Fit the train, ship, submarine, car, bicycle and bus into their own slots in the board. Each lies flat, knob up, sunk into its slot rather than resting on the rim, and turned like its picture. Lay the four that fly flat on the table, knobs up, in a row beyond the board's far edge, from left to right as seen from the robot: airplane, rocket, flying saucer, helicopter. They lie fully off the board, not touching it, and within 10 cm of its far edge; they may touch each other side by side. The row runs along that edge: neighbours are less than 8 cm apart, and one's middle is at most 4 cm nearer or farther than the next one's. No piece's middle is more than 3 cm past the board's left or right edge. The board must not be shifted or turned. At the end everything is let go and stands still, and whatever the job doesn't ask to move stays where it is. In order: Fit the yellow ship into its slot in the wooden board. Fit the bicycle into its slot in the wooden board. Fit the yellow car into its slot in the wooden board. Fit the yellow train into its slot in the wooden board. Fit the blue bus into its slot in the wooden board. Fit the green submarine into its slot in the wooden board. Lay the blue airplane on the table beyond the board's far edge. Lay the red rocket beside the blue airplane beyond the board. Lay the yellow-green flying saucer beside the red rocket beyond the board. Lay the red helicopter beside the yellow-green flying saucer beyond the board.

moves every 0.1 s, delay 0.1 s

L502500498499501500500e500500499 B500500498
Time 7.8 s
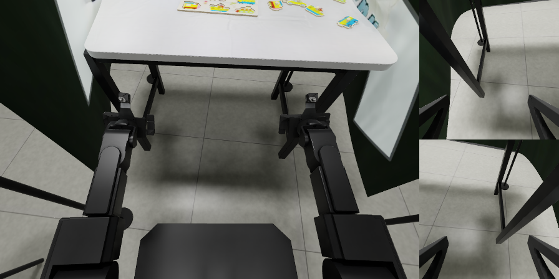C560 R576630349511554584599487495099e578605232 L435628349488552584599515504099e432605231

L508503494497504501500e500500495
L517504487495509502500e501501490
L525506477493513503500e501501483
L530509468491515505500e501501477
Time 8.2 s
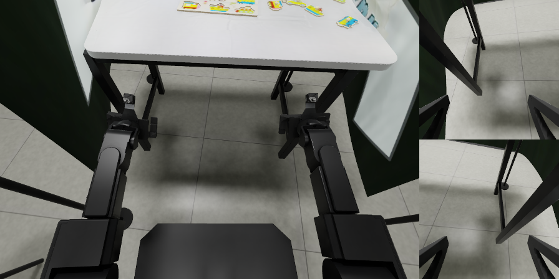C560 R576630349511554584599487495099e578605232 L440629346495556583598517494099e432605229

L534509460489518507500e502501474
L538507454488521508500e502500472
L537506447487522510500e503499469
L535505440487523512500e504498467
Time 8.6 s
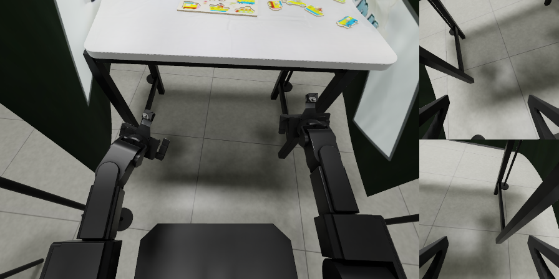C560 R576630349511554584599487495099e578605232 L453634329509571570590524464099e432605219

L531503435487523514500e504497465
L524501431487523516500e504495464
L517497432488523517500e504494465
L510493433489522518500e504493465
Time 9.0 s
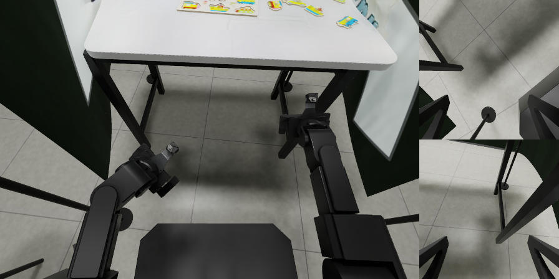C560 R576630349511554584599487495099e578605232 L463638302511587549565531431099e433604206

L504489436491522519500e504492466
L499486441492520519500e504491468
L494484447493518519500e504490470
L492483454495517518500e503490473
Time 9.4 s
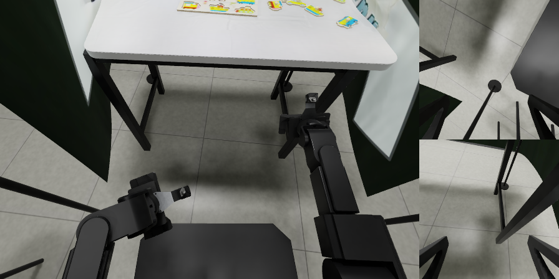C560 R576630349511554584599487495099e578605232 L462635276496594533530532410099e434601194

L491482461497515516500e503490475
L491482467497513514500e503491478
L492484475498510511500e503493483
L497487483499507507500e503494487
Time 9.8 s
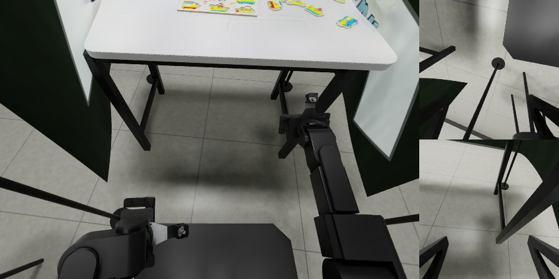C560 R576630349511554584599487495099e578605232 L457629262480593529503530405099e434597185

L498492489500504505500e503496491
L503497495e502498495
L502498497
L503499497
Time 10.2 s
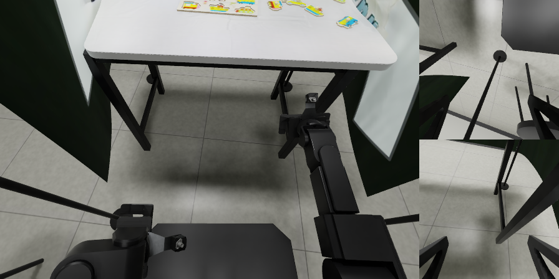C560 R576630349511554584599487495099e578605232 L455627258475592530496530405099e435596183

L503499497
L502499497
L502500497
L502500498
hold
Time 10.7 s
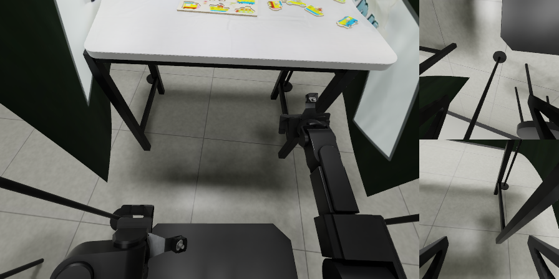C560 R576630349511554584599487495099e578605231 L456626258475592530496530405099e435596182

hold
R496496484499499501500 L501497500
R496493484 L501494500
R497481489 L500485501e516497499
R495478483499499501500e501491484 L497485503e508493501
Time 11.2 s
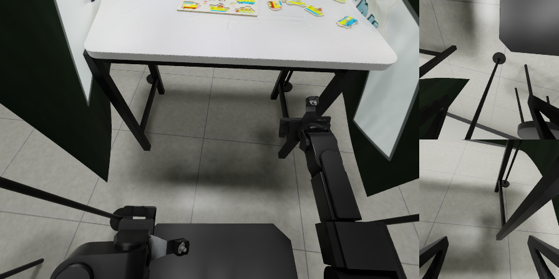C560 R575630345511556582599488495099e578605228 L457625257477593530495529404099e437596182

R496475486 L496486504
R498479490 L495485504
R501483497 L495485504
R501480499 L495484504
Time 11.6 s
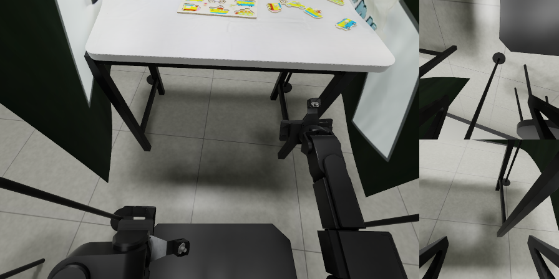C560 R574628341510557582599489496099e578605224 L458624257477593529495529404099e439596181

R497480483500499501500 L495486504
R497480483 L495486504
R500482489 L496486502
R502482499 L496486503
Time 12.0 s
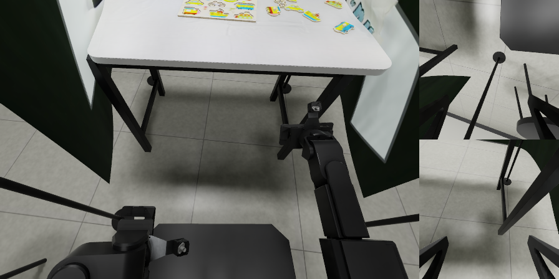C560 R577627337509558581599489497099e582605221 L462624257477593529495529404099e443596182

R502480501 L496486503
R502481501 L496486503
R499481485500499501500 L496489502
R499481485 L496488503
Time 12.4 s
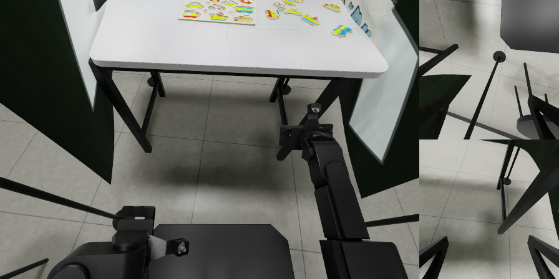C560 R577628337508559581599490498099e583605221 L461624258477593529496529404099e444596183

R501482490 L499489503
R504485498 L500488502
R504483500 L500487502
R504483500 L500487503
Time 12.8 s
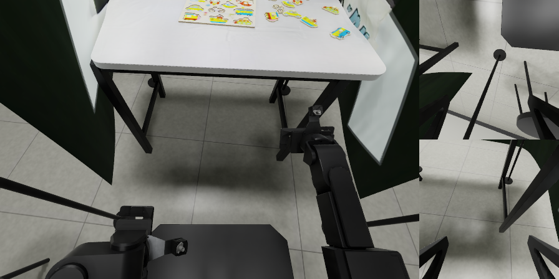C559 R572628336506559581600491500099e581606220 L458625259476592529497529404099e442598183

R500484484499499501500 L500490503
R500484484 L500490502
R502484489 L500489503
R505484498 L500488503
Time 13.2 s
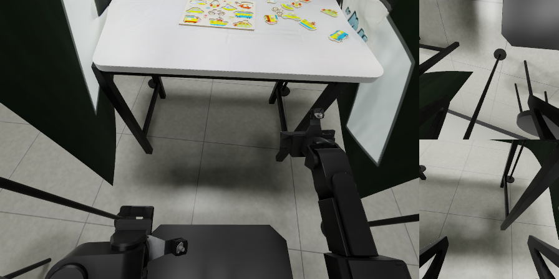C559 R569623334504560580600492501099e579601219 L457620260475592529497529404099e441593184

R505482500 L500487503
R505481501 L500487503
R501479484500500500500 L500487502
R501480484 L500487503
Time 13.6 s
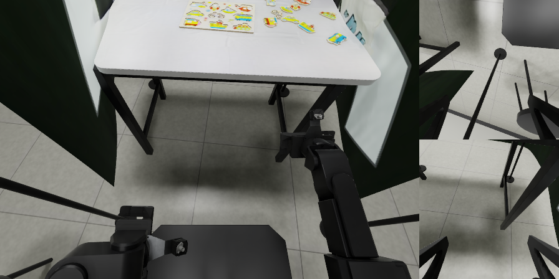C560 R570627327505561579600492500099e578606212 L457625255476592530496529405099e439598180

R502482489 L499487502
R503482499 L499487502
R503479501 L499485502
R499479485500499500500 L499487502
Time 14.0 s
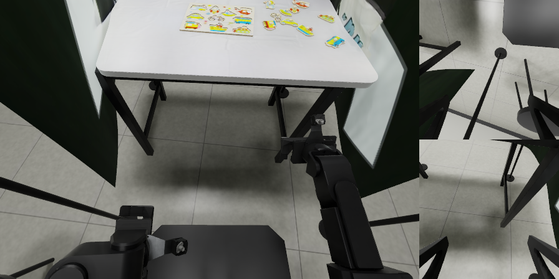C560 R568628320504562579600493500099e577606205 L455625253476592530496530405099e438598177

R499479485 L499487502
R501481489 L500487501
R503482498 L500487501
R503480501 L500487501
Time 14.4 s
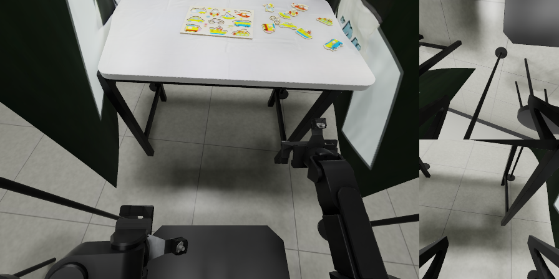C560 R571627325504562578600493501099e580605210 L459625262476592530496530405099e441598186

R503483501 L500488501
R499484484499499501500 L499490501
R500484484 L500490501
R502486489 L500490501
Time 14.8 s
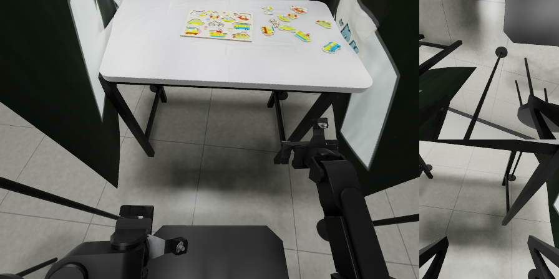C560 R571628318502563578600495502099e582607205 L460627257476592530496530405099e443600181

R503487499 L499488501
R503485500 L500487501
R503485500 L500487500
R499486484499500500500 L499490500
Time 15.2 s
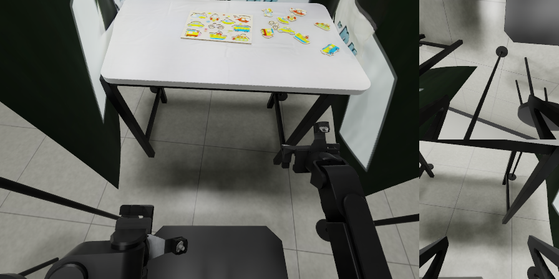C560 R569628315502563577600495502099e579606201 L457627256476592530496530405099e440600180

R499485485 L499490501
R500487489 L500490500
R502487499 L500489500
R502485500 L500487500
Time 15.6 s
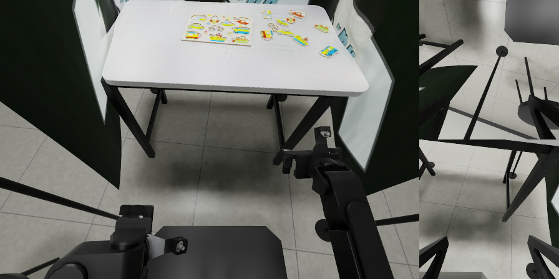C560 R571628314501564576600495503099e582606200 L460628258476592530496530405099e443601183

R501484501 L499487500
R498483484500499501500 L499487501
R497482484 L500487500
R500484488 L500487500
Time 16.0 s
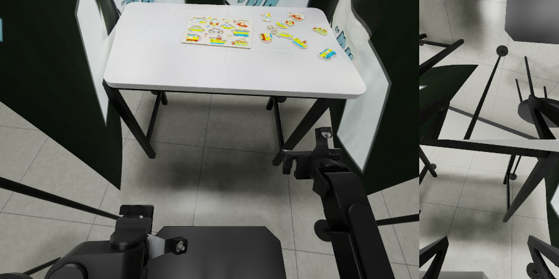C560 R568625310500564576600496503099e580603198 L458625257476592530496530405099e441598181

R502484499 L500487500
R502481502 L499486500
R498481486499499500500 L499488500
R498480486 L499487500
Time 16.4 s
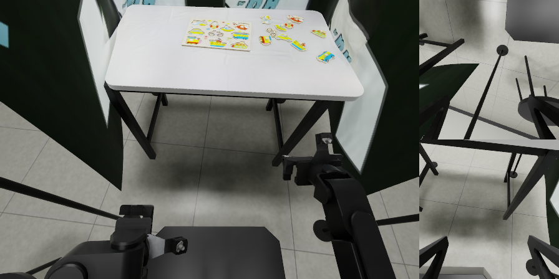C560 R568628308500565576600496504099e580605195 L458628258476592530496530405099e441601182

R499482490 L499487500
R501485498 L499487500
R501484500 L499487500
R501485500 L499488500
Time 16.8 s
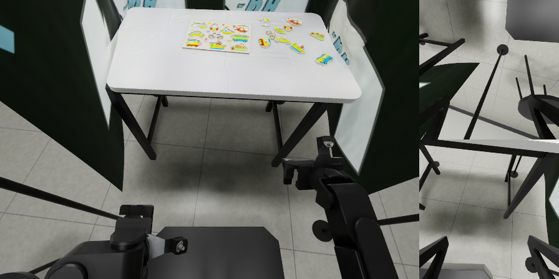C560 R564625305499566575600496505099e578602192 L456626257476592530496530405099e439599181

R497485484499499501500 L499490500
R498485483 L499490500
R500488488 L500490500
R502489499 L500489500
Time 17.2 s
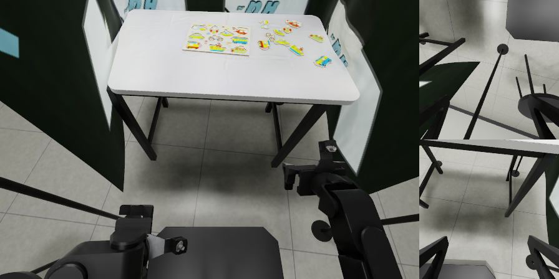C560 R563622301498567574600498505099e577599189 L455625258476592530496530405099e438598182

R502486501 L500487500
R502487501 L500487500
R498487485499499500500 L500490500
R498488485 L500490500
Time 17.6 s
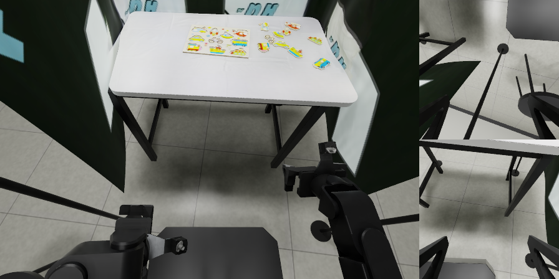C561 R566619297497567574600498506099e581595185 L459621254476592530496530405099e442594179

R499489489 L500490500
R501489498 L500489500
R501487501 L500487500
R501486501 L500487500
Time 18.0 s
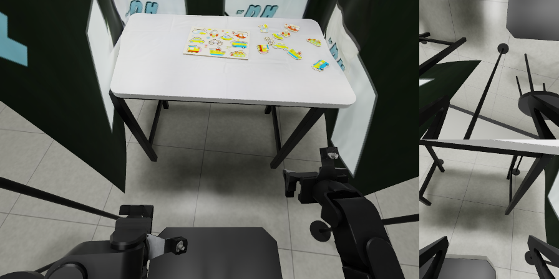C560 R564621296498568573600498505099e578596183 L457624258476592530495530405099e439597182

R497485485499499500500 L500487501
R497485485 L500487501
R498486488 L500487500
R499485499 L500487500
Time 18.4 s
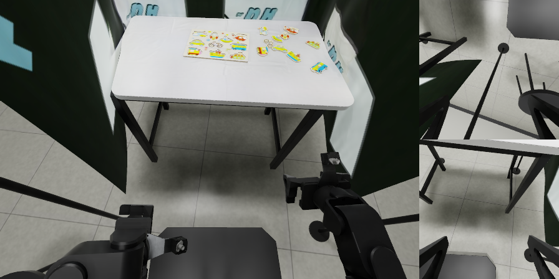C561 R558622289497569572600498506099e574595178 L452624255476592530496530405099e434597179

R499483501 L500486500
R496483485499499501500 L500487500
R496483485 L500487500
R497485488 L500487500
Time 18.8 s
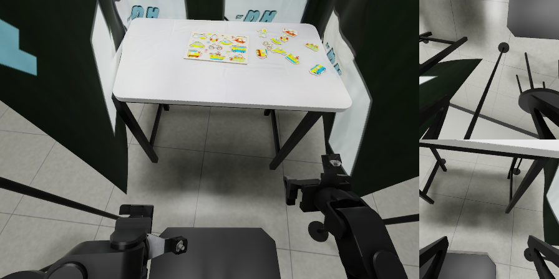C560 R563618287496569572600499507099e579591177 L457621255476592530496530405099e440594179

R499486499 L500487500
R499485501 L500487500
R499486501 L500488500
R495471485499499501500 L500490500
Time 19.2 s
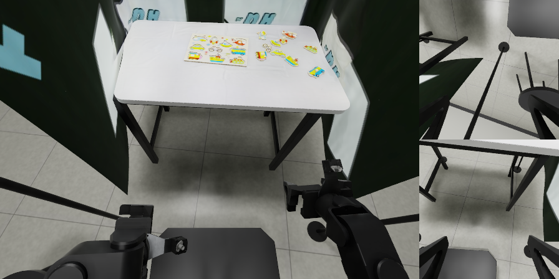C561 R564622288495570571600499508099e582593177 L459624257476592530497530405099e443598181

R495474485 L500490500
R498482491 L500490500
R502497498 L500488500
R502500498 L500487500
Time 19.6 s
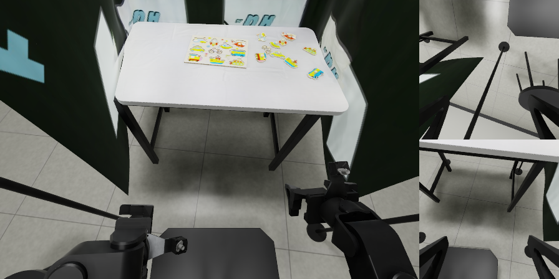C561 R561615283493569572600500509099e580590172 L458623255476592530497530405099e441596179

R502503497 L500487500
R501504497 L500491500
R501504496 L500494500
R500503498 L500496500
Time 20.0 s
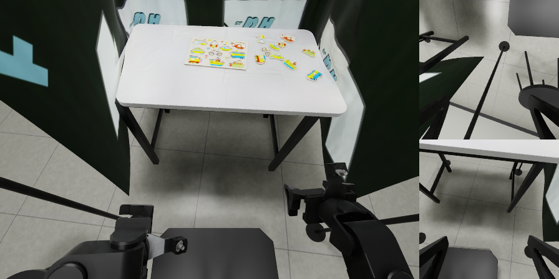C561 R562619285493569572600500509099e580592174 L458625257476592530497530405099e441598181

R500504498 L500497500
R500504498 L500497500
R500504498 L500497500
R500504498 L500497500
R500504498 L500497500
R500502498 L500498500
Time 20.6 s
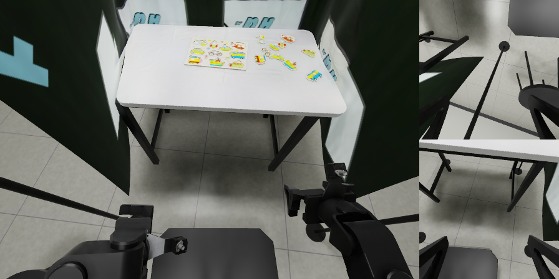C561 R562620285494570571600500509099e580592174 L458625257476592530497530405099e441598181

hold
L500498500
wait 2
B505500501
B510500502
B515501502
B519501502
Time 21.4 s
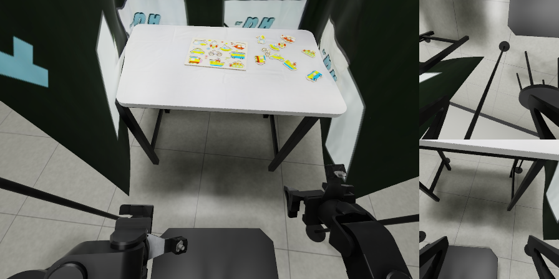C561 R562620285494570571600500509099e580592174 L458625257476592530497530405099e441598181

B520501503
B521501503
B521501503
B521501503
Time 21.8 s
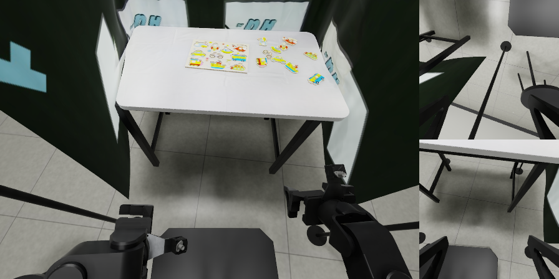C560 R560625283494570571600500508099e578596172 L456629257476592530496530405099e439603181

B521502503
B521502503
B520502503
B520502503
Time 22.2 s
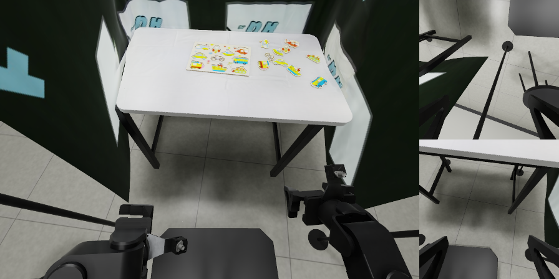C560 R563621286494570571600500509099e581592176 L459625259476592530497530405099e442599183

B520502503
B521501503
B521501503
B521501503
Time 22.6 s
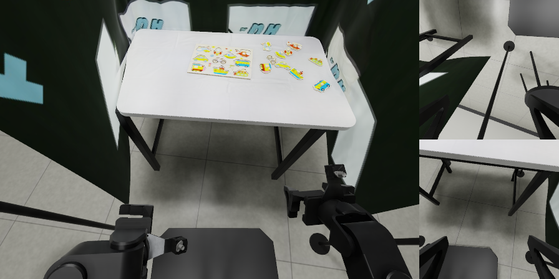C560 R560621283494570571600500508099e578592172 L456625256476592530496530405099e439599181

B521502503
B521502503
B521502503
B521502503
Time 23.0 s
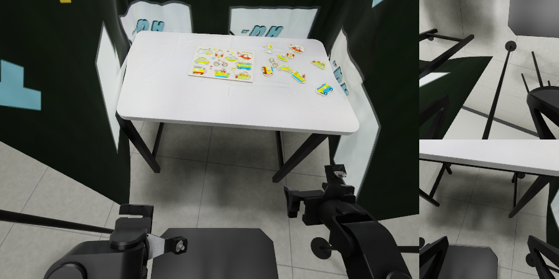C560 R562621284494570571600500508099e579593173 L457626258476592530496530405099e440599182

B521501502
B521501502
B520501503
B520502503
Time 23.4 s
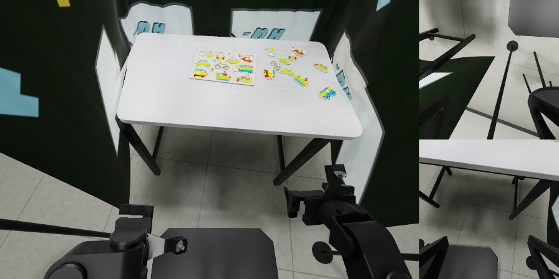C560 R562624289494570571600500509099e580596178 L457629261476592530497530405099e441602185

B520502503
B521502503
B521502503
B521502503
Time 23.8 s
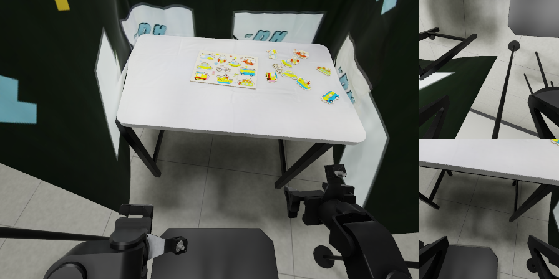C560 R560622285493570571600500509099e579593175 L456626258476592530497530405099e440600182

B521502503
B521501503
B521501503
B521501503
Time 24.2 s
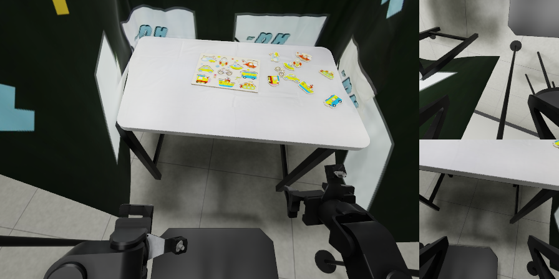C562 R561623284492570571599500511099e581595174 L457628255475592530499530405099e442601178

B521502503
B521502503
B520502503
B520502502
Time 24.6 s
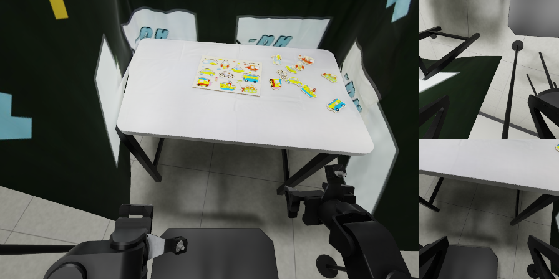C561 R562617282494570571600500508099e580588171 L458621255476592530496530405099e441594179

B520501503
B521501503
B521501503
B521502503
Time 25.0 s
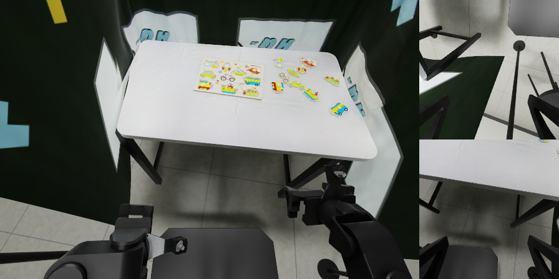C560 R562620285494570571600500508099e579592174 L457625258476592530496530405099e440598183

B521502503
B521502503
B521502503
B521501503
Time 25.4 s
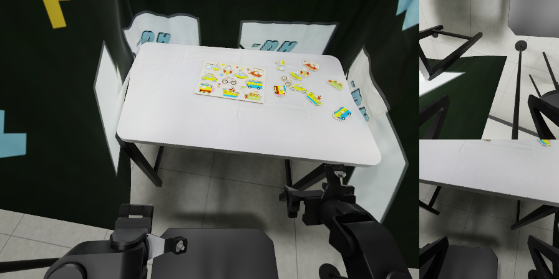C560 R563622282494570571600500508099e580593171 L459626256476592530496530405099e441600180

B521501503
B521501503
B520502502
B520502503
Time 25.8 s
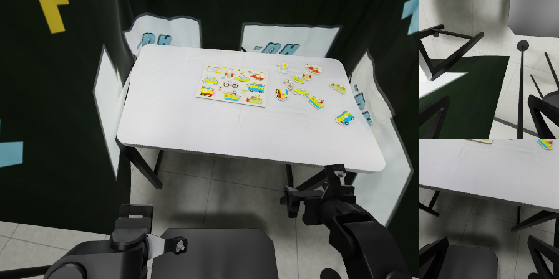C560 R563619288494570571600500508099e581591177 L459624261476592530496530405099e442597185

B520502503
B521502503
B521501503
B521501503
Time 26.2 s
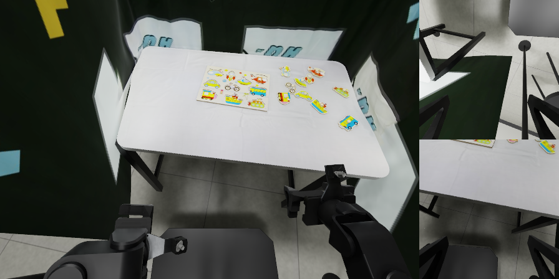C561 R560623285494570571600500508099e578594174 L455627258476592530496530405099e439601182

B521501503
B521501503
B521502503
B521502503
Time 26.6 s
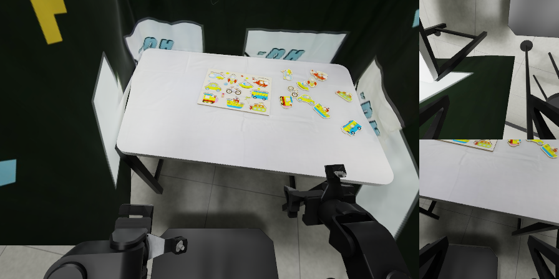C561 R561619284494570571600500508099e579591173 L457624257476592530496530405099e440597181

B521502503
B521502502
B521501503
B521501503
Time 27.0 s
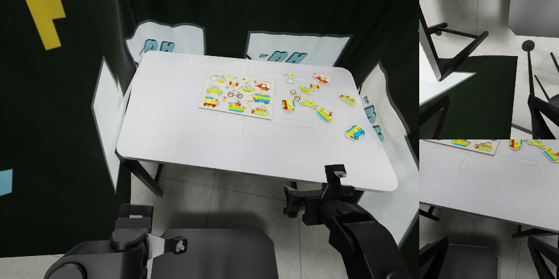C559 R559619284495570571600500507099e576590173 L455623258476592531495530405099e437597182

B521501503
B520502503
B520502503
B520502503
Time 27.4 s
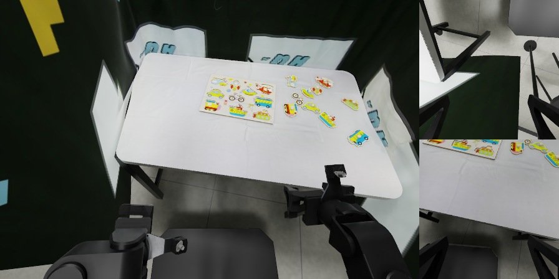C560 R557621285493570571600500509099e576592175 L453625258476592530497530405099e437599182

B521502503
B521501502
B521501502
B521501503
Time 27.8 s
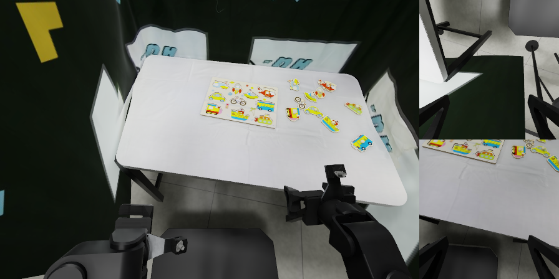C559 R557621289493570571600500510099e576592179 L453625261476592530498530405099e437599184

B521501503
B521502503
B521502503
B521502503
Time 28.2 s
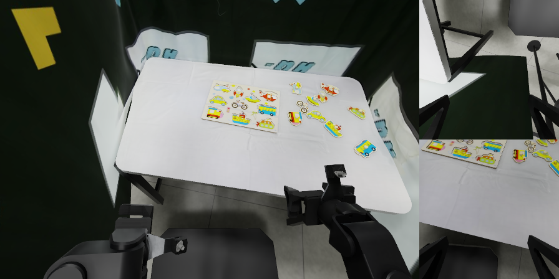C560 R561623282494570571600500508099e579594172 L457627255476592530496530405099e440601179

B521502503
B520501503
B520501503
B520501503
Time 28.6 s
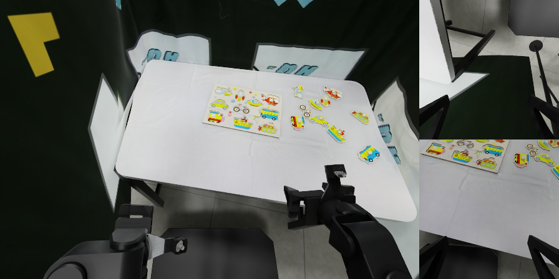C560 R562619282493570571600500509099e581590172 L458623255476592530497530405099e442597179

B521502503
B521502503
B521502502
B521501503
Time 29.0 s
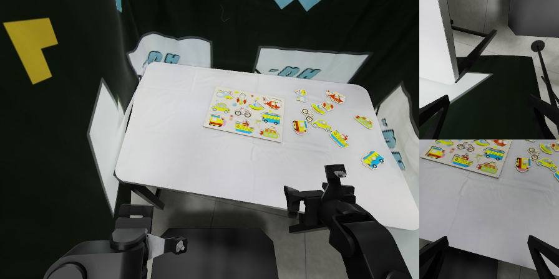C561 R565625286494570571600500508099e583596176 L461629260476592530496530405099e444603184

B521501503
B521501503
B521502503
B521502503
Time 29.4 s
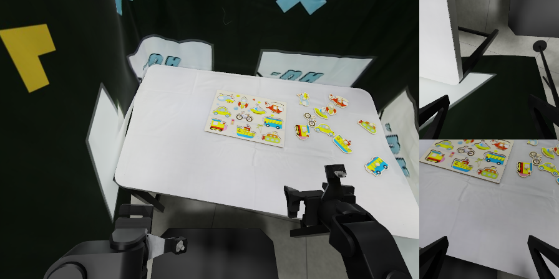C560 R563622291494570571600500509099e581593180 L458626264476592530496530405099e442600188

B521502503
B521501503
B521501503
B521501503
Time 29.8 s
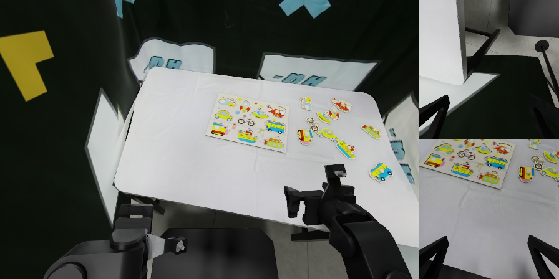C560 R561622285493570571600500509099e580593174 L457626257476592530497530405099e441599181

B520501503
B520502502
B520502502
B521502503
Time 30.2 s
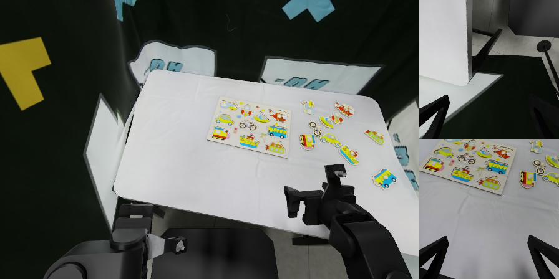C560 R561622284494570571600500508099e578593173 L456626257476592530496530405099e439600182

B521502503
B521501503
B521501503
B521501503
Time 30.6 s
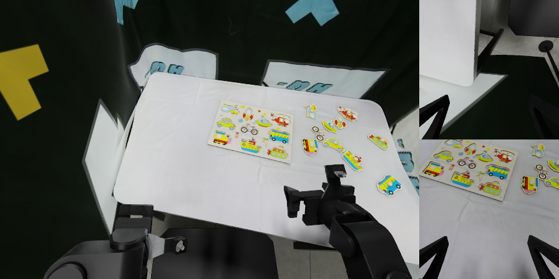C560 R559621284493570571600500509099e578592174 L455625257476592530497530405099e439599181

B521501503
B521502503
B521502503
B521502503
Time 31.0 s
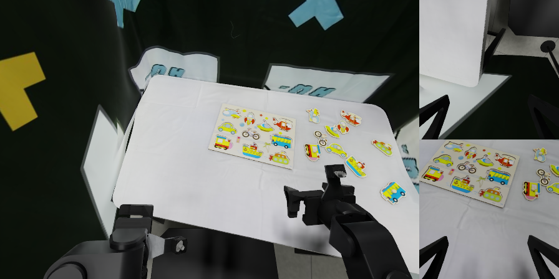C560 R560621285494570571600500508099e578592174 L456625258476592530496530405099e439598182

B521501503
B521501503
B521501503
B521501503
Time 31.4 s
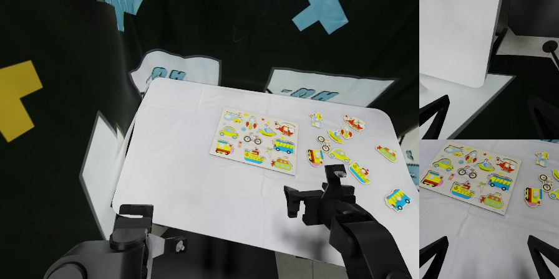C560 R558622284494570571600500508099e576593174 L454626258476592530496530405099e437599182

B521502503
B521502503
B521502502
B516501502
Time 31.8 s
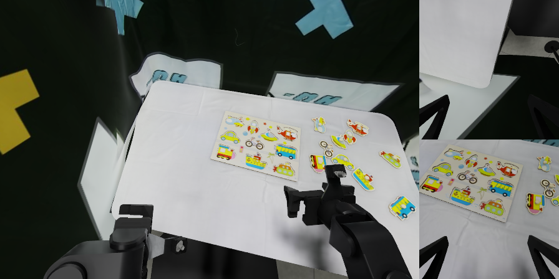C560 R561621285494570571600500509099e579592174 L457625258476592530496530405099e440599182

B511501501
B506501501
hold
hold
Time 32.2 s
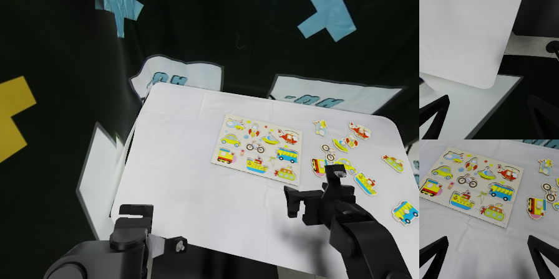C560 R556621285494570571600500508099e573592174 L451625258476592530496530405099e434599183

hold
hold
R508505502499500500460
R517511504498500500460
R532512506497501498460
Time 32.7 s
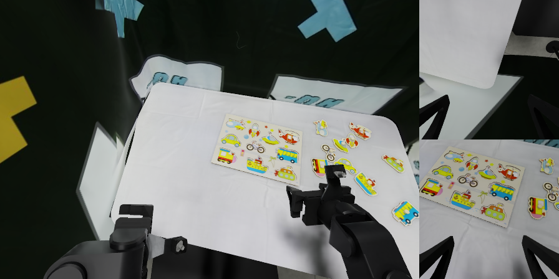C560 R557622285493571570600501508074e575592174 L451625258476592530496530405099e434599183

R541508509497501497476
R540504509497500498491
R540502508497500498500
R542500507497500498500
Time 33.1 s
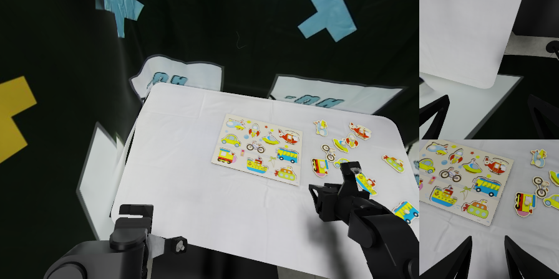C560 R569625287493574567600502508040e584590177 L451625258476592530496530405099e434599183

R544499507497501497500
R545499506497501497500
R543499504497501498500
R545499503497501497500
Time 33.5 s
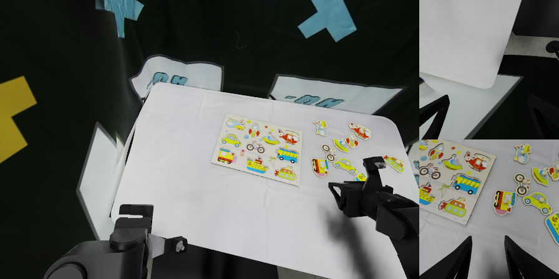C560 R583626288493577563600502508040e595585180 L451625258476592530496530405099e434599183

R544499502497500498500
R544500501497501498500
R546500500496501497500
R543503503496501498500
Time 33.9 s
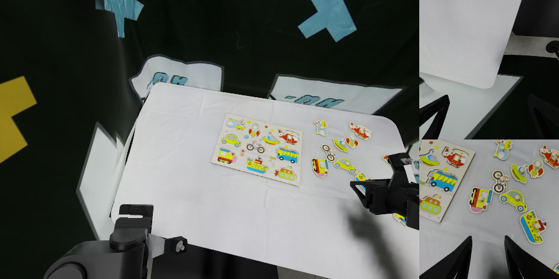C560 R598626289494580560600501509040e604580182 L451625258476592530496530405099e434599183

R544505505496501498500
R543507507496501499500
R530502507
R528506509498502498500
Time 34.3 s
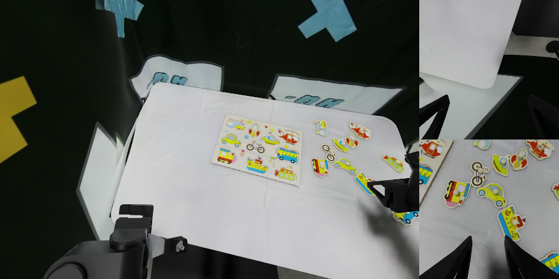C560 R612629289495583555600501509040e611575186 L451625258476592530496530405099e434599183

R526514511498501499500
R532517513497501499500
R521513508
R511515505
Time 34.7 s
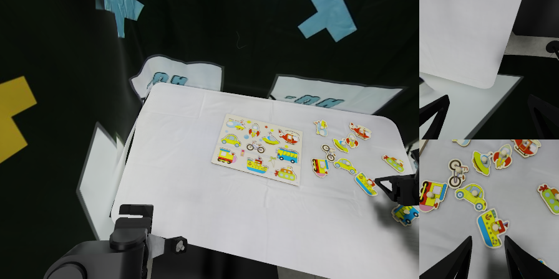C560 R622634293496584554600499508040e615575192 L451625258476592530496530405099e434599183

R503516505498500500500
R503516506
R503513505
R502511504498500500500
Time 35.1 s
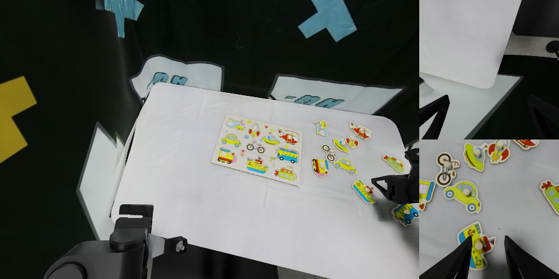C560 R624640295496585552600500507040e616576196 L451625258476592530496530405099e434599183

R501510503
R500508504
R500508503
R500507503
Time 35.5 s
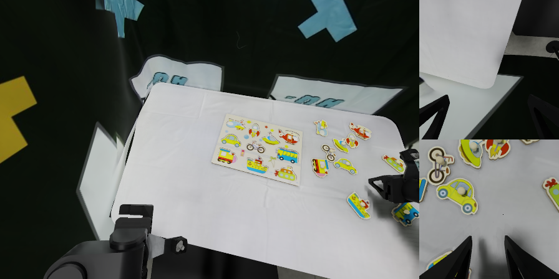C560 R625643295496586551600500507040e616577198 L451625258476592530496530405099e434599183

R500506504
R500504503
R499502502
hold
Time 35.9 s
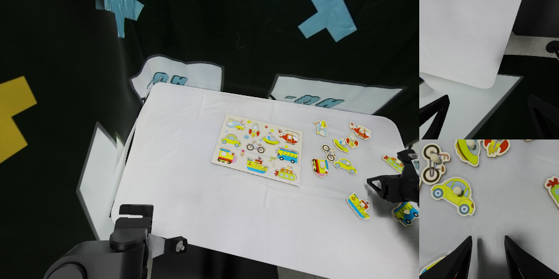C560 R625645296496586551600500507040e616577199 L451625258476592530496530405099e434599183

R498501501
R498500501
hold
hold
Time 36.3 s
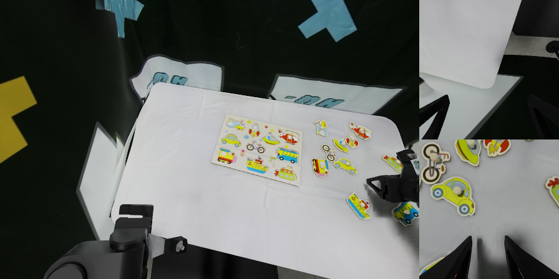C560 R625645296496586551600500507040e616577199 L451625258476592530496530405099e434599183

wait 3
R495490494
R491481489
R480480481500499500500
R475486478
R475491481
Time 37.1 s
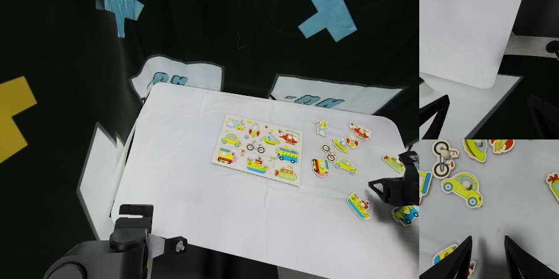C560 R621642292497587549600499508040e615576194 L451625258476592530496530405099e434599183

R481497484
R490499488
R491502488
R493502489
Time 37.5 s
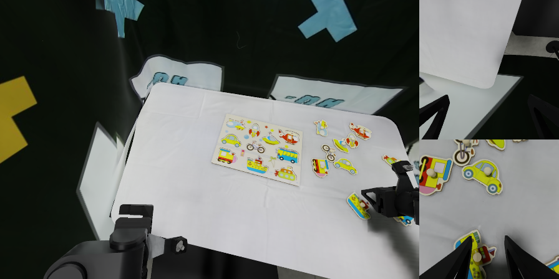C560 R615643286496587549600500508040e611577188 L451625258476592530496530405099e434599183

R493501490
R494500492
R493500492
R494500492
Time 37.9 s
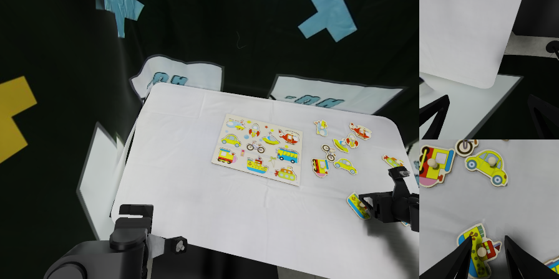C560 R613645283496587550600500508040e610577186 L451625258476592530496530405099e434599183

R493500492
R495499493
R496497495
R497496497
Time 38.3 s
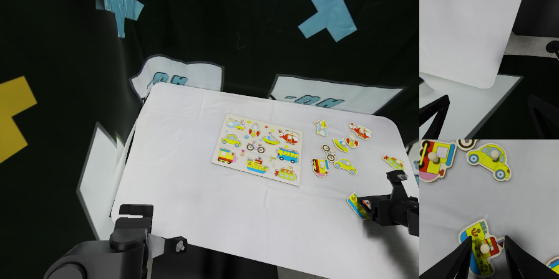C560 R612646282496587550600500508040e609577185 L451625258476592530496530405099e434599183

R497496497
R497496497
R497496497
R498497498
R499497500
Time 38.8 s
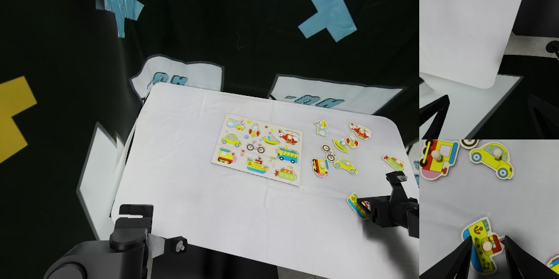C560 R612646281496587550600500508040e609577184 L451625258476592530496530405099e434599183

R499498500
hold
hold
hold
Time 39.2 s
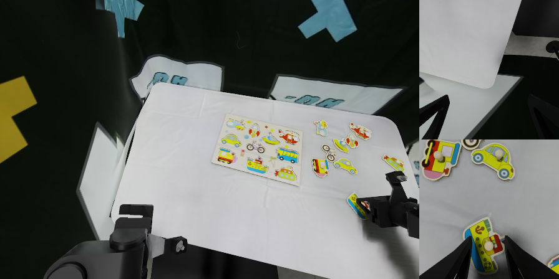C560 R611645281495587550600500508040e608577184 L451625258476592530496530405099e434599183

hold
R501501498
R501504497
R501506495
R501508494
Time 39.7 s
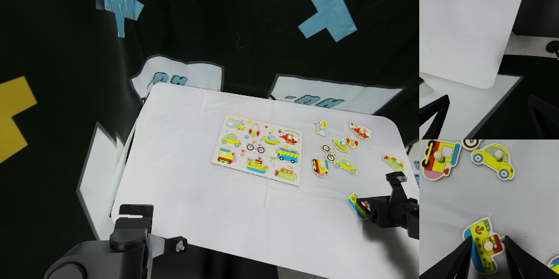C560 R611645281496586551600500509040e608577184 L451625258476592530496530405099e434599183

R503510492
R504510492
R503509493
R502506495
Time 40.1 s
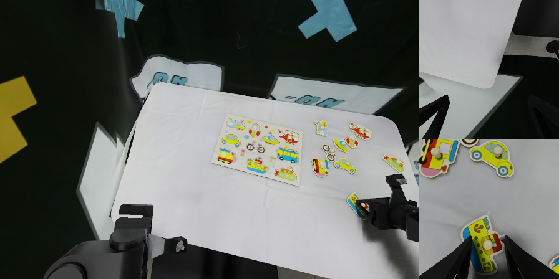C560 R612647280496586552600499508040e608577183 L451625258476592530496530405099e434599183

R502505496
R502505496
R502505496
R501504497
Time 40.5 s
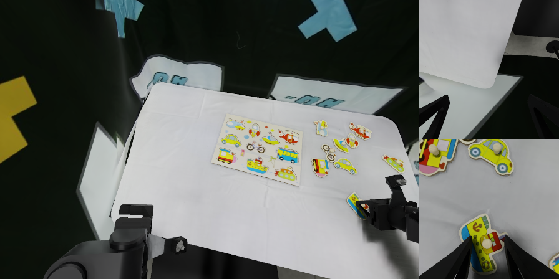C560 R612648280497586551600499508040e608577183 L451625258476592530496530405099e434599183

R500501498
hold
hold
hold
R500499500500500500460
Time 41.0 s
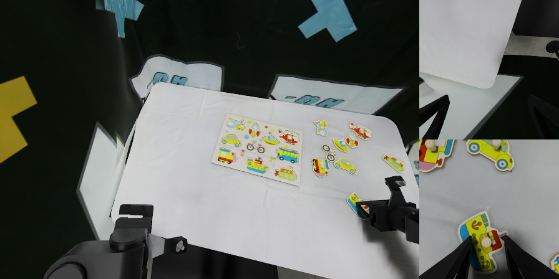C560 R612648279497586550600500507040e608577183 L451625258476592530496530405099e434599183

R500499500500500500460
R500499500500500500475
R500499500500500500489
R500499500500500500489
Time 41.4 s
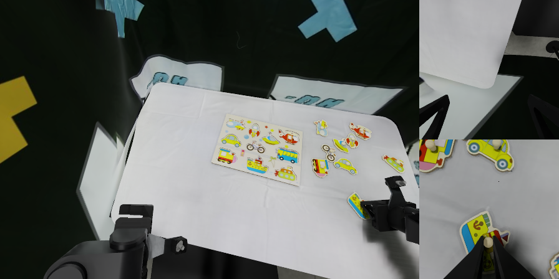C560 R612648279496586550600500507011e608577183 L451625258476592530496530405099e434599183

R500499500500500500489
R499494501
R499488501
R495477504501497500490
R492469506502495500490
R484467516503492499490
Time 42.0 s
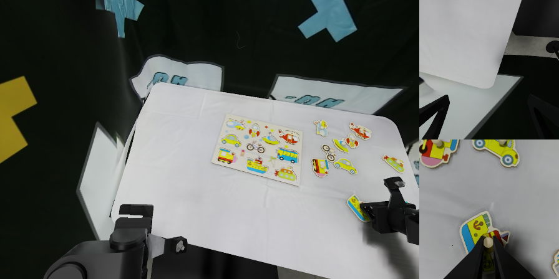C560 R610647277495588548600501509011e608577182 L451625258476592530496530405099e434599183

R475471522504489498490
R474475524504489498490
R468480526504488499490
R468482528504488499490
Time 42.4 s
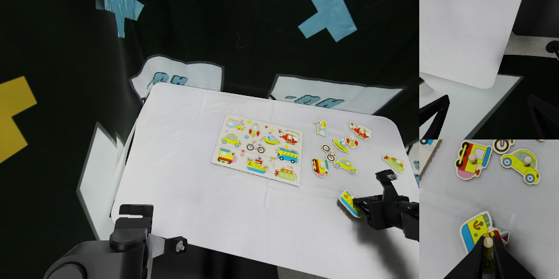C560 R601641281489588547598502519011e608577184 L451625258476592530496530405099e434599183

R467484526504488499490
R467485526504488499490
R465487524503488499490
R465487524504489499490
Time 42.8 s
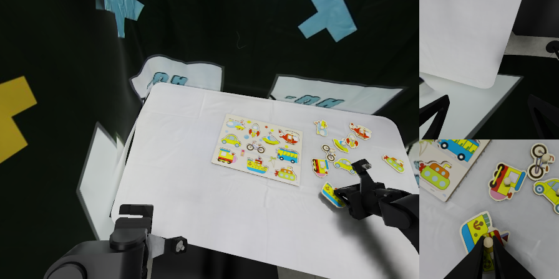C560 R588640287483588545594502533011e609581190 L451625258476592530496530405099e434599183

R464487523504489500490
R463488522503489500490
R462489522503489501490
R461488523504489501490
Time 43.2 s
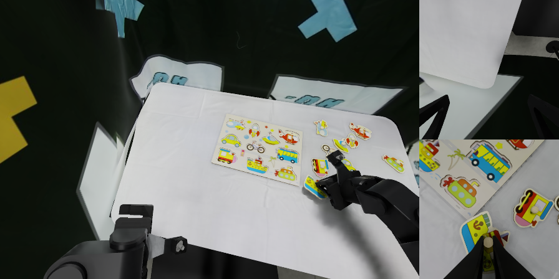C560 R575640293477588542589501546011e608585199 L451625258476592530496530405099e434599183

R462489522503489500490
R462489521503490501490
R464491522503490501490
R465494520503490501490
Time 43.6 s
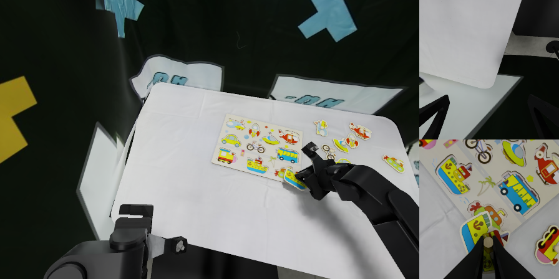C560 R560638299470587539581501559011e605590208 L451625258476592530496530405099e434599183

R467497521502490500490
R467499520501491500490
R468499521501491500490
R472499519501492500490
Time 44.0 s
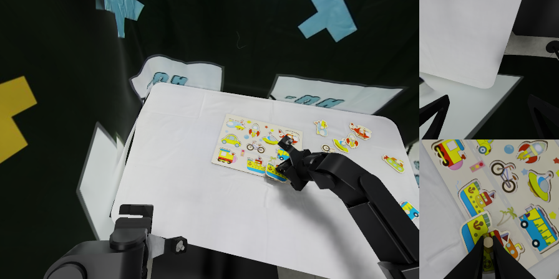C560 R547639305465587535572501570011e601595218 L451625258476592530496530405099e434599183

R482498515501495500490
R489502512501496500490
R491506511501496500490
R492507512
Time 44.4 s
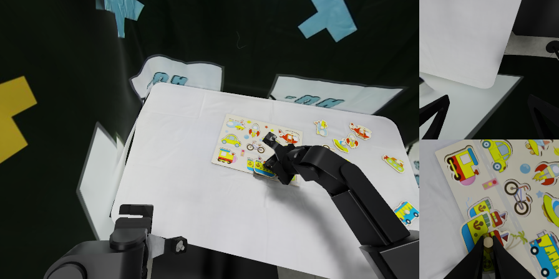C560 R539641308462586532565501576011e597597226 L451625258476592530496530405099e434599183

R493504512501498500490
R494502510
R496501510501498499490
R495500509
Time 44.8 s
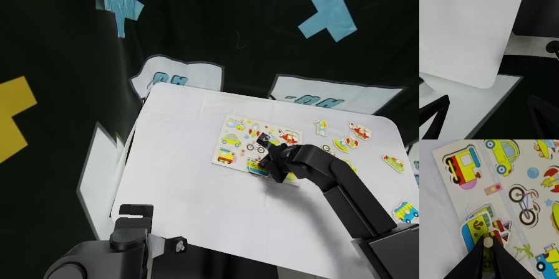C560 R536644310461587531563501578011e596598229 L451625258476592530496530405099e434599183

R495499511502499500490
R495499510502498500490
R497498509
R499496508
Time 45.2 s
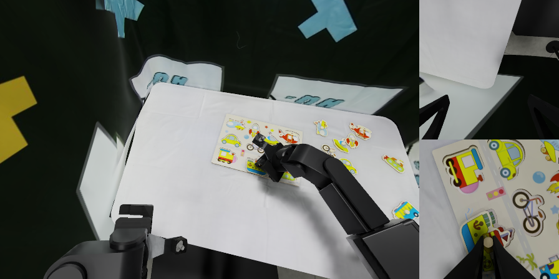C560 R534646311460587530561501579011e595598231 L451625258476592530496530405099e434599183

R500495507
R500495506
R500495506
R500495505
R500497503
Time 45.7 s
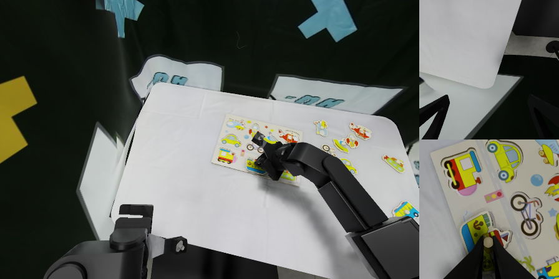C560 R534646312460587531561500579011e595598232 L451625258476592530496530405099e434599183

R500498502
hold
hold
hold
hold
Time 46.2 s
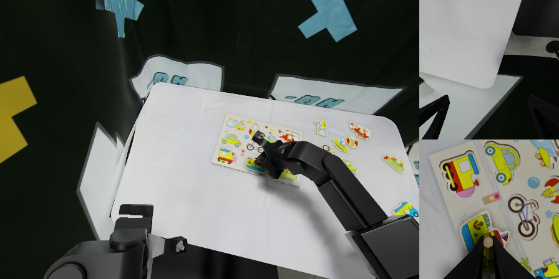C560 R534645313460586531561500579011e595598233 L451625258476592530496530405099e434599183

hold
R502501499499501500490
R503504499
R504506498498501500490
R504505498
R503502499
hold
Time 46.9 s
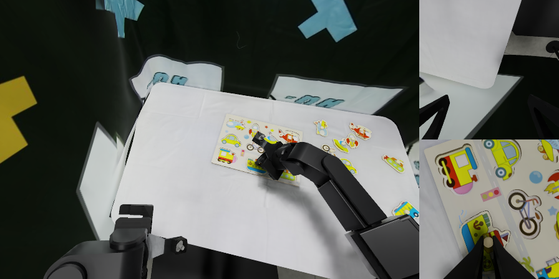C560 R535647313461587530562501579011e594598233 L451625258476592530496530405099e434599183

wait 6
R501500499499500499514
R501500499499500499510
R501499500500500500507
hold
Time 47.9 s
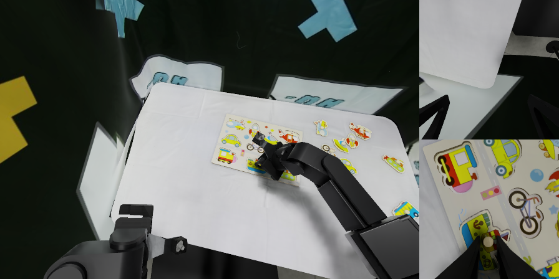C560 R535648313461587529562501579020e594598233 L451625258476592530496530405099e434599183

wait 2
R498493501501500500500
R496488502502499501500
R500479503503501501507
R505470504503504501507
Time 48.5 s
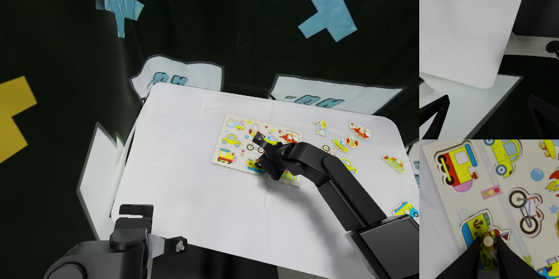C560 R535647312461588529562501579021e595598232 L451625258476592530496530405099e434599183

R518473507503509501517
R531482507502512501514
R534491502500511500508
R536494502501511499500
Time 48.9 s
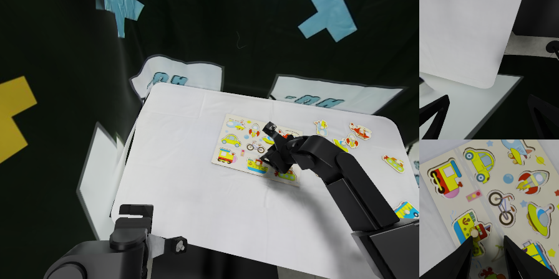C560 R542640316464586535571501570038e596598230 L451625258476592530496530405099e434599183

R535493504501511500500
R536494503501511499500
R538495504501512499500
R539497503500513499500
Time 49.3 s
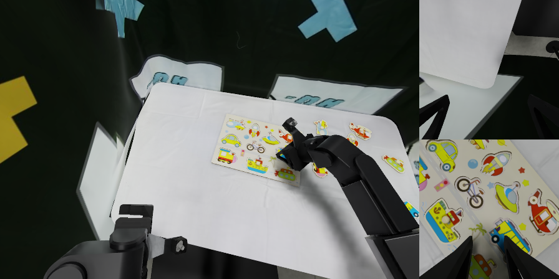C560 R555639318471586541581500558038e599596226 L451625258476592530496530405099e434599183

R538498502500512499500
R539500502500512499500
R541502502499513500500
R540502501498512500500
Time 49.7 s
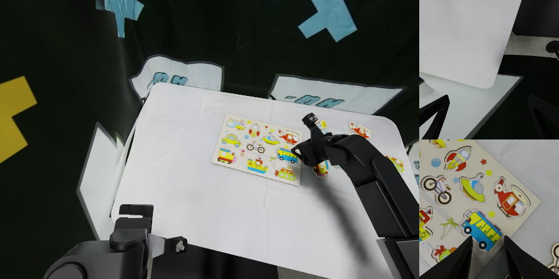C560 R568637321478586547590500543038e600595223 L451625258476592530496530405099e434599183

R541502502499513499500
R542503502499514499500
R539504501499512499500
R540505501499512499500
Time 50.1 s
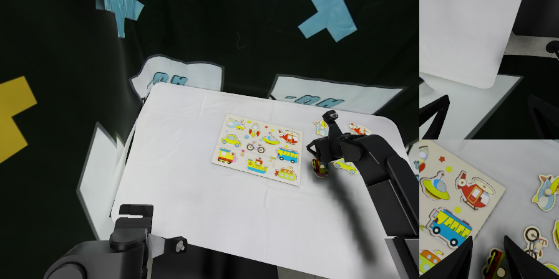C560 R582638323486586549596500527038e601595222 L451625258476592530496530405099e434599183

R539503502499512499500
R536501503499511499500
R526499503500508499500
R520501505501506500500
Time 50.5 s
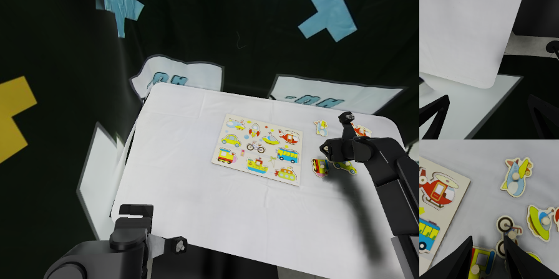C560 R594641323494587549599500513038e602594222 L451625258476592530496530405099e434599183

R517503506501506500500
R517505504500506499500
R512503504500505499500
R509502503500504500500
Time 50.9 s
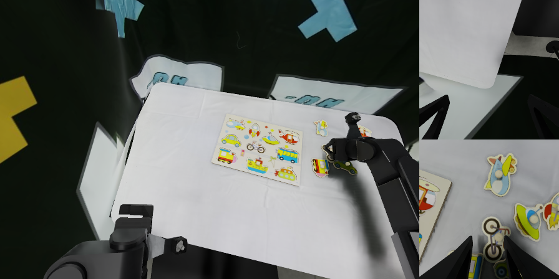C560 R600643325497587550600500505038e602594223 L451625258476592530496530405099e434599183

R509501504501503500500
R509502504501503500500
R508503503500504500500
R507501503501504500500
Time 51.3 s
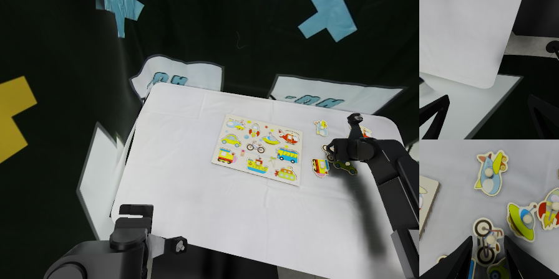C560 R603645325499587549600500502038e602594223 L451625258476592530496530405099e434599183

R503499503
R500499502
R499499502
R499499502
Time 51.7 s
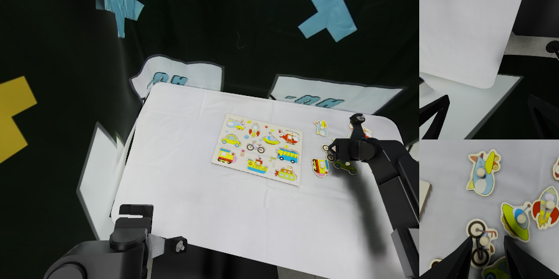C560 R604645325501587550600500499038e602594224 L451625258476592530496530405099e434599183

R499498502
R500498501
R500498501
hold
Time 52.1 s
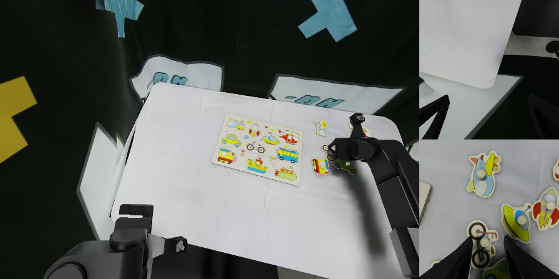C560 R604645326500586550600500499038e602595224 L451625258476592530496530405099e434599183

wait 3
R499502499
R498504498
R497507496
R496509494
R496510493
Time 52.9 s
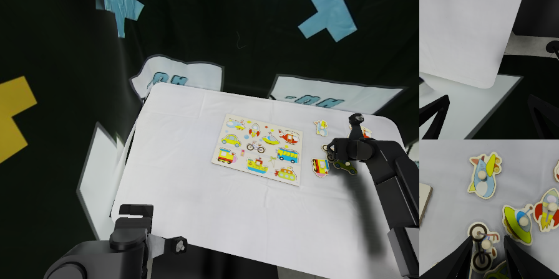C560 R604646326501586552600500498038e601595224 L451625258476592530496530405099e434599183

R496510493
R497508493
R498506493
R498505493
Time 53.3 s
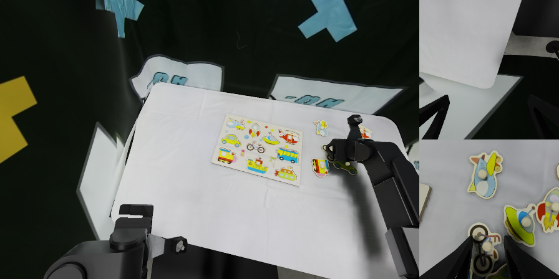C560 R603647326501585552600500498038e600595224 L451625258476592530496530405099e434599183

R498505493
R498505493
R498504494
R498502496
R498501498
hold
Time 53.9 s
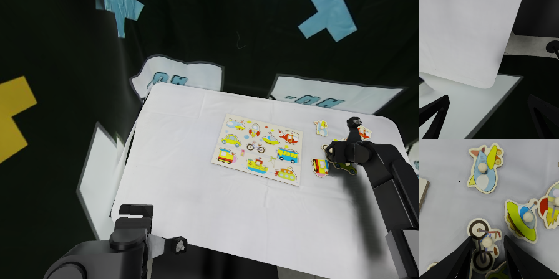C560 R603649325501586551600500498038e600595223 L451625258476592530496530405099e434599183

hold
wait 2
R500499500500499500461
R500499500500499500461
R501498501500500500476
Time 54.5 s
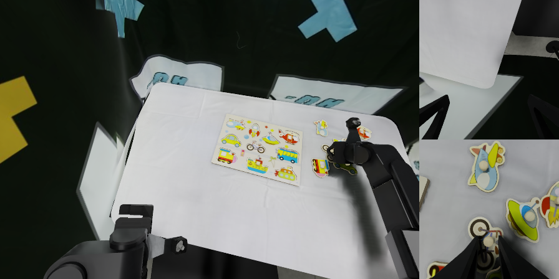C560 R603649325501586551600500498017e600595223 L451625258476592530496530405099e434599183

R501499500500500500489
R501498501500500500489
R501499500500500500489
R501493501
R500487502
R496476503501495499490
R492465505502491499490
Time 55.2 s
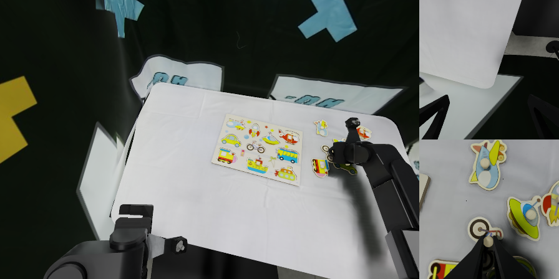C560 R602648324500587549600500499011e600595223 L451625258476592530496530405099e434599183

R481466506503486499490
R474472507504483498490
R477482505502487499490
R474485506502487499490
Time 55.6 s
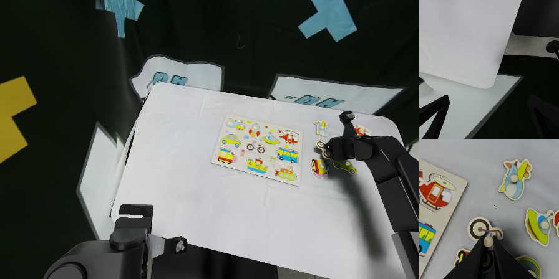C560 R593641325491587549599501517011e603594223 L451625258476592530496530405099e434599183

R471485507503485499490
R476484509503487499490
R476483511503487499490
R471484510503484499490
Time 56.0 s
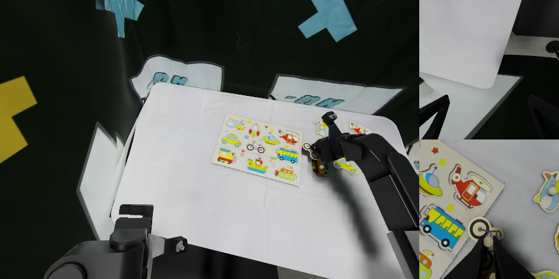C560 R582641324482587545594502534011e603594225 L451625258476592530496530405099e434599183

R475485508503487500490
R475486507503488500490
R471487507503485499490
R475487508503487499490
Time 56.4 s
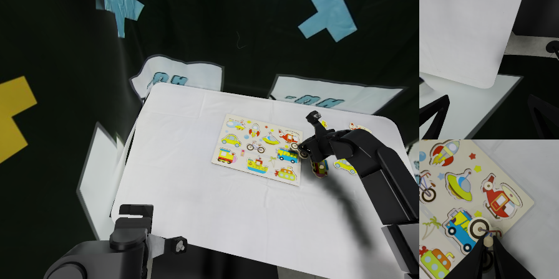C560 R570641324473587541586502552011e603593229 L451625258476592530496530405099e434599183

R475486509504487499490
R468489506503485500490
R473490506502488500490
R474492508502488500490
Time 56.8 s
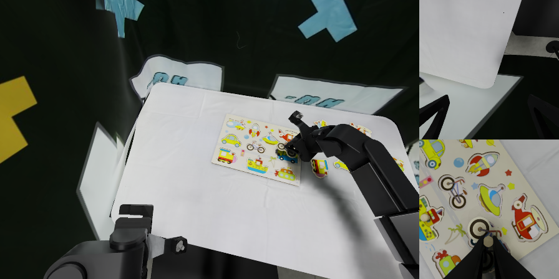C560 R559639325466587536574501567011e603593235 L451625258476592530496530405099e434599183

R467495508502485500490
R471497508501489501490
R472498509501489501490
R474500507501488500490
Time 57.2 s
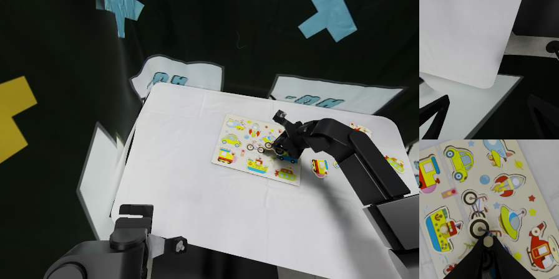C560 R548639325459586530560501580011e601593242 L451625258476592530496530405099e434599183

R474499509501489500490
R482496508501493501490
R490501508501496500490
R492505508501496500490
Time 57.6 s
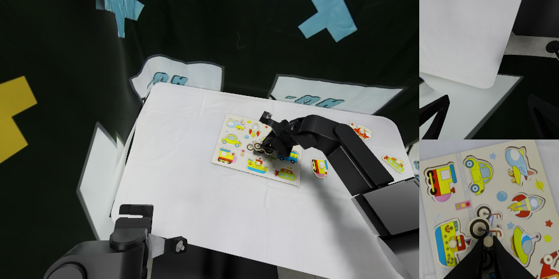C560 R540640326456586524549501587011e598593248 L451625258476592530496530405099e434599183

R490505508501495500490
R492503509501496500490
R494501508501497500490
R495501508
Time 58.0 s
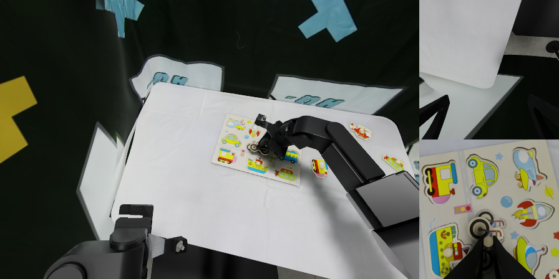C560 R538644327454586521544501590011e597592252 L451625258476592530496530405099e434599183

R493501507501497500490
R492500508501496500490
R494498508
R497496508
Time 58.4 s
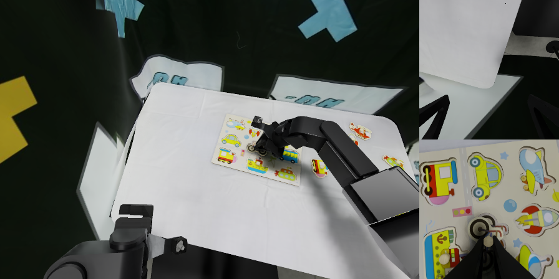C560 R536646328454587519541501591011e596592254 L451625258476592530496530405099e434599183

R498495505
R498495505
R498494505
R497494505
R498494505
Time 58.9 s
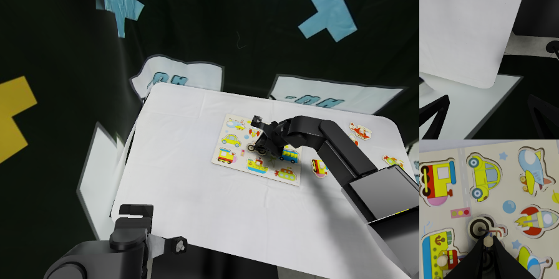C560 R536646328454587519541501591011e595592255 L451625258476592530496530405099e434599183

R498496504
R499498502
hold
hold
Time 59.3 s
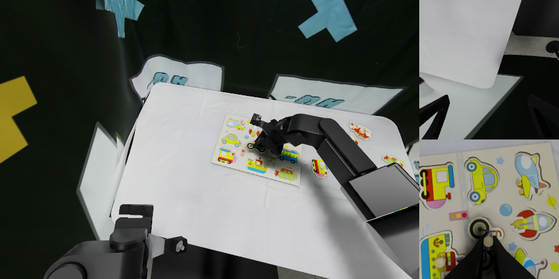C560 R535646329454586520540500591011e595592255 L451625258476592530496530405099e434599183

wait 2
R501501501
R501503503
R501502502
hold
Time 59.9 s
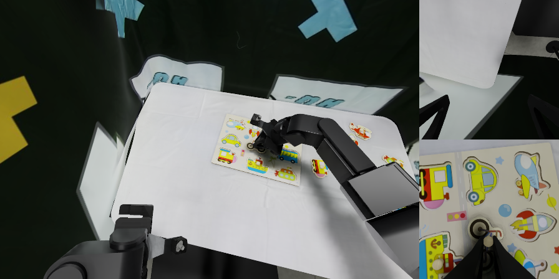C560 R535646330454586520540500592011e595592256 L451625258476592530496530405099e434599183

hold
hold
R501502499
R503505499498501500490
R505506498497501499490
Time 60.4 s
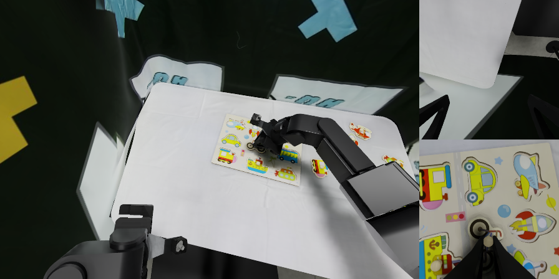C560 R535647330454586520540500591011e595592256 L451625258476592530496530405099e434599183

R503503499
hold
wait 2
R500500499500500500514
R500500499500500500510
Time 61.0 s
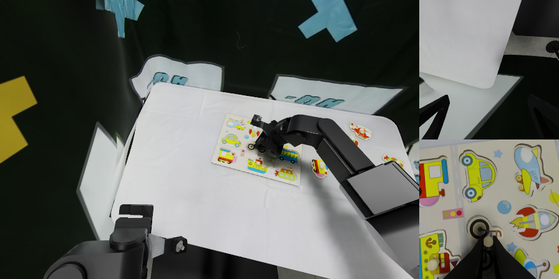C560 R536648330454587519541501591011e595592256 L451625258476592530496530405099e434599183

R500500499499500500508
hold
hold
R499498500
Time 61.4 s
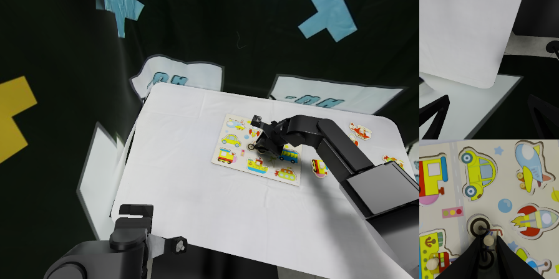C560 R537649330455587519541502591020e595592256 L451625258476592530496530405099e434599183

R497492501502499501500
R494487503503499501500
R500477501503501501507
R505468500503502501507
R522473498503505500517
R538485492502508500514
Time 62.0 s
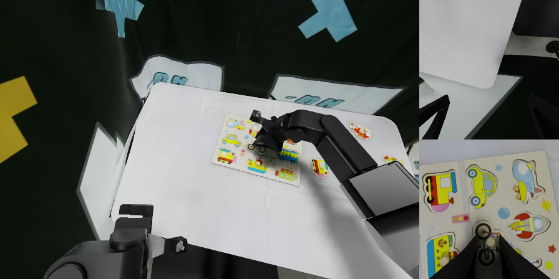C560 R535641330453586520541501591028e596592255 L451625258476592530496530405099e434599183

R549493488500509498507
R548495488500509498500
R544493492502509499500
R544494490502509499500
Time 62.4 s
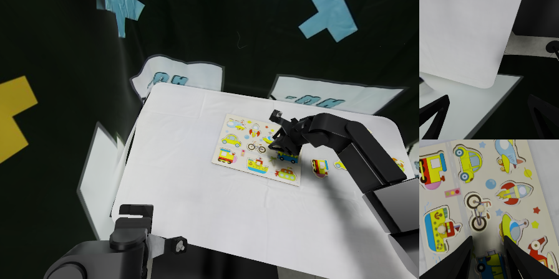C560 R549640327456586525552501586038e603590247 L451625258476592530496530405099e434599183

R533495491501505498500
R532495491501505499500
R535493493501507500500
R546495488500509498500
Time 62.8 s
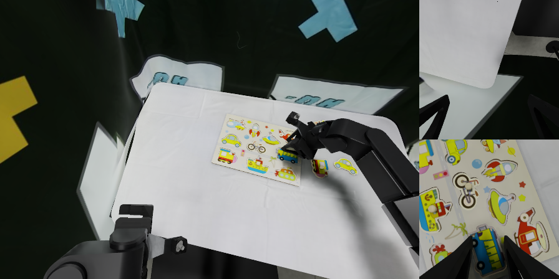C560 R560639325458586529559501581038e608588240 L451625258476592530496530405099e434599183

R535496491501506498500
R532494491501506498500
R535493491501507498500
R545494488501508498500
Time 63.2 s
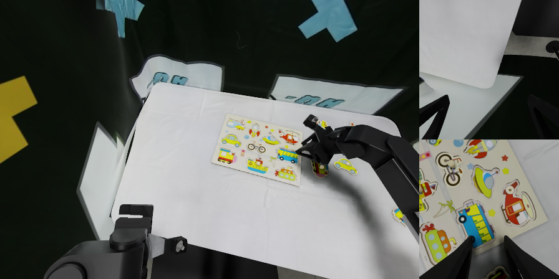C560 R572640322462586533567501575038e612585234 L451625258476592530496530405099e434599183

R534494492501506498500
R533496492500506498500
R537497490500507499500
R548499487500509498500
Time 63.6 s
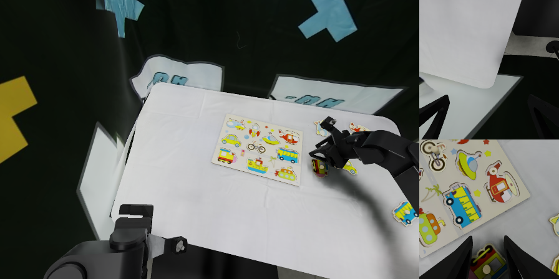C560 R582639319464586537572500569038e616582229 L451625258476592530496530405099e434599183

R538500490499507498500
R536501490499507498500
R538499491500508499500
R546500488498509497500
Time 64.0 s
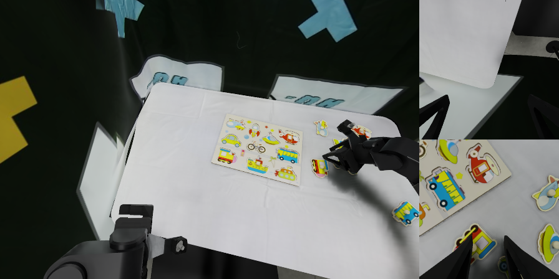C560 R593639317467585541578500562038e619579224 L451625258476592530496530405099e434599183

R539499490498507497500
R529502494500505499500
R525505495500505499500
R525507494498505498500
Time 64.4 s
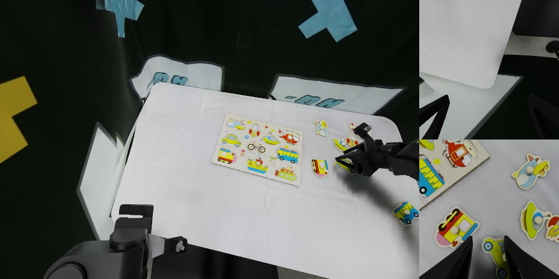C560 R603641315470585543583501555038e621577222 L451625258476592530496530405099e434599183

R522505495499504498500
R520503496499503497500
R519502496499503497500
R517501497500503498500
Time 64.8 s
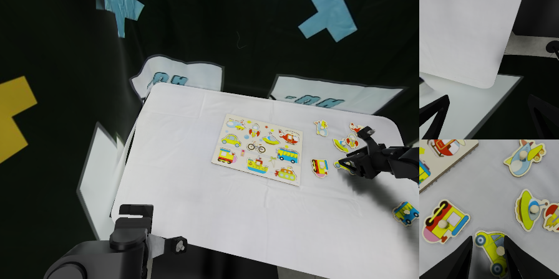C560 R607644314472586543585502552038e621577221 L451625258476592530496530405099e434599183

R517500497500503498500
R517500497500502498500
R515500497
R514498498
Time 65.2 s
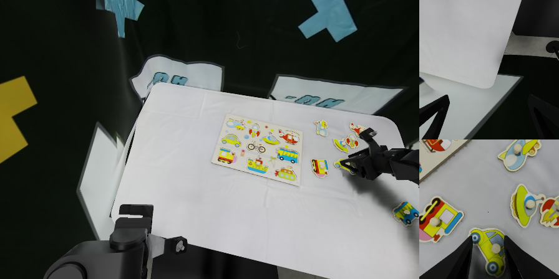C560 R609646314473585544586501550038e621577221 L451625258476592530496530405099e434599183

R512496499
R511495499
R510495499
R510495499
R510495499
R509495499
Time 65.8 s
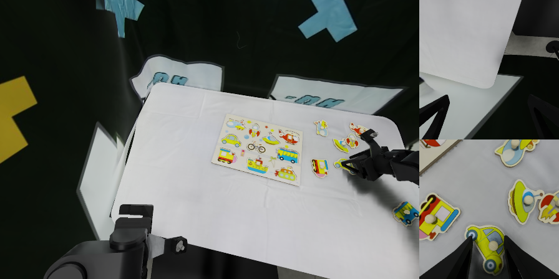C560 R611646313474586544587501550038e621577221 L451625258476592530496530405099e434599183

R506496500
R502498499
hold
hold
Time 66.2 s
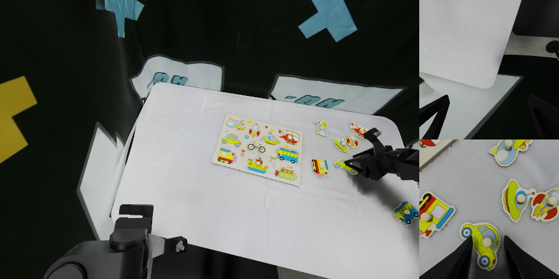C560 R612645314475586545587500549038e622576221 L451625258476592530496530405099e434599183

R500502498
R499505497
R499508497
R498510496
R496511495498501501500
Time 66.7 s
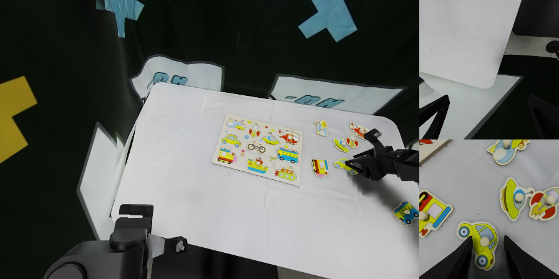C560 R614646313476586545587498549038e622576221 L451625258476592530496530405099e434599183

R494508497
R494506497
R493506498
R493506498
R492505498
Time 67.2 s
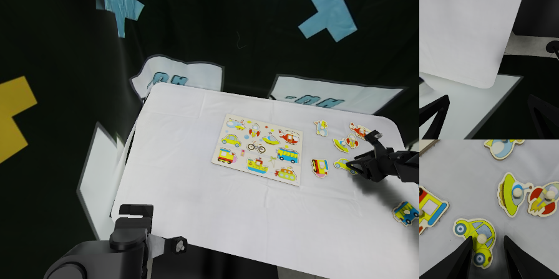C560 R615647313477586545587498549038e622576221 L451625258476592530496530405099e434599183

R492505498
R492504499
R494503499
R497500500
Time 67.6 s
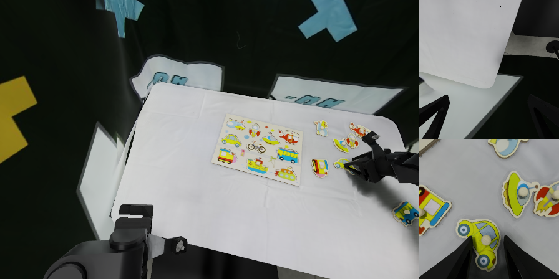C560 R613648312476586544587499549038e621576221 L451625258476592530496530405099e434599183

hold
hold
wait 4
R500499500500500500461
R500499500500500500461
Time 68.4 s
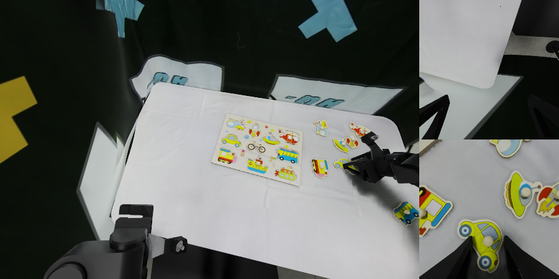C560 R613649312476586544587500549031e621577221 L451625258476592530496530405099e434599183

R500499501500500500476
R500498501500500500489
R500499500500500500489
R500499499500500500489
R499493500
R499487501
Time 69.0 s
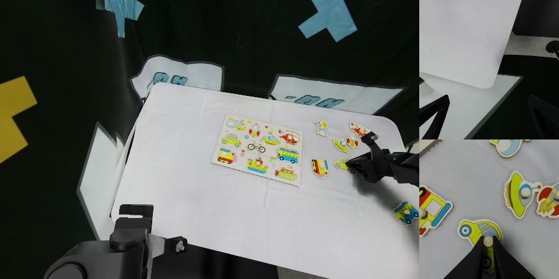C560 R613649312476586544587500549011e621577221 L451625258476592530496530405099e434599183

R495478502
R492468504502498499490
R482468509503497499490
R472474512503497499490
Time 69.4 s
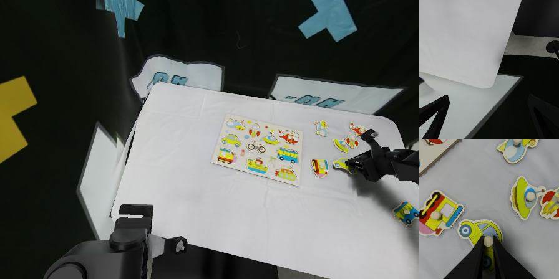C560 R609644312475588542587501549011e621577220 L451625258476592530496530405099e434599183

R468478512503496500490
R460483513504496501490
R459487514503497501490
R455487515503496501490
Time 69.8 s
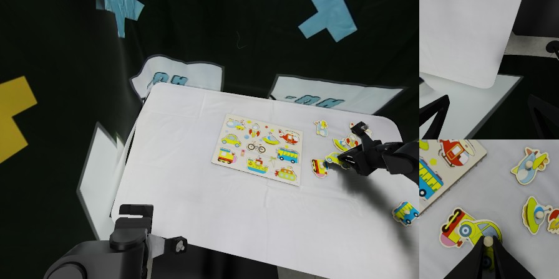C560 R599640314475588541586501550011e619579220 L451625258476592530496530405099e434599183

R471488512503496501490
R473489511503496500490
R471491512502498499490
R457490515503497501490
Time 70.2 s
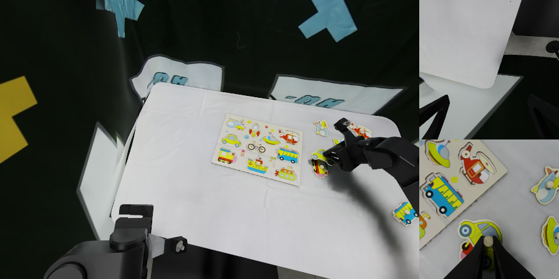C560 R588639317474588541585501552011e614584223 L451625258476592530496530405099e434599183

R468490511503497501490
R473489511503497500490
R472490512503497499490
R458489515503496501490
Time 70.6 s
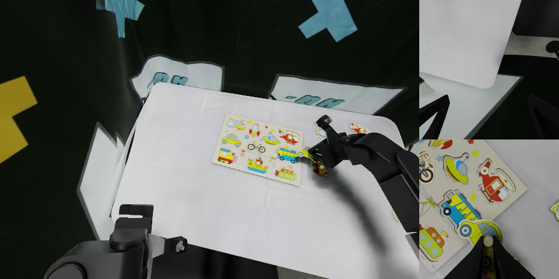C560 R577639320473588540584501554011e609589226 L451625258476592530496530405099e434599183

R470490510503497501490
R473490510503498500490
R472491511502498499490
R457489514503496501490
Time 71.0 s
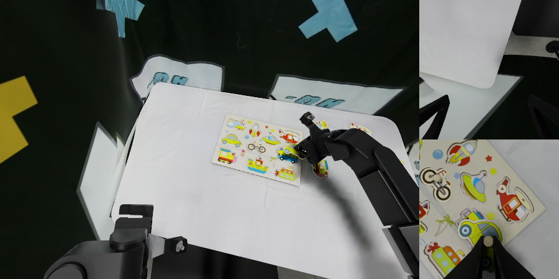C560 R566639323473588540583501556011e603593230 L451625258476592530496530405099e434599183

R471488511503497501490
R475489510503498501490
R473491511502498499490
R459490513502497501490
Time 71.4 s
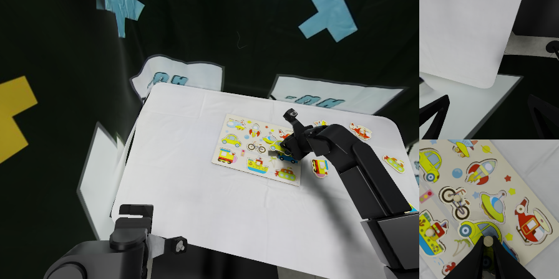C560 R555639326472587539582501558011e597597234 L451625258476592530496530405099e434599183

R471490510503498501490
R477493509502498500490
R474496510
R461495514502498501490
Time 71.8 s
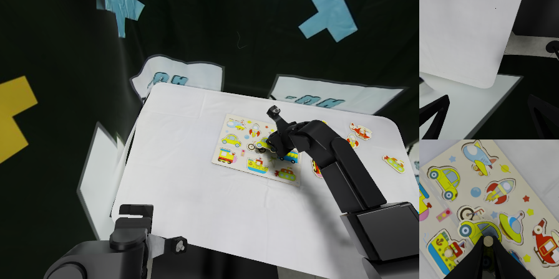C560 R543638329471587540580500560011e591600238 L451625258476592530496530405099e434599183

R473497509
R479500507500498500490
R478502510
R468500512500498500490
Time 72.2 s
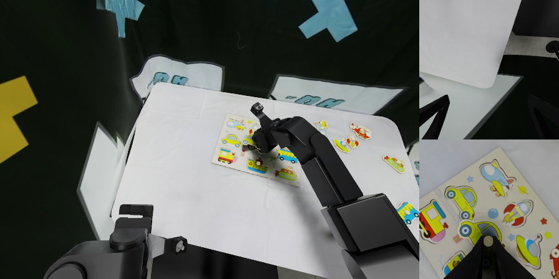C560 R532639332469586539579500561011e583602243 L451625258476592530496530405099e434599183

R474497509
R486503508
R492509507
R490509506
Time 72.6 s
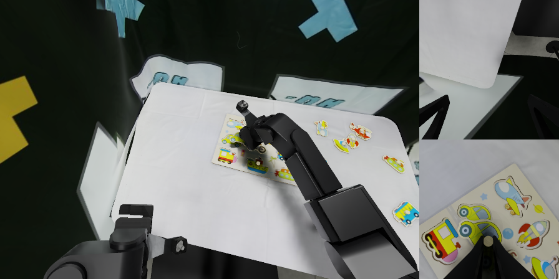C560 R522640334468586539578501563011e577603248 L451625258476592530496530405099e434599183

R490506505500499499490
R493503506
R495502506
R496502506
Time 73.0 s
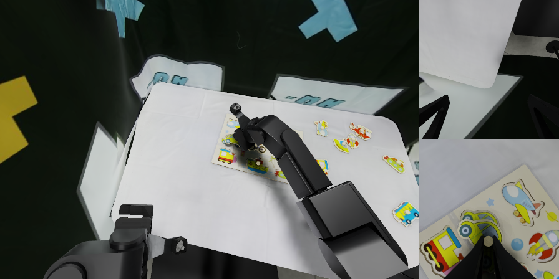C560 R518643335468587538577501564011e574603250 L451625258476592530496530405099e434599183

R496502505
R495502506
R496500505
R499498504
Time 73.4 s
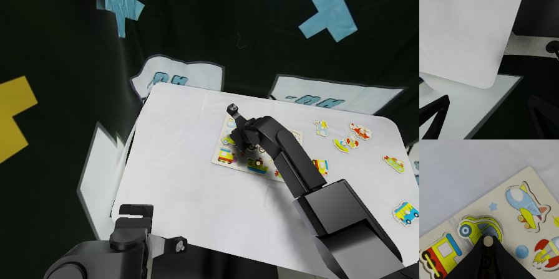C560 R516645336468587538577501564011e573603251 L451625258476592530496530405099e434599183

R501497504
R502497504
R502497504
R501496504
R501497503
R501498502
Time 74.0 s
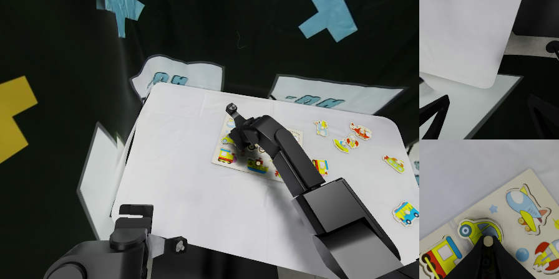C560 R516645337468587538577500564011e572603251 L451625258476592530496530405099e434599183

hold
hold
R500501501
R499504501
R499503500
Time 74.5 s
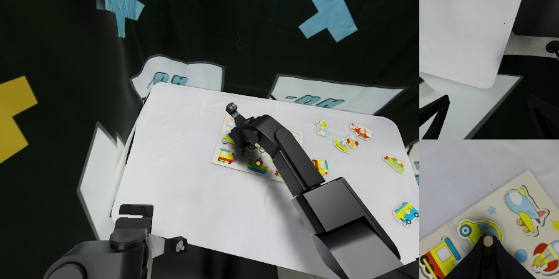C560 R516646337468587539577500563011e572603252 L451625258476592530496530405099e434599183

hold
R498499500
R498498500
R498499500
R499498500
hold
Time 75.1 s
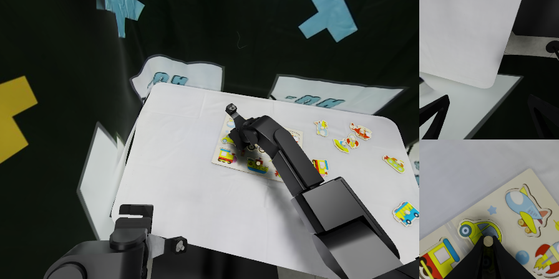C560 R516646337469587538577500563011e572603252 L451625258476592530496530405099e434599183

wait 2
R500502499
R501504499498500500490
R502505498
R501502499
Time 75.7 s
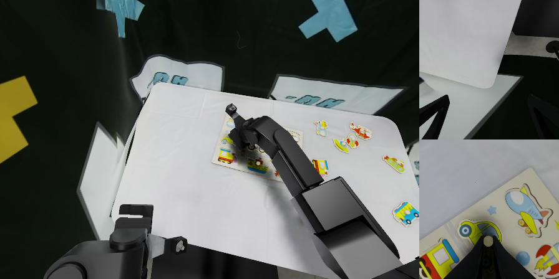C560 R516647337469587538577500563011e572603252 L451625258476592530496530405099e434599183

hold
hold
R500499500500500500514
R500499500500500500510
R500499499500500500507
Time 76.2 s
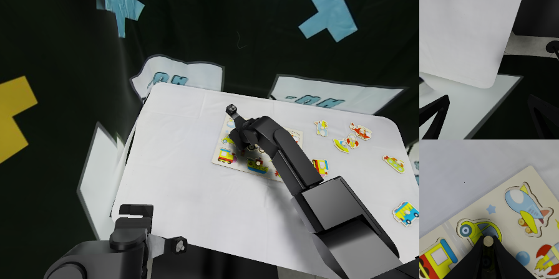C560 R516648337469587538578500563016e572603252 L451625258476592530496530405099e434599183

hold
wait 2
R499494501501500500500
R497488502502499501500
R502479500502502501507
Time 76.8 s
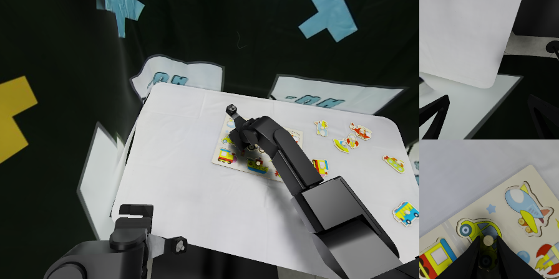C560 R517648337469587537578500563020e572603252 L451625258476592530496530405099e434599183

R508470499503506501507
R519473495504510503517
R531485487503513503514
R534495484501512501508
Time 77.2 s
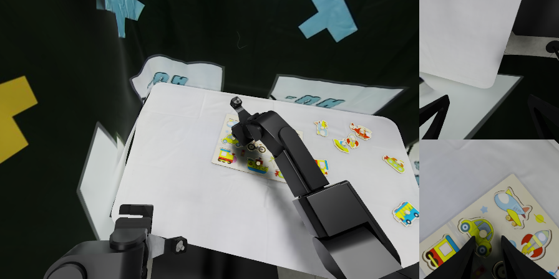C560 R520639337471586543583500556034e572604248 L451625258476592530496530405099e434599183

R539496486501513500500
R545494489503515499500
R542495489503513499500
R541498486502513499500
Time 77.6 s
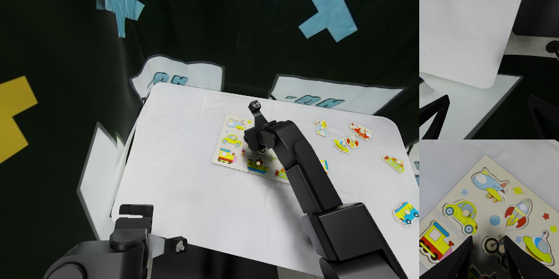C560 R531639332477585548592502540038e574606238 L451625258476592530496530405099e434599183

R543497488502515499500
R542496489502513499500
R542497488502513498500
R545496488502514498500
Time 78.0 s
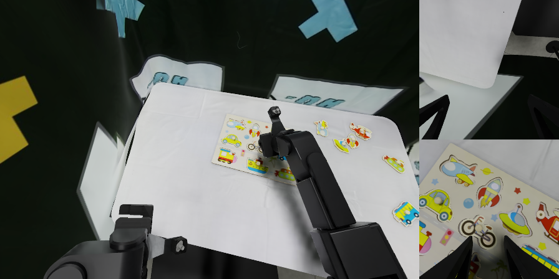C560 R543639328486584552597502523038e575607229 L451625258476592530496530405099e434599183

R541497487502513498500
R542497487502513498500
R543496487502514498500
R541495488502513498500
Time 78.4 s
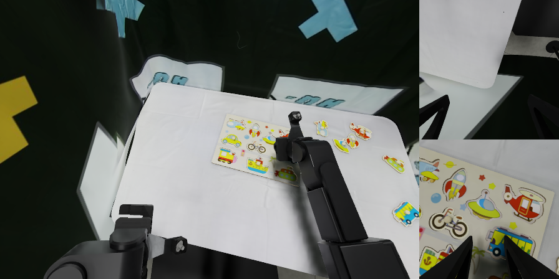C560 R556639324496583555600502504038e576607222 L451625258476592530496530405099e434599183

R541497488503513498500
R543498487503514498500
R539499486501513498500
R537499485501513498500
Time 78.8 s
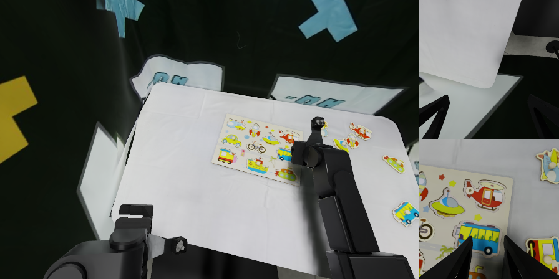C560 R570640320506582557599502485038e576606216 L451625258476592530496530405099e434599183

R537497487502513498500
R535498486502512498500
R522498490501507498500
R516502491501506499500
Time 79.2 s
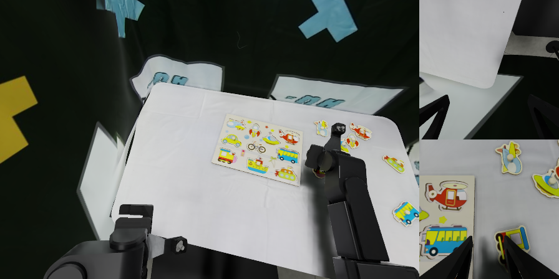C560 R582641317517581556595501470038e576606212 L451625258476592530496530405099e434599183

R515505491501506499500
R515508489499506499500
R512510488499505499500
R511510490499505500500
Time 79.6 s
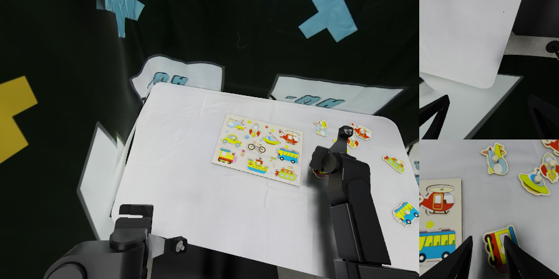C560 R586641316521579557593501464038e575606210 L451625258476592530496530405099e434599183

R510510489498505500500
R510509490499504500500
R510508491499504500500
R510509489498504499500
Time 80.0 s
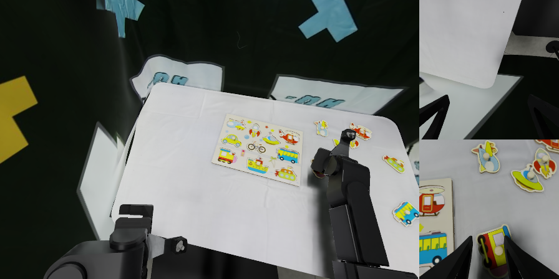C560 R589643314524579557592501460038e574606210 L451625258476592530496530405099e434599183

R507507491498503500500
R505505492
R505503493
R505503494
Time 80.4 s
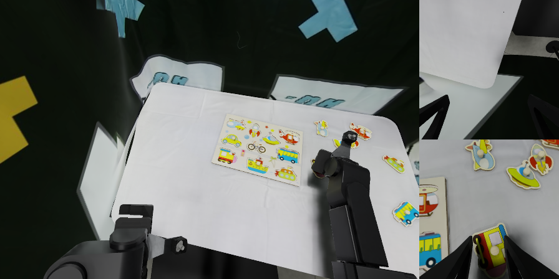C560 R590644314525579556591501458038e573606209 L451625258476592530496530405099e434599183

R505503493
R503503495
R502501497
hold
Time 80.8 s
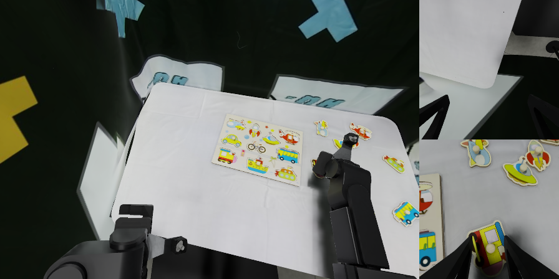C560 R591645312526580555590500457038e573606209 L451625258476592530496530405099e434599183

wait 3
R499501498
R499504497
R498507495
R498508495
R497507495500500499500
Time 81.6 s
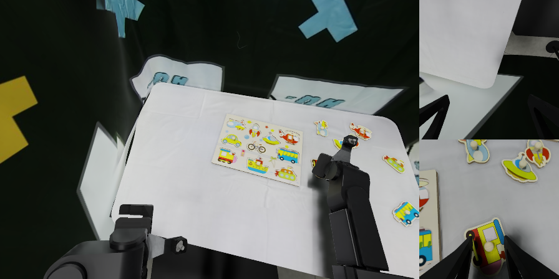C560 R591647311526580555590500457038e573606208 L451625258476592530496530405099e434599183

R498505496
R497503498
hold
hold
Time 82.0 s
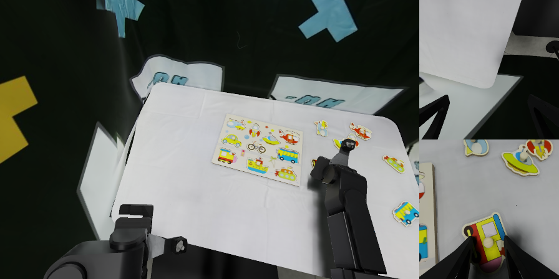C560 R590649310526579555590500457038e572606206 L451625258476592530496530405099e434599183

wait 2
R498499501
hold
R500499501500499500461
R500499500500499500461
R501498500500500500476
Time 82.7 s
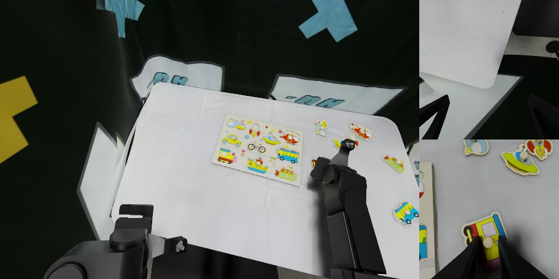C560 R590649310527579555590500456017e572606206 L451625258476592530496530405099e434599183

R501498500500500500489
R500498500500500500489
R500498500500500500489
R500492501
R500487502501500500490
R496476503502495500490
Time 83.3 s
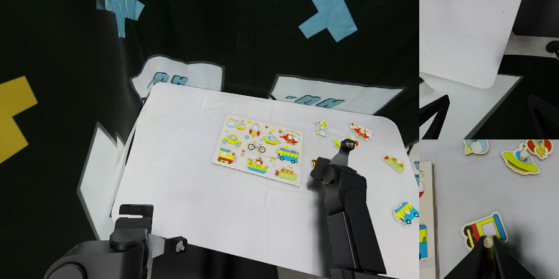C560 R590649309526580554590500457011e572606206 L451625258476592530496530405099e434599183

R493466505503491499490
R483467506503487498490
R473474507503483498490
R477483505502487499490
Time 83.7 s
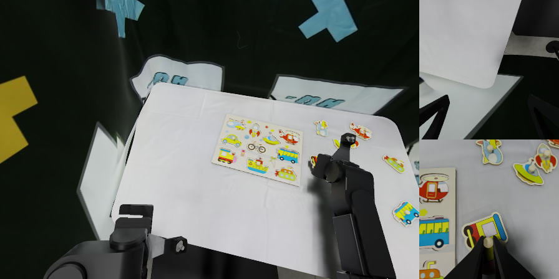C560 R584641311519580557595500468011e574605205 L451625258476592530496530405099e434599183

R477488503501488499490
R472489504501484499490
R476489504501488499490
R477491503501488499490
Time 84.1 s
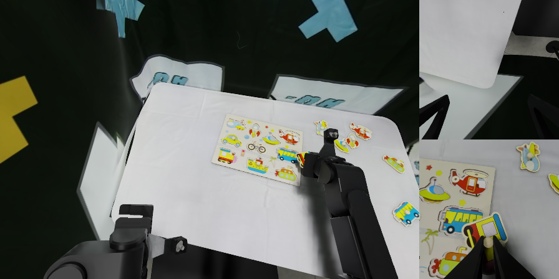C560 R573639312508580560599501487011e577604206 L451625258476592530496530405099e434599183

R470492504502484499490
R477491504502488499490
R477491505502488499490
R470490506502484499490
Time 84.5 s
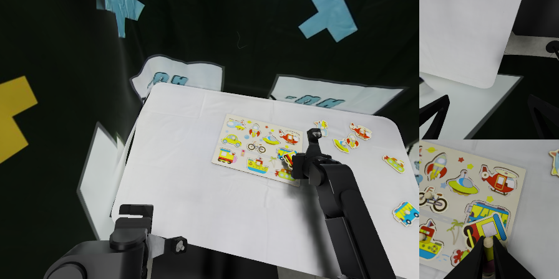C560 R563639312498580560600500503011e579604207 L451625258476592530496530405099e434599183

R476491506502488499490
R477489509503488499490
R471489509503484499490
R477491507502488500490
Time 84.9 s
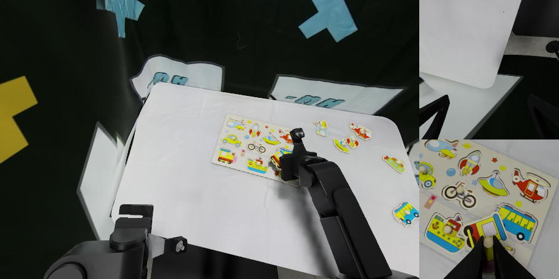C560 R551639313487580559598500522011e580604209 L451625258476592530496530405099e434599183

R478492507502488499490
R472494506501484499490
R478495507501488499490
R480497508501489498490
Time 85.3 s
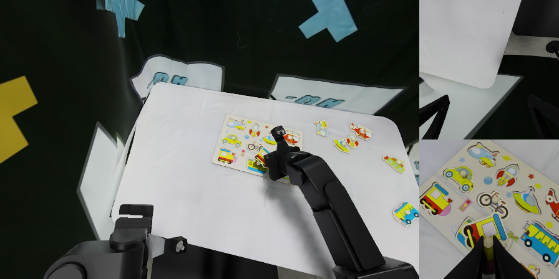C560 R539637314474579556591501540011e582604215 L451625258476592530496530405099e434599183

R473499505500485498490
R479498505500488499490
R480499508501489499490
R474504506500485498490
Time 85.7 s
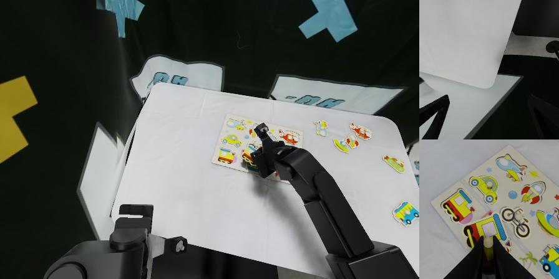C560 R529637315466578552583500555011e582605222 L451625258476592530496530405099e434599183

R479503506500488498490
R482501509501490499490
R479502506501489499490
R477503506500489499490
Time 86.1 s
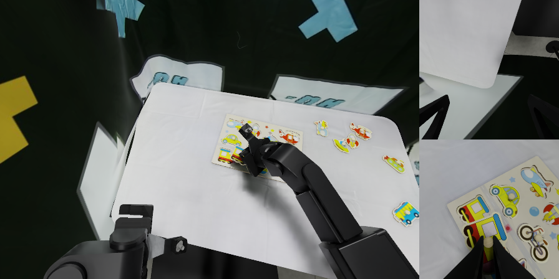C560 R519638316458579545573499569011e582604229 L451625258476592530496530405099e434599183

R487500506500493500490
R491503506500495500490
R491506506500495500490
R492507507500496500490
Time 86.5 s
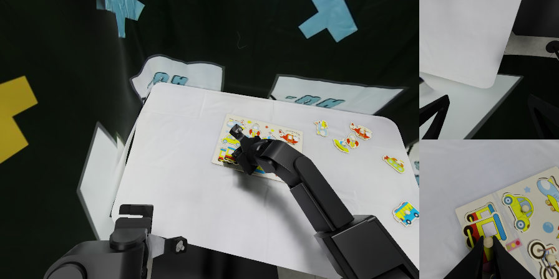C560 R514641317454579540565499576011e582604234 L451625258476592530496530405099e434599183

R493505507501497500490
R493504505501497500490
R492503504500496500490
R493503506500497499490
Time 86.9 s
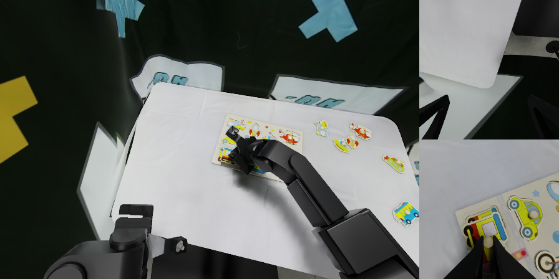C560 R512644318452579538562500579011e582604237 L451625258476592530496530405099e434599183

R492502507501497500490
R492501505
R495499504
R496497504
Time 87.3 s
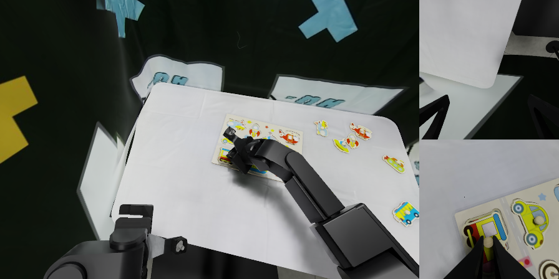C560 R511646319451579536559500581011e581604239 L451625258476592530496530405099e434599183

R496495504
R496496504
R496495504
R498496503
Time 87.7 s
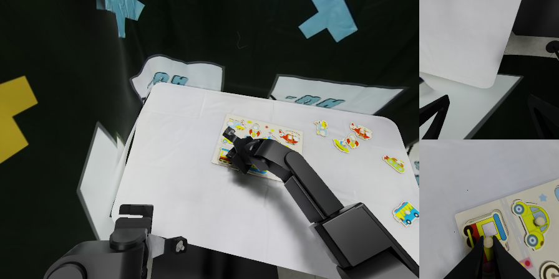C560 R510645319451579536559500581011e581604240 L451625258476592530496530405099e434599183

R499498502
hold
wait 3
R499501501
R499504502
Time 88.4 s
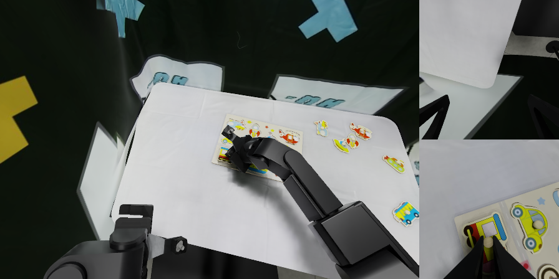C560 R510645320451579537559499581011e580604240 L451625258476592530496530405099e434599183

R499504501
hold
hold
hold
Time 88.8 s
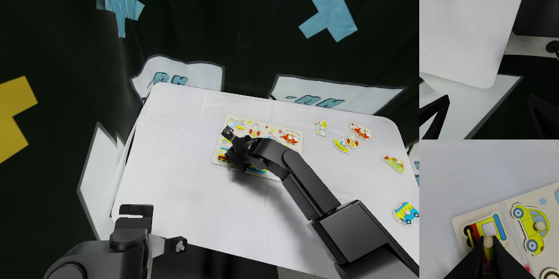C560 R510646320451579537559499581011e580604241 L451625258476592530496530405099e434599183

hold
R501502499499499500490
R502505499498500499490
R502504500
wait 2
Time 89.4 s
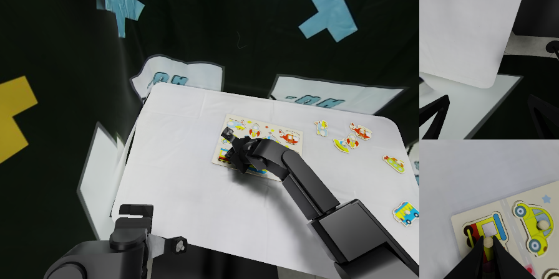C560 R510648320451580535558500581011e580603241 L451625258476592530496530405099e434599183

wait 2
R501499500500500500514
R500499500500500500510
R500499500500500500507
hold
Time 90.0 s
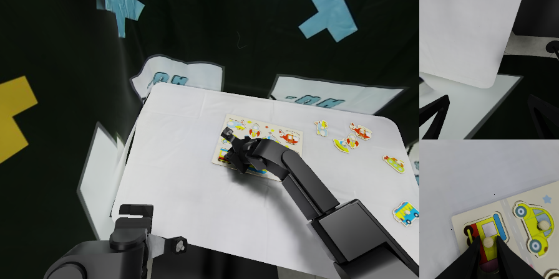C560 R510648320451580535558500581020e580604241 L451625258476592530496530405099e434599183

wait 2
R499493501501500501500
R497488501502499501500
R502478500502502501507
R507468500503505501507
R520471495504509502517
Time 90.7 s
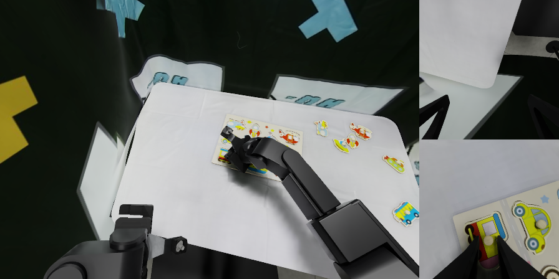C560 R510645320453580536559499581024e580604240 L451625258476592530496530405099e434599183

R533483488502513502514
R537493482500512501508
R542494485501512500500
R543492488502514500500
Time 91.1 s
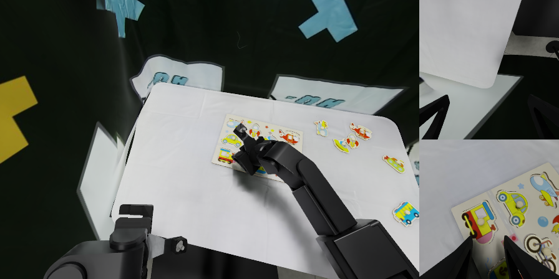C560 R519639317457578544571500570038e582604230 L451625258476592530496530405099e434599183

R542494487502513500500
R542496485501513500500
R545496486501514499500
R543494486502513499500
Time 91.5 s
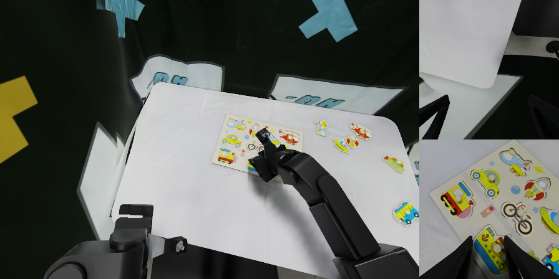C560 R533639313465578552583500555038e586603218 L451625258476592530496530405099e434599183

R542495486502512499500
R543495486502513499500
R544494486501513499500
R542494485501513499500
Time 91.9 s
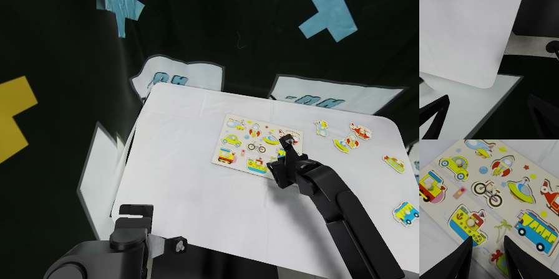C560 R547639309475577559592500539038e587601207 L451625258476592530496530405099e434599183

R543493487502513499500
R542494486502513499500
R542494486501513498500
R542494486501513499500
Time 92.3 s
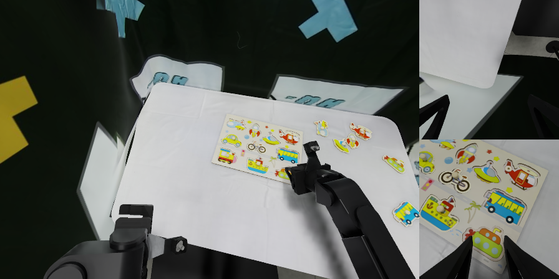C560 R561639304486576563598500521038e588598198 L451625258476592530496530405099e434599183

R540493487502512499500
R541494486501513498500
R540494485501513499500
R539492487502513500500
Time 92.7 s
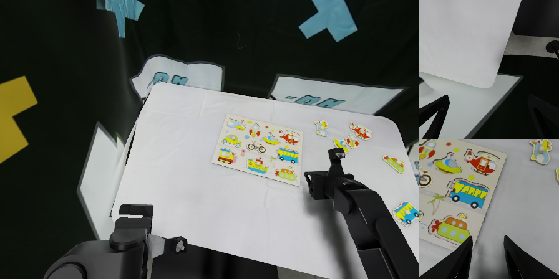C560 R576640300498576565600500503038e588596192 L451625258476592530496530405099e434599183

R539493486502513499500
R539494486502513499500
R537496484501513500500
R538498483500514500500
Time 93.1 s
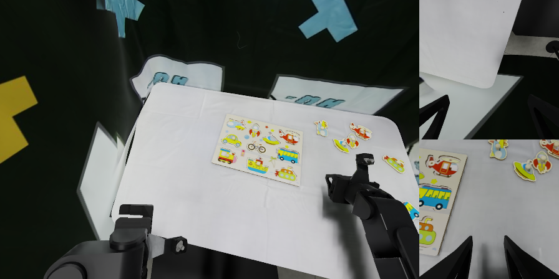C560 R591638296510574566599500485038e587594187 L451625258476592530496530405099e434599183

R539499483500515500500
R538501483500514499500
R538502481499514499500
R539502480499514500500
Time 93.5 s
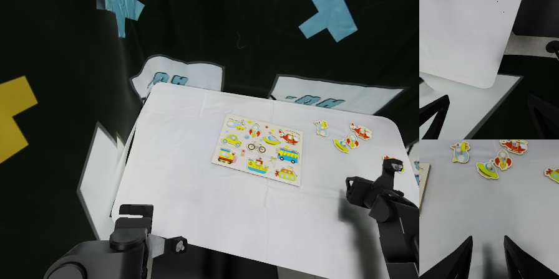C560 R605637292523573565594500467038e585594184 L451625258476592530496530405099e434599183

R539501481500514500500
R539503481500514499500
R539504481500514500500
R538504483500514500500
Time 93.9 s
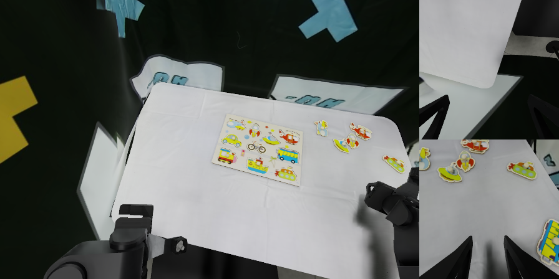C560 R619638287534572560587500451038e584594183 L451625258476592530496530405099e434599183

R540502484500515499500
R537500487501514500500
R534499488501512500500
R525500490500509499500
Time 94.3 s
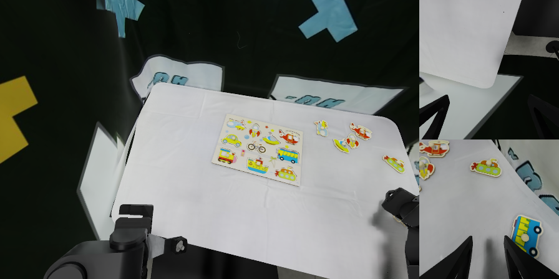C560 R632639281544572553577500436038e584594184 L451625258476592530496530405099e434599183

R520503492500507499500
R518503493501506499500
R518505492500507499500
R515505492500506500500
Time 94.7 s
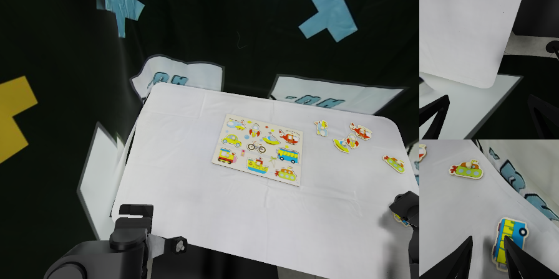C560 R639641279549572549571499429038e583595186 L451625258476592530496530405099e434599183

R512503495501504500500
R511502494501504500500
R510502493500504500500
R509501495500504500500
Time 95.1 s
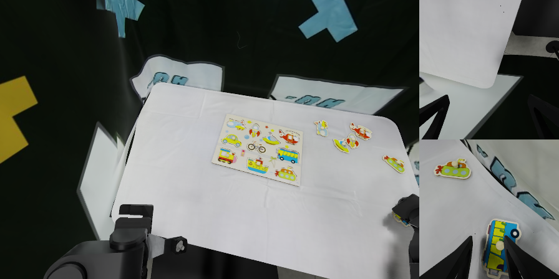C560 R642644277552572546567500426038e583596187 L451625258476592530496530405099e434599183

R510501495501504499500
R509500496501503499500
R506500495
R504498497
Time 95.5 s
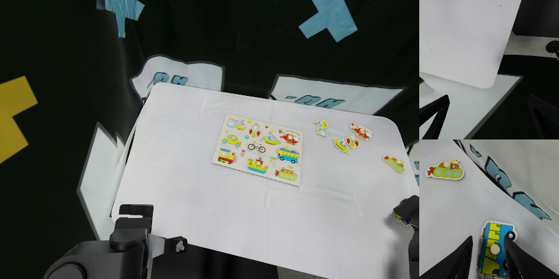C560 R644645276553572545565499424038e583596188 L451625258476592530496530405099e434599183

R503497498
R504497498
R502497498
R501498499
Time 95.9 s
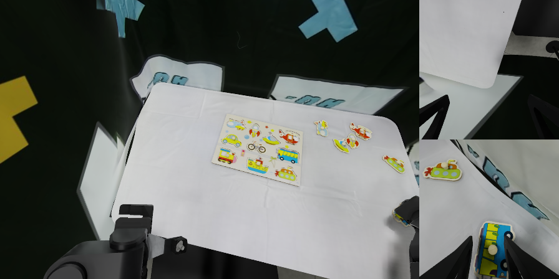C560 R645645276554571545564499424038e583596188 L451625258476592530496530405099e434599183

hold
hold
R499502498
R499504496
R498507494
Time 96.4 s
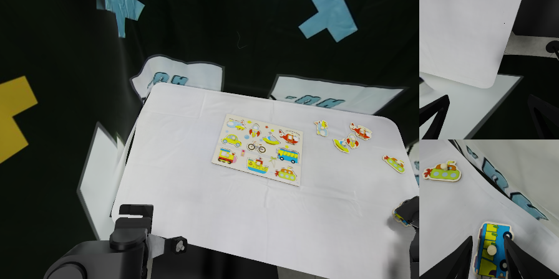C560 R645645276554571545564500423038e583596188 L451625258476592530496530405099e434599183

R499508492
R499508492
R499508491
R499506492
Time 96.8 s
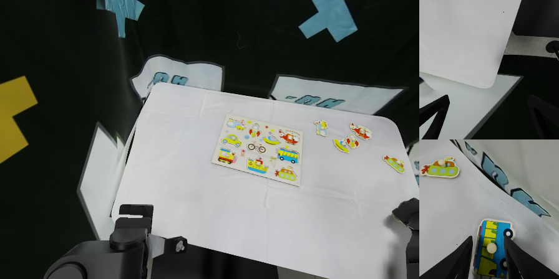C560 R644647275554571545564500423038e582597187 L451625258476592530496530405099e434599183

R500505492
R501503493
R500502493
R500502493
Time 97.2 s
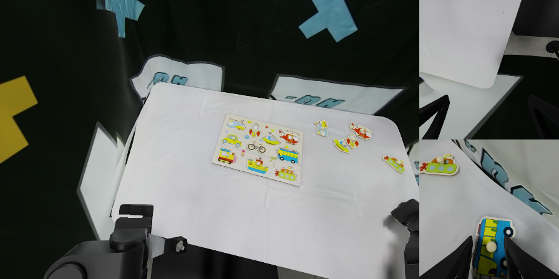C560 R644648275554571545564501423038e581597187 L451625258476592530496530405099e434599183

R500502494
R500501495
R500500497
hold
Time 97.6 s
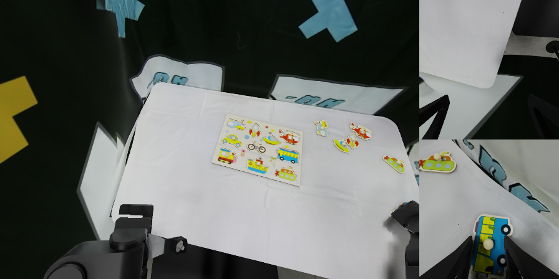C560 R644648273554571545564500423038e581596187 L451625258476592530496530405099e434599183

hold
hold
hold
R500499500500501500461
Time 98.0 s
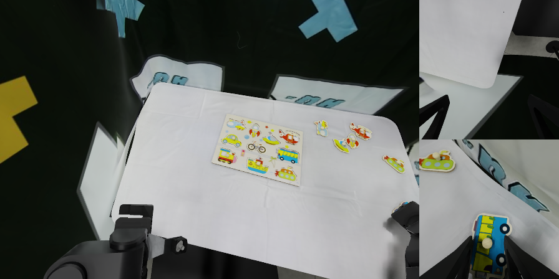C560 R644648273554571544564500423038e581596186 L451625258476592530496530405099e434599183

R500499500500501500461
R500499501500500500476
R500499501500500500489
R501498501500500500489
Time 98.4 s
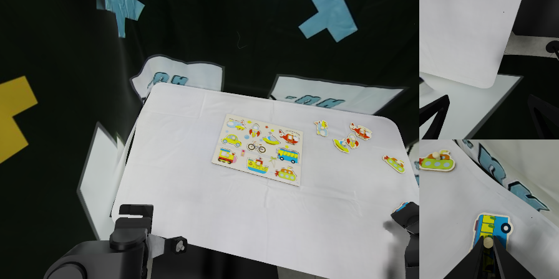C560 R644648273554571544563500423011e581596186 L451625258476592530496530405099e434599183

R500498501500500500489
R500492502
R499487504
R496477508502499500490
R493467512503498499490
R485468519503498498490
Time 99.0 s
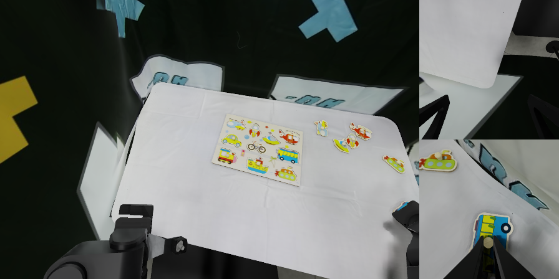C560 R643646274553573544563501422011e581597187 L451625258476592530496530405099e434599183

R477475524502499497490
R468483529
R463487538504497501490
R466486537503497500490
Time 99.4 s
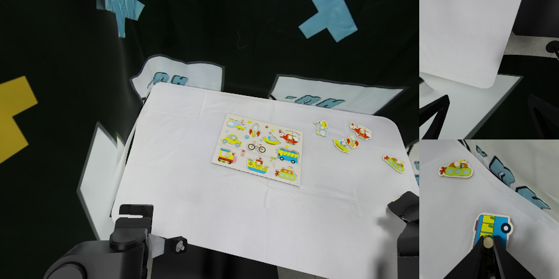C560 R636640279555572542562499421011e578599189 L451625258476592530496530405099e434599183

R466489535503497500490
R475491526503497500490
R475493525503498500490
R474493527
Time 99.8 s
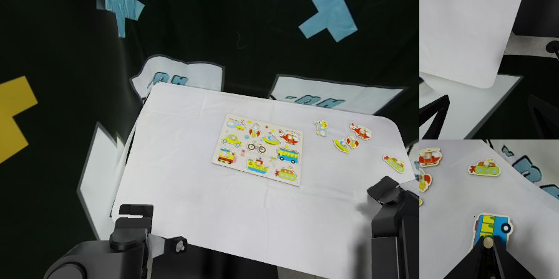C560 R626639287554572543563499422011e573603196 L451625258476592530496530405099e434599183

R464495535503498501490
R474495526502498501490
R478498522
R477499522
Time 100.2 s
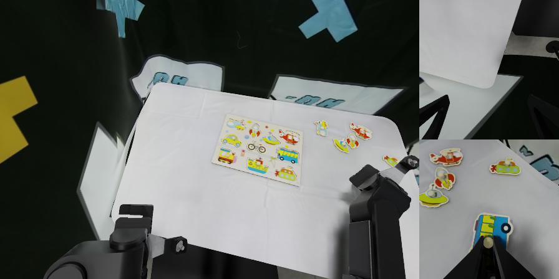C560 R617638296555571544563499422011e568606202 L451625258476592530496530405099e434599183

R468502529502498502490
R474502524501498502490
R485508514
R491511510
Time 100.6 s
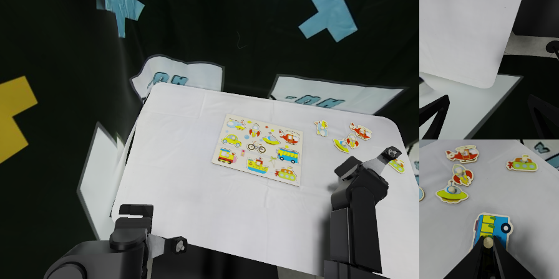C560 R609640303554571545563500422011e564608208 L451625258476592530496530405099e434599183

R490513509
R490510509
R491507509
R492505509
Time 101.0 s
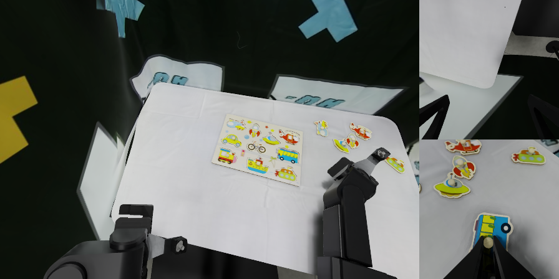C560 R608645304555571544563499422011e562608210 L451625258476592530496530405099e434599183

R493504508e504499505
R492504509e505499505
R494504509
R498502507
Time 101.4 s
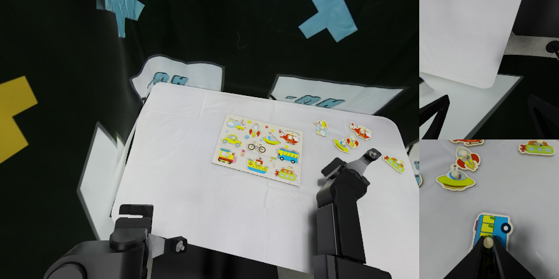C560 R605648305554572544563500422011e562609211 L451625258476592530496530405099e434599183

R499498507
R499498506
R499498505
R499498505
R499498505
R498498505
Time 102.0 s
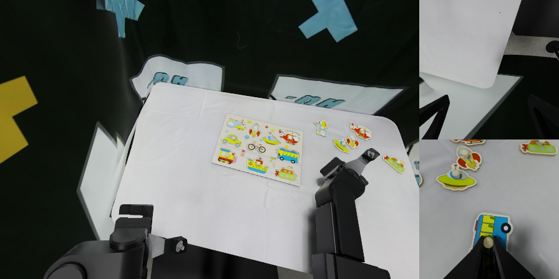C560 R605648306554571544563500422011e562609211 L451625258476592530496530405099e434599183

R500498503
R501498501
R502498500
R502498500
R502498500
R502498500
R502498500
R501498500
R500498500
R500498500
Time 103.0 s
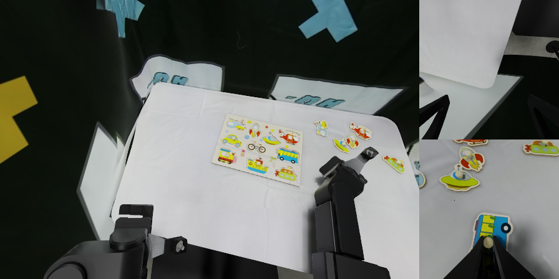C560 R604648306554571545564500423011e562609212 L451625258476592530496530405099e434599183

R500498500
R500498500501500500514
R500498500501500500510
R500498499500500500507
R501498499
R501498500
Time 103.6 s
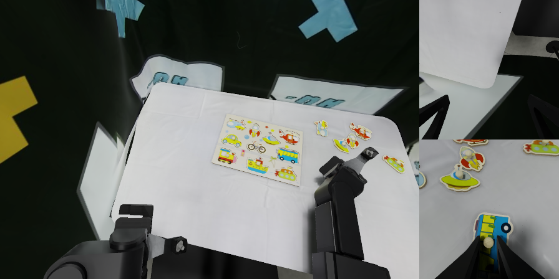C560 R604648306554572545563501423020e563609212 L451625258476592530496530405099e434599183

hold
R501493501501500500500
R501487503502500499500
R502481503502496499507
R501479503501493500507
R503483500500487500517
R500492499498482501514
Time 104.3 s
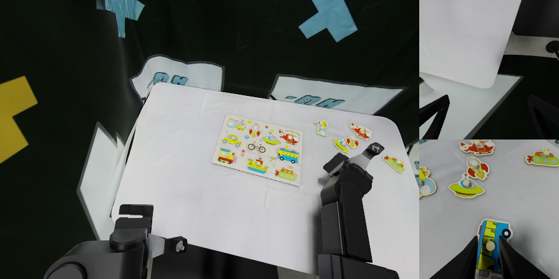C560 R605643308550571549569502427028e566608210 L451625258476592530496530405099e434599183

R502496495497482500508
R501495497497482501500
R499495498497481501500
R500495497497481500500
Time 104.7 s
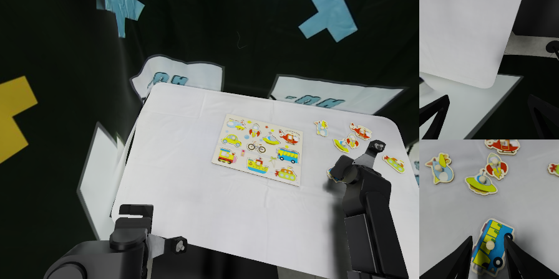C560 R604643308533575558586502448038e579603204 L451625258476592530496530405099e434599183

R500496496497482500500
R499497496497482500500
R499498496496481499500
R501501495495481499500
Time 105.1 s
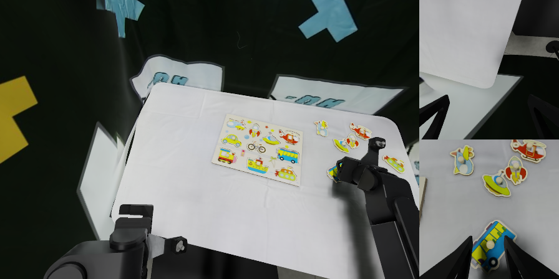C560 R603641309516577562596501473038e591597201 L451625258476592530496530405099e434599183

R501503494495482499500
R503506493494483499500
R502507492494483500500
R503507493494482499500
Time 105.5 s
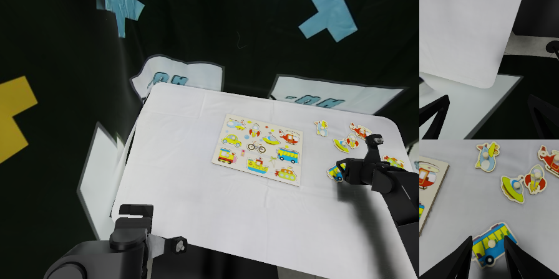C560 R602640308499580561600500501038e604590202 L451625258476592530496530405099e434599183

R504508493494483498500
R503509494494483498500
R503507496495483498500
R504504500496483498500
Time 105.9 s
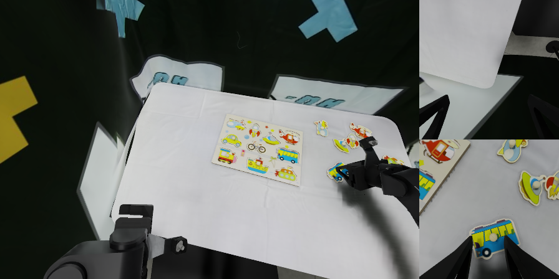C560 R601642306485584552596499528038e614582206 L451625258476592530496530405099e434599183

R505504502497485499500
R506507503497488499500
R505508501497492498500
R504505501498497499500
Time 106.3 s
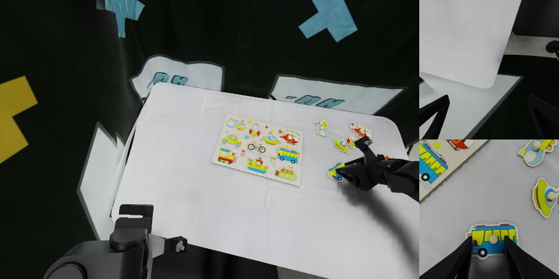C560 R601644306475586545588500548038e620577212 L451625258476592530496530405099e434599183

R503502500
R502501501
R502500502
R502500502
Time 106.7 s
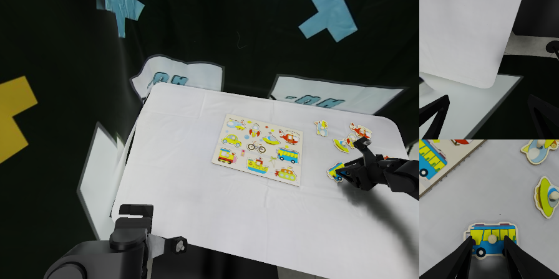C560 R602645306475586544587500550038e621576213 L451625258476592530496530405099e434599183

hold
hold
hold
hold
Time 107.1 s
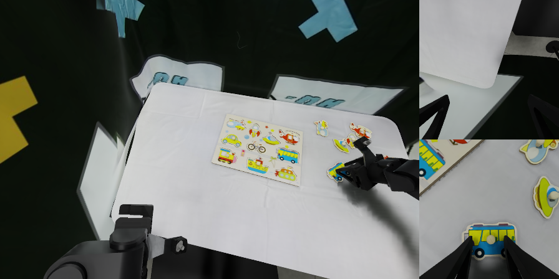C560 R602645306475586544587500550038e621576214 L451625258476592530496530405099e434599183

R500502501
R500505501
R501507500
R500508499
R499509499
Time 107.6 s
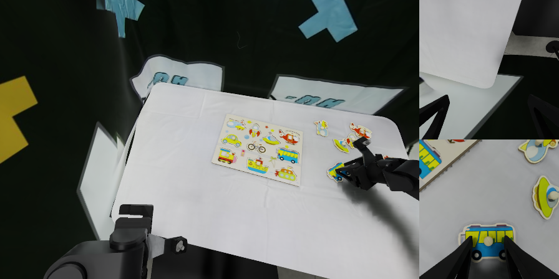C560 R603646307475586544587499550038e621576214 L451625258476592530496530405099e434599183

R497507500
R497504500
R496502500
R496502499
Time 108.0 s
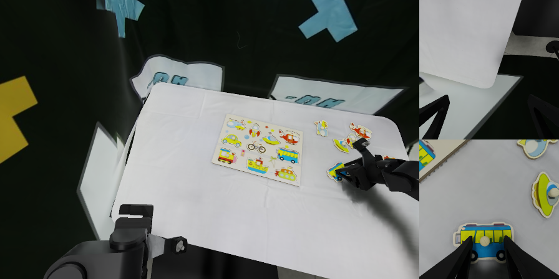C560 R604648307476587544587499550038e621576215 L451625258476592530496530405099e434599183

R496502499
R496502499
R496502499
R496501499
R496500500
R498500500
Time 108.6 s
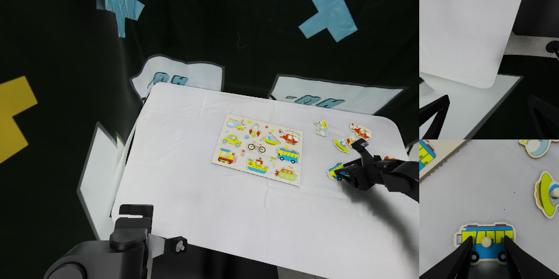C560 R604648307476586544587499550038e620577215 L451625258476592530496530405099e434599183

hold
hold
hold
R500499500500501500461
R500499500500501500461
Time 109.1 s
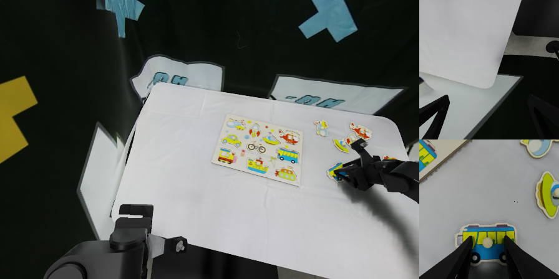C560 R603649307475586544587499550031e620577215 L451625258476592530496530405099e434599183

R499498500501500500476
R500498500500500500489
R500498499500500500489
R500498500500500500489
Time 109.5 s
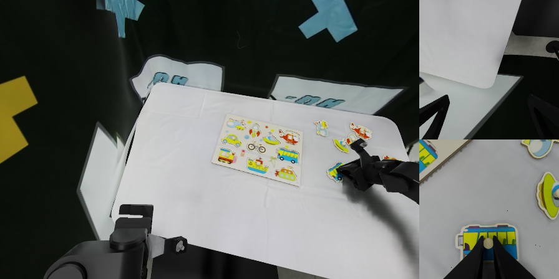C560 R603649307475586544587499550011e620577215 L451625258476592530496530405099e434599183

R499492500
R499487501
R496477503501503500490
R496469504502507500490
R481471508503511500490
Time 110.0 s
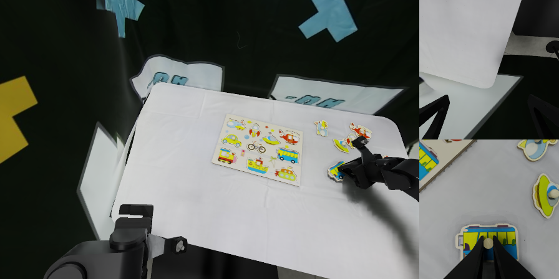C560 R603645307478587543589500546011e619578214 L451625258476592530496530405099e434599183

R468477511503514500490
R466485509503507503490
R469488509503508502490
R475490513501515499490
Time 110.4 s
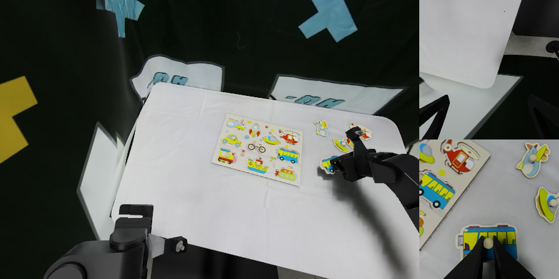C560 R595639310486587547596499529011e612585211 L451625258476592530496530405099e434599183

R469490511503508502490
R469488513504507503490
R481491509501514499490
R466493515503516501490
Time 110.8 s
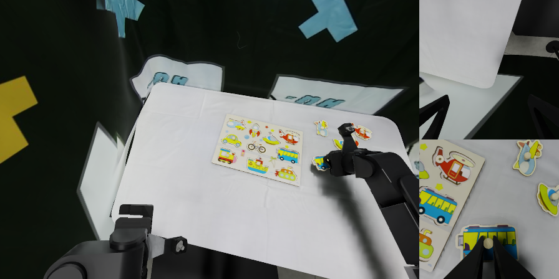C560 R589639312498588548600498510011e602593212 L451625258476592530496530405099e434599183

R454496518504514503490
R468496513502507503490
R473496512502507502490
R481497511502510499490
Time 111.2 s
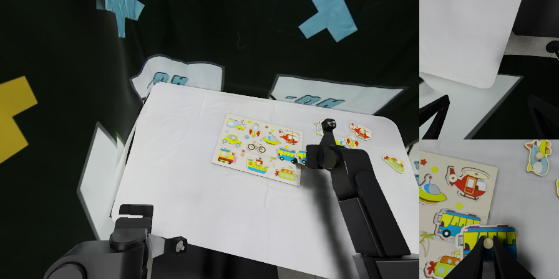C560 R577639316506587549599499490011e586602216 L451625258476592530496530405099e434599183

R469498513502509502490
R479500508500504501490
R490504506500503501490
R496509504499504500490
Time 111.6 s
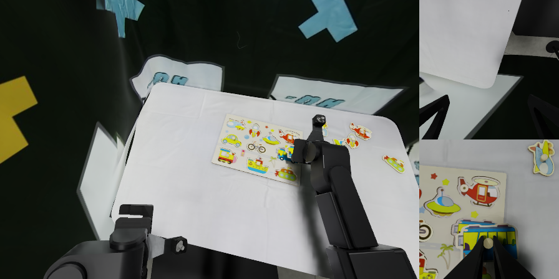C560 R569639320511586550598500479011e577606219 L451625258476592530496530405099e434599183

R491511504499504501490
R491508505
R493507505500502500490
R495506504500503499490
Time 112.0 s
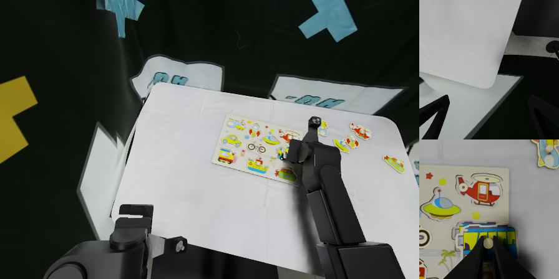C560 R568642321513586549597500474011e573607221 L451625258476592530496530405099e434599183

R492506504
R492506504499501500490
R496504504
R497502503
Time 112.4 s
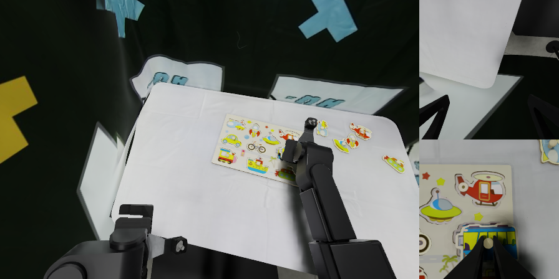C560 R566644321515586548596500471011e571608222 L451625258476592530496530405099e434599183

R498500502
R499500502
R499500502
R499500502
R499499502
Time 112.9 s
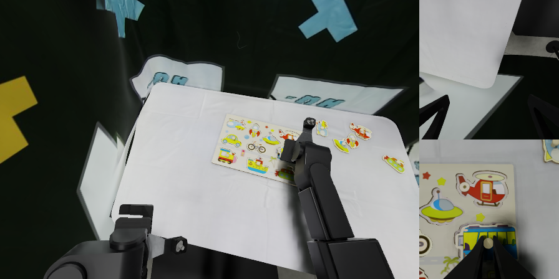C560 R565645322515586548596500471011e570608222 L451625258476592530496530405099e434599183

R500498501
R500499501
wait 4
R498500501500501500490
R496502501
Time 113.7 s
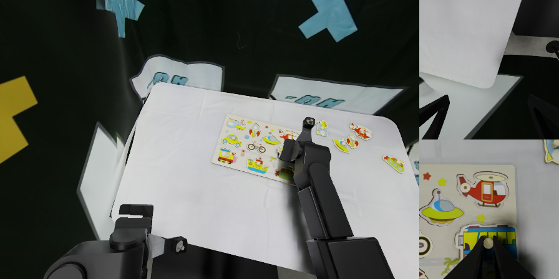C560 R565645322516586548596499471011e570608223 L451625258476592530496530405099e434599183

R494504501
R496502500
hold
hold
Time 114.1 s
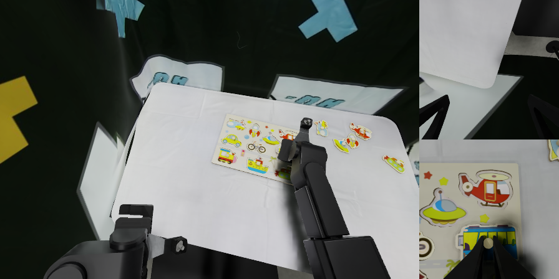C560 R564646323516586548595499470011e569608223 L451625258476592530496530405099e434599183

hold
R499502499
R500505498499500500490
R500506497
R500504497
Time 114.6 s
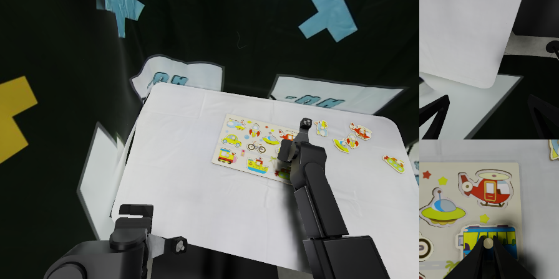C560 R564647322516586548595499470011e569608223 L451625258476592530496530405099e434599183

R500501498
R499501498
R499501498
R500501498
R500501498
R500501498
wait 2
R500499499499501500514
R500499500499501500510
R500499500500500500507
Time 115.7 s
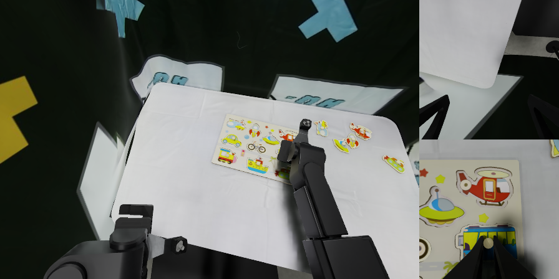C560 R564648322516587547595499470016e569608223 L451625258476592530496530405099e434599183

hold
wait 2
R500492502
R500487503502500500500
R506477504504502500507
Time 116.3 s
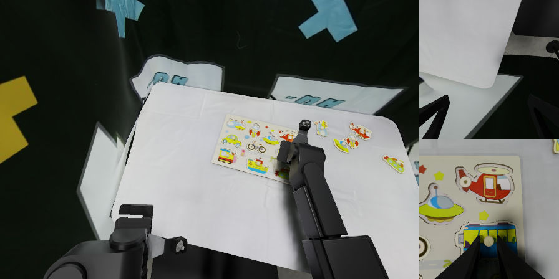C560 R564648322516587546595499469020e568608223 L451625258476592530496530405099e434599183

R511467503505505499507
R525471502506508498517
R536479501507511499514
R544486499505513498508
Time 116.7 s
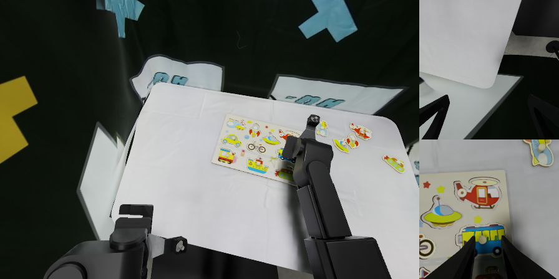C560 R568641322520585548593499462034e568608223 L451625258476592530496530405099e434599183

R529489498503508498500
R531491498504508497500
R539491498505510497500
R547493495504513497500
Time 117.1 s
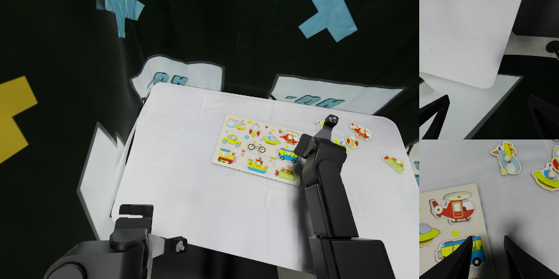C560 R579639322528583549587500451038e569608222 L451625258476592530496530405099e434599183

R535495496502509497500
R534498496501508497500
R540498496502511497500
R549497495503513497500
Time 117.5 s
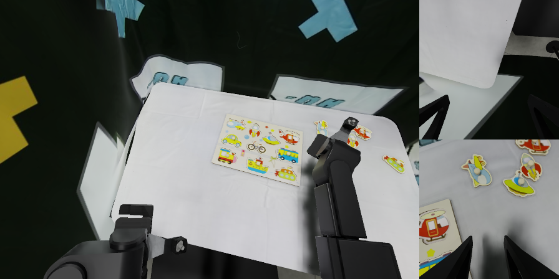C560 R590638320536580547580500440038e570608222 L451625258476592530496530405099e434599183

R535495499502509497500
R535494500502509497500
R539494500503511497500
R549494497503513496500
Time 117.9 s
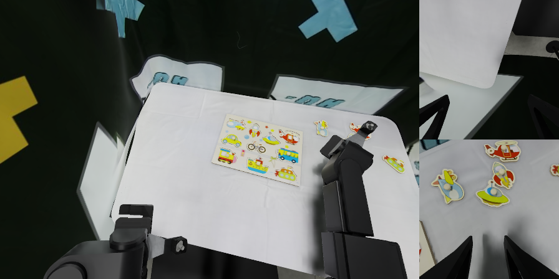C560 R602639318544578544571500429038e571608222 L451625258476592530496530405099e434599183

R536495498502508497500
R535495498502509497500
R539495498503511497500
R547494498503513496500
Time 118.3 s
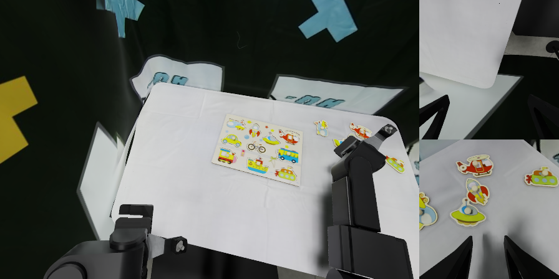C560 R614639317553575540561500420038e573607224 L451625258476592530496530405099e434599183

R536493498502509497500
R535496497501509497500
R539497497502511496500
R547497497502513496500
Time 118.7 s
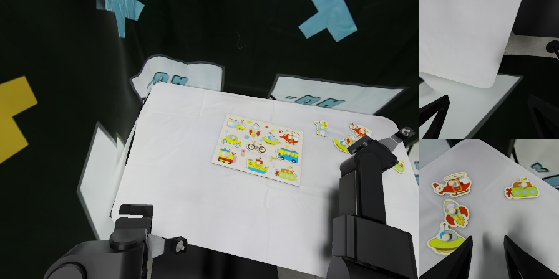C560 R626639316561572534549500413038e574607228 L451625258476592530496530405099e434599183

R535495498501509498500
R534496497501509498500
R539497496502512496500
R544497496501513496500
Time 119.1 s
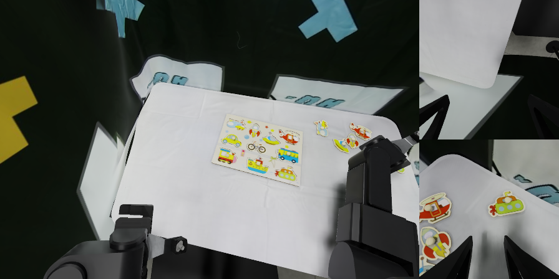C560 R638640315568569527537500407038e577606233 L451625258476592530496530405099e434599183

R534496498501509498500
R527501498501507498500
R524504497500507498500
R523505497500507499500
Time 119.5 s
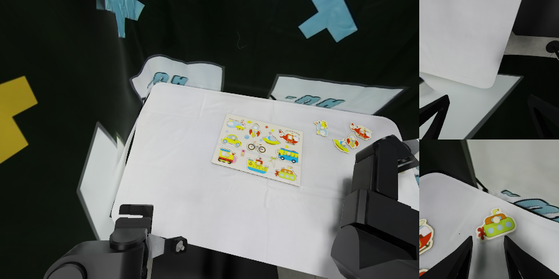C560 R648641314573566520527500404038e579604240 L451625258476592530496530405099e434599183

R522500499501505499500
R519499498501505499500
R517498497501504499500
R516498499501504499500
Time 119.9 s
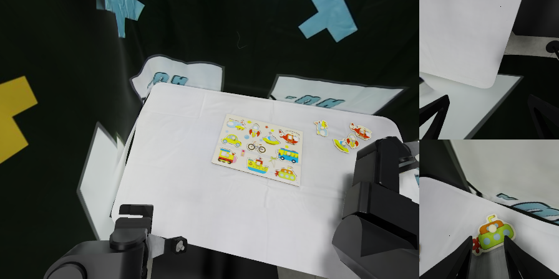C560 R652644314574565516521499402038e580603243 L451625258476592530496530405099e434599183

R517497498501504498500
R516497499501504499500
R515496498501504499500
R513495498
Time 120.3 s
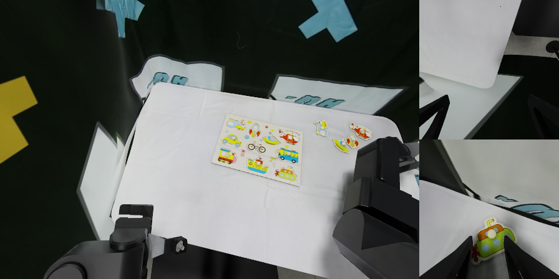C560 R655646314576564514518499402038e580602246 L451625258476592530496530405099e434599183

R512493498
R511492498
R510492499
R510492499
R510492499
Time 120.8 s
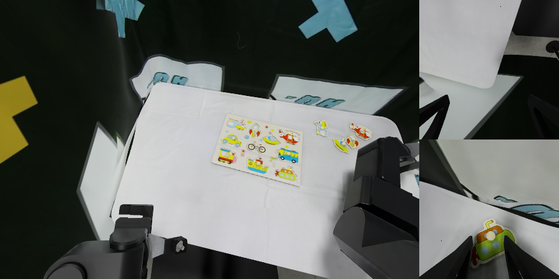C560 R656646314576564513517499401038e581602247 L451625258476592530496530405099e434599183

R508493499
R504496500
hold
hold
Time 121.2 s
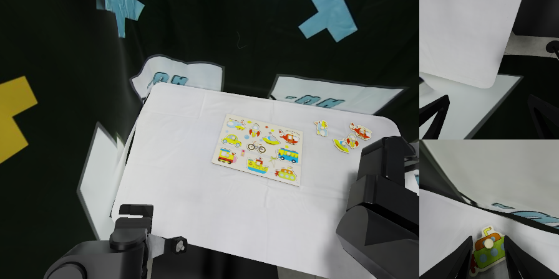C560 R658644314576564513516500401038e582601247 L451625258476592530496530405099e434599183

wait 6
R501502500
R501505500
R500507500499499501500
R500507500
R501506500
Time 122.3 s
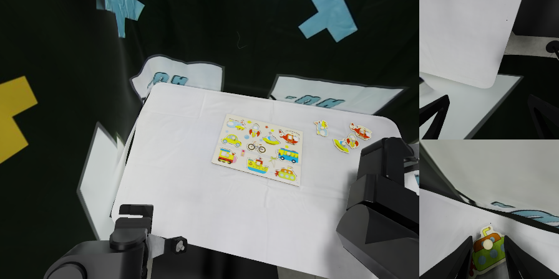C560 R658646313576564512516500401038e582601247 L451625258476592530496530405099e434599183

R501504500
hold
hold
hold
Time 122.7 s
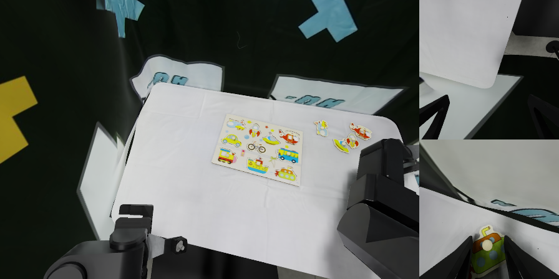C560 R659648313576564512516500401038e582601248 L451625258476592530496530405099e434599183

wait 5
R499499500500500500461
R500498500500500500461
R499499500500500500476
R500498500500500499489
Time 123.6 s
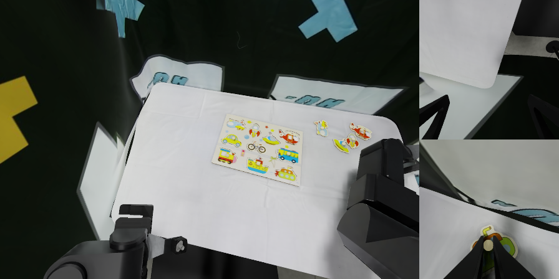C560 R659648313576564512516500401011e583601248 L451625258476592530496530405099e434599183

R500499500500500500489
R499499500500500500489
R499493500
R499488501
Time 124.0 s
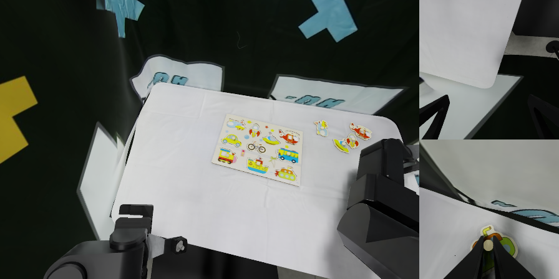C560 R659648313576564512516500401011e583601248 L451625258476592530496530405099e434599183

R495478502501498499490
R493469501501496497490
R480473500501493496490
R467483497500492498490
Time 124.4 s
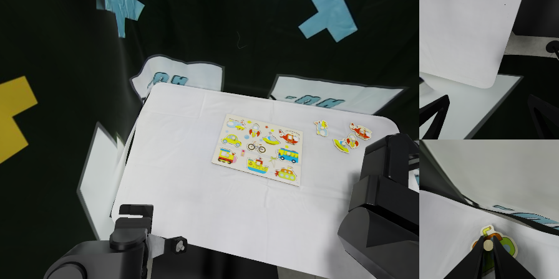C560 R657640314575565514518501402011e582602245 L451625258476592530496530405099e434599183

R460490498500491499490
R453496501501491500490
R454497500501492500490
R453498498500491500490
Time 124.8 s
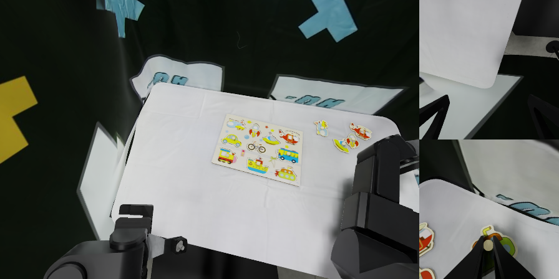C560 R646636312574564521527500404011e578605237 L451625258476592530496530405099e434599183

R467499499500494500490
R467501498500494500490
R462500499500493500490
R451502497500491500490
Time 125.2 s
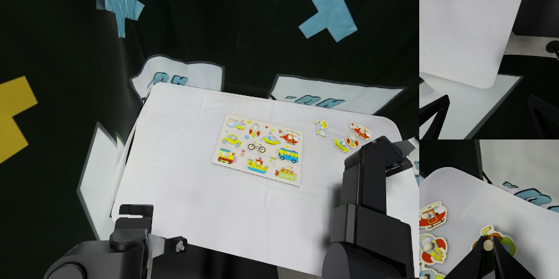C560 R635635312573563526534500406011e573607232 L451625258476592530496530405099e434599183

R463504497500494501490
R466501498501495501490
R463498498501493500490
R451501497500491501490
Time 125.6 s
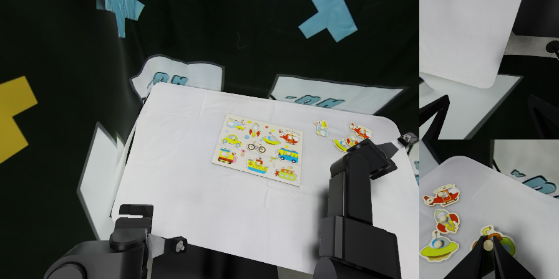C560 R624636312571563531540500408011e567609227 L451625258476592530496530405099e434599183

R464504495499494502490
R466500497500495501490
R463497498501494500490
R450502497500492502490
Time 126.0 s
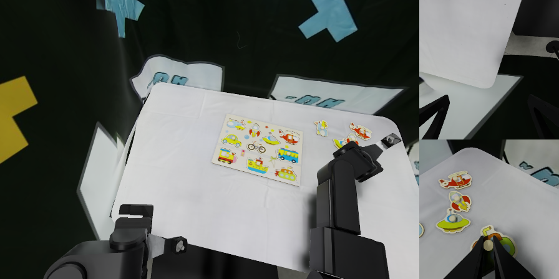C560 R612636311569563536547499412011e562609222 L451625258476592530496530405099e434599183

R464503495500494502490
R467499497501494501490e496499487
R463497496500494500490e497498487
R454499497500491500490
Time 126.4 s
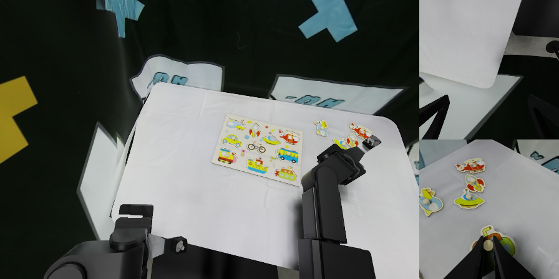C560 R599637310565564541554499416011e558610218 L451625258476592530496530405099e434599183

R471499496500494501490
R466501496500495502490
R461500496501494501490e494498490
R450503495500492502490e494498489
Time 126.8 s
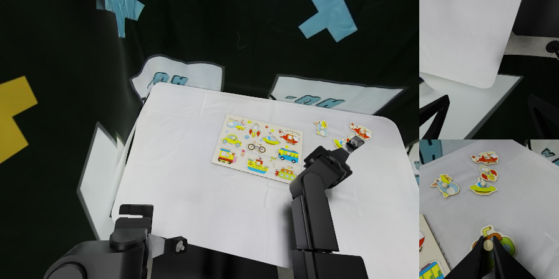C560 R589637310563563545560498420011e556610215 L451625258476592530496530405099e434599183

R465502496500493501490
R469500495500494501490
R464499495501494501490
R457502494500493502490e494498493
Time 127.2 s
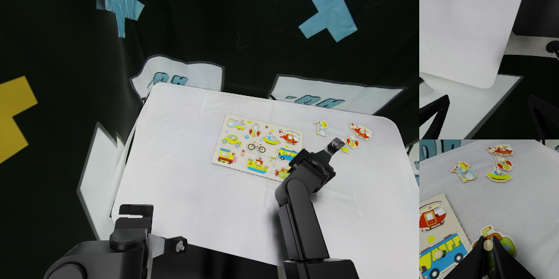C560 R578638309559563550566498425011e555610213 L451625258476592530496530405099e434599183

R464503493499495503490e501498496
R475504496500495501490
R486508494500496500490
R488512492499496500490
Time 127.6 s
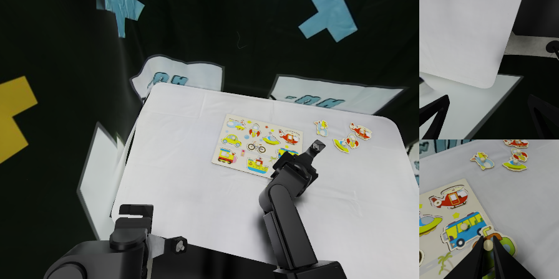C560 R567638309555563554570500429011e554609212 L451625258476592530496530405099e434599183

R487513491498497500490e509498497
R487512492498497501490e511498500
R491508496499496499490
R493508495
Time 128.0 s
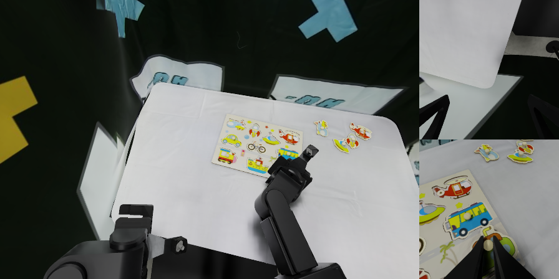C560 R563641308553563556572501431011e556609212 L451625258476592530496530405099e434599183

R490510494498497500490
R488511493498497501490e505498499
R489508492498498501490e507498500
R495505494498498499490
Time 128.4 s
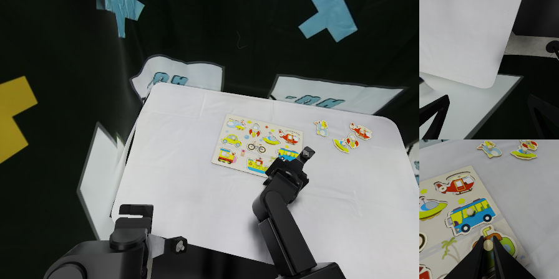C560 R561644307552564557573501432011e557609212 L451625258476592530496530405099e434599183

R498503496
R497502496
R497502497
R497502497
R497502497
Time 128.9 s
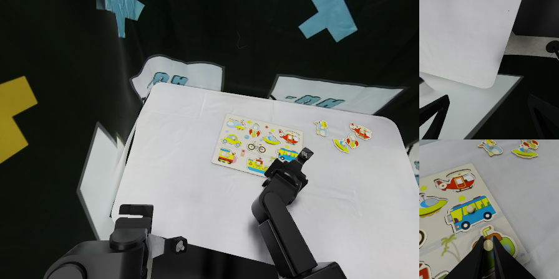C560 R561644307552564557574500432011e558609212 L451625258476592530496530405099e434599183

R498501497
R499501497
R500501498
hold
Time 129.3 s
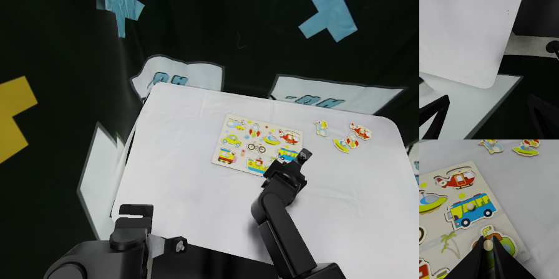C560 R560645306552564557574500433011e558609212 L451625258476592530496530405099e434599183

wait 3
R501501500502499500490
R502503500504499500490
R503503497
R504501497
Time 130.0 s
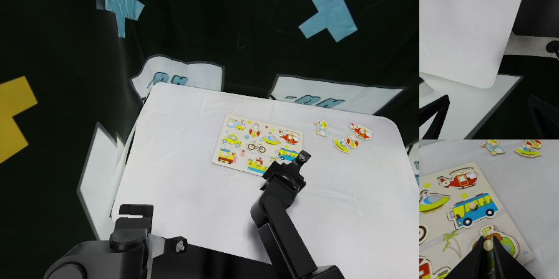C560 R560645306551562560575502434011e558609211 L451625258476592530496530405099e434599183

R504499500
R504499500
R504498500
R502499500
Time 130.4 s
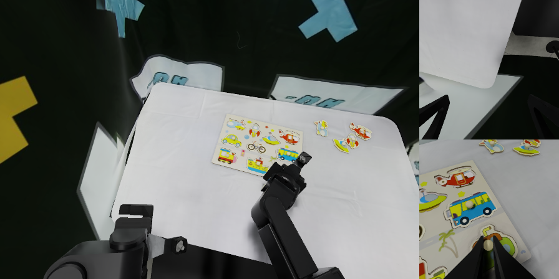C560 R560646306551562559575502434011e558609210 L451625258476592530496530405099e434599183

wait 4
R500498502
R500497504
R500497504
R500497503
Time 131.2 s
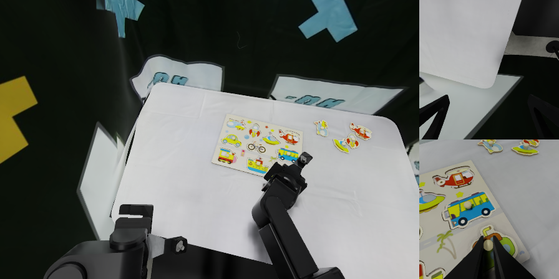C560 R561646306551562559574502433011e558609210 L451625258476592530496530405099e434599183

R500497503
R500497503
R500497503
R500498503
R500498503
R500497503
R500498501
hold
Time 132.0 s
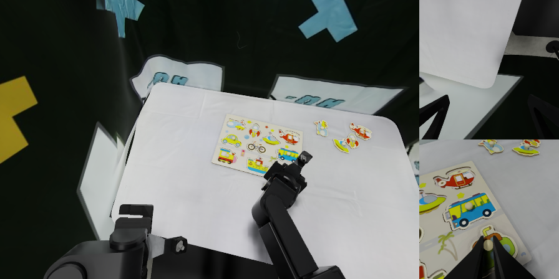C560 R561646306551562559574502433011e558609211 L451625258476592530496530405099e434599183

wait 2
R500502499499499499490
R500504497
R500505497498499499490
R500503497
R500502498
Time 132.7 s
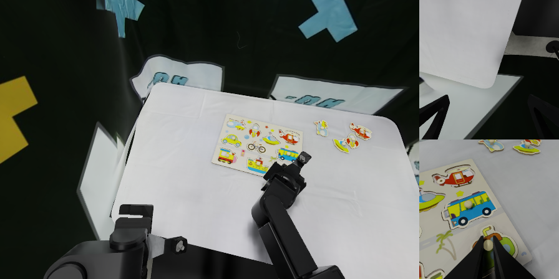C560 R561647306551563559575501434011e558609211 L451625258476592530496530405099e434599183

Re506499502
hold
hold
hold
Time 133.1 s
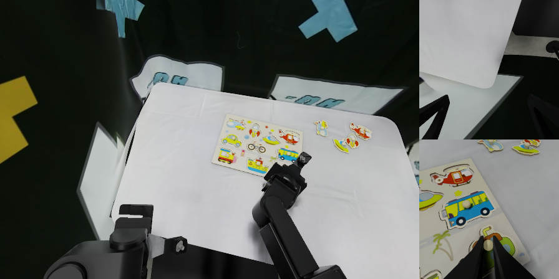C560 R561647306552562559575500434011e559609211 L451625258476592530496530405099e434599183

hold
hold
hold
hold
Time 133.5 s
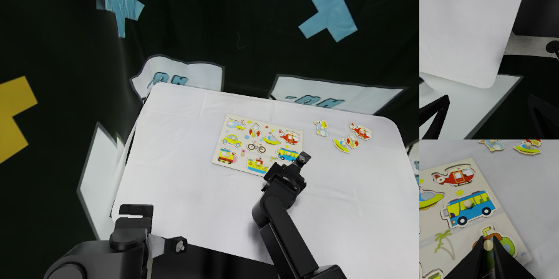C560 R561647306551562559575500434011e559609211 L451625258476592530496530405099e434599183

hold
R500499499500500500514
R500499499500501500510
R500499499500501500507
hold
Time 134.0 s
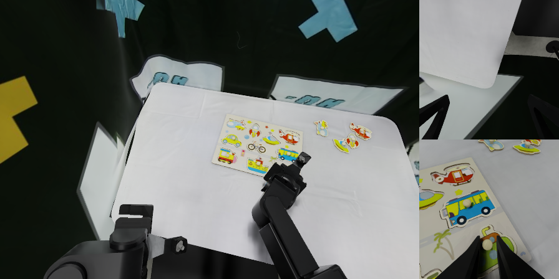C560 R561647306552563558575500434020e559609211 L451625258476592530496530405099e434599183

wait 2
R499493502501500501500
R499487504503500501500
R502477507503499501507
R504469509502499502507
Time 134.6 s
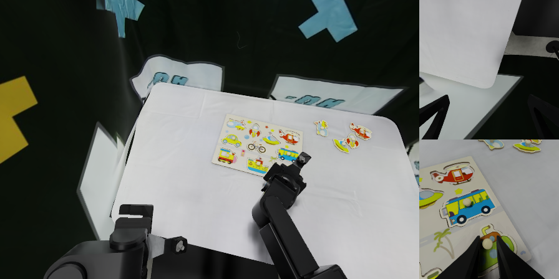C560 R561647306551564558575500434021e560609212 L451625258476592530496530405099e434599183

R516471520502497501517
R524477530501496501514
R526482527501497500508
R526486526501497501500
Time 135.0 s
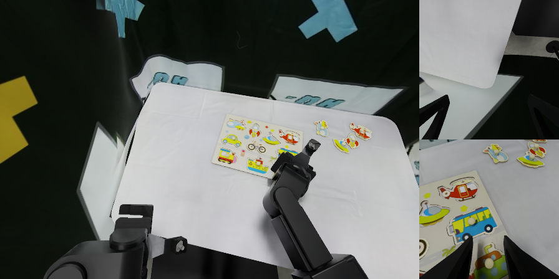C560 R566640312547566559578501437038e568608217 L451625258476592530496530405099e434599183

R527491524499497502500
R532490526499497500500
R533492528498497500500
R532497526497497500500
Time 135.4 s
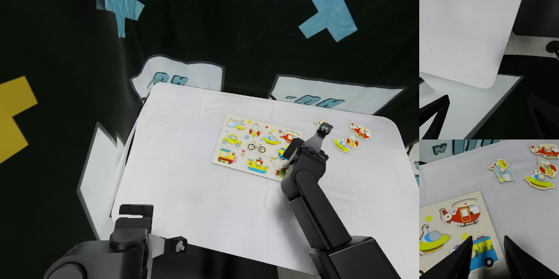C560 R573638323540569560582502443038e577606225 L451625258476592530496530405099e434599183

R531497525497498500500
R532499525497498500500
R532500526497498501500
R533501523496499500500
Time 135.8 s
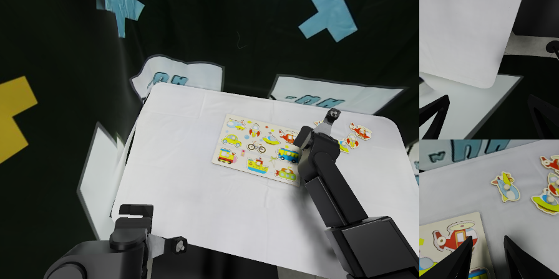C560 R582638333534573560586502449038e585603233 L451625258476592530496530405099e434599183

R534500524496498500500
R531502524497497500500
R532501520497499499500
R524501512
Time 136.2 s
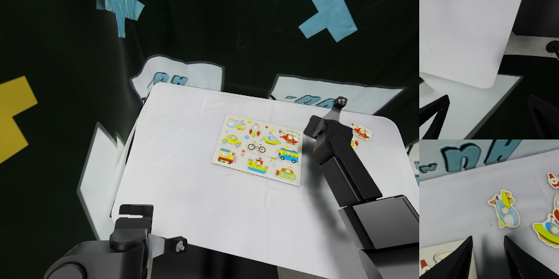C560 R591639343529576558589501454038e591599241 L451625258476592530496530405099e434599183

R519503509498500500500
R515507508
R518506507498500500500
R516504506
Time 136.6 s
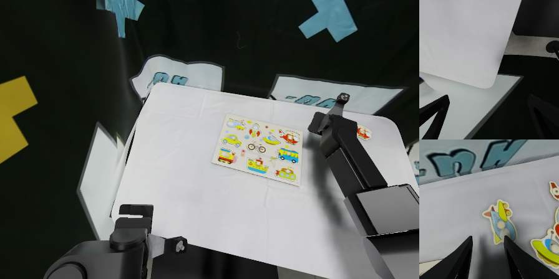C560 R596642347527578556590500456038e593597245 L451625258476592530496530405099e434599183

R515502505
R512502504499501500500
R511502504
R512501505500500500500
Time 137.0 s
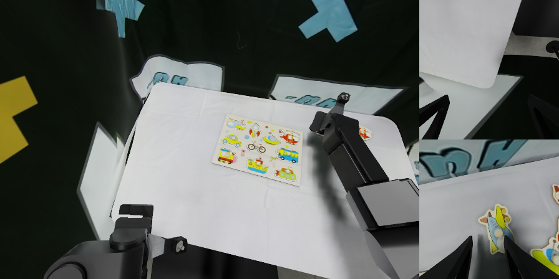C560 R598644349526579555590500457038e594595247 L451625258476592530496530405099e434599183

R512501504
R512499502
R509498501
R507496501
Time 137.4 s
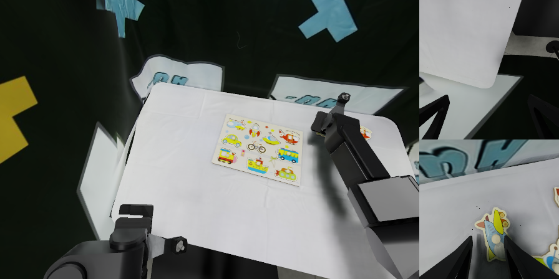C560 R600646350526579555591500458038e595595249 L451625258476592530496530405099e434599183

R506496501
R506496501
R506496501
R505497501
R503498500
hold
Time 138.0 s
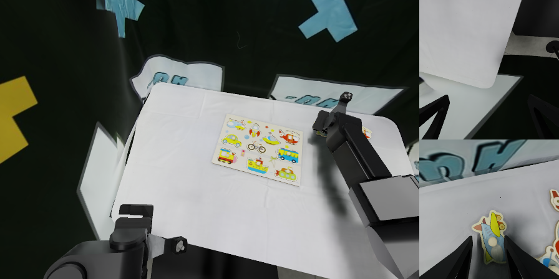C560 R601645350526579555590500457038e595595249 L451625258476592530496530405099e434599183

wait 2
R500502499
R501505498
R500508496
R499510495
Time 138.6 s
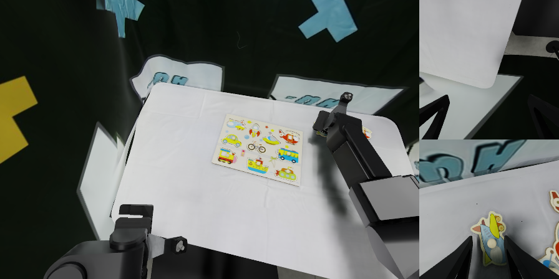C560 R602645351527579556590500457038e595594249 L451625258476592530496530405099e434599183

R498511495
R497511494498500501500
R496509495
R495507496
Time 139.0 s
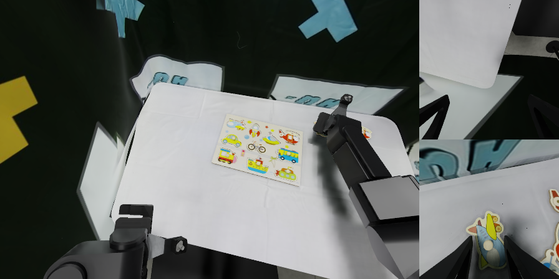C560 R603647350527578556590500457038e595594249 L451625258476592530496530405099e434599183

R495505497
R494504497
R494504497
R494504497
R496503497
R497503497
R497503497
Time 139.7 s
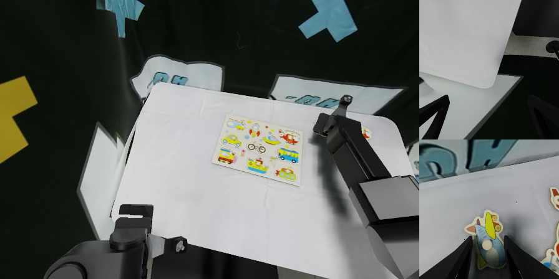C560 R603648350527579555590499457038e595595249 L451625258476592530496530405099e434599183

R497502498
R497500500
R497500500
R497499501
R498499501
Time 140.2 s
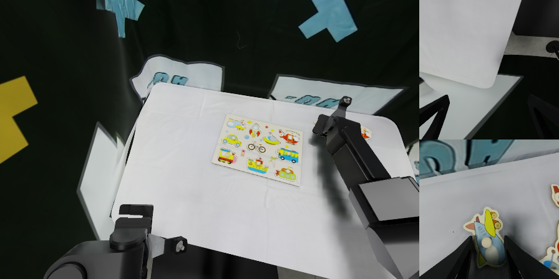C560 R603649349527579555590499457038e595595248 L451625258476592530496530405099e434599183

hold
hold
hold
R500498500500500500461
R500498500500500500461
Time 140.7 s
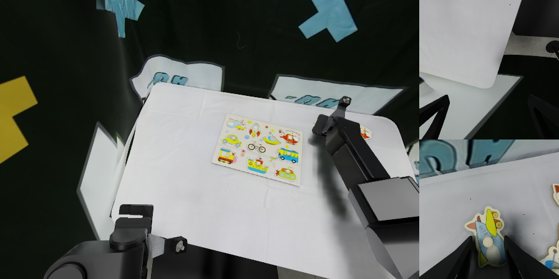C560 R603649349527579555590500457031e595595248 L451625258476592530496530405099e434599183

R500498501500500500476
R500499501500500500489
R500498501500500500489
R500499500500500500489
R499493501
R499487502
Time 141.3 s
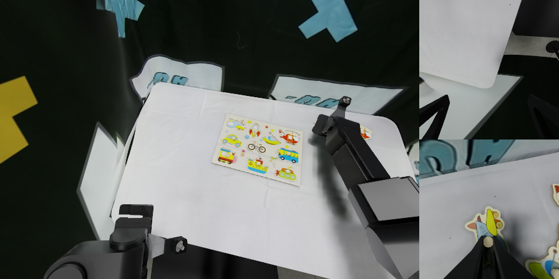C560 R603649349527579555590500457011e595595248 L451625258476592530496530405099e434599183

R493477504501495500490
R490467507503492499490
R481468511503489498490
R476477511502486497490
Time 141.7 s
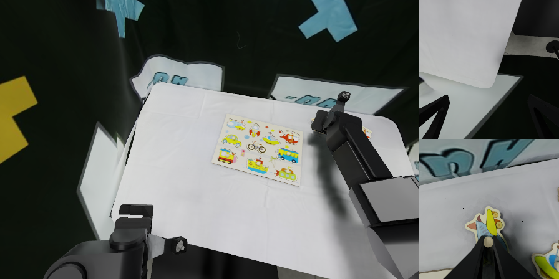C560 R597643350521580555592502461011e595595248 L451625258476592530496530405099e434599183

R474483511502486498490
R473484513502487498490
R471483516503487498490
R469484517503486498490
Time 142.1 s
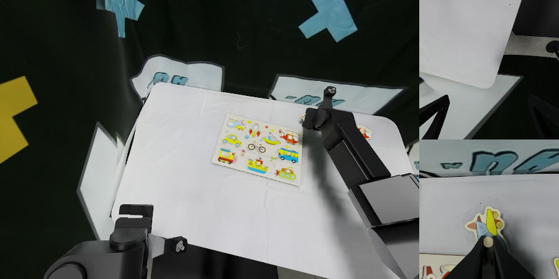C560 R586641353511581558598502479011e596594250 L451625258476592530496530405099e434599183

R467487516502486498490
R466490516502486499490
R465492515502487499490
R464496513500487499490
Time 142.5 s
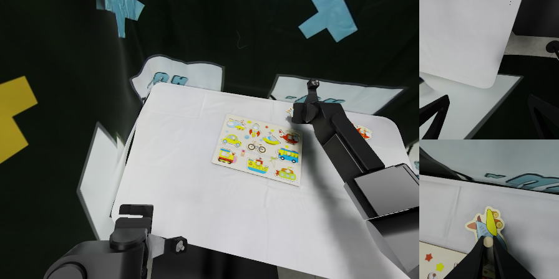C560 R573638358501579561600501497011e595592255 L451625258476592530496530405099e434599183

R463498512500486499490
R467497514501488499490
R467498514500488499490
R465501513500487499490
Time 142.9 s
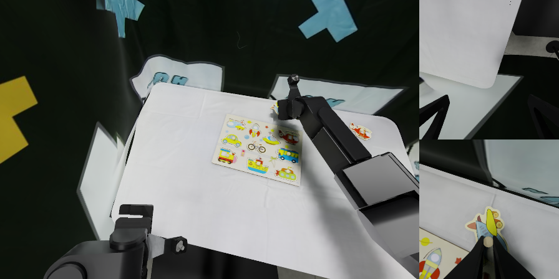C560 R559638363490579560599501516011e592591261 L451625258476592530496530405099e434599183

R467501513500488499490
R467503511500487499490
R469504511500487499490
R473504510500489499490e485495518
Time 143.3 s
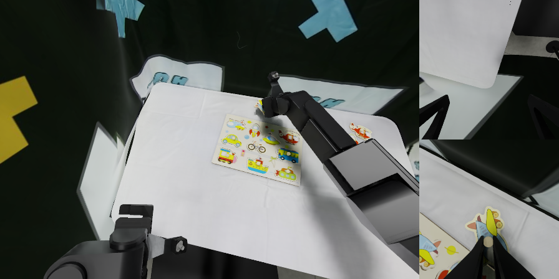C560 R545639367479579557594501534011e588589268 L451625258476592530496530405099e434599183

R482502508500494499490e488497512
R490508505499497500490
R496510505500496499490
R498512505500497498490
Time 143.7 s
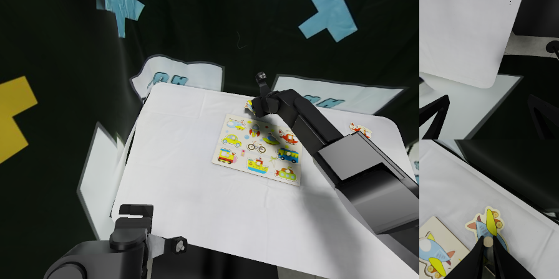C560 R538642369473579555590501543011e583589273 L451625258476592530496530405099e434599183

R495510504500497499490
R494507503500497499490
R497505503
R498504504500497498490
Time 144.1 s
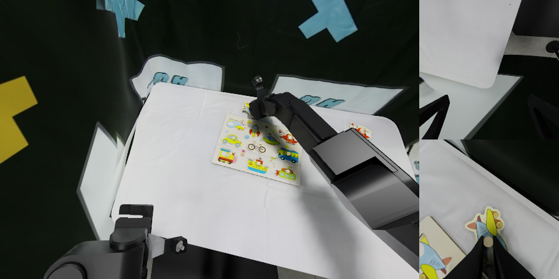C560 R536646370471579554589501546011e581588275 L451625258476592530496530405099e434599183

R496504503500497499490
R497504504501498499490
R498502503
hold
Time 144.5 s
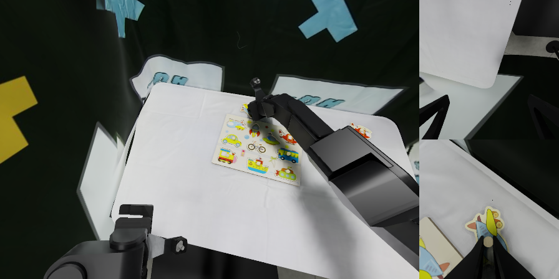C560 R535648370470579554588501548011e580587277 L451625258476592530496530405099e434599183

R500498502
R500498501
R500498501
R500498502
R500498501
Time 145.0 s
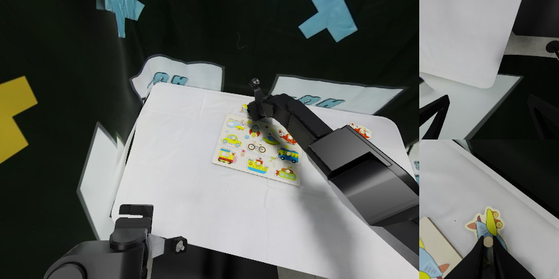C560 R535649370470579553588500548011e580587277 L451625258476592530496530405099e434599183

R500498501
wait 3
R500499500500500500514
R500499500500500500510
R500499500500500500508
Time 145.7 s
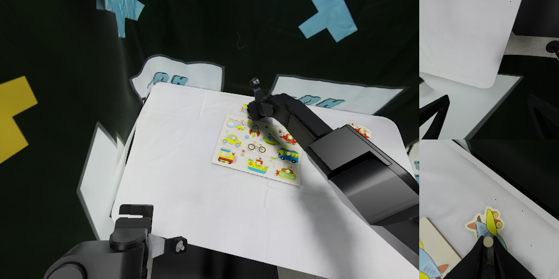C560 R535649371470579553587500548016e580587278 L451625258476592530496530405099e434599183

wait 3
R497493501501499500500
R494488502502498501500
R498477501502499501507
R503468500501500501507
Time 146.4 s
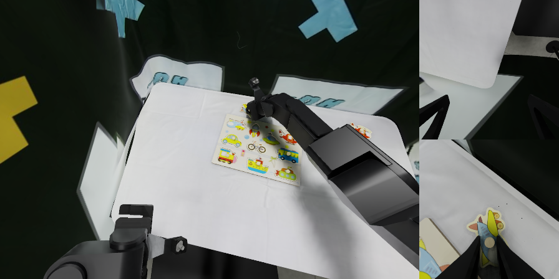C560 R534647370470579553587500550021e581587277 L451625258476592530496530405099e434599183

R518471496503501501517
R539481492502504500514
R548493485500505499508
R545498484500504500500
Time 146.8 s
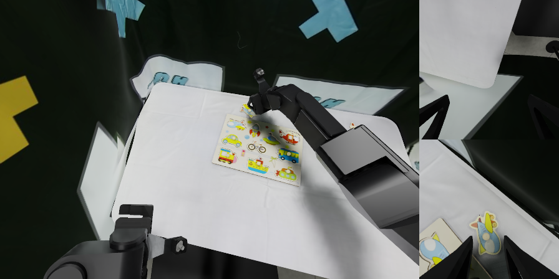C560 R538638369470578555587499549038e586586274 L451625258476592530496530405099e434599183

R540496485500503501500
R544495486500504500500
R532496489500503500500
R531498488500503500500
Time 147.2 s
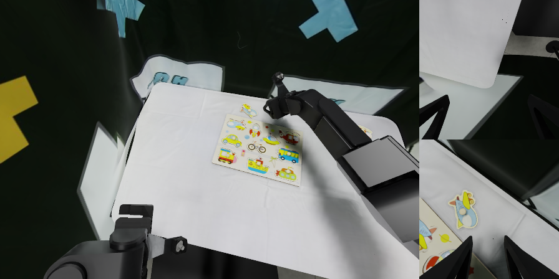C560 R552638365473579555589499545039e594586267 L451625258476592530496530405099e434599183

R533497486500503501500
R545498483500504500500
R537499488500503499500
R532497489500503499500
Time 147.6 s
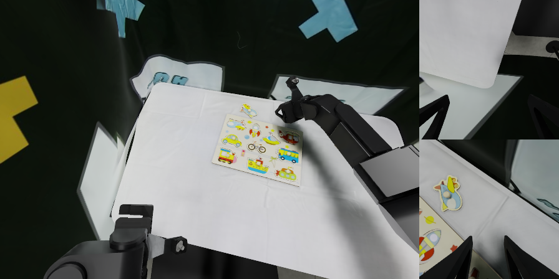C560 R563638360474579556590500543039e601585262 L451625258476592530496530405099e434599183

R532495488500503500500
R544497483500504500500
R537498487500503499500
R533497488500503499500
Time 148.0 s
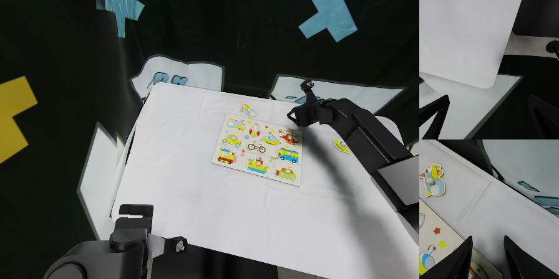C560 R573638356476579556592500540039e606583257 L451625258476592530496530405099e434599183

R533495487e513495481
R544497483500504499500e518493477
R536498487500505499500
R533497487500503499500
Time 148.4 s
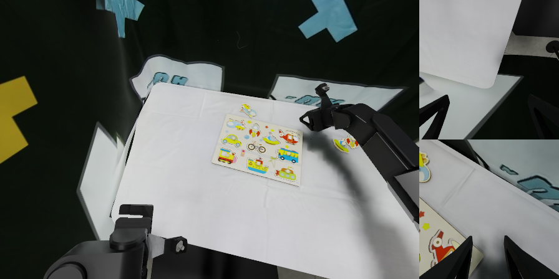C560 R583639352477579556592500538039e610582251 L451625258476592530496530405099e434599183

R535496487500503500500
R547497483499504499500
R536498487500504499500
R537501486499504498500
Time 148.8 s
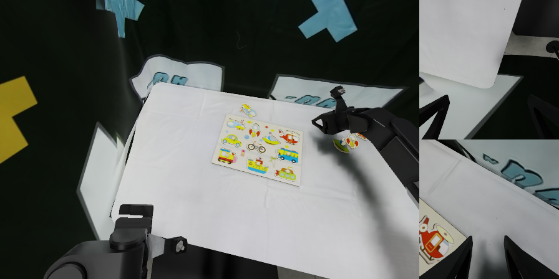C560 R593637349478579558593500536039e615579247 L451625258476592530496530405099e434599183

R538504483499503499500
R551503481498505499500
R542502485498505498500
R538501487499505498500
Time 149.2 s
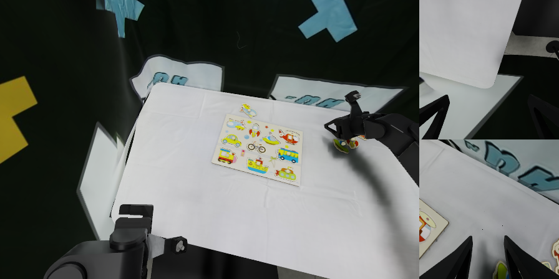C560 R604638345480579558594500533039e619576244 L451625258476592530496530405099e434599183

R536502486499504500500
R544503482498505499500
R542501485498505498500
R532504488499504499500
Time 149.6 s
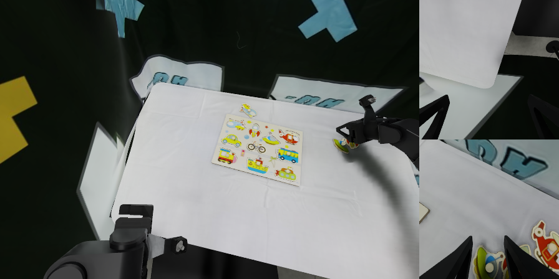C560 R614639342481579558595500530039e622573242 L451625258476592530496530405099e434599183

R525507492499503499500
R525508492498503499500
R522506494499503499500
R520501497500503498500
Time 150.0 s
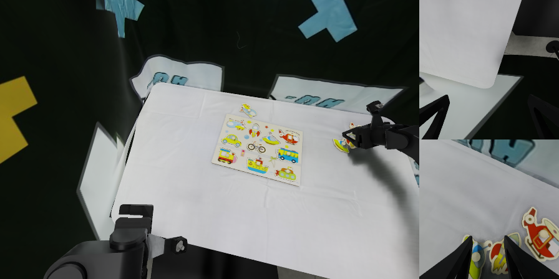C560 R619643339482579558596501528039e622572242 L451625258476592530496530405099e434599183

R517500497
R516501497
R517501497
R516501497
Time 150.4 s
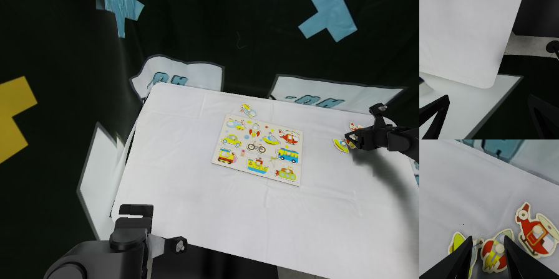C560 R622645339483579559596501527039e622572242 L451625258476592530496530405099e434599183

R514499497
R512498498
R510496499
R509495499
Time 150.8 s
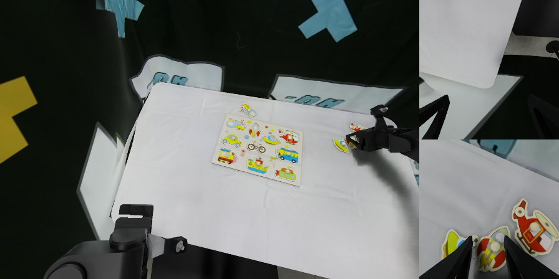C560 R624646338483579559596501527039e622572243 L451625258476592530496530405099e434599183

R508496498
R508496498
R508496498
R506496498
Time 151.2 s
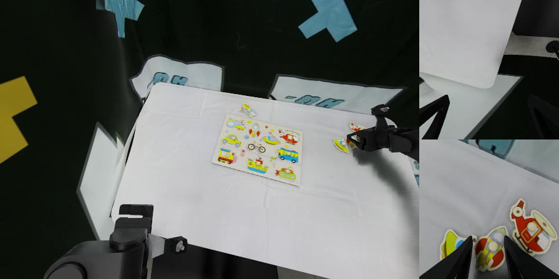C560 R625646338484579559596500526039e623571243 L451625258476592530496530405099e434599183

R503498499
hold
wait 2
R500502499
R500505499
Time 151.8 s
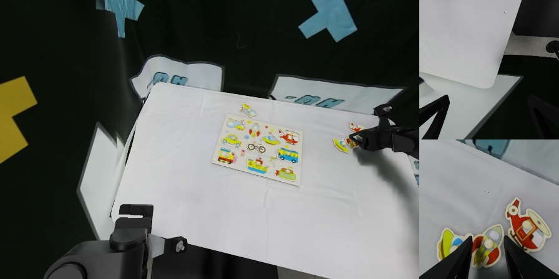C560 R626645338484579559597500526039e623571243 L451625258476592530496530405099e434599183

R501508498499501500500
R499510497
R497508500
R496505501
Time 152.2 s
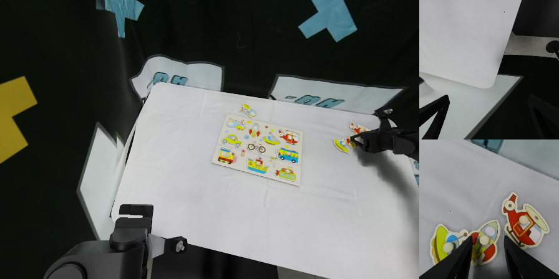C560 R628647337486580559597499525039e623571243 L451625258476592530496530405099e434599183

R495503502
R493501503
R493501503
R493501503
R493501503
R493501503
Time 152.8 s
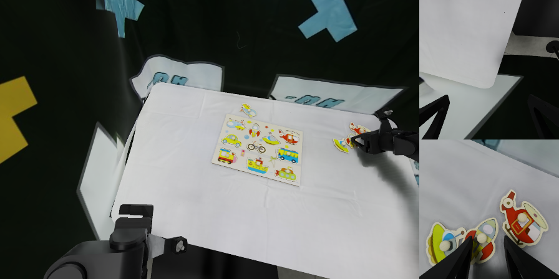C560 R629647337486580558597499525039e623571243 L451625258476592530496530405099e434599183

R494502501
R497501500
hold
hold
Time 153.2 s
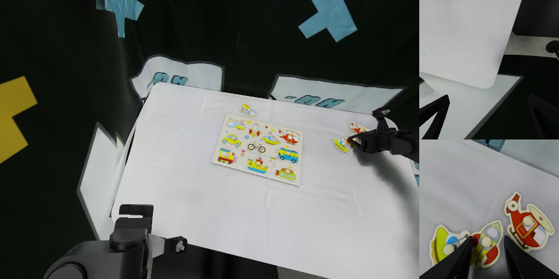C560 R627648337485580558597500525039e622571244 L451625258476592530496530405099e434599183

hold
R500499500500500500461
R500499500500500500460
R500499500500500500475
R500499500500500500489
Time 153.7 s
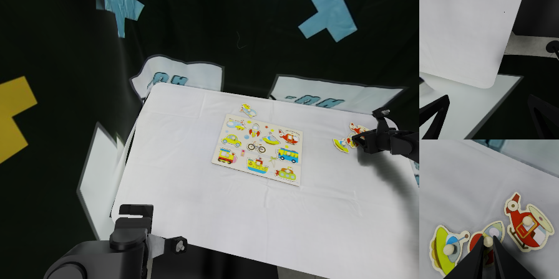C560 R627648337485580558597500525011e622571244 L451625258476592530496530405099e434599183

R500500500500500500489
R500500500500500500489
R499494500
R498488500
R494478502
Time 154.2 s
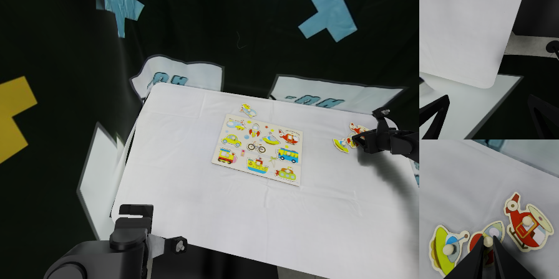C560 R627648337485580558597499525011e623571244 L451625258476592530496530405099e434599183

R492469504502497500490
R482470509503495500490
R478473514503496499490
R474478514503496500490
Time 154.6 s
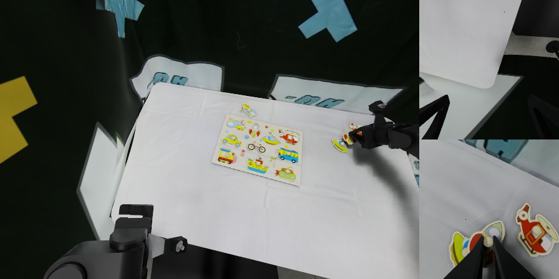C560 R621642339483581556596500528011e623571242 L451625258476592530496530405099e434599183

R468483515503495501490
R461488516502495501490
R457489520503495501490
R455488520503494502490
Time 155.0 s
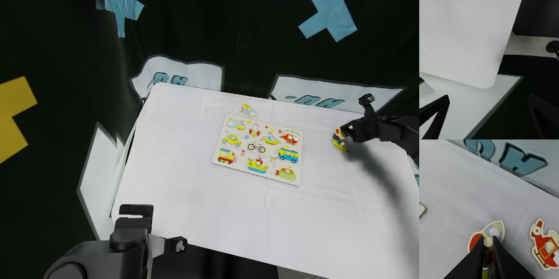C560 R611639343482581556595500532011e621573244 L451625258476592530496530405099e434599183

R458490518502494501490
R460491518502494500490
R459491518502494501490
R459491518502495501490
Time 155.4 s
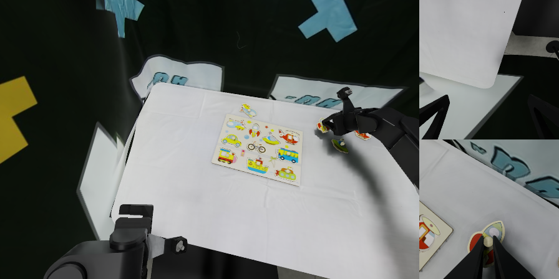C560 R596639349478581554593500537011e616577249 L451625258476592530496530405099e434599183

R461491517502495500490
R460491517503494501490
R460491517503495501490
R461492517502495500490
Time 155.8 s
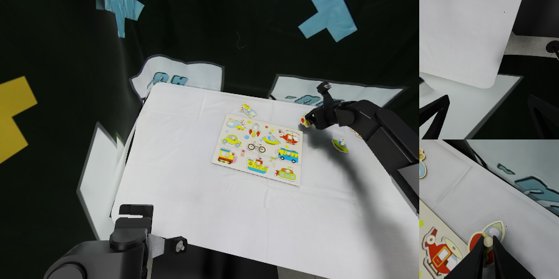C560 R583638355475580554591500542011e610580256 L451625258476592530496530405099e434599183

R461494516501495500490
R462495516501496501490
R465498516501496501490
R467503514500496500490
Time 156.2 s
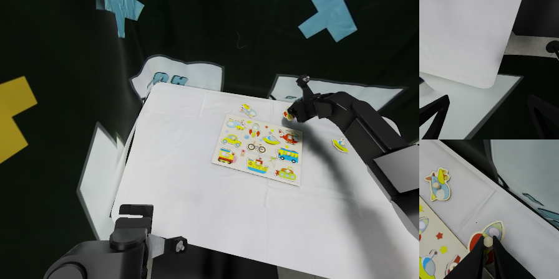C560 R567637361471579553588500548011e603583263 L451625258476592530496530405099e434599183

R469504513499497500490
R471503511500497500490e479504515
R480501508e485503509
R489506506500500502490
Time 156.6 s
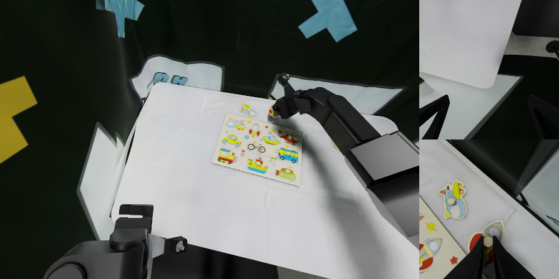C560 R555639365470580551585499553011e596584269 L451625258476592530496530405099e434599183

R497509506
R499511505500500500490
R495511502
R496509501499499500490
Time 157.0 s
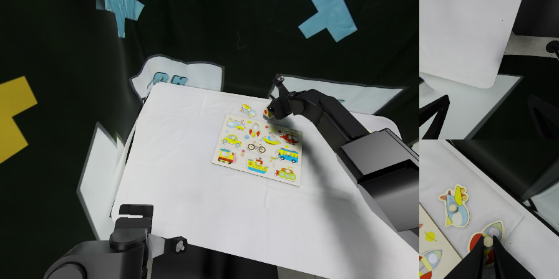C560 R552643368468579552585500553011e592584272 L451625258476592530496530405099e434599183

R497506502
R499504504
R497504503
R497504502500499500490
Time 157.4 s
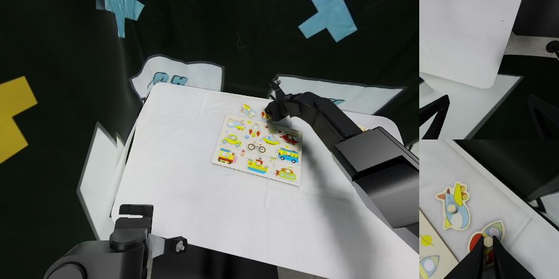C560 R551647368468580551585500553011e590584274 L451625258476592530496530405099e434599183

R498503502
hold
R500498501
hold
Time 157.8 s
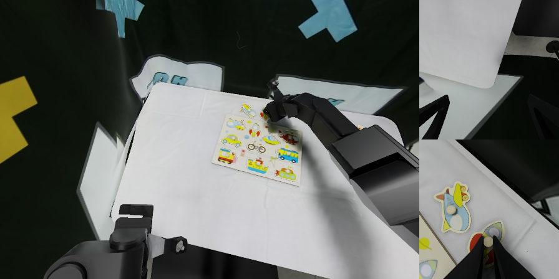C560 R550648369467580551584500554011e589584275 L451625258476592530496530405099e434599183

R500498500
R499498500
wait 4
R500499500500500500514
R500499500500500500510
R500499500500500500508
hold
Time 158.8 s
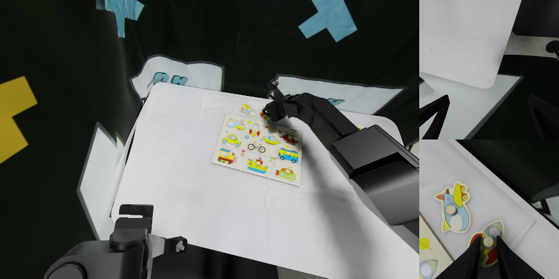C560 R550648369467580551584500554020e589584275 L451625258476592530496530405099e434599183

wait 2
R497493501501499500500
R494488501502499500500
R498478500502499501507
R505472499501499501507
R521479491501500500517
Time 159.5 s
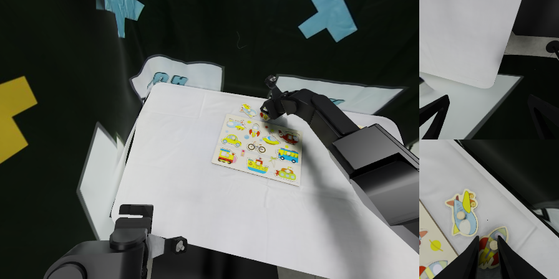C560 R547643369466580550582499557024e590584274 L451625258476592530496530405099e434599183

R541486486500501499514
R546493482499502498507
R543495482499502498500
R538494482
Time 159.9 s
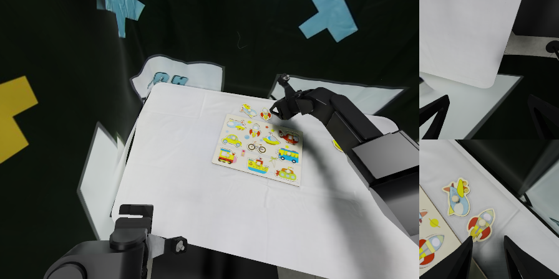C560 R557639364467580549582499557038e598583268 L451625258476592530496530405099e434599183

R541494482499501499500
R545496480498502498500
R544496480
R542496479499501498500
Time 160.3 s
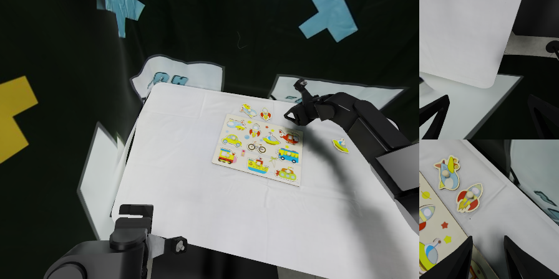C560 R570639356468582547582500557038e606581261 L451625258476592530496530405099e434599183

R542497479
R541495480499501498500
R542495479
R542496479499502499500
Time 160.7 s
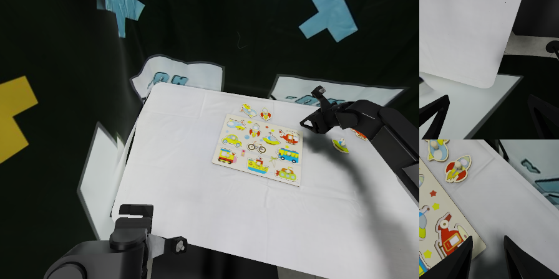C560 R582639348469583545582500557038e613577254 L451625258476592530496530405099e434599183

R542498479499502498500
R541499480499501498500
R543499480498501498500
R545500481498502498500
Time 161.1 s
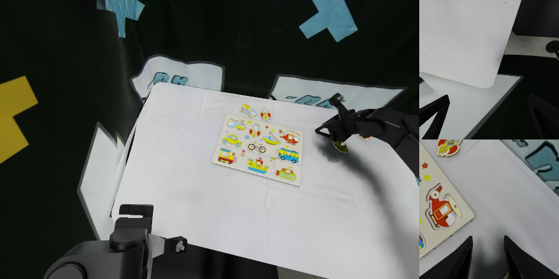C560 R594639341469584544581499559038e620573249 L451625258476592530496530405099e434599183

R545501482498504498500
R536502485497504498500
R529505489498503498500
R525506493
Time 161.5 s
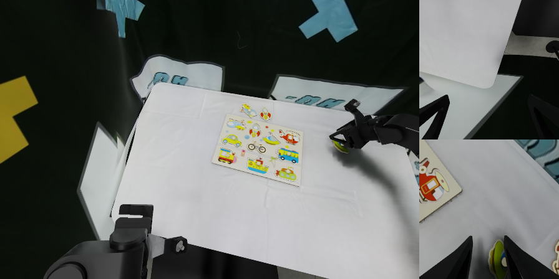C560 R604640336470585543581500558038e623569245 L451625258476592530496530405099e434599183

R526507493498502498500
R526506493498502498500
R523503495499502498500
R521500498499502498500
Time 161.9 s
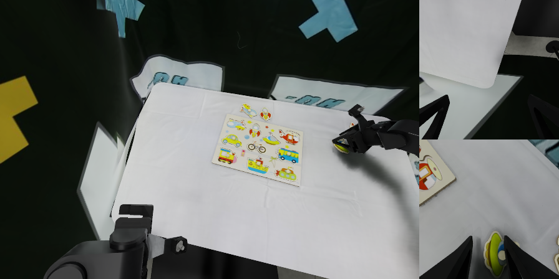C560 R608644333469585542581501558038e624569246 L451625258476592530496530405099e434599183

R520499499
R520500499500502498500
R520500497
R518499497499502498500
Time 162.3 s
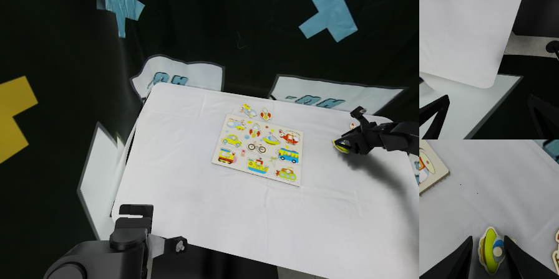C560 R610645333469585542582501558038e624569246 L451625258476592530496530405099e434599183

R516497499499502498500
R514495500
R513495500
R513495500
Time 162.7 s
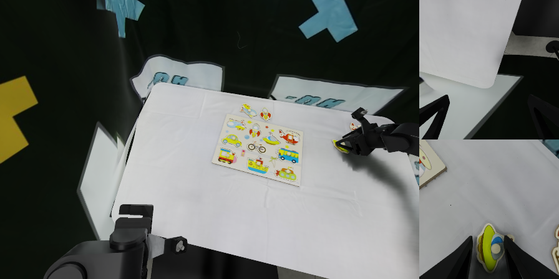C560 R612646333469586541582501557038e624568247 L451625258476592530496530405099e434599183

R512495500
R510496500
R505497500
R502498500
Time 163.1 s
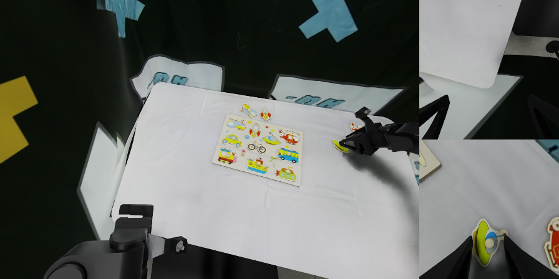C560 R614645333471586542582500557038e624567246 L451625258476592530496530405099e434599183

R501498500
R501498500
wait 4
R500502500
R499505500
R499508499
R497509499
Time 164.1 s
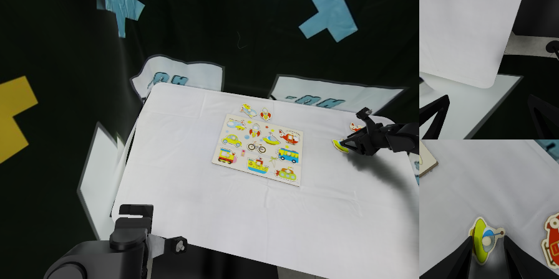C560 R616646332472586542583500556038e624567247 L451625258476592530496530405099e434599183

R495510499
R495507499
R492505500
R491504501
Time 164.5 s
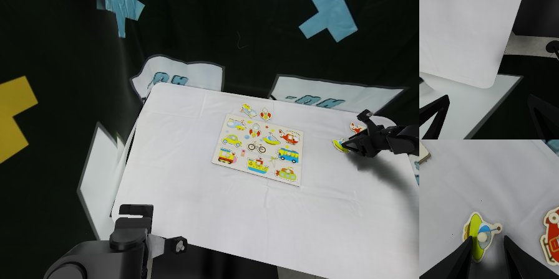C560 R617647332473587542583499556038e624567247 L451625258476592530496530405099e434599183

R491504501
R491504501
R491503501
R491503501
R495502500
R498500500
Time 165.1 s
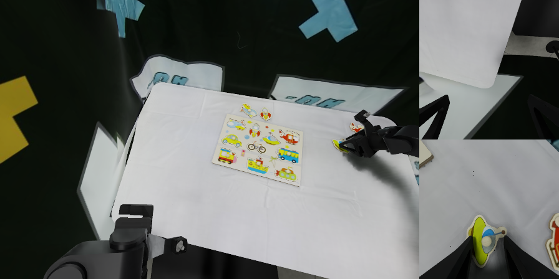C560 R615648332472586542583500556038e624568247 L451625258476592530496530405099e434599183

hold
hold
R500499500500500500461
R500499500500500500461
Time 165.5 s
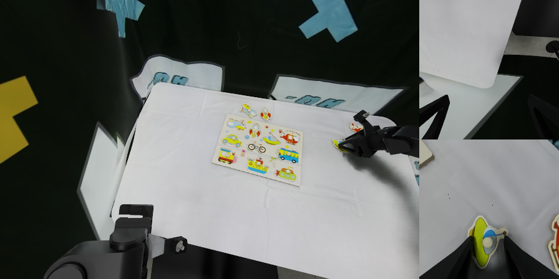C560 R615649332472586542583500556031e624568247 L451625258476592530496530405099e434599183

R500499500500500500476
R500499500500500500489
R500499500500500500489
R500499500500500500489
R499493500
R498488501501499500490
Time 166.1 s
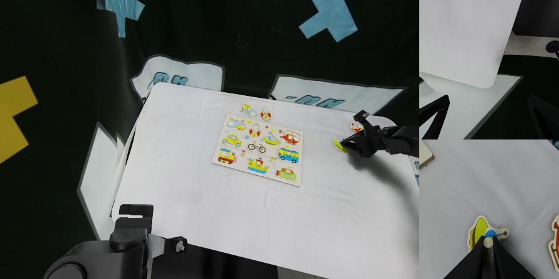C560 R615648332472587541583500556011e624568247 L451625258476592530496530405099e434599183

R495479502
R493471504
R486472509
R480477514502498499490
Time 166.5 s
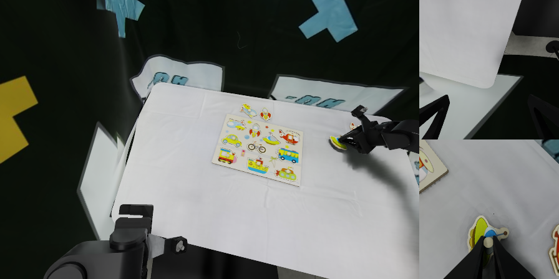C560 R611643334471587540582501557011e624568247 L451625258476592530496530405099e434599183

R476483514502497500490
R470486519502498501490
R462488523502498502490
R459489523503497502490
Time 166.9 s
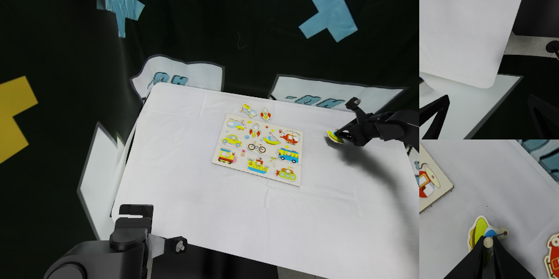C560 R605640338473588539582499557011e622569249 L451625258476592530496530405099e434599183

R461491521502496502490
R463493520501497501490
R464494521
R463497519502497501490
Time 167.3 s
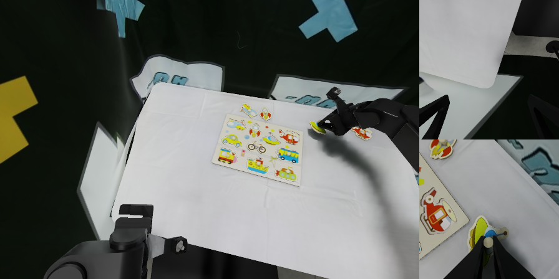C560 R591638347471587540581500559011e617573255 L451625258476592530496530405099e434599183

R464499518501496500490
R467499518
R469501519
R472505516
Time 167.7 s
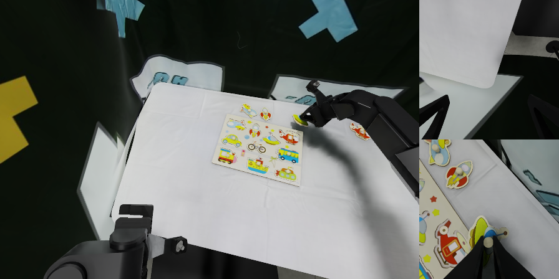C560 R578638354469586540579499561011e610577263 L451625258476592530496530405099e434599183

R474506514499499500490
R482504510
R491508506
R497513503
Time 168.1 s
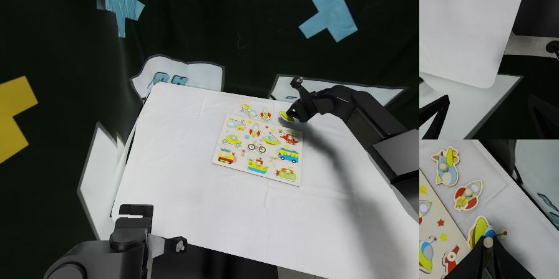C560 R568640360469586540578500562011e603578269 L451625258476592530496530405099e434599183

R496515501
R496512501500499500490
R496507502
R499506501
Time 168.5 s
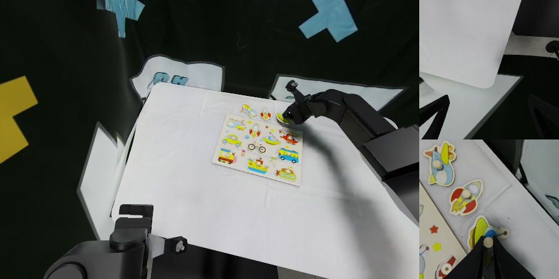C560 R567645361469586540578499562011e601579271 L451625258476592530496530405099e434599183

R497506501
R497507502
R497507502
R499504501
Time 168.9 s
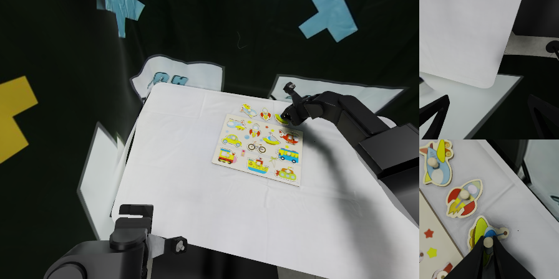C560 R566648362469586540578499562011e599579272 L451625258476592530496530405099e434599183

hold
hold
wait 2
R500499500500500500514
R500499500500500500510
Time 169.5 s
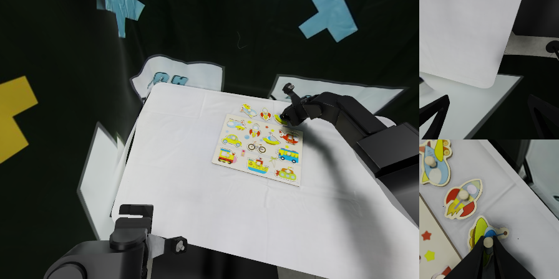C560 R566648362469586540578499562011e599579273 L451625258476592530496530405099e434599183

R500499500500500500508
hold
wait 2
R496493502501499501500
R492487504502498501500
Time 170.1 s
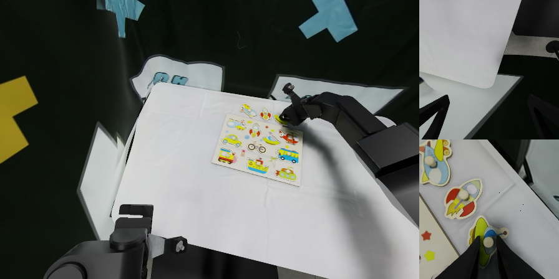C560 R566648362469586540578499562020e599579273 L451625258476592530496530405099e434599183

R497477503502501501507
R502468503503503501507
R518471500505507502517
R538484492503510501514
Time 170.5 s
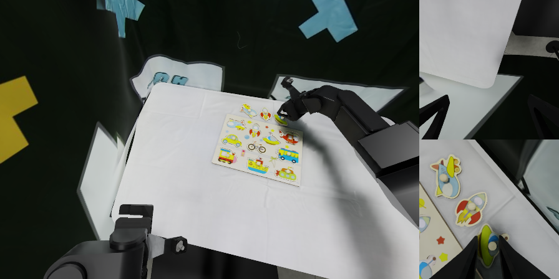C560 R563641363469585542579499561028e600579272 L451625258476592530496530405099e434599183

R547493487500511500507
R544494489501512500500
R540492491503512501500
R541493489502511501500
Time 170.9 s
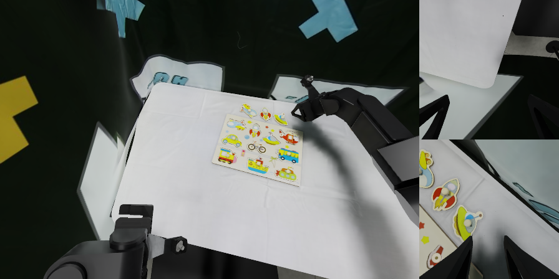C560 R578639361475585547588499548038e605579265 L451625258476592530496530405099e434599183

R531496491501507500500
R531494491502508500500
R534494490502510501500
R544496484501511500500
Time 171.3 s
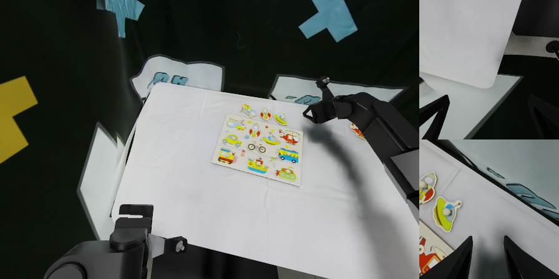C560 R588639358480584551593499537038e609580259 L451625258476592530496530405099e434599183

R534496488501508499500
R531494491502508500500
R533493493503510501500
R544494489502512500500
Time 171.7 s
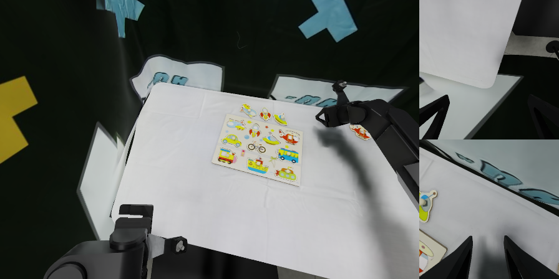C560 R599639355486583554597499526038e612579254 L451625258476592530496530405099e434599183

R534495490501508499500
R533497492501508500500
R538499492501510500500
R550502488500513500500
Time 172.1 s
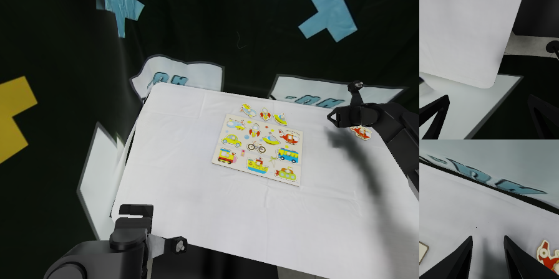C560 R609638354492581558599500515038e614579251 L451625258476592530496530405099e434599183

R539502488499509499500
R538502489499509499500
R539501491501511500500
R544501491501512500500e503497495
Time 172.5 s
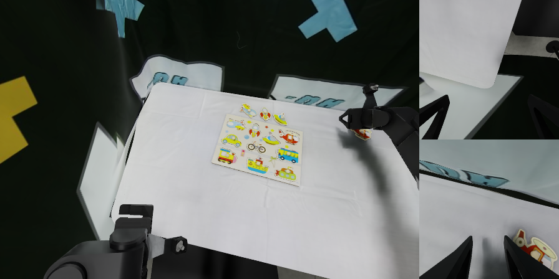C560 R621639353498580559600500503038e615578250 L451625258476592530496530405099e434599183

R538499491500509500500
R531502492500508500500
R525505494500507499500
R522504495500507499500
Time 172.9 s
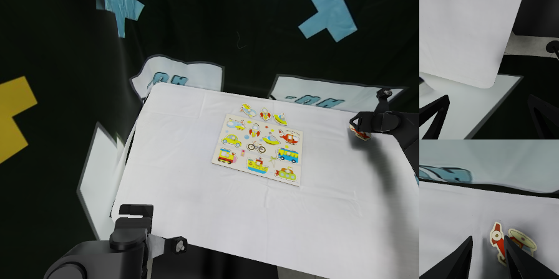C560 R631642350504580559600501492038e615578249 L451625258476592530496530405099e434599183

R518501497501506500500
R515499498501504500500
R515499498501504500500
R514499499501504499500
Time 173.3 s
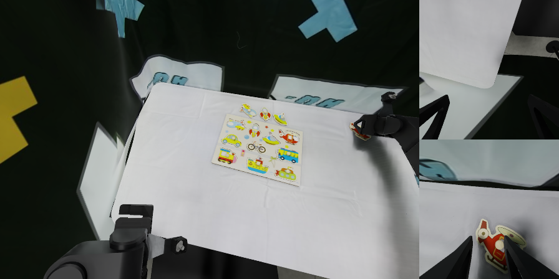C560 R635644349508580559599500487038e615578250 L451625258476592530496530405099e434599183

R513500498501504499500
R511500498501504500500
R508499499500503501500
R506497500
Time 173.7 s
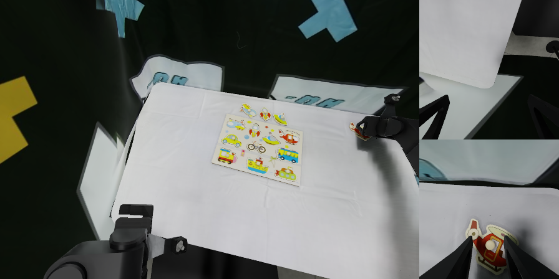C560 R639646348510580559599499483038e615577250 L451625258476592530496530405099e434599183

R504496502
R503496501
R503497500
R502496500
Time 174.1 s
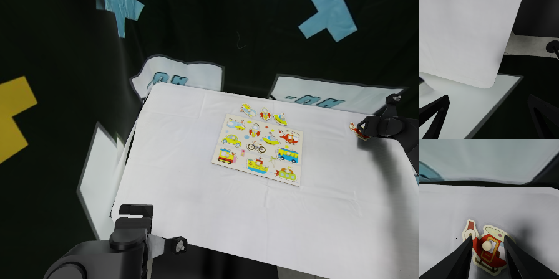C560 R639646348511580559598500482038e615577251 L451625258476592530496530405099e434599183

R502497500
R501498500
R501498500
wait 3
R499502498
R498505497
R497507496
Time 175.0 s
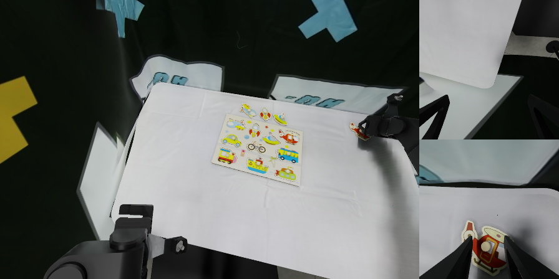C560 R640645349511579560598500482038e615577250 L451625258476592530496530405099e434599183

R496509494
R495512493
R494514491
R495512492
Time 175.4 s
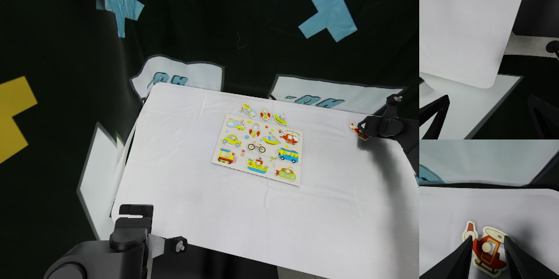C560 R639646349511579561598500482038e615578250 L451625258476592530496530405099e434599183

R497510493
R498507495
R498507495
R498506496
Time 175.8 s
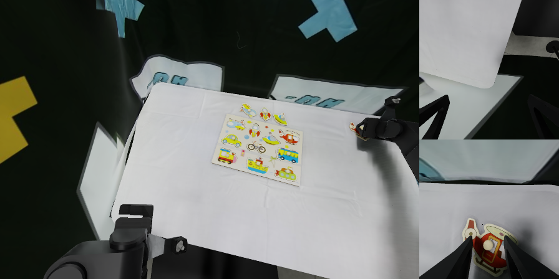C560 R639647348511579561598500482038e615578250 L451625258476592530496530405099e434599183

R498506496
R498505496
R498503497
R499502498
hold
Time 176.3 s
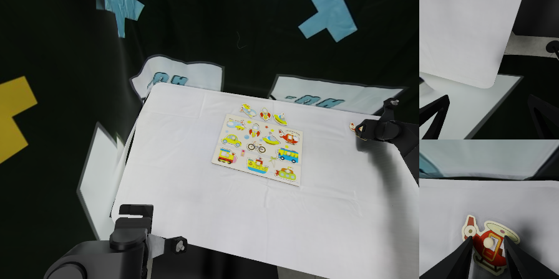C560 R639648347511579560598500482038e615578250 L451625258476592530496530405099e434599183

hold
hold
R500499500501500499461
R500499500501500499461
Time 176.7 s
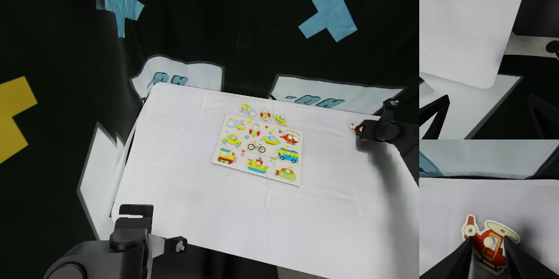C560 R639649347511579560598500482031e615579250 L451625258476592530496530405099e434599183

R499500499500500500476
R498499500500500500489
R498499500500500500489
R498499500500500500489
R498493501
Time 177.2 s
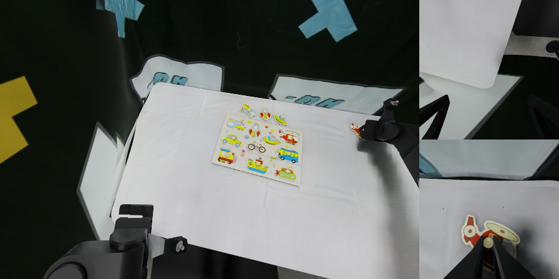C560 R639649347512579560598500481011e615579249 L451625258476592530496530405099e434599183

R497487502500499500490
R495478503501497500490
R496468505502497500490
R485467510504496499490
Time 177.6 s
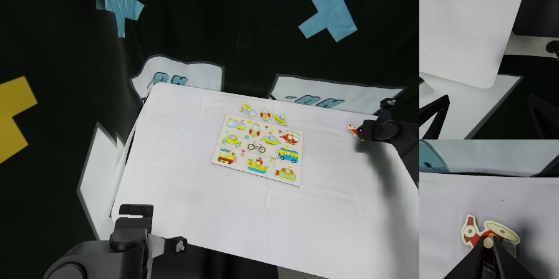C560 R635647346509581558599500484011e615579248 L451625258476592530496530405099e434599183

R479468513504496498490
R478475511503495499490
R473481511503495499490
R468487510502495499490
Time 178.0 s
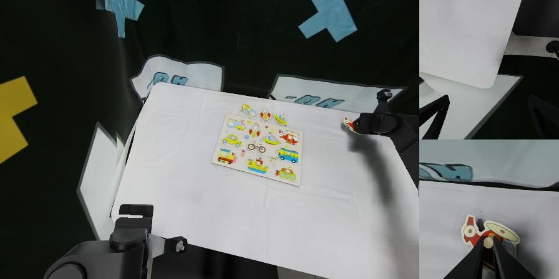C560 R627640348507580560599500488011e614581245 L451625258476592530496530405099e434599183

R460490511502494500490
R459493511501493500490
R460493510501493500490
R463493510502494500490
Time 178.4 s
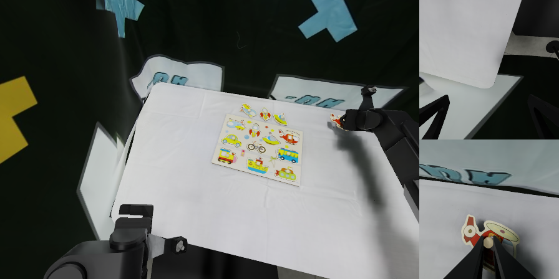C560 R614638351503580560600501495011e611584246 L451625258476592530496530405099e434599183

R461493511502494500490
R460495510501494499490
R462495511501494500490
R461495512502493500490
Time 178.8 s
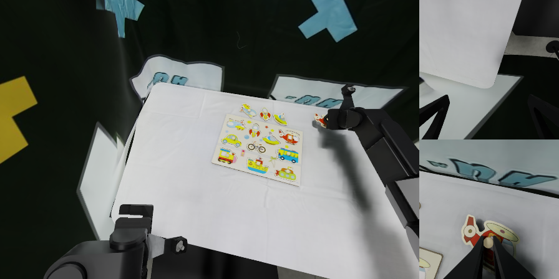C560 R600640353499580560600501501011e607587247 L451625258476592530496530405099e434599183

R465495513502494499490
R467493515503495500490
R476490514503496500490
R487495511502497500490
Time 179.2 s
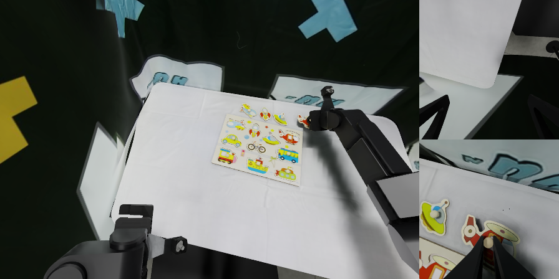C560 R587643354494581559600501508011e602590250 L451625258476592530496530405099e434599183

R493499510503498499490
R495503510e492502508
R495507506
R498505506
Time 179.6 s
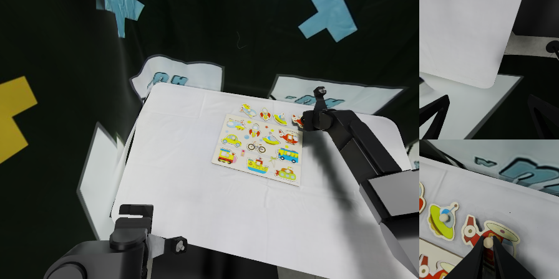C560 R583645355493579560599500511011e600591251 L451625258476592530496530405099e434599183

R503501507500500500490
R503501507
R502500509
R499500508
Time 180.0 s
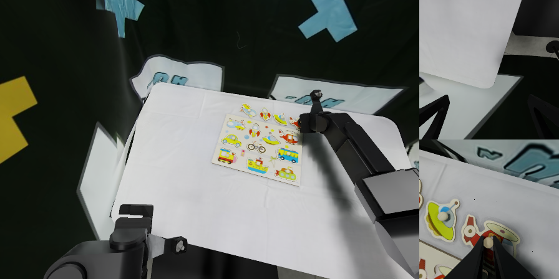C560 R582648356493580560599501511011e598592252 L451625258476592530496530405099e434599183

R499499507
R500498505
R501498504
R501498504
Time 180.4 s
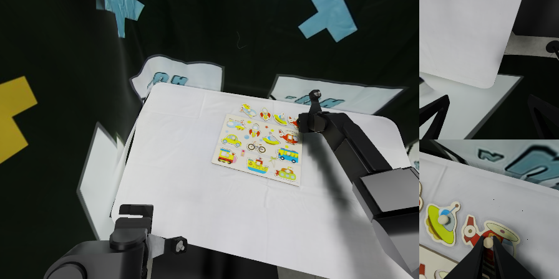C560 R581649356493579561599501511011e597592253 L451625258476592530496530405099e434599183

R501498504
R501498504
R501498503
R501498502
R501498502
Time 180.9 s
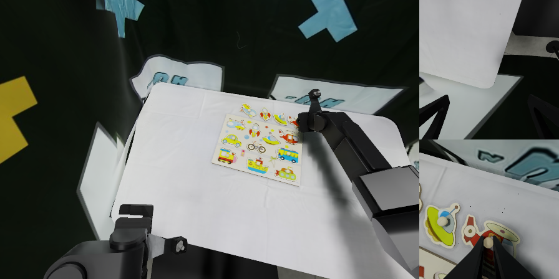C560 R582649357493579560599501511011e597591253 L451625258476592530496530405099e434599183

R501498501
R501498501
R500498501
R500498501
R500498500
R500498500
R500498500
R500498500
R500498500
hold
R500498500501499500514
R500498500501499500510
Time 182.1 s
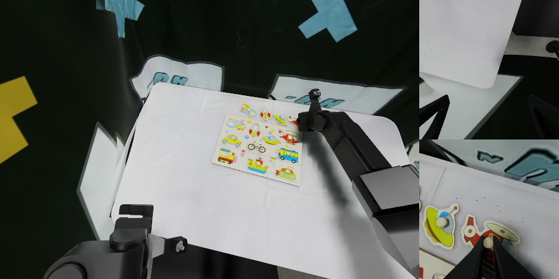C560 R582648357493579561599501511011e597591254 L451625258476592530496530405099e434599183

R501499500500500500507
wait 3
R499493501501499500500
R497488503
R497476503502499500507
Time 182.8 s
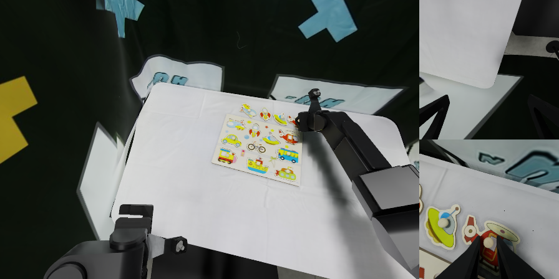C560 R581648357493579561599501511020e597591254 L451625258476592530496530405099e434599183

R497467503503499500507
R498453499505500500517
R502446493505501500514
R498445481506501500540
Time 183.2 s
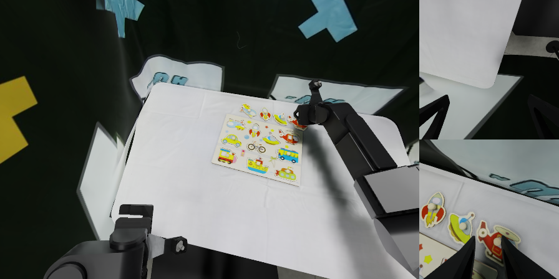C560 R578637358492578561599500513035e598591252 L451625258476592530496530405099e434599183

R492448473506501500540
R487463467505499500540
R487474467505499500528
R490481468504500500516
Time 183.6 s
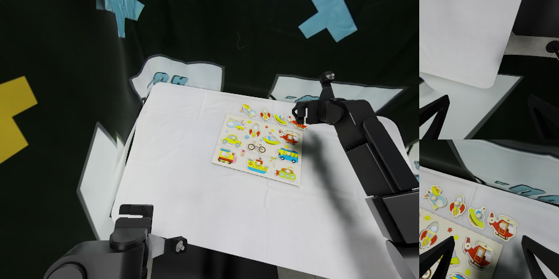C560 R573622347492575565599501511088e601593242 L451625258476592530496530405099e434599183

R490486466504500500505
R489490466504501500500
R488494465503501500500
R485494465
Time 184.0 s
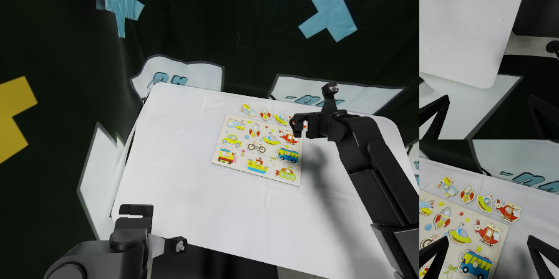C560 R569619334493573568599500510098e601595230 L451625258476592530496530405099e434599183

R483493465503500501500
R481494465504500502500e487506464
R481497464503500502500e486505462
R482497464503501502500
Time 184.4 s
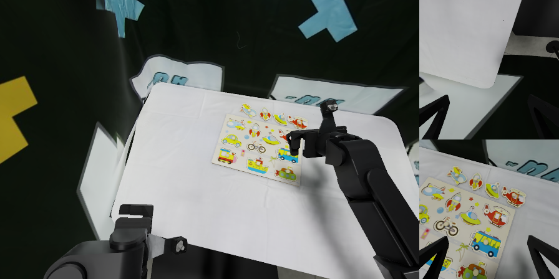C560 R564619321494571570599499510098e598596217 L451625258476592530496530405099e434599183

R484496466503501501500
R482497465502500502500
R481496465502500502500
R481496466502500502500
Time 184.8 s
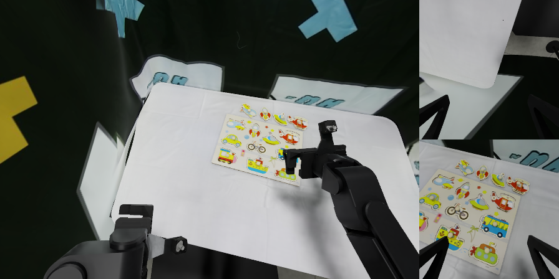C560 R559619309495569572600499508098e594597205 L451625258476592530496530405099e434599183

R485497476
R488497481
R491495484502500500500
R488497481
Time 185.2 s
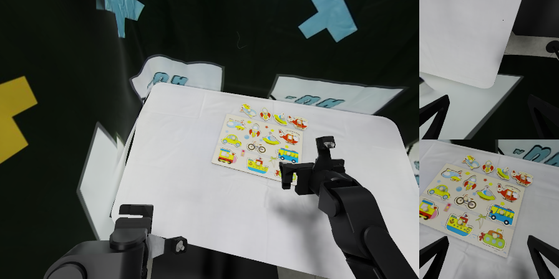C560 R555619300495567574600499508098e592596196 L451625258476592530496530405099e434599183

R489498483
R492496488
R494496490502500502500
R494497490
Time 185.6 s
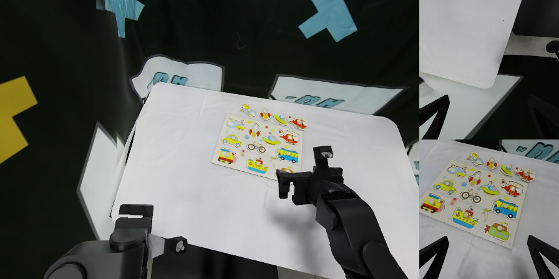C560 R552619296494567574600499509098e590595192 L451625258476592530496530405099e434599183

R494499489
R494496491
R494496491
R495497493
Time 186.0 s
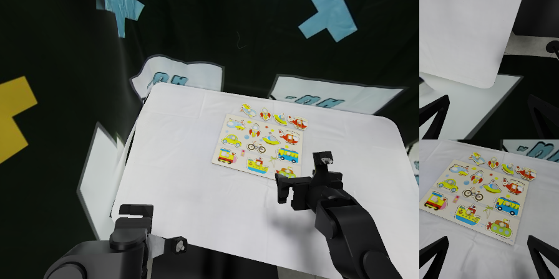C560 R551619293494566575600499509098e589594189 L451625258476592530496530405099e434599183

R496497496
R498496498
R498496498
R498496498
R498496498
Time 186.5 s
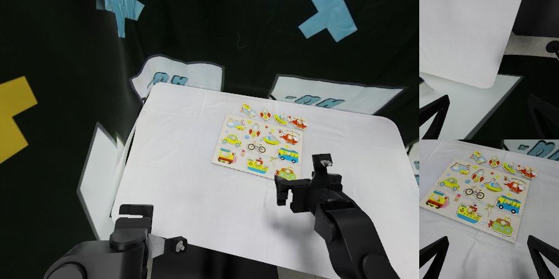C560 R550619292494567574600500509098e589593188 L451625258476592530496530405099e434599183

R498497498
R499498499
hold
hold
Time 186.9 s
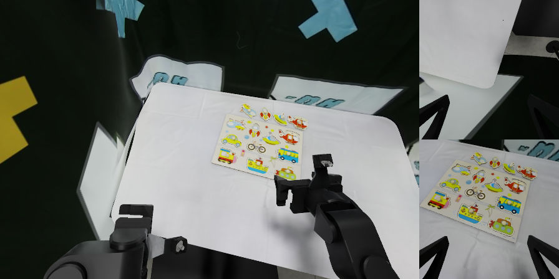C560 R550618291493566575600500509098e589593187 L451625258476592530496530405099e434599183

hold
hold
hold
hold
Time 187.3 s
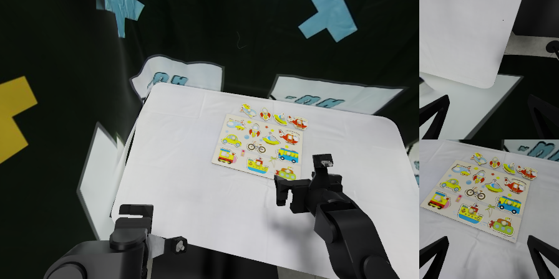C560 R550618291493566575600500509098e589593187 L451625258476592530496530405099e434599183

hold
hold
hold
hold
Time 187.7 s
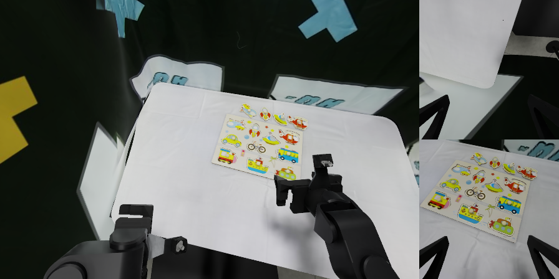C560 R550618291493566575600500509098e589593187 L451625258476592530496530405099e434599183

hold
hold
hold
hold
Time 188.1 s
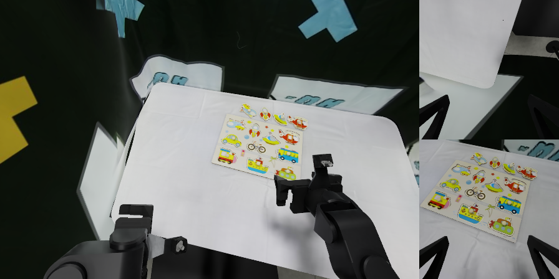C560 R550618291493566575600500509098e589593187 L451625258476592530496530405099e434599183

done
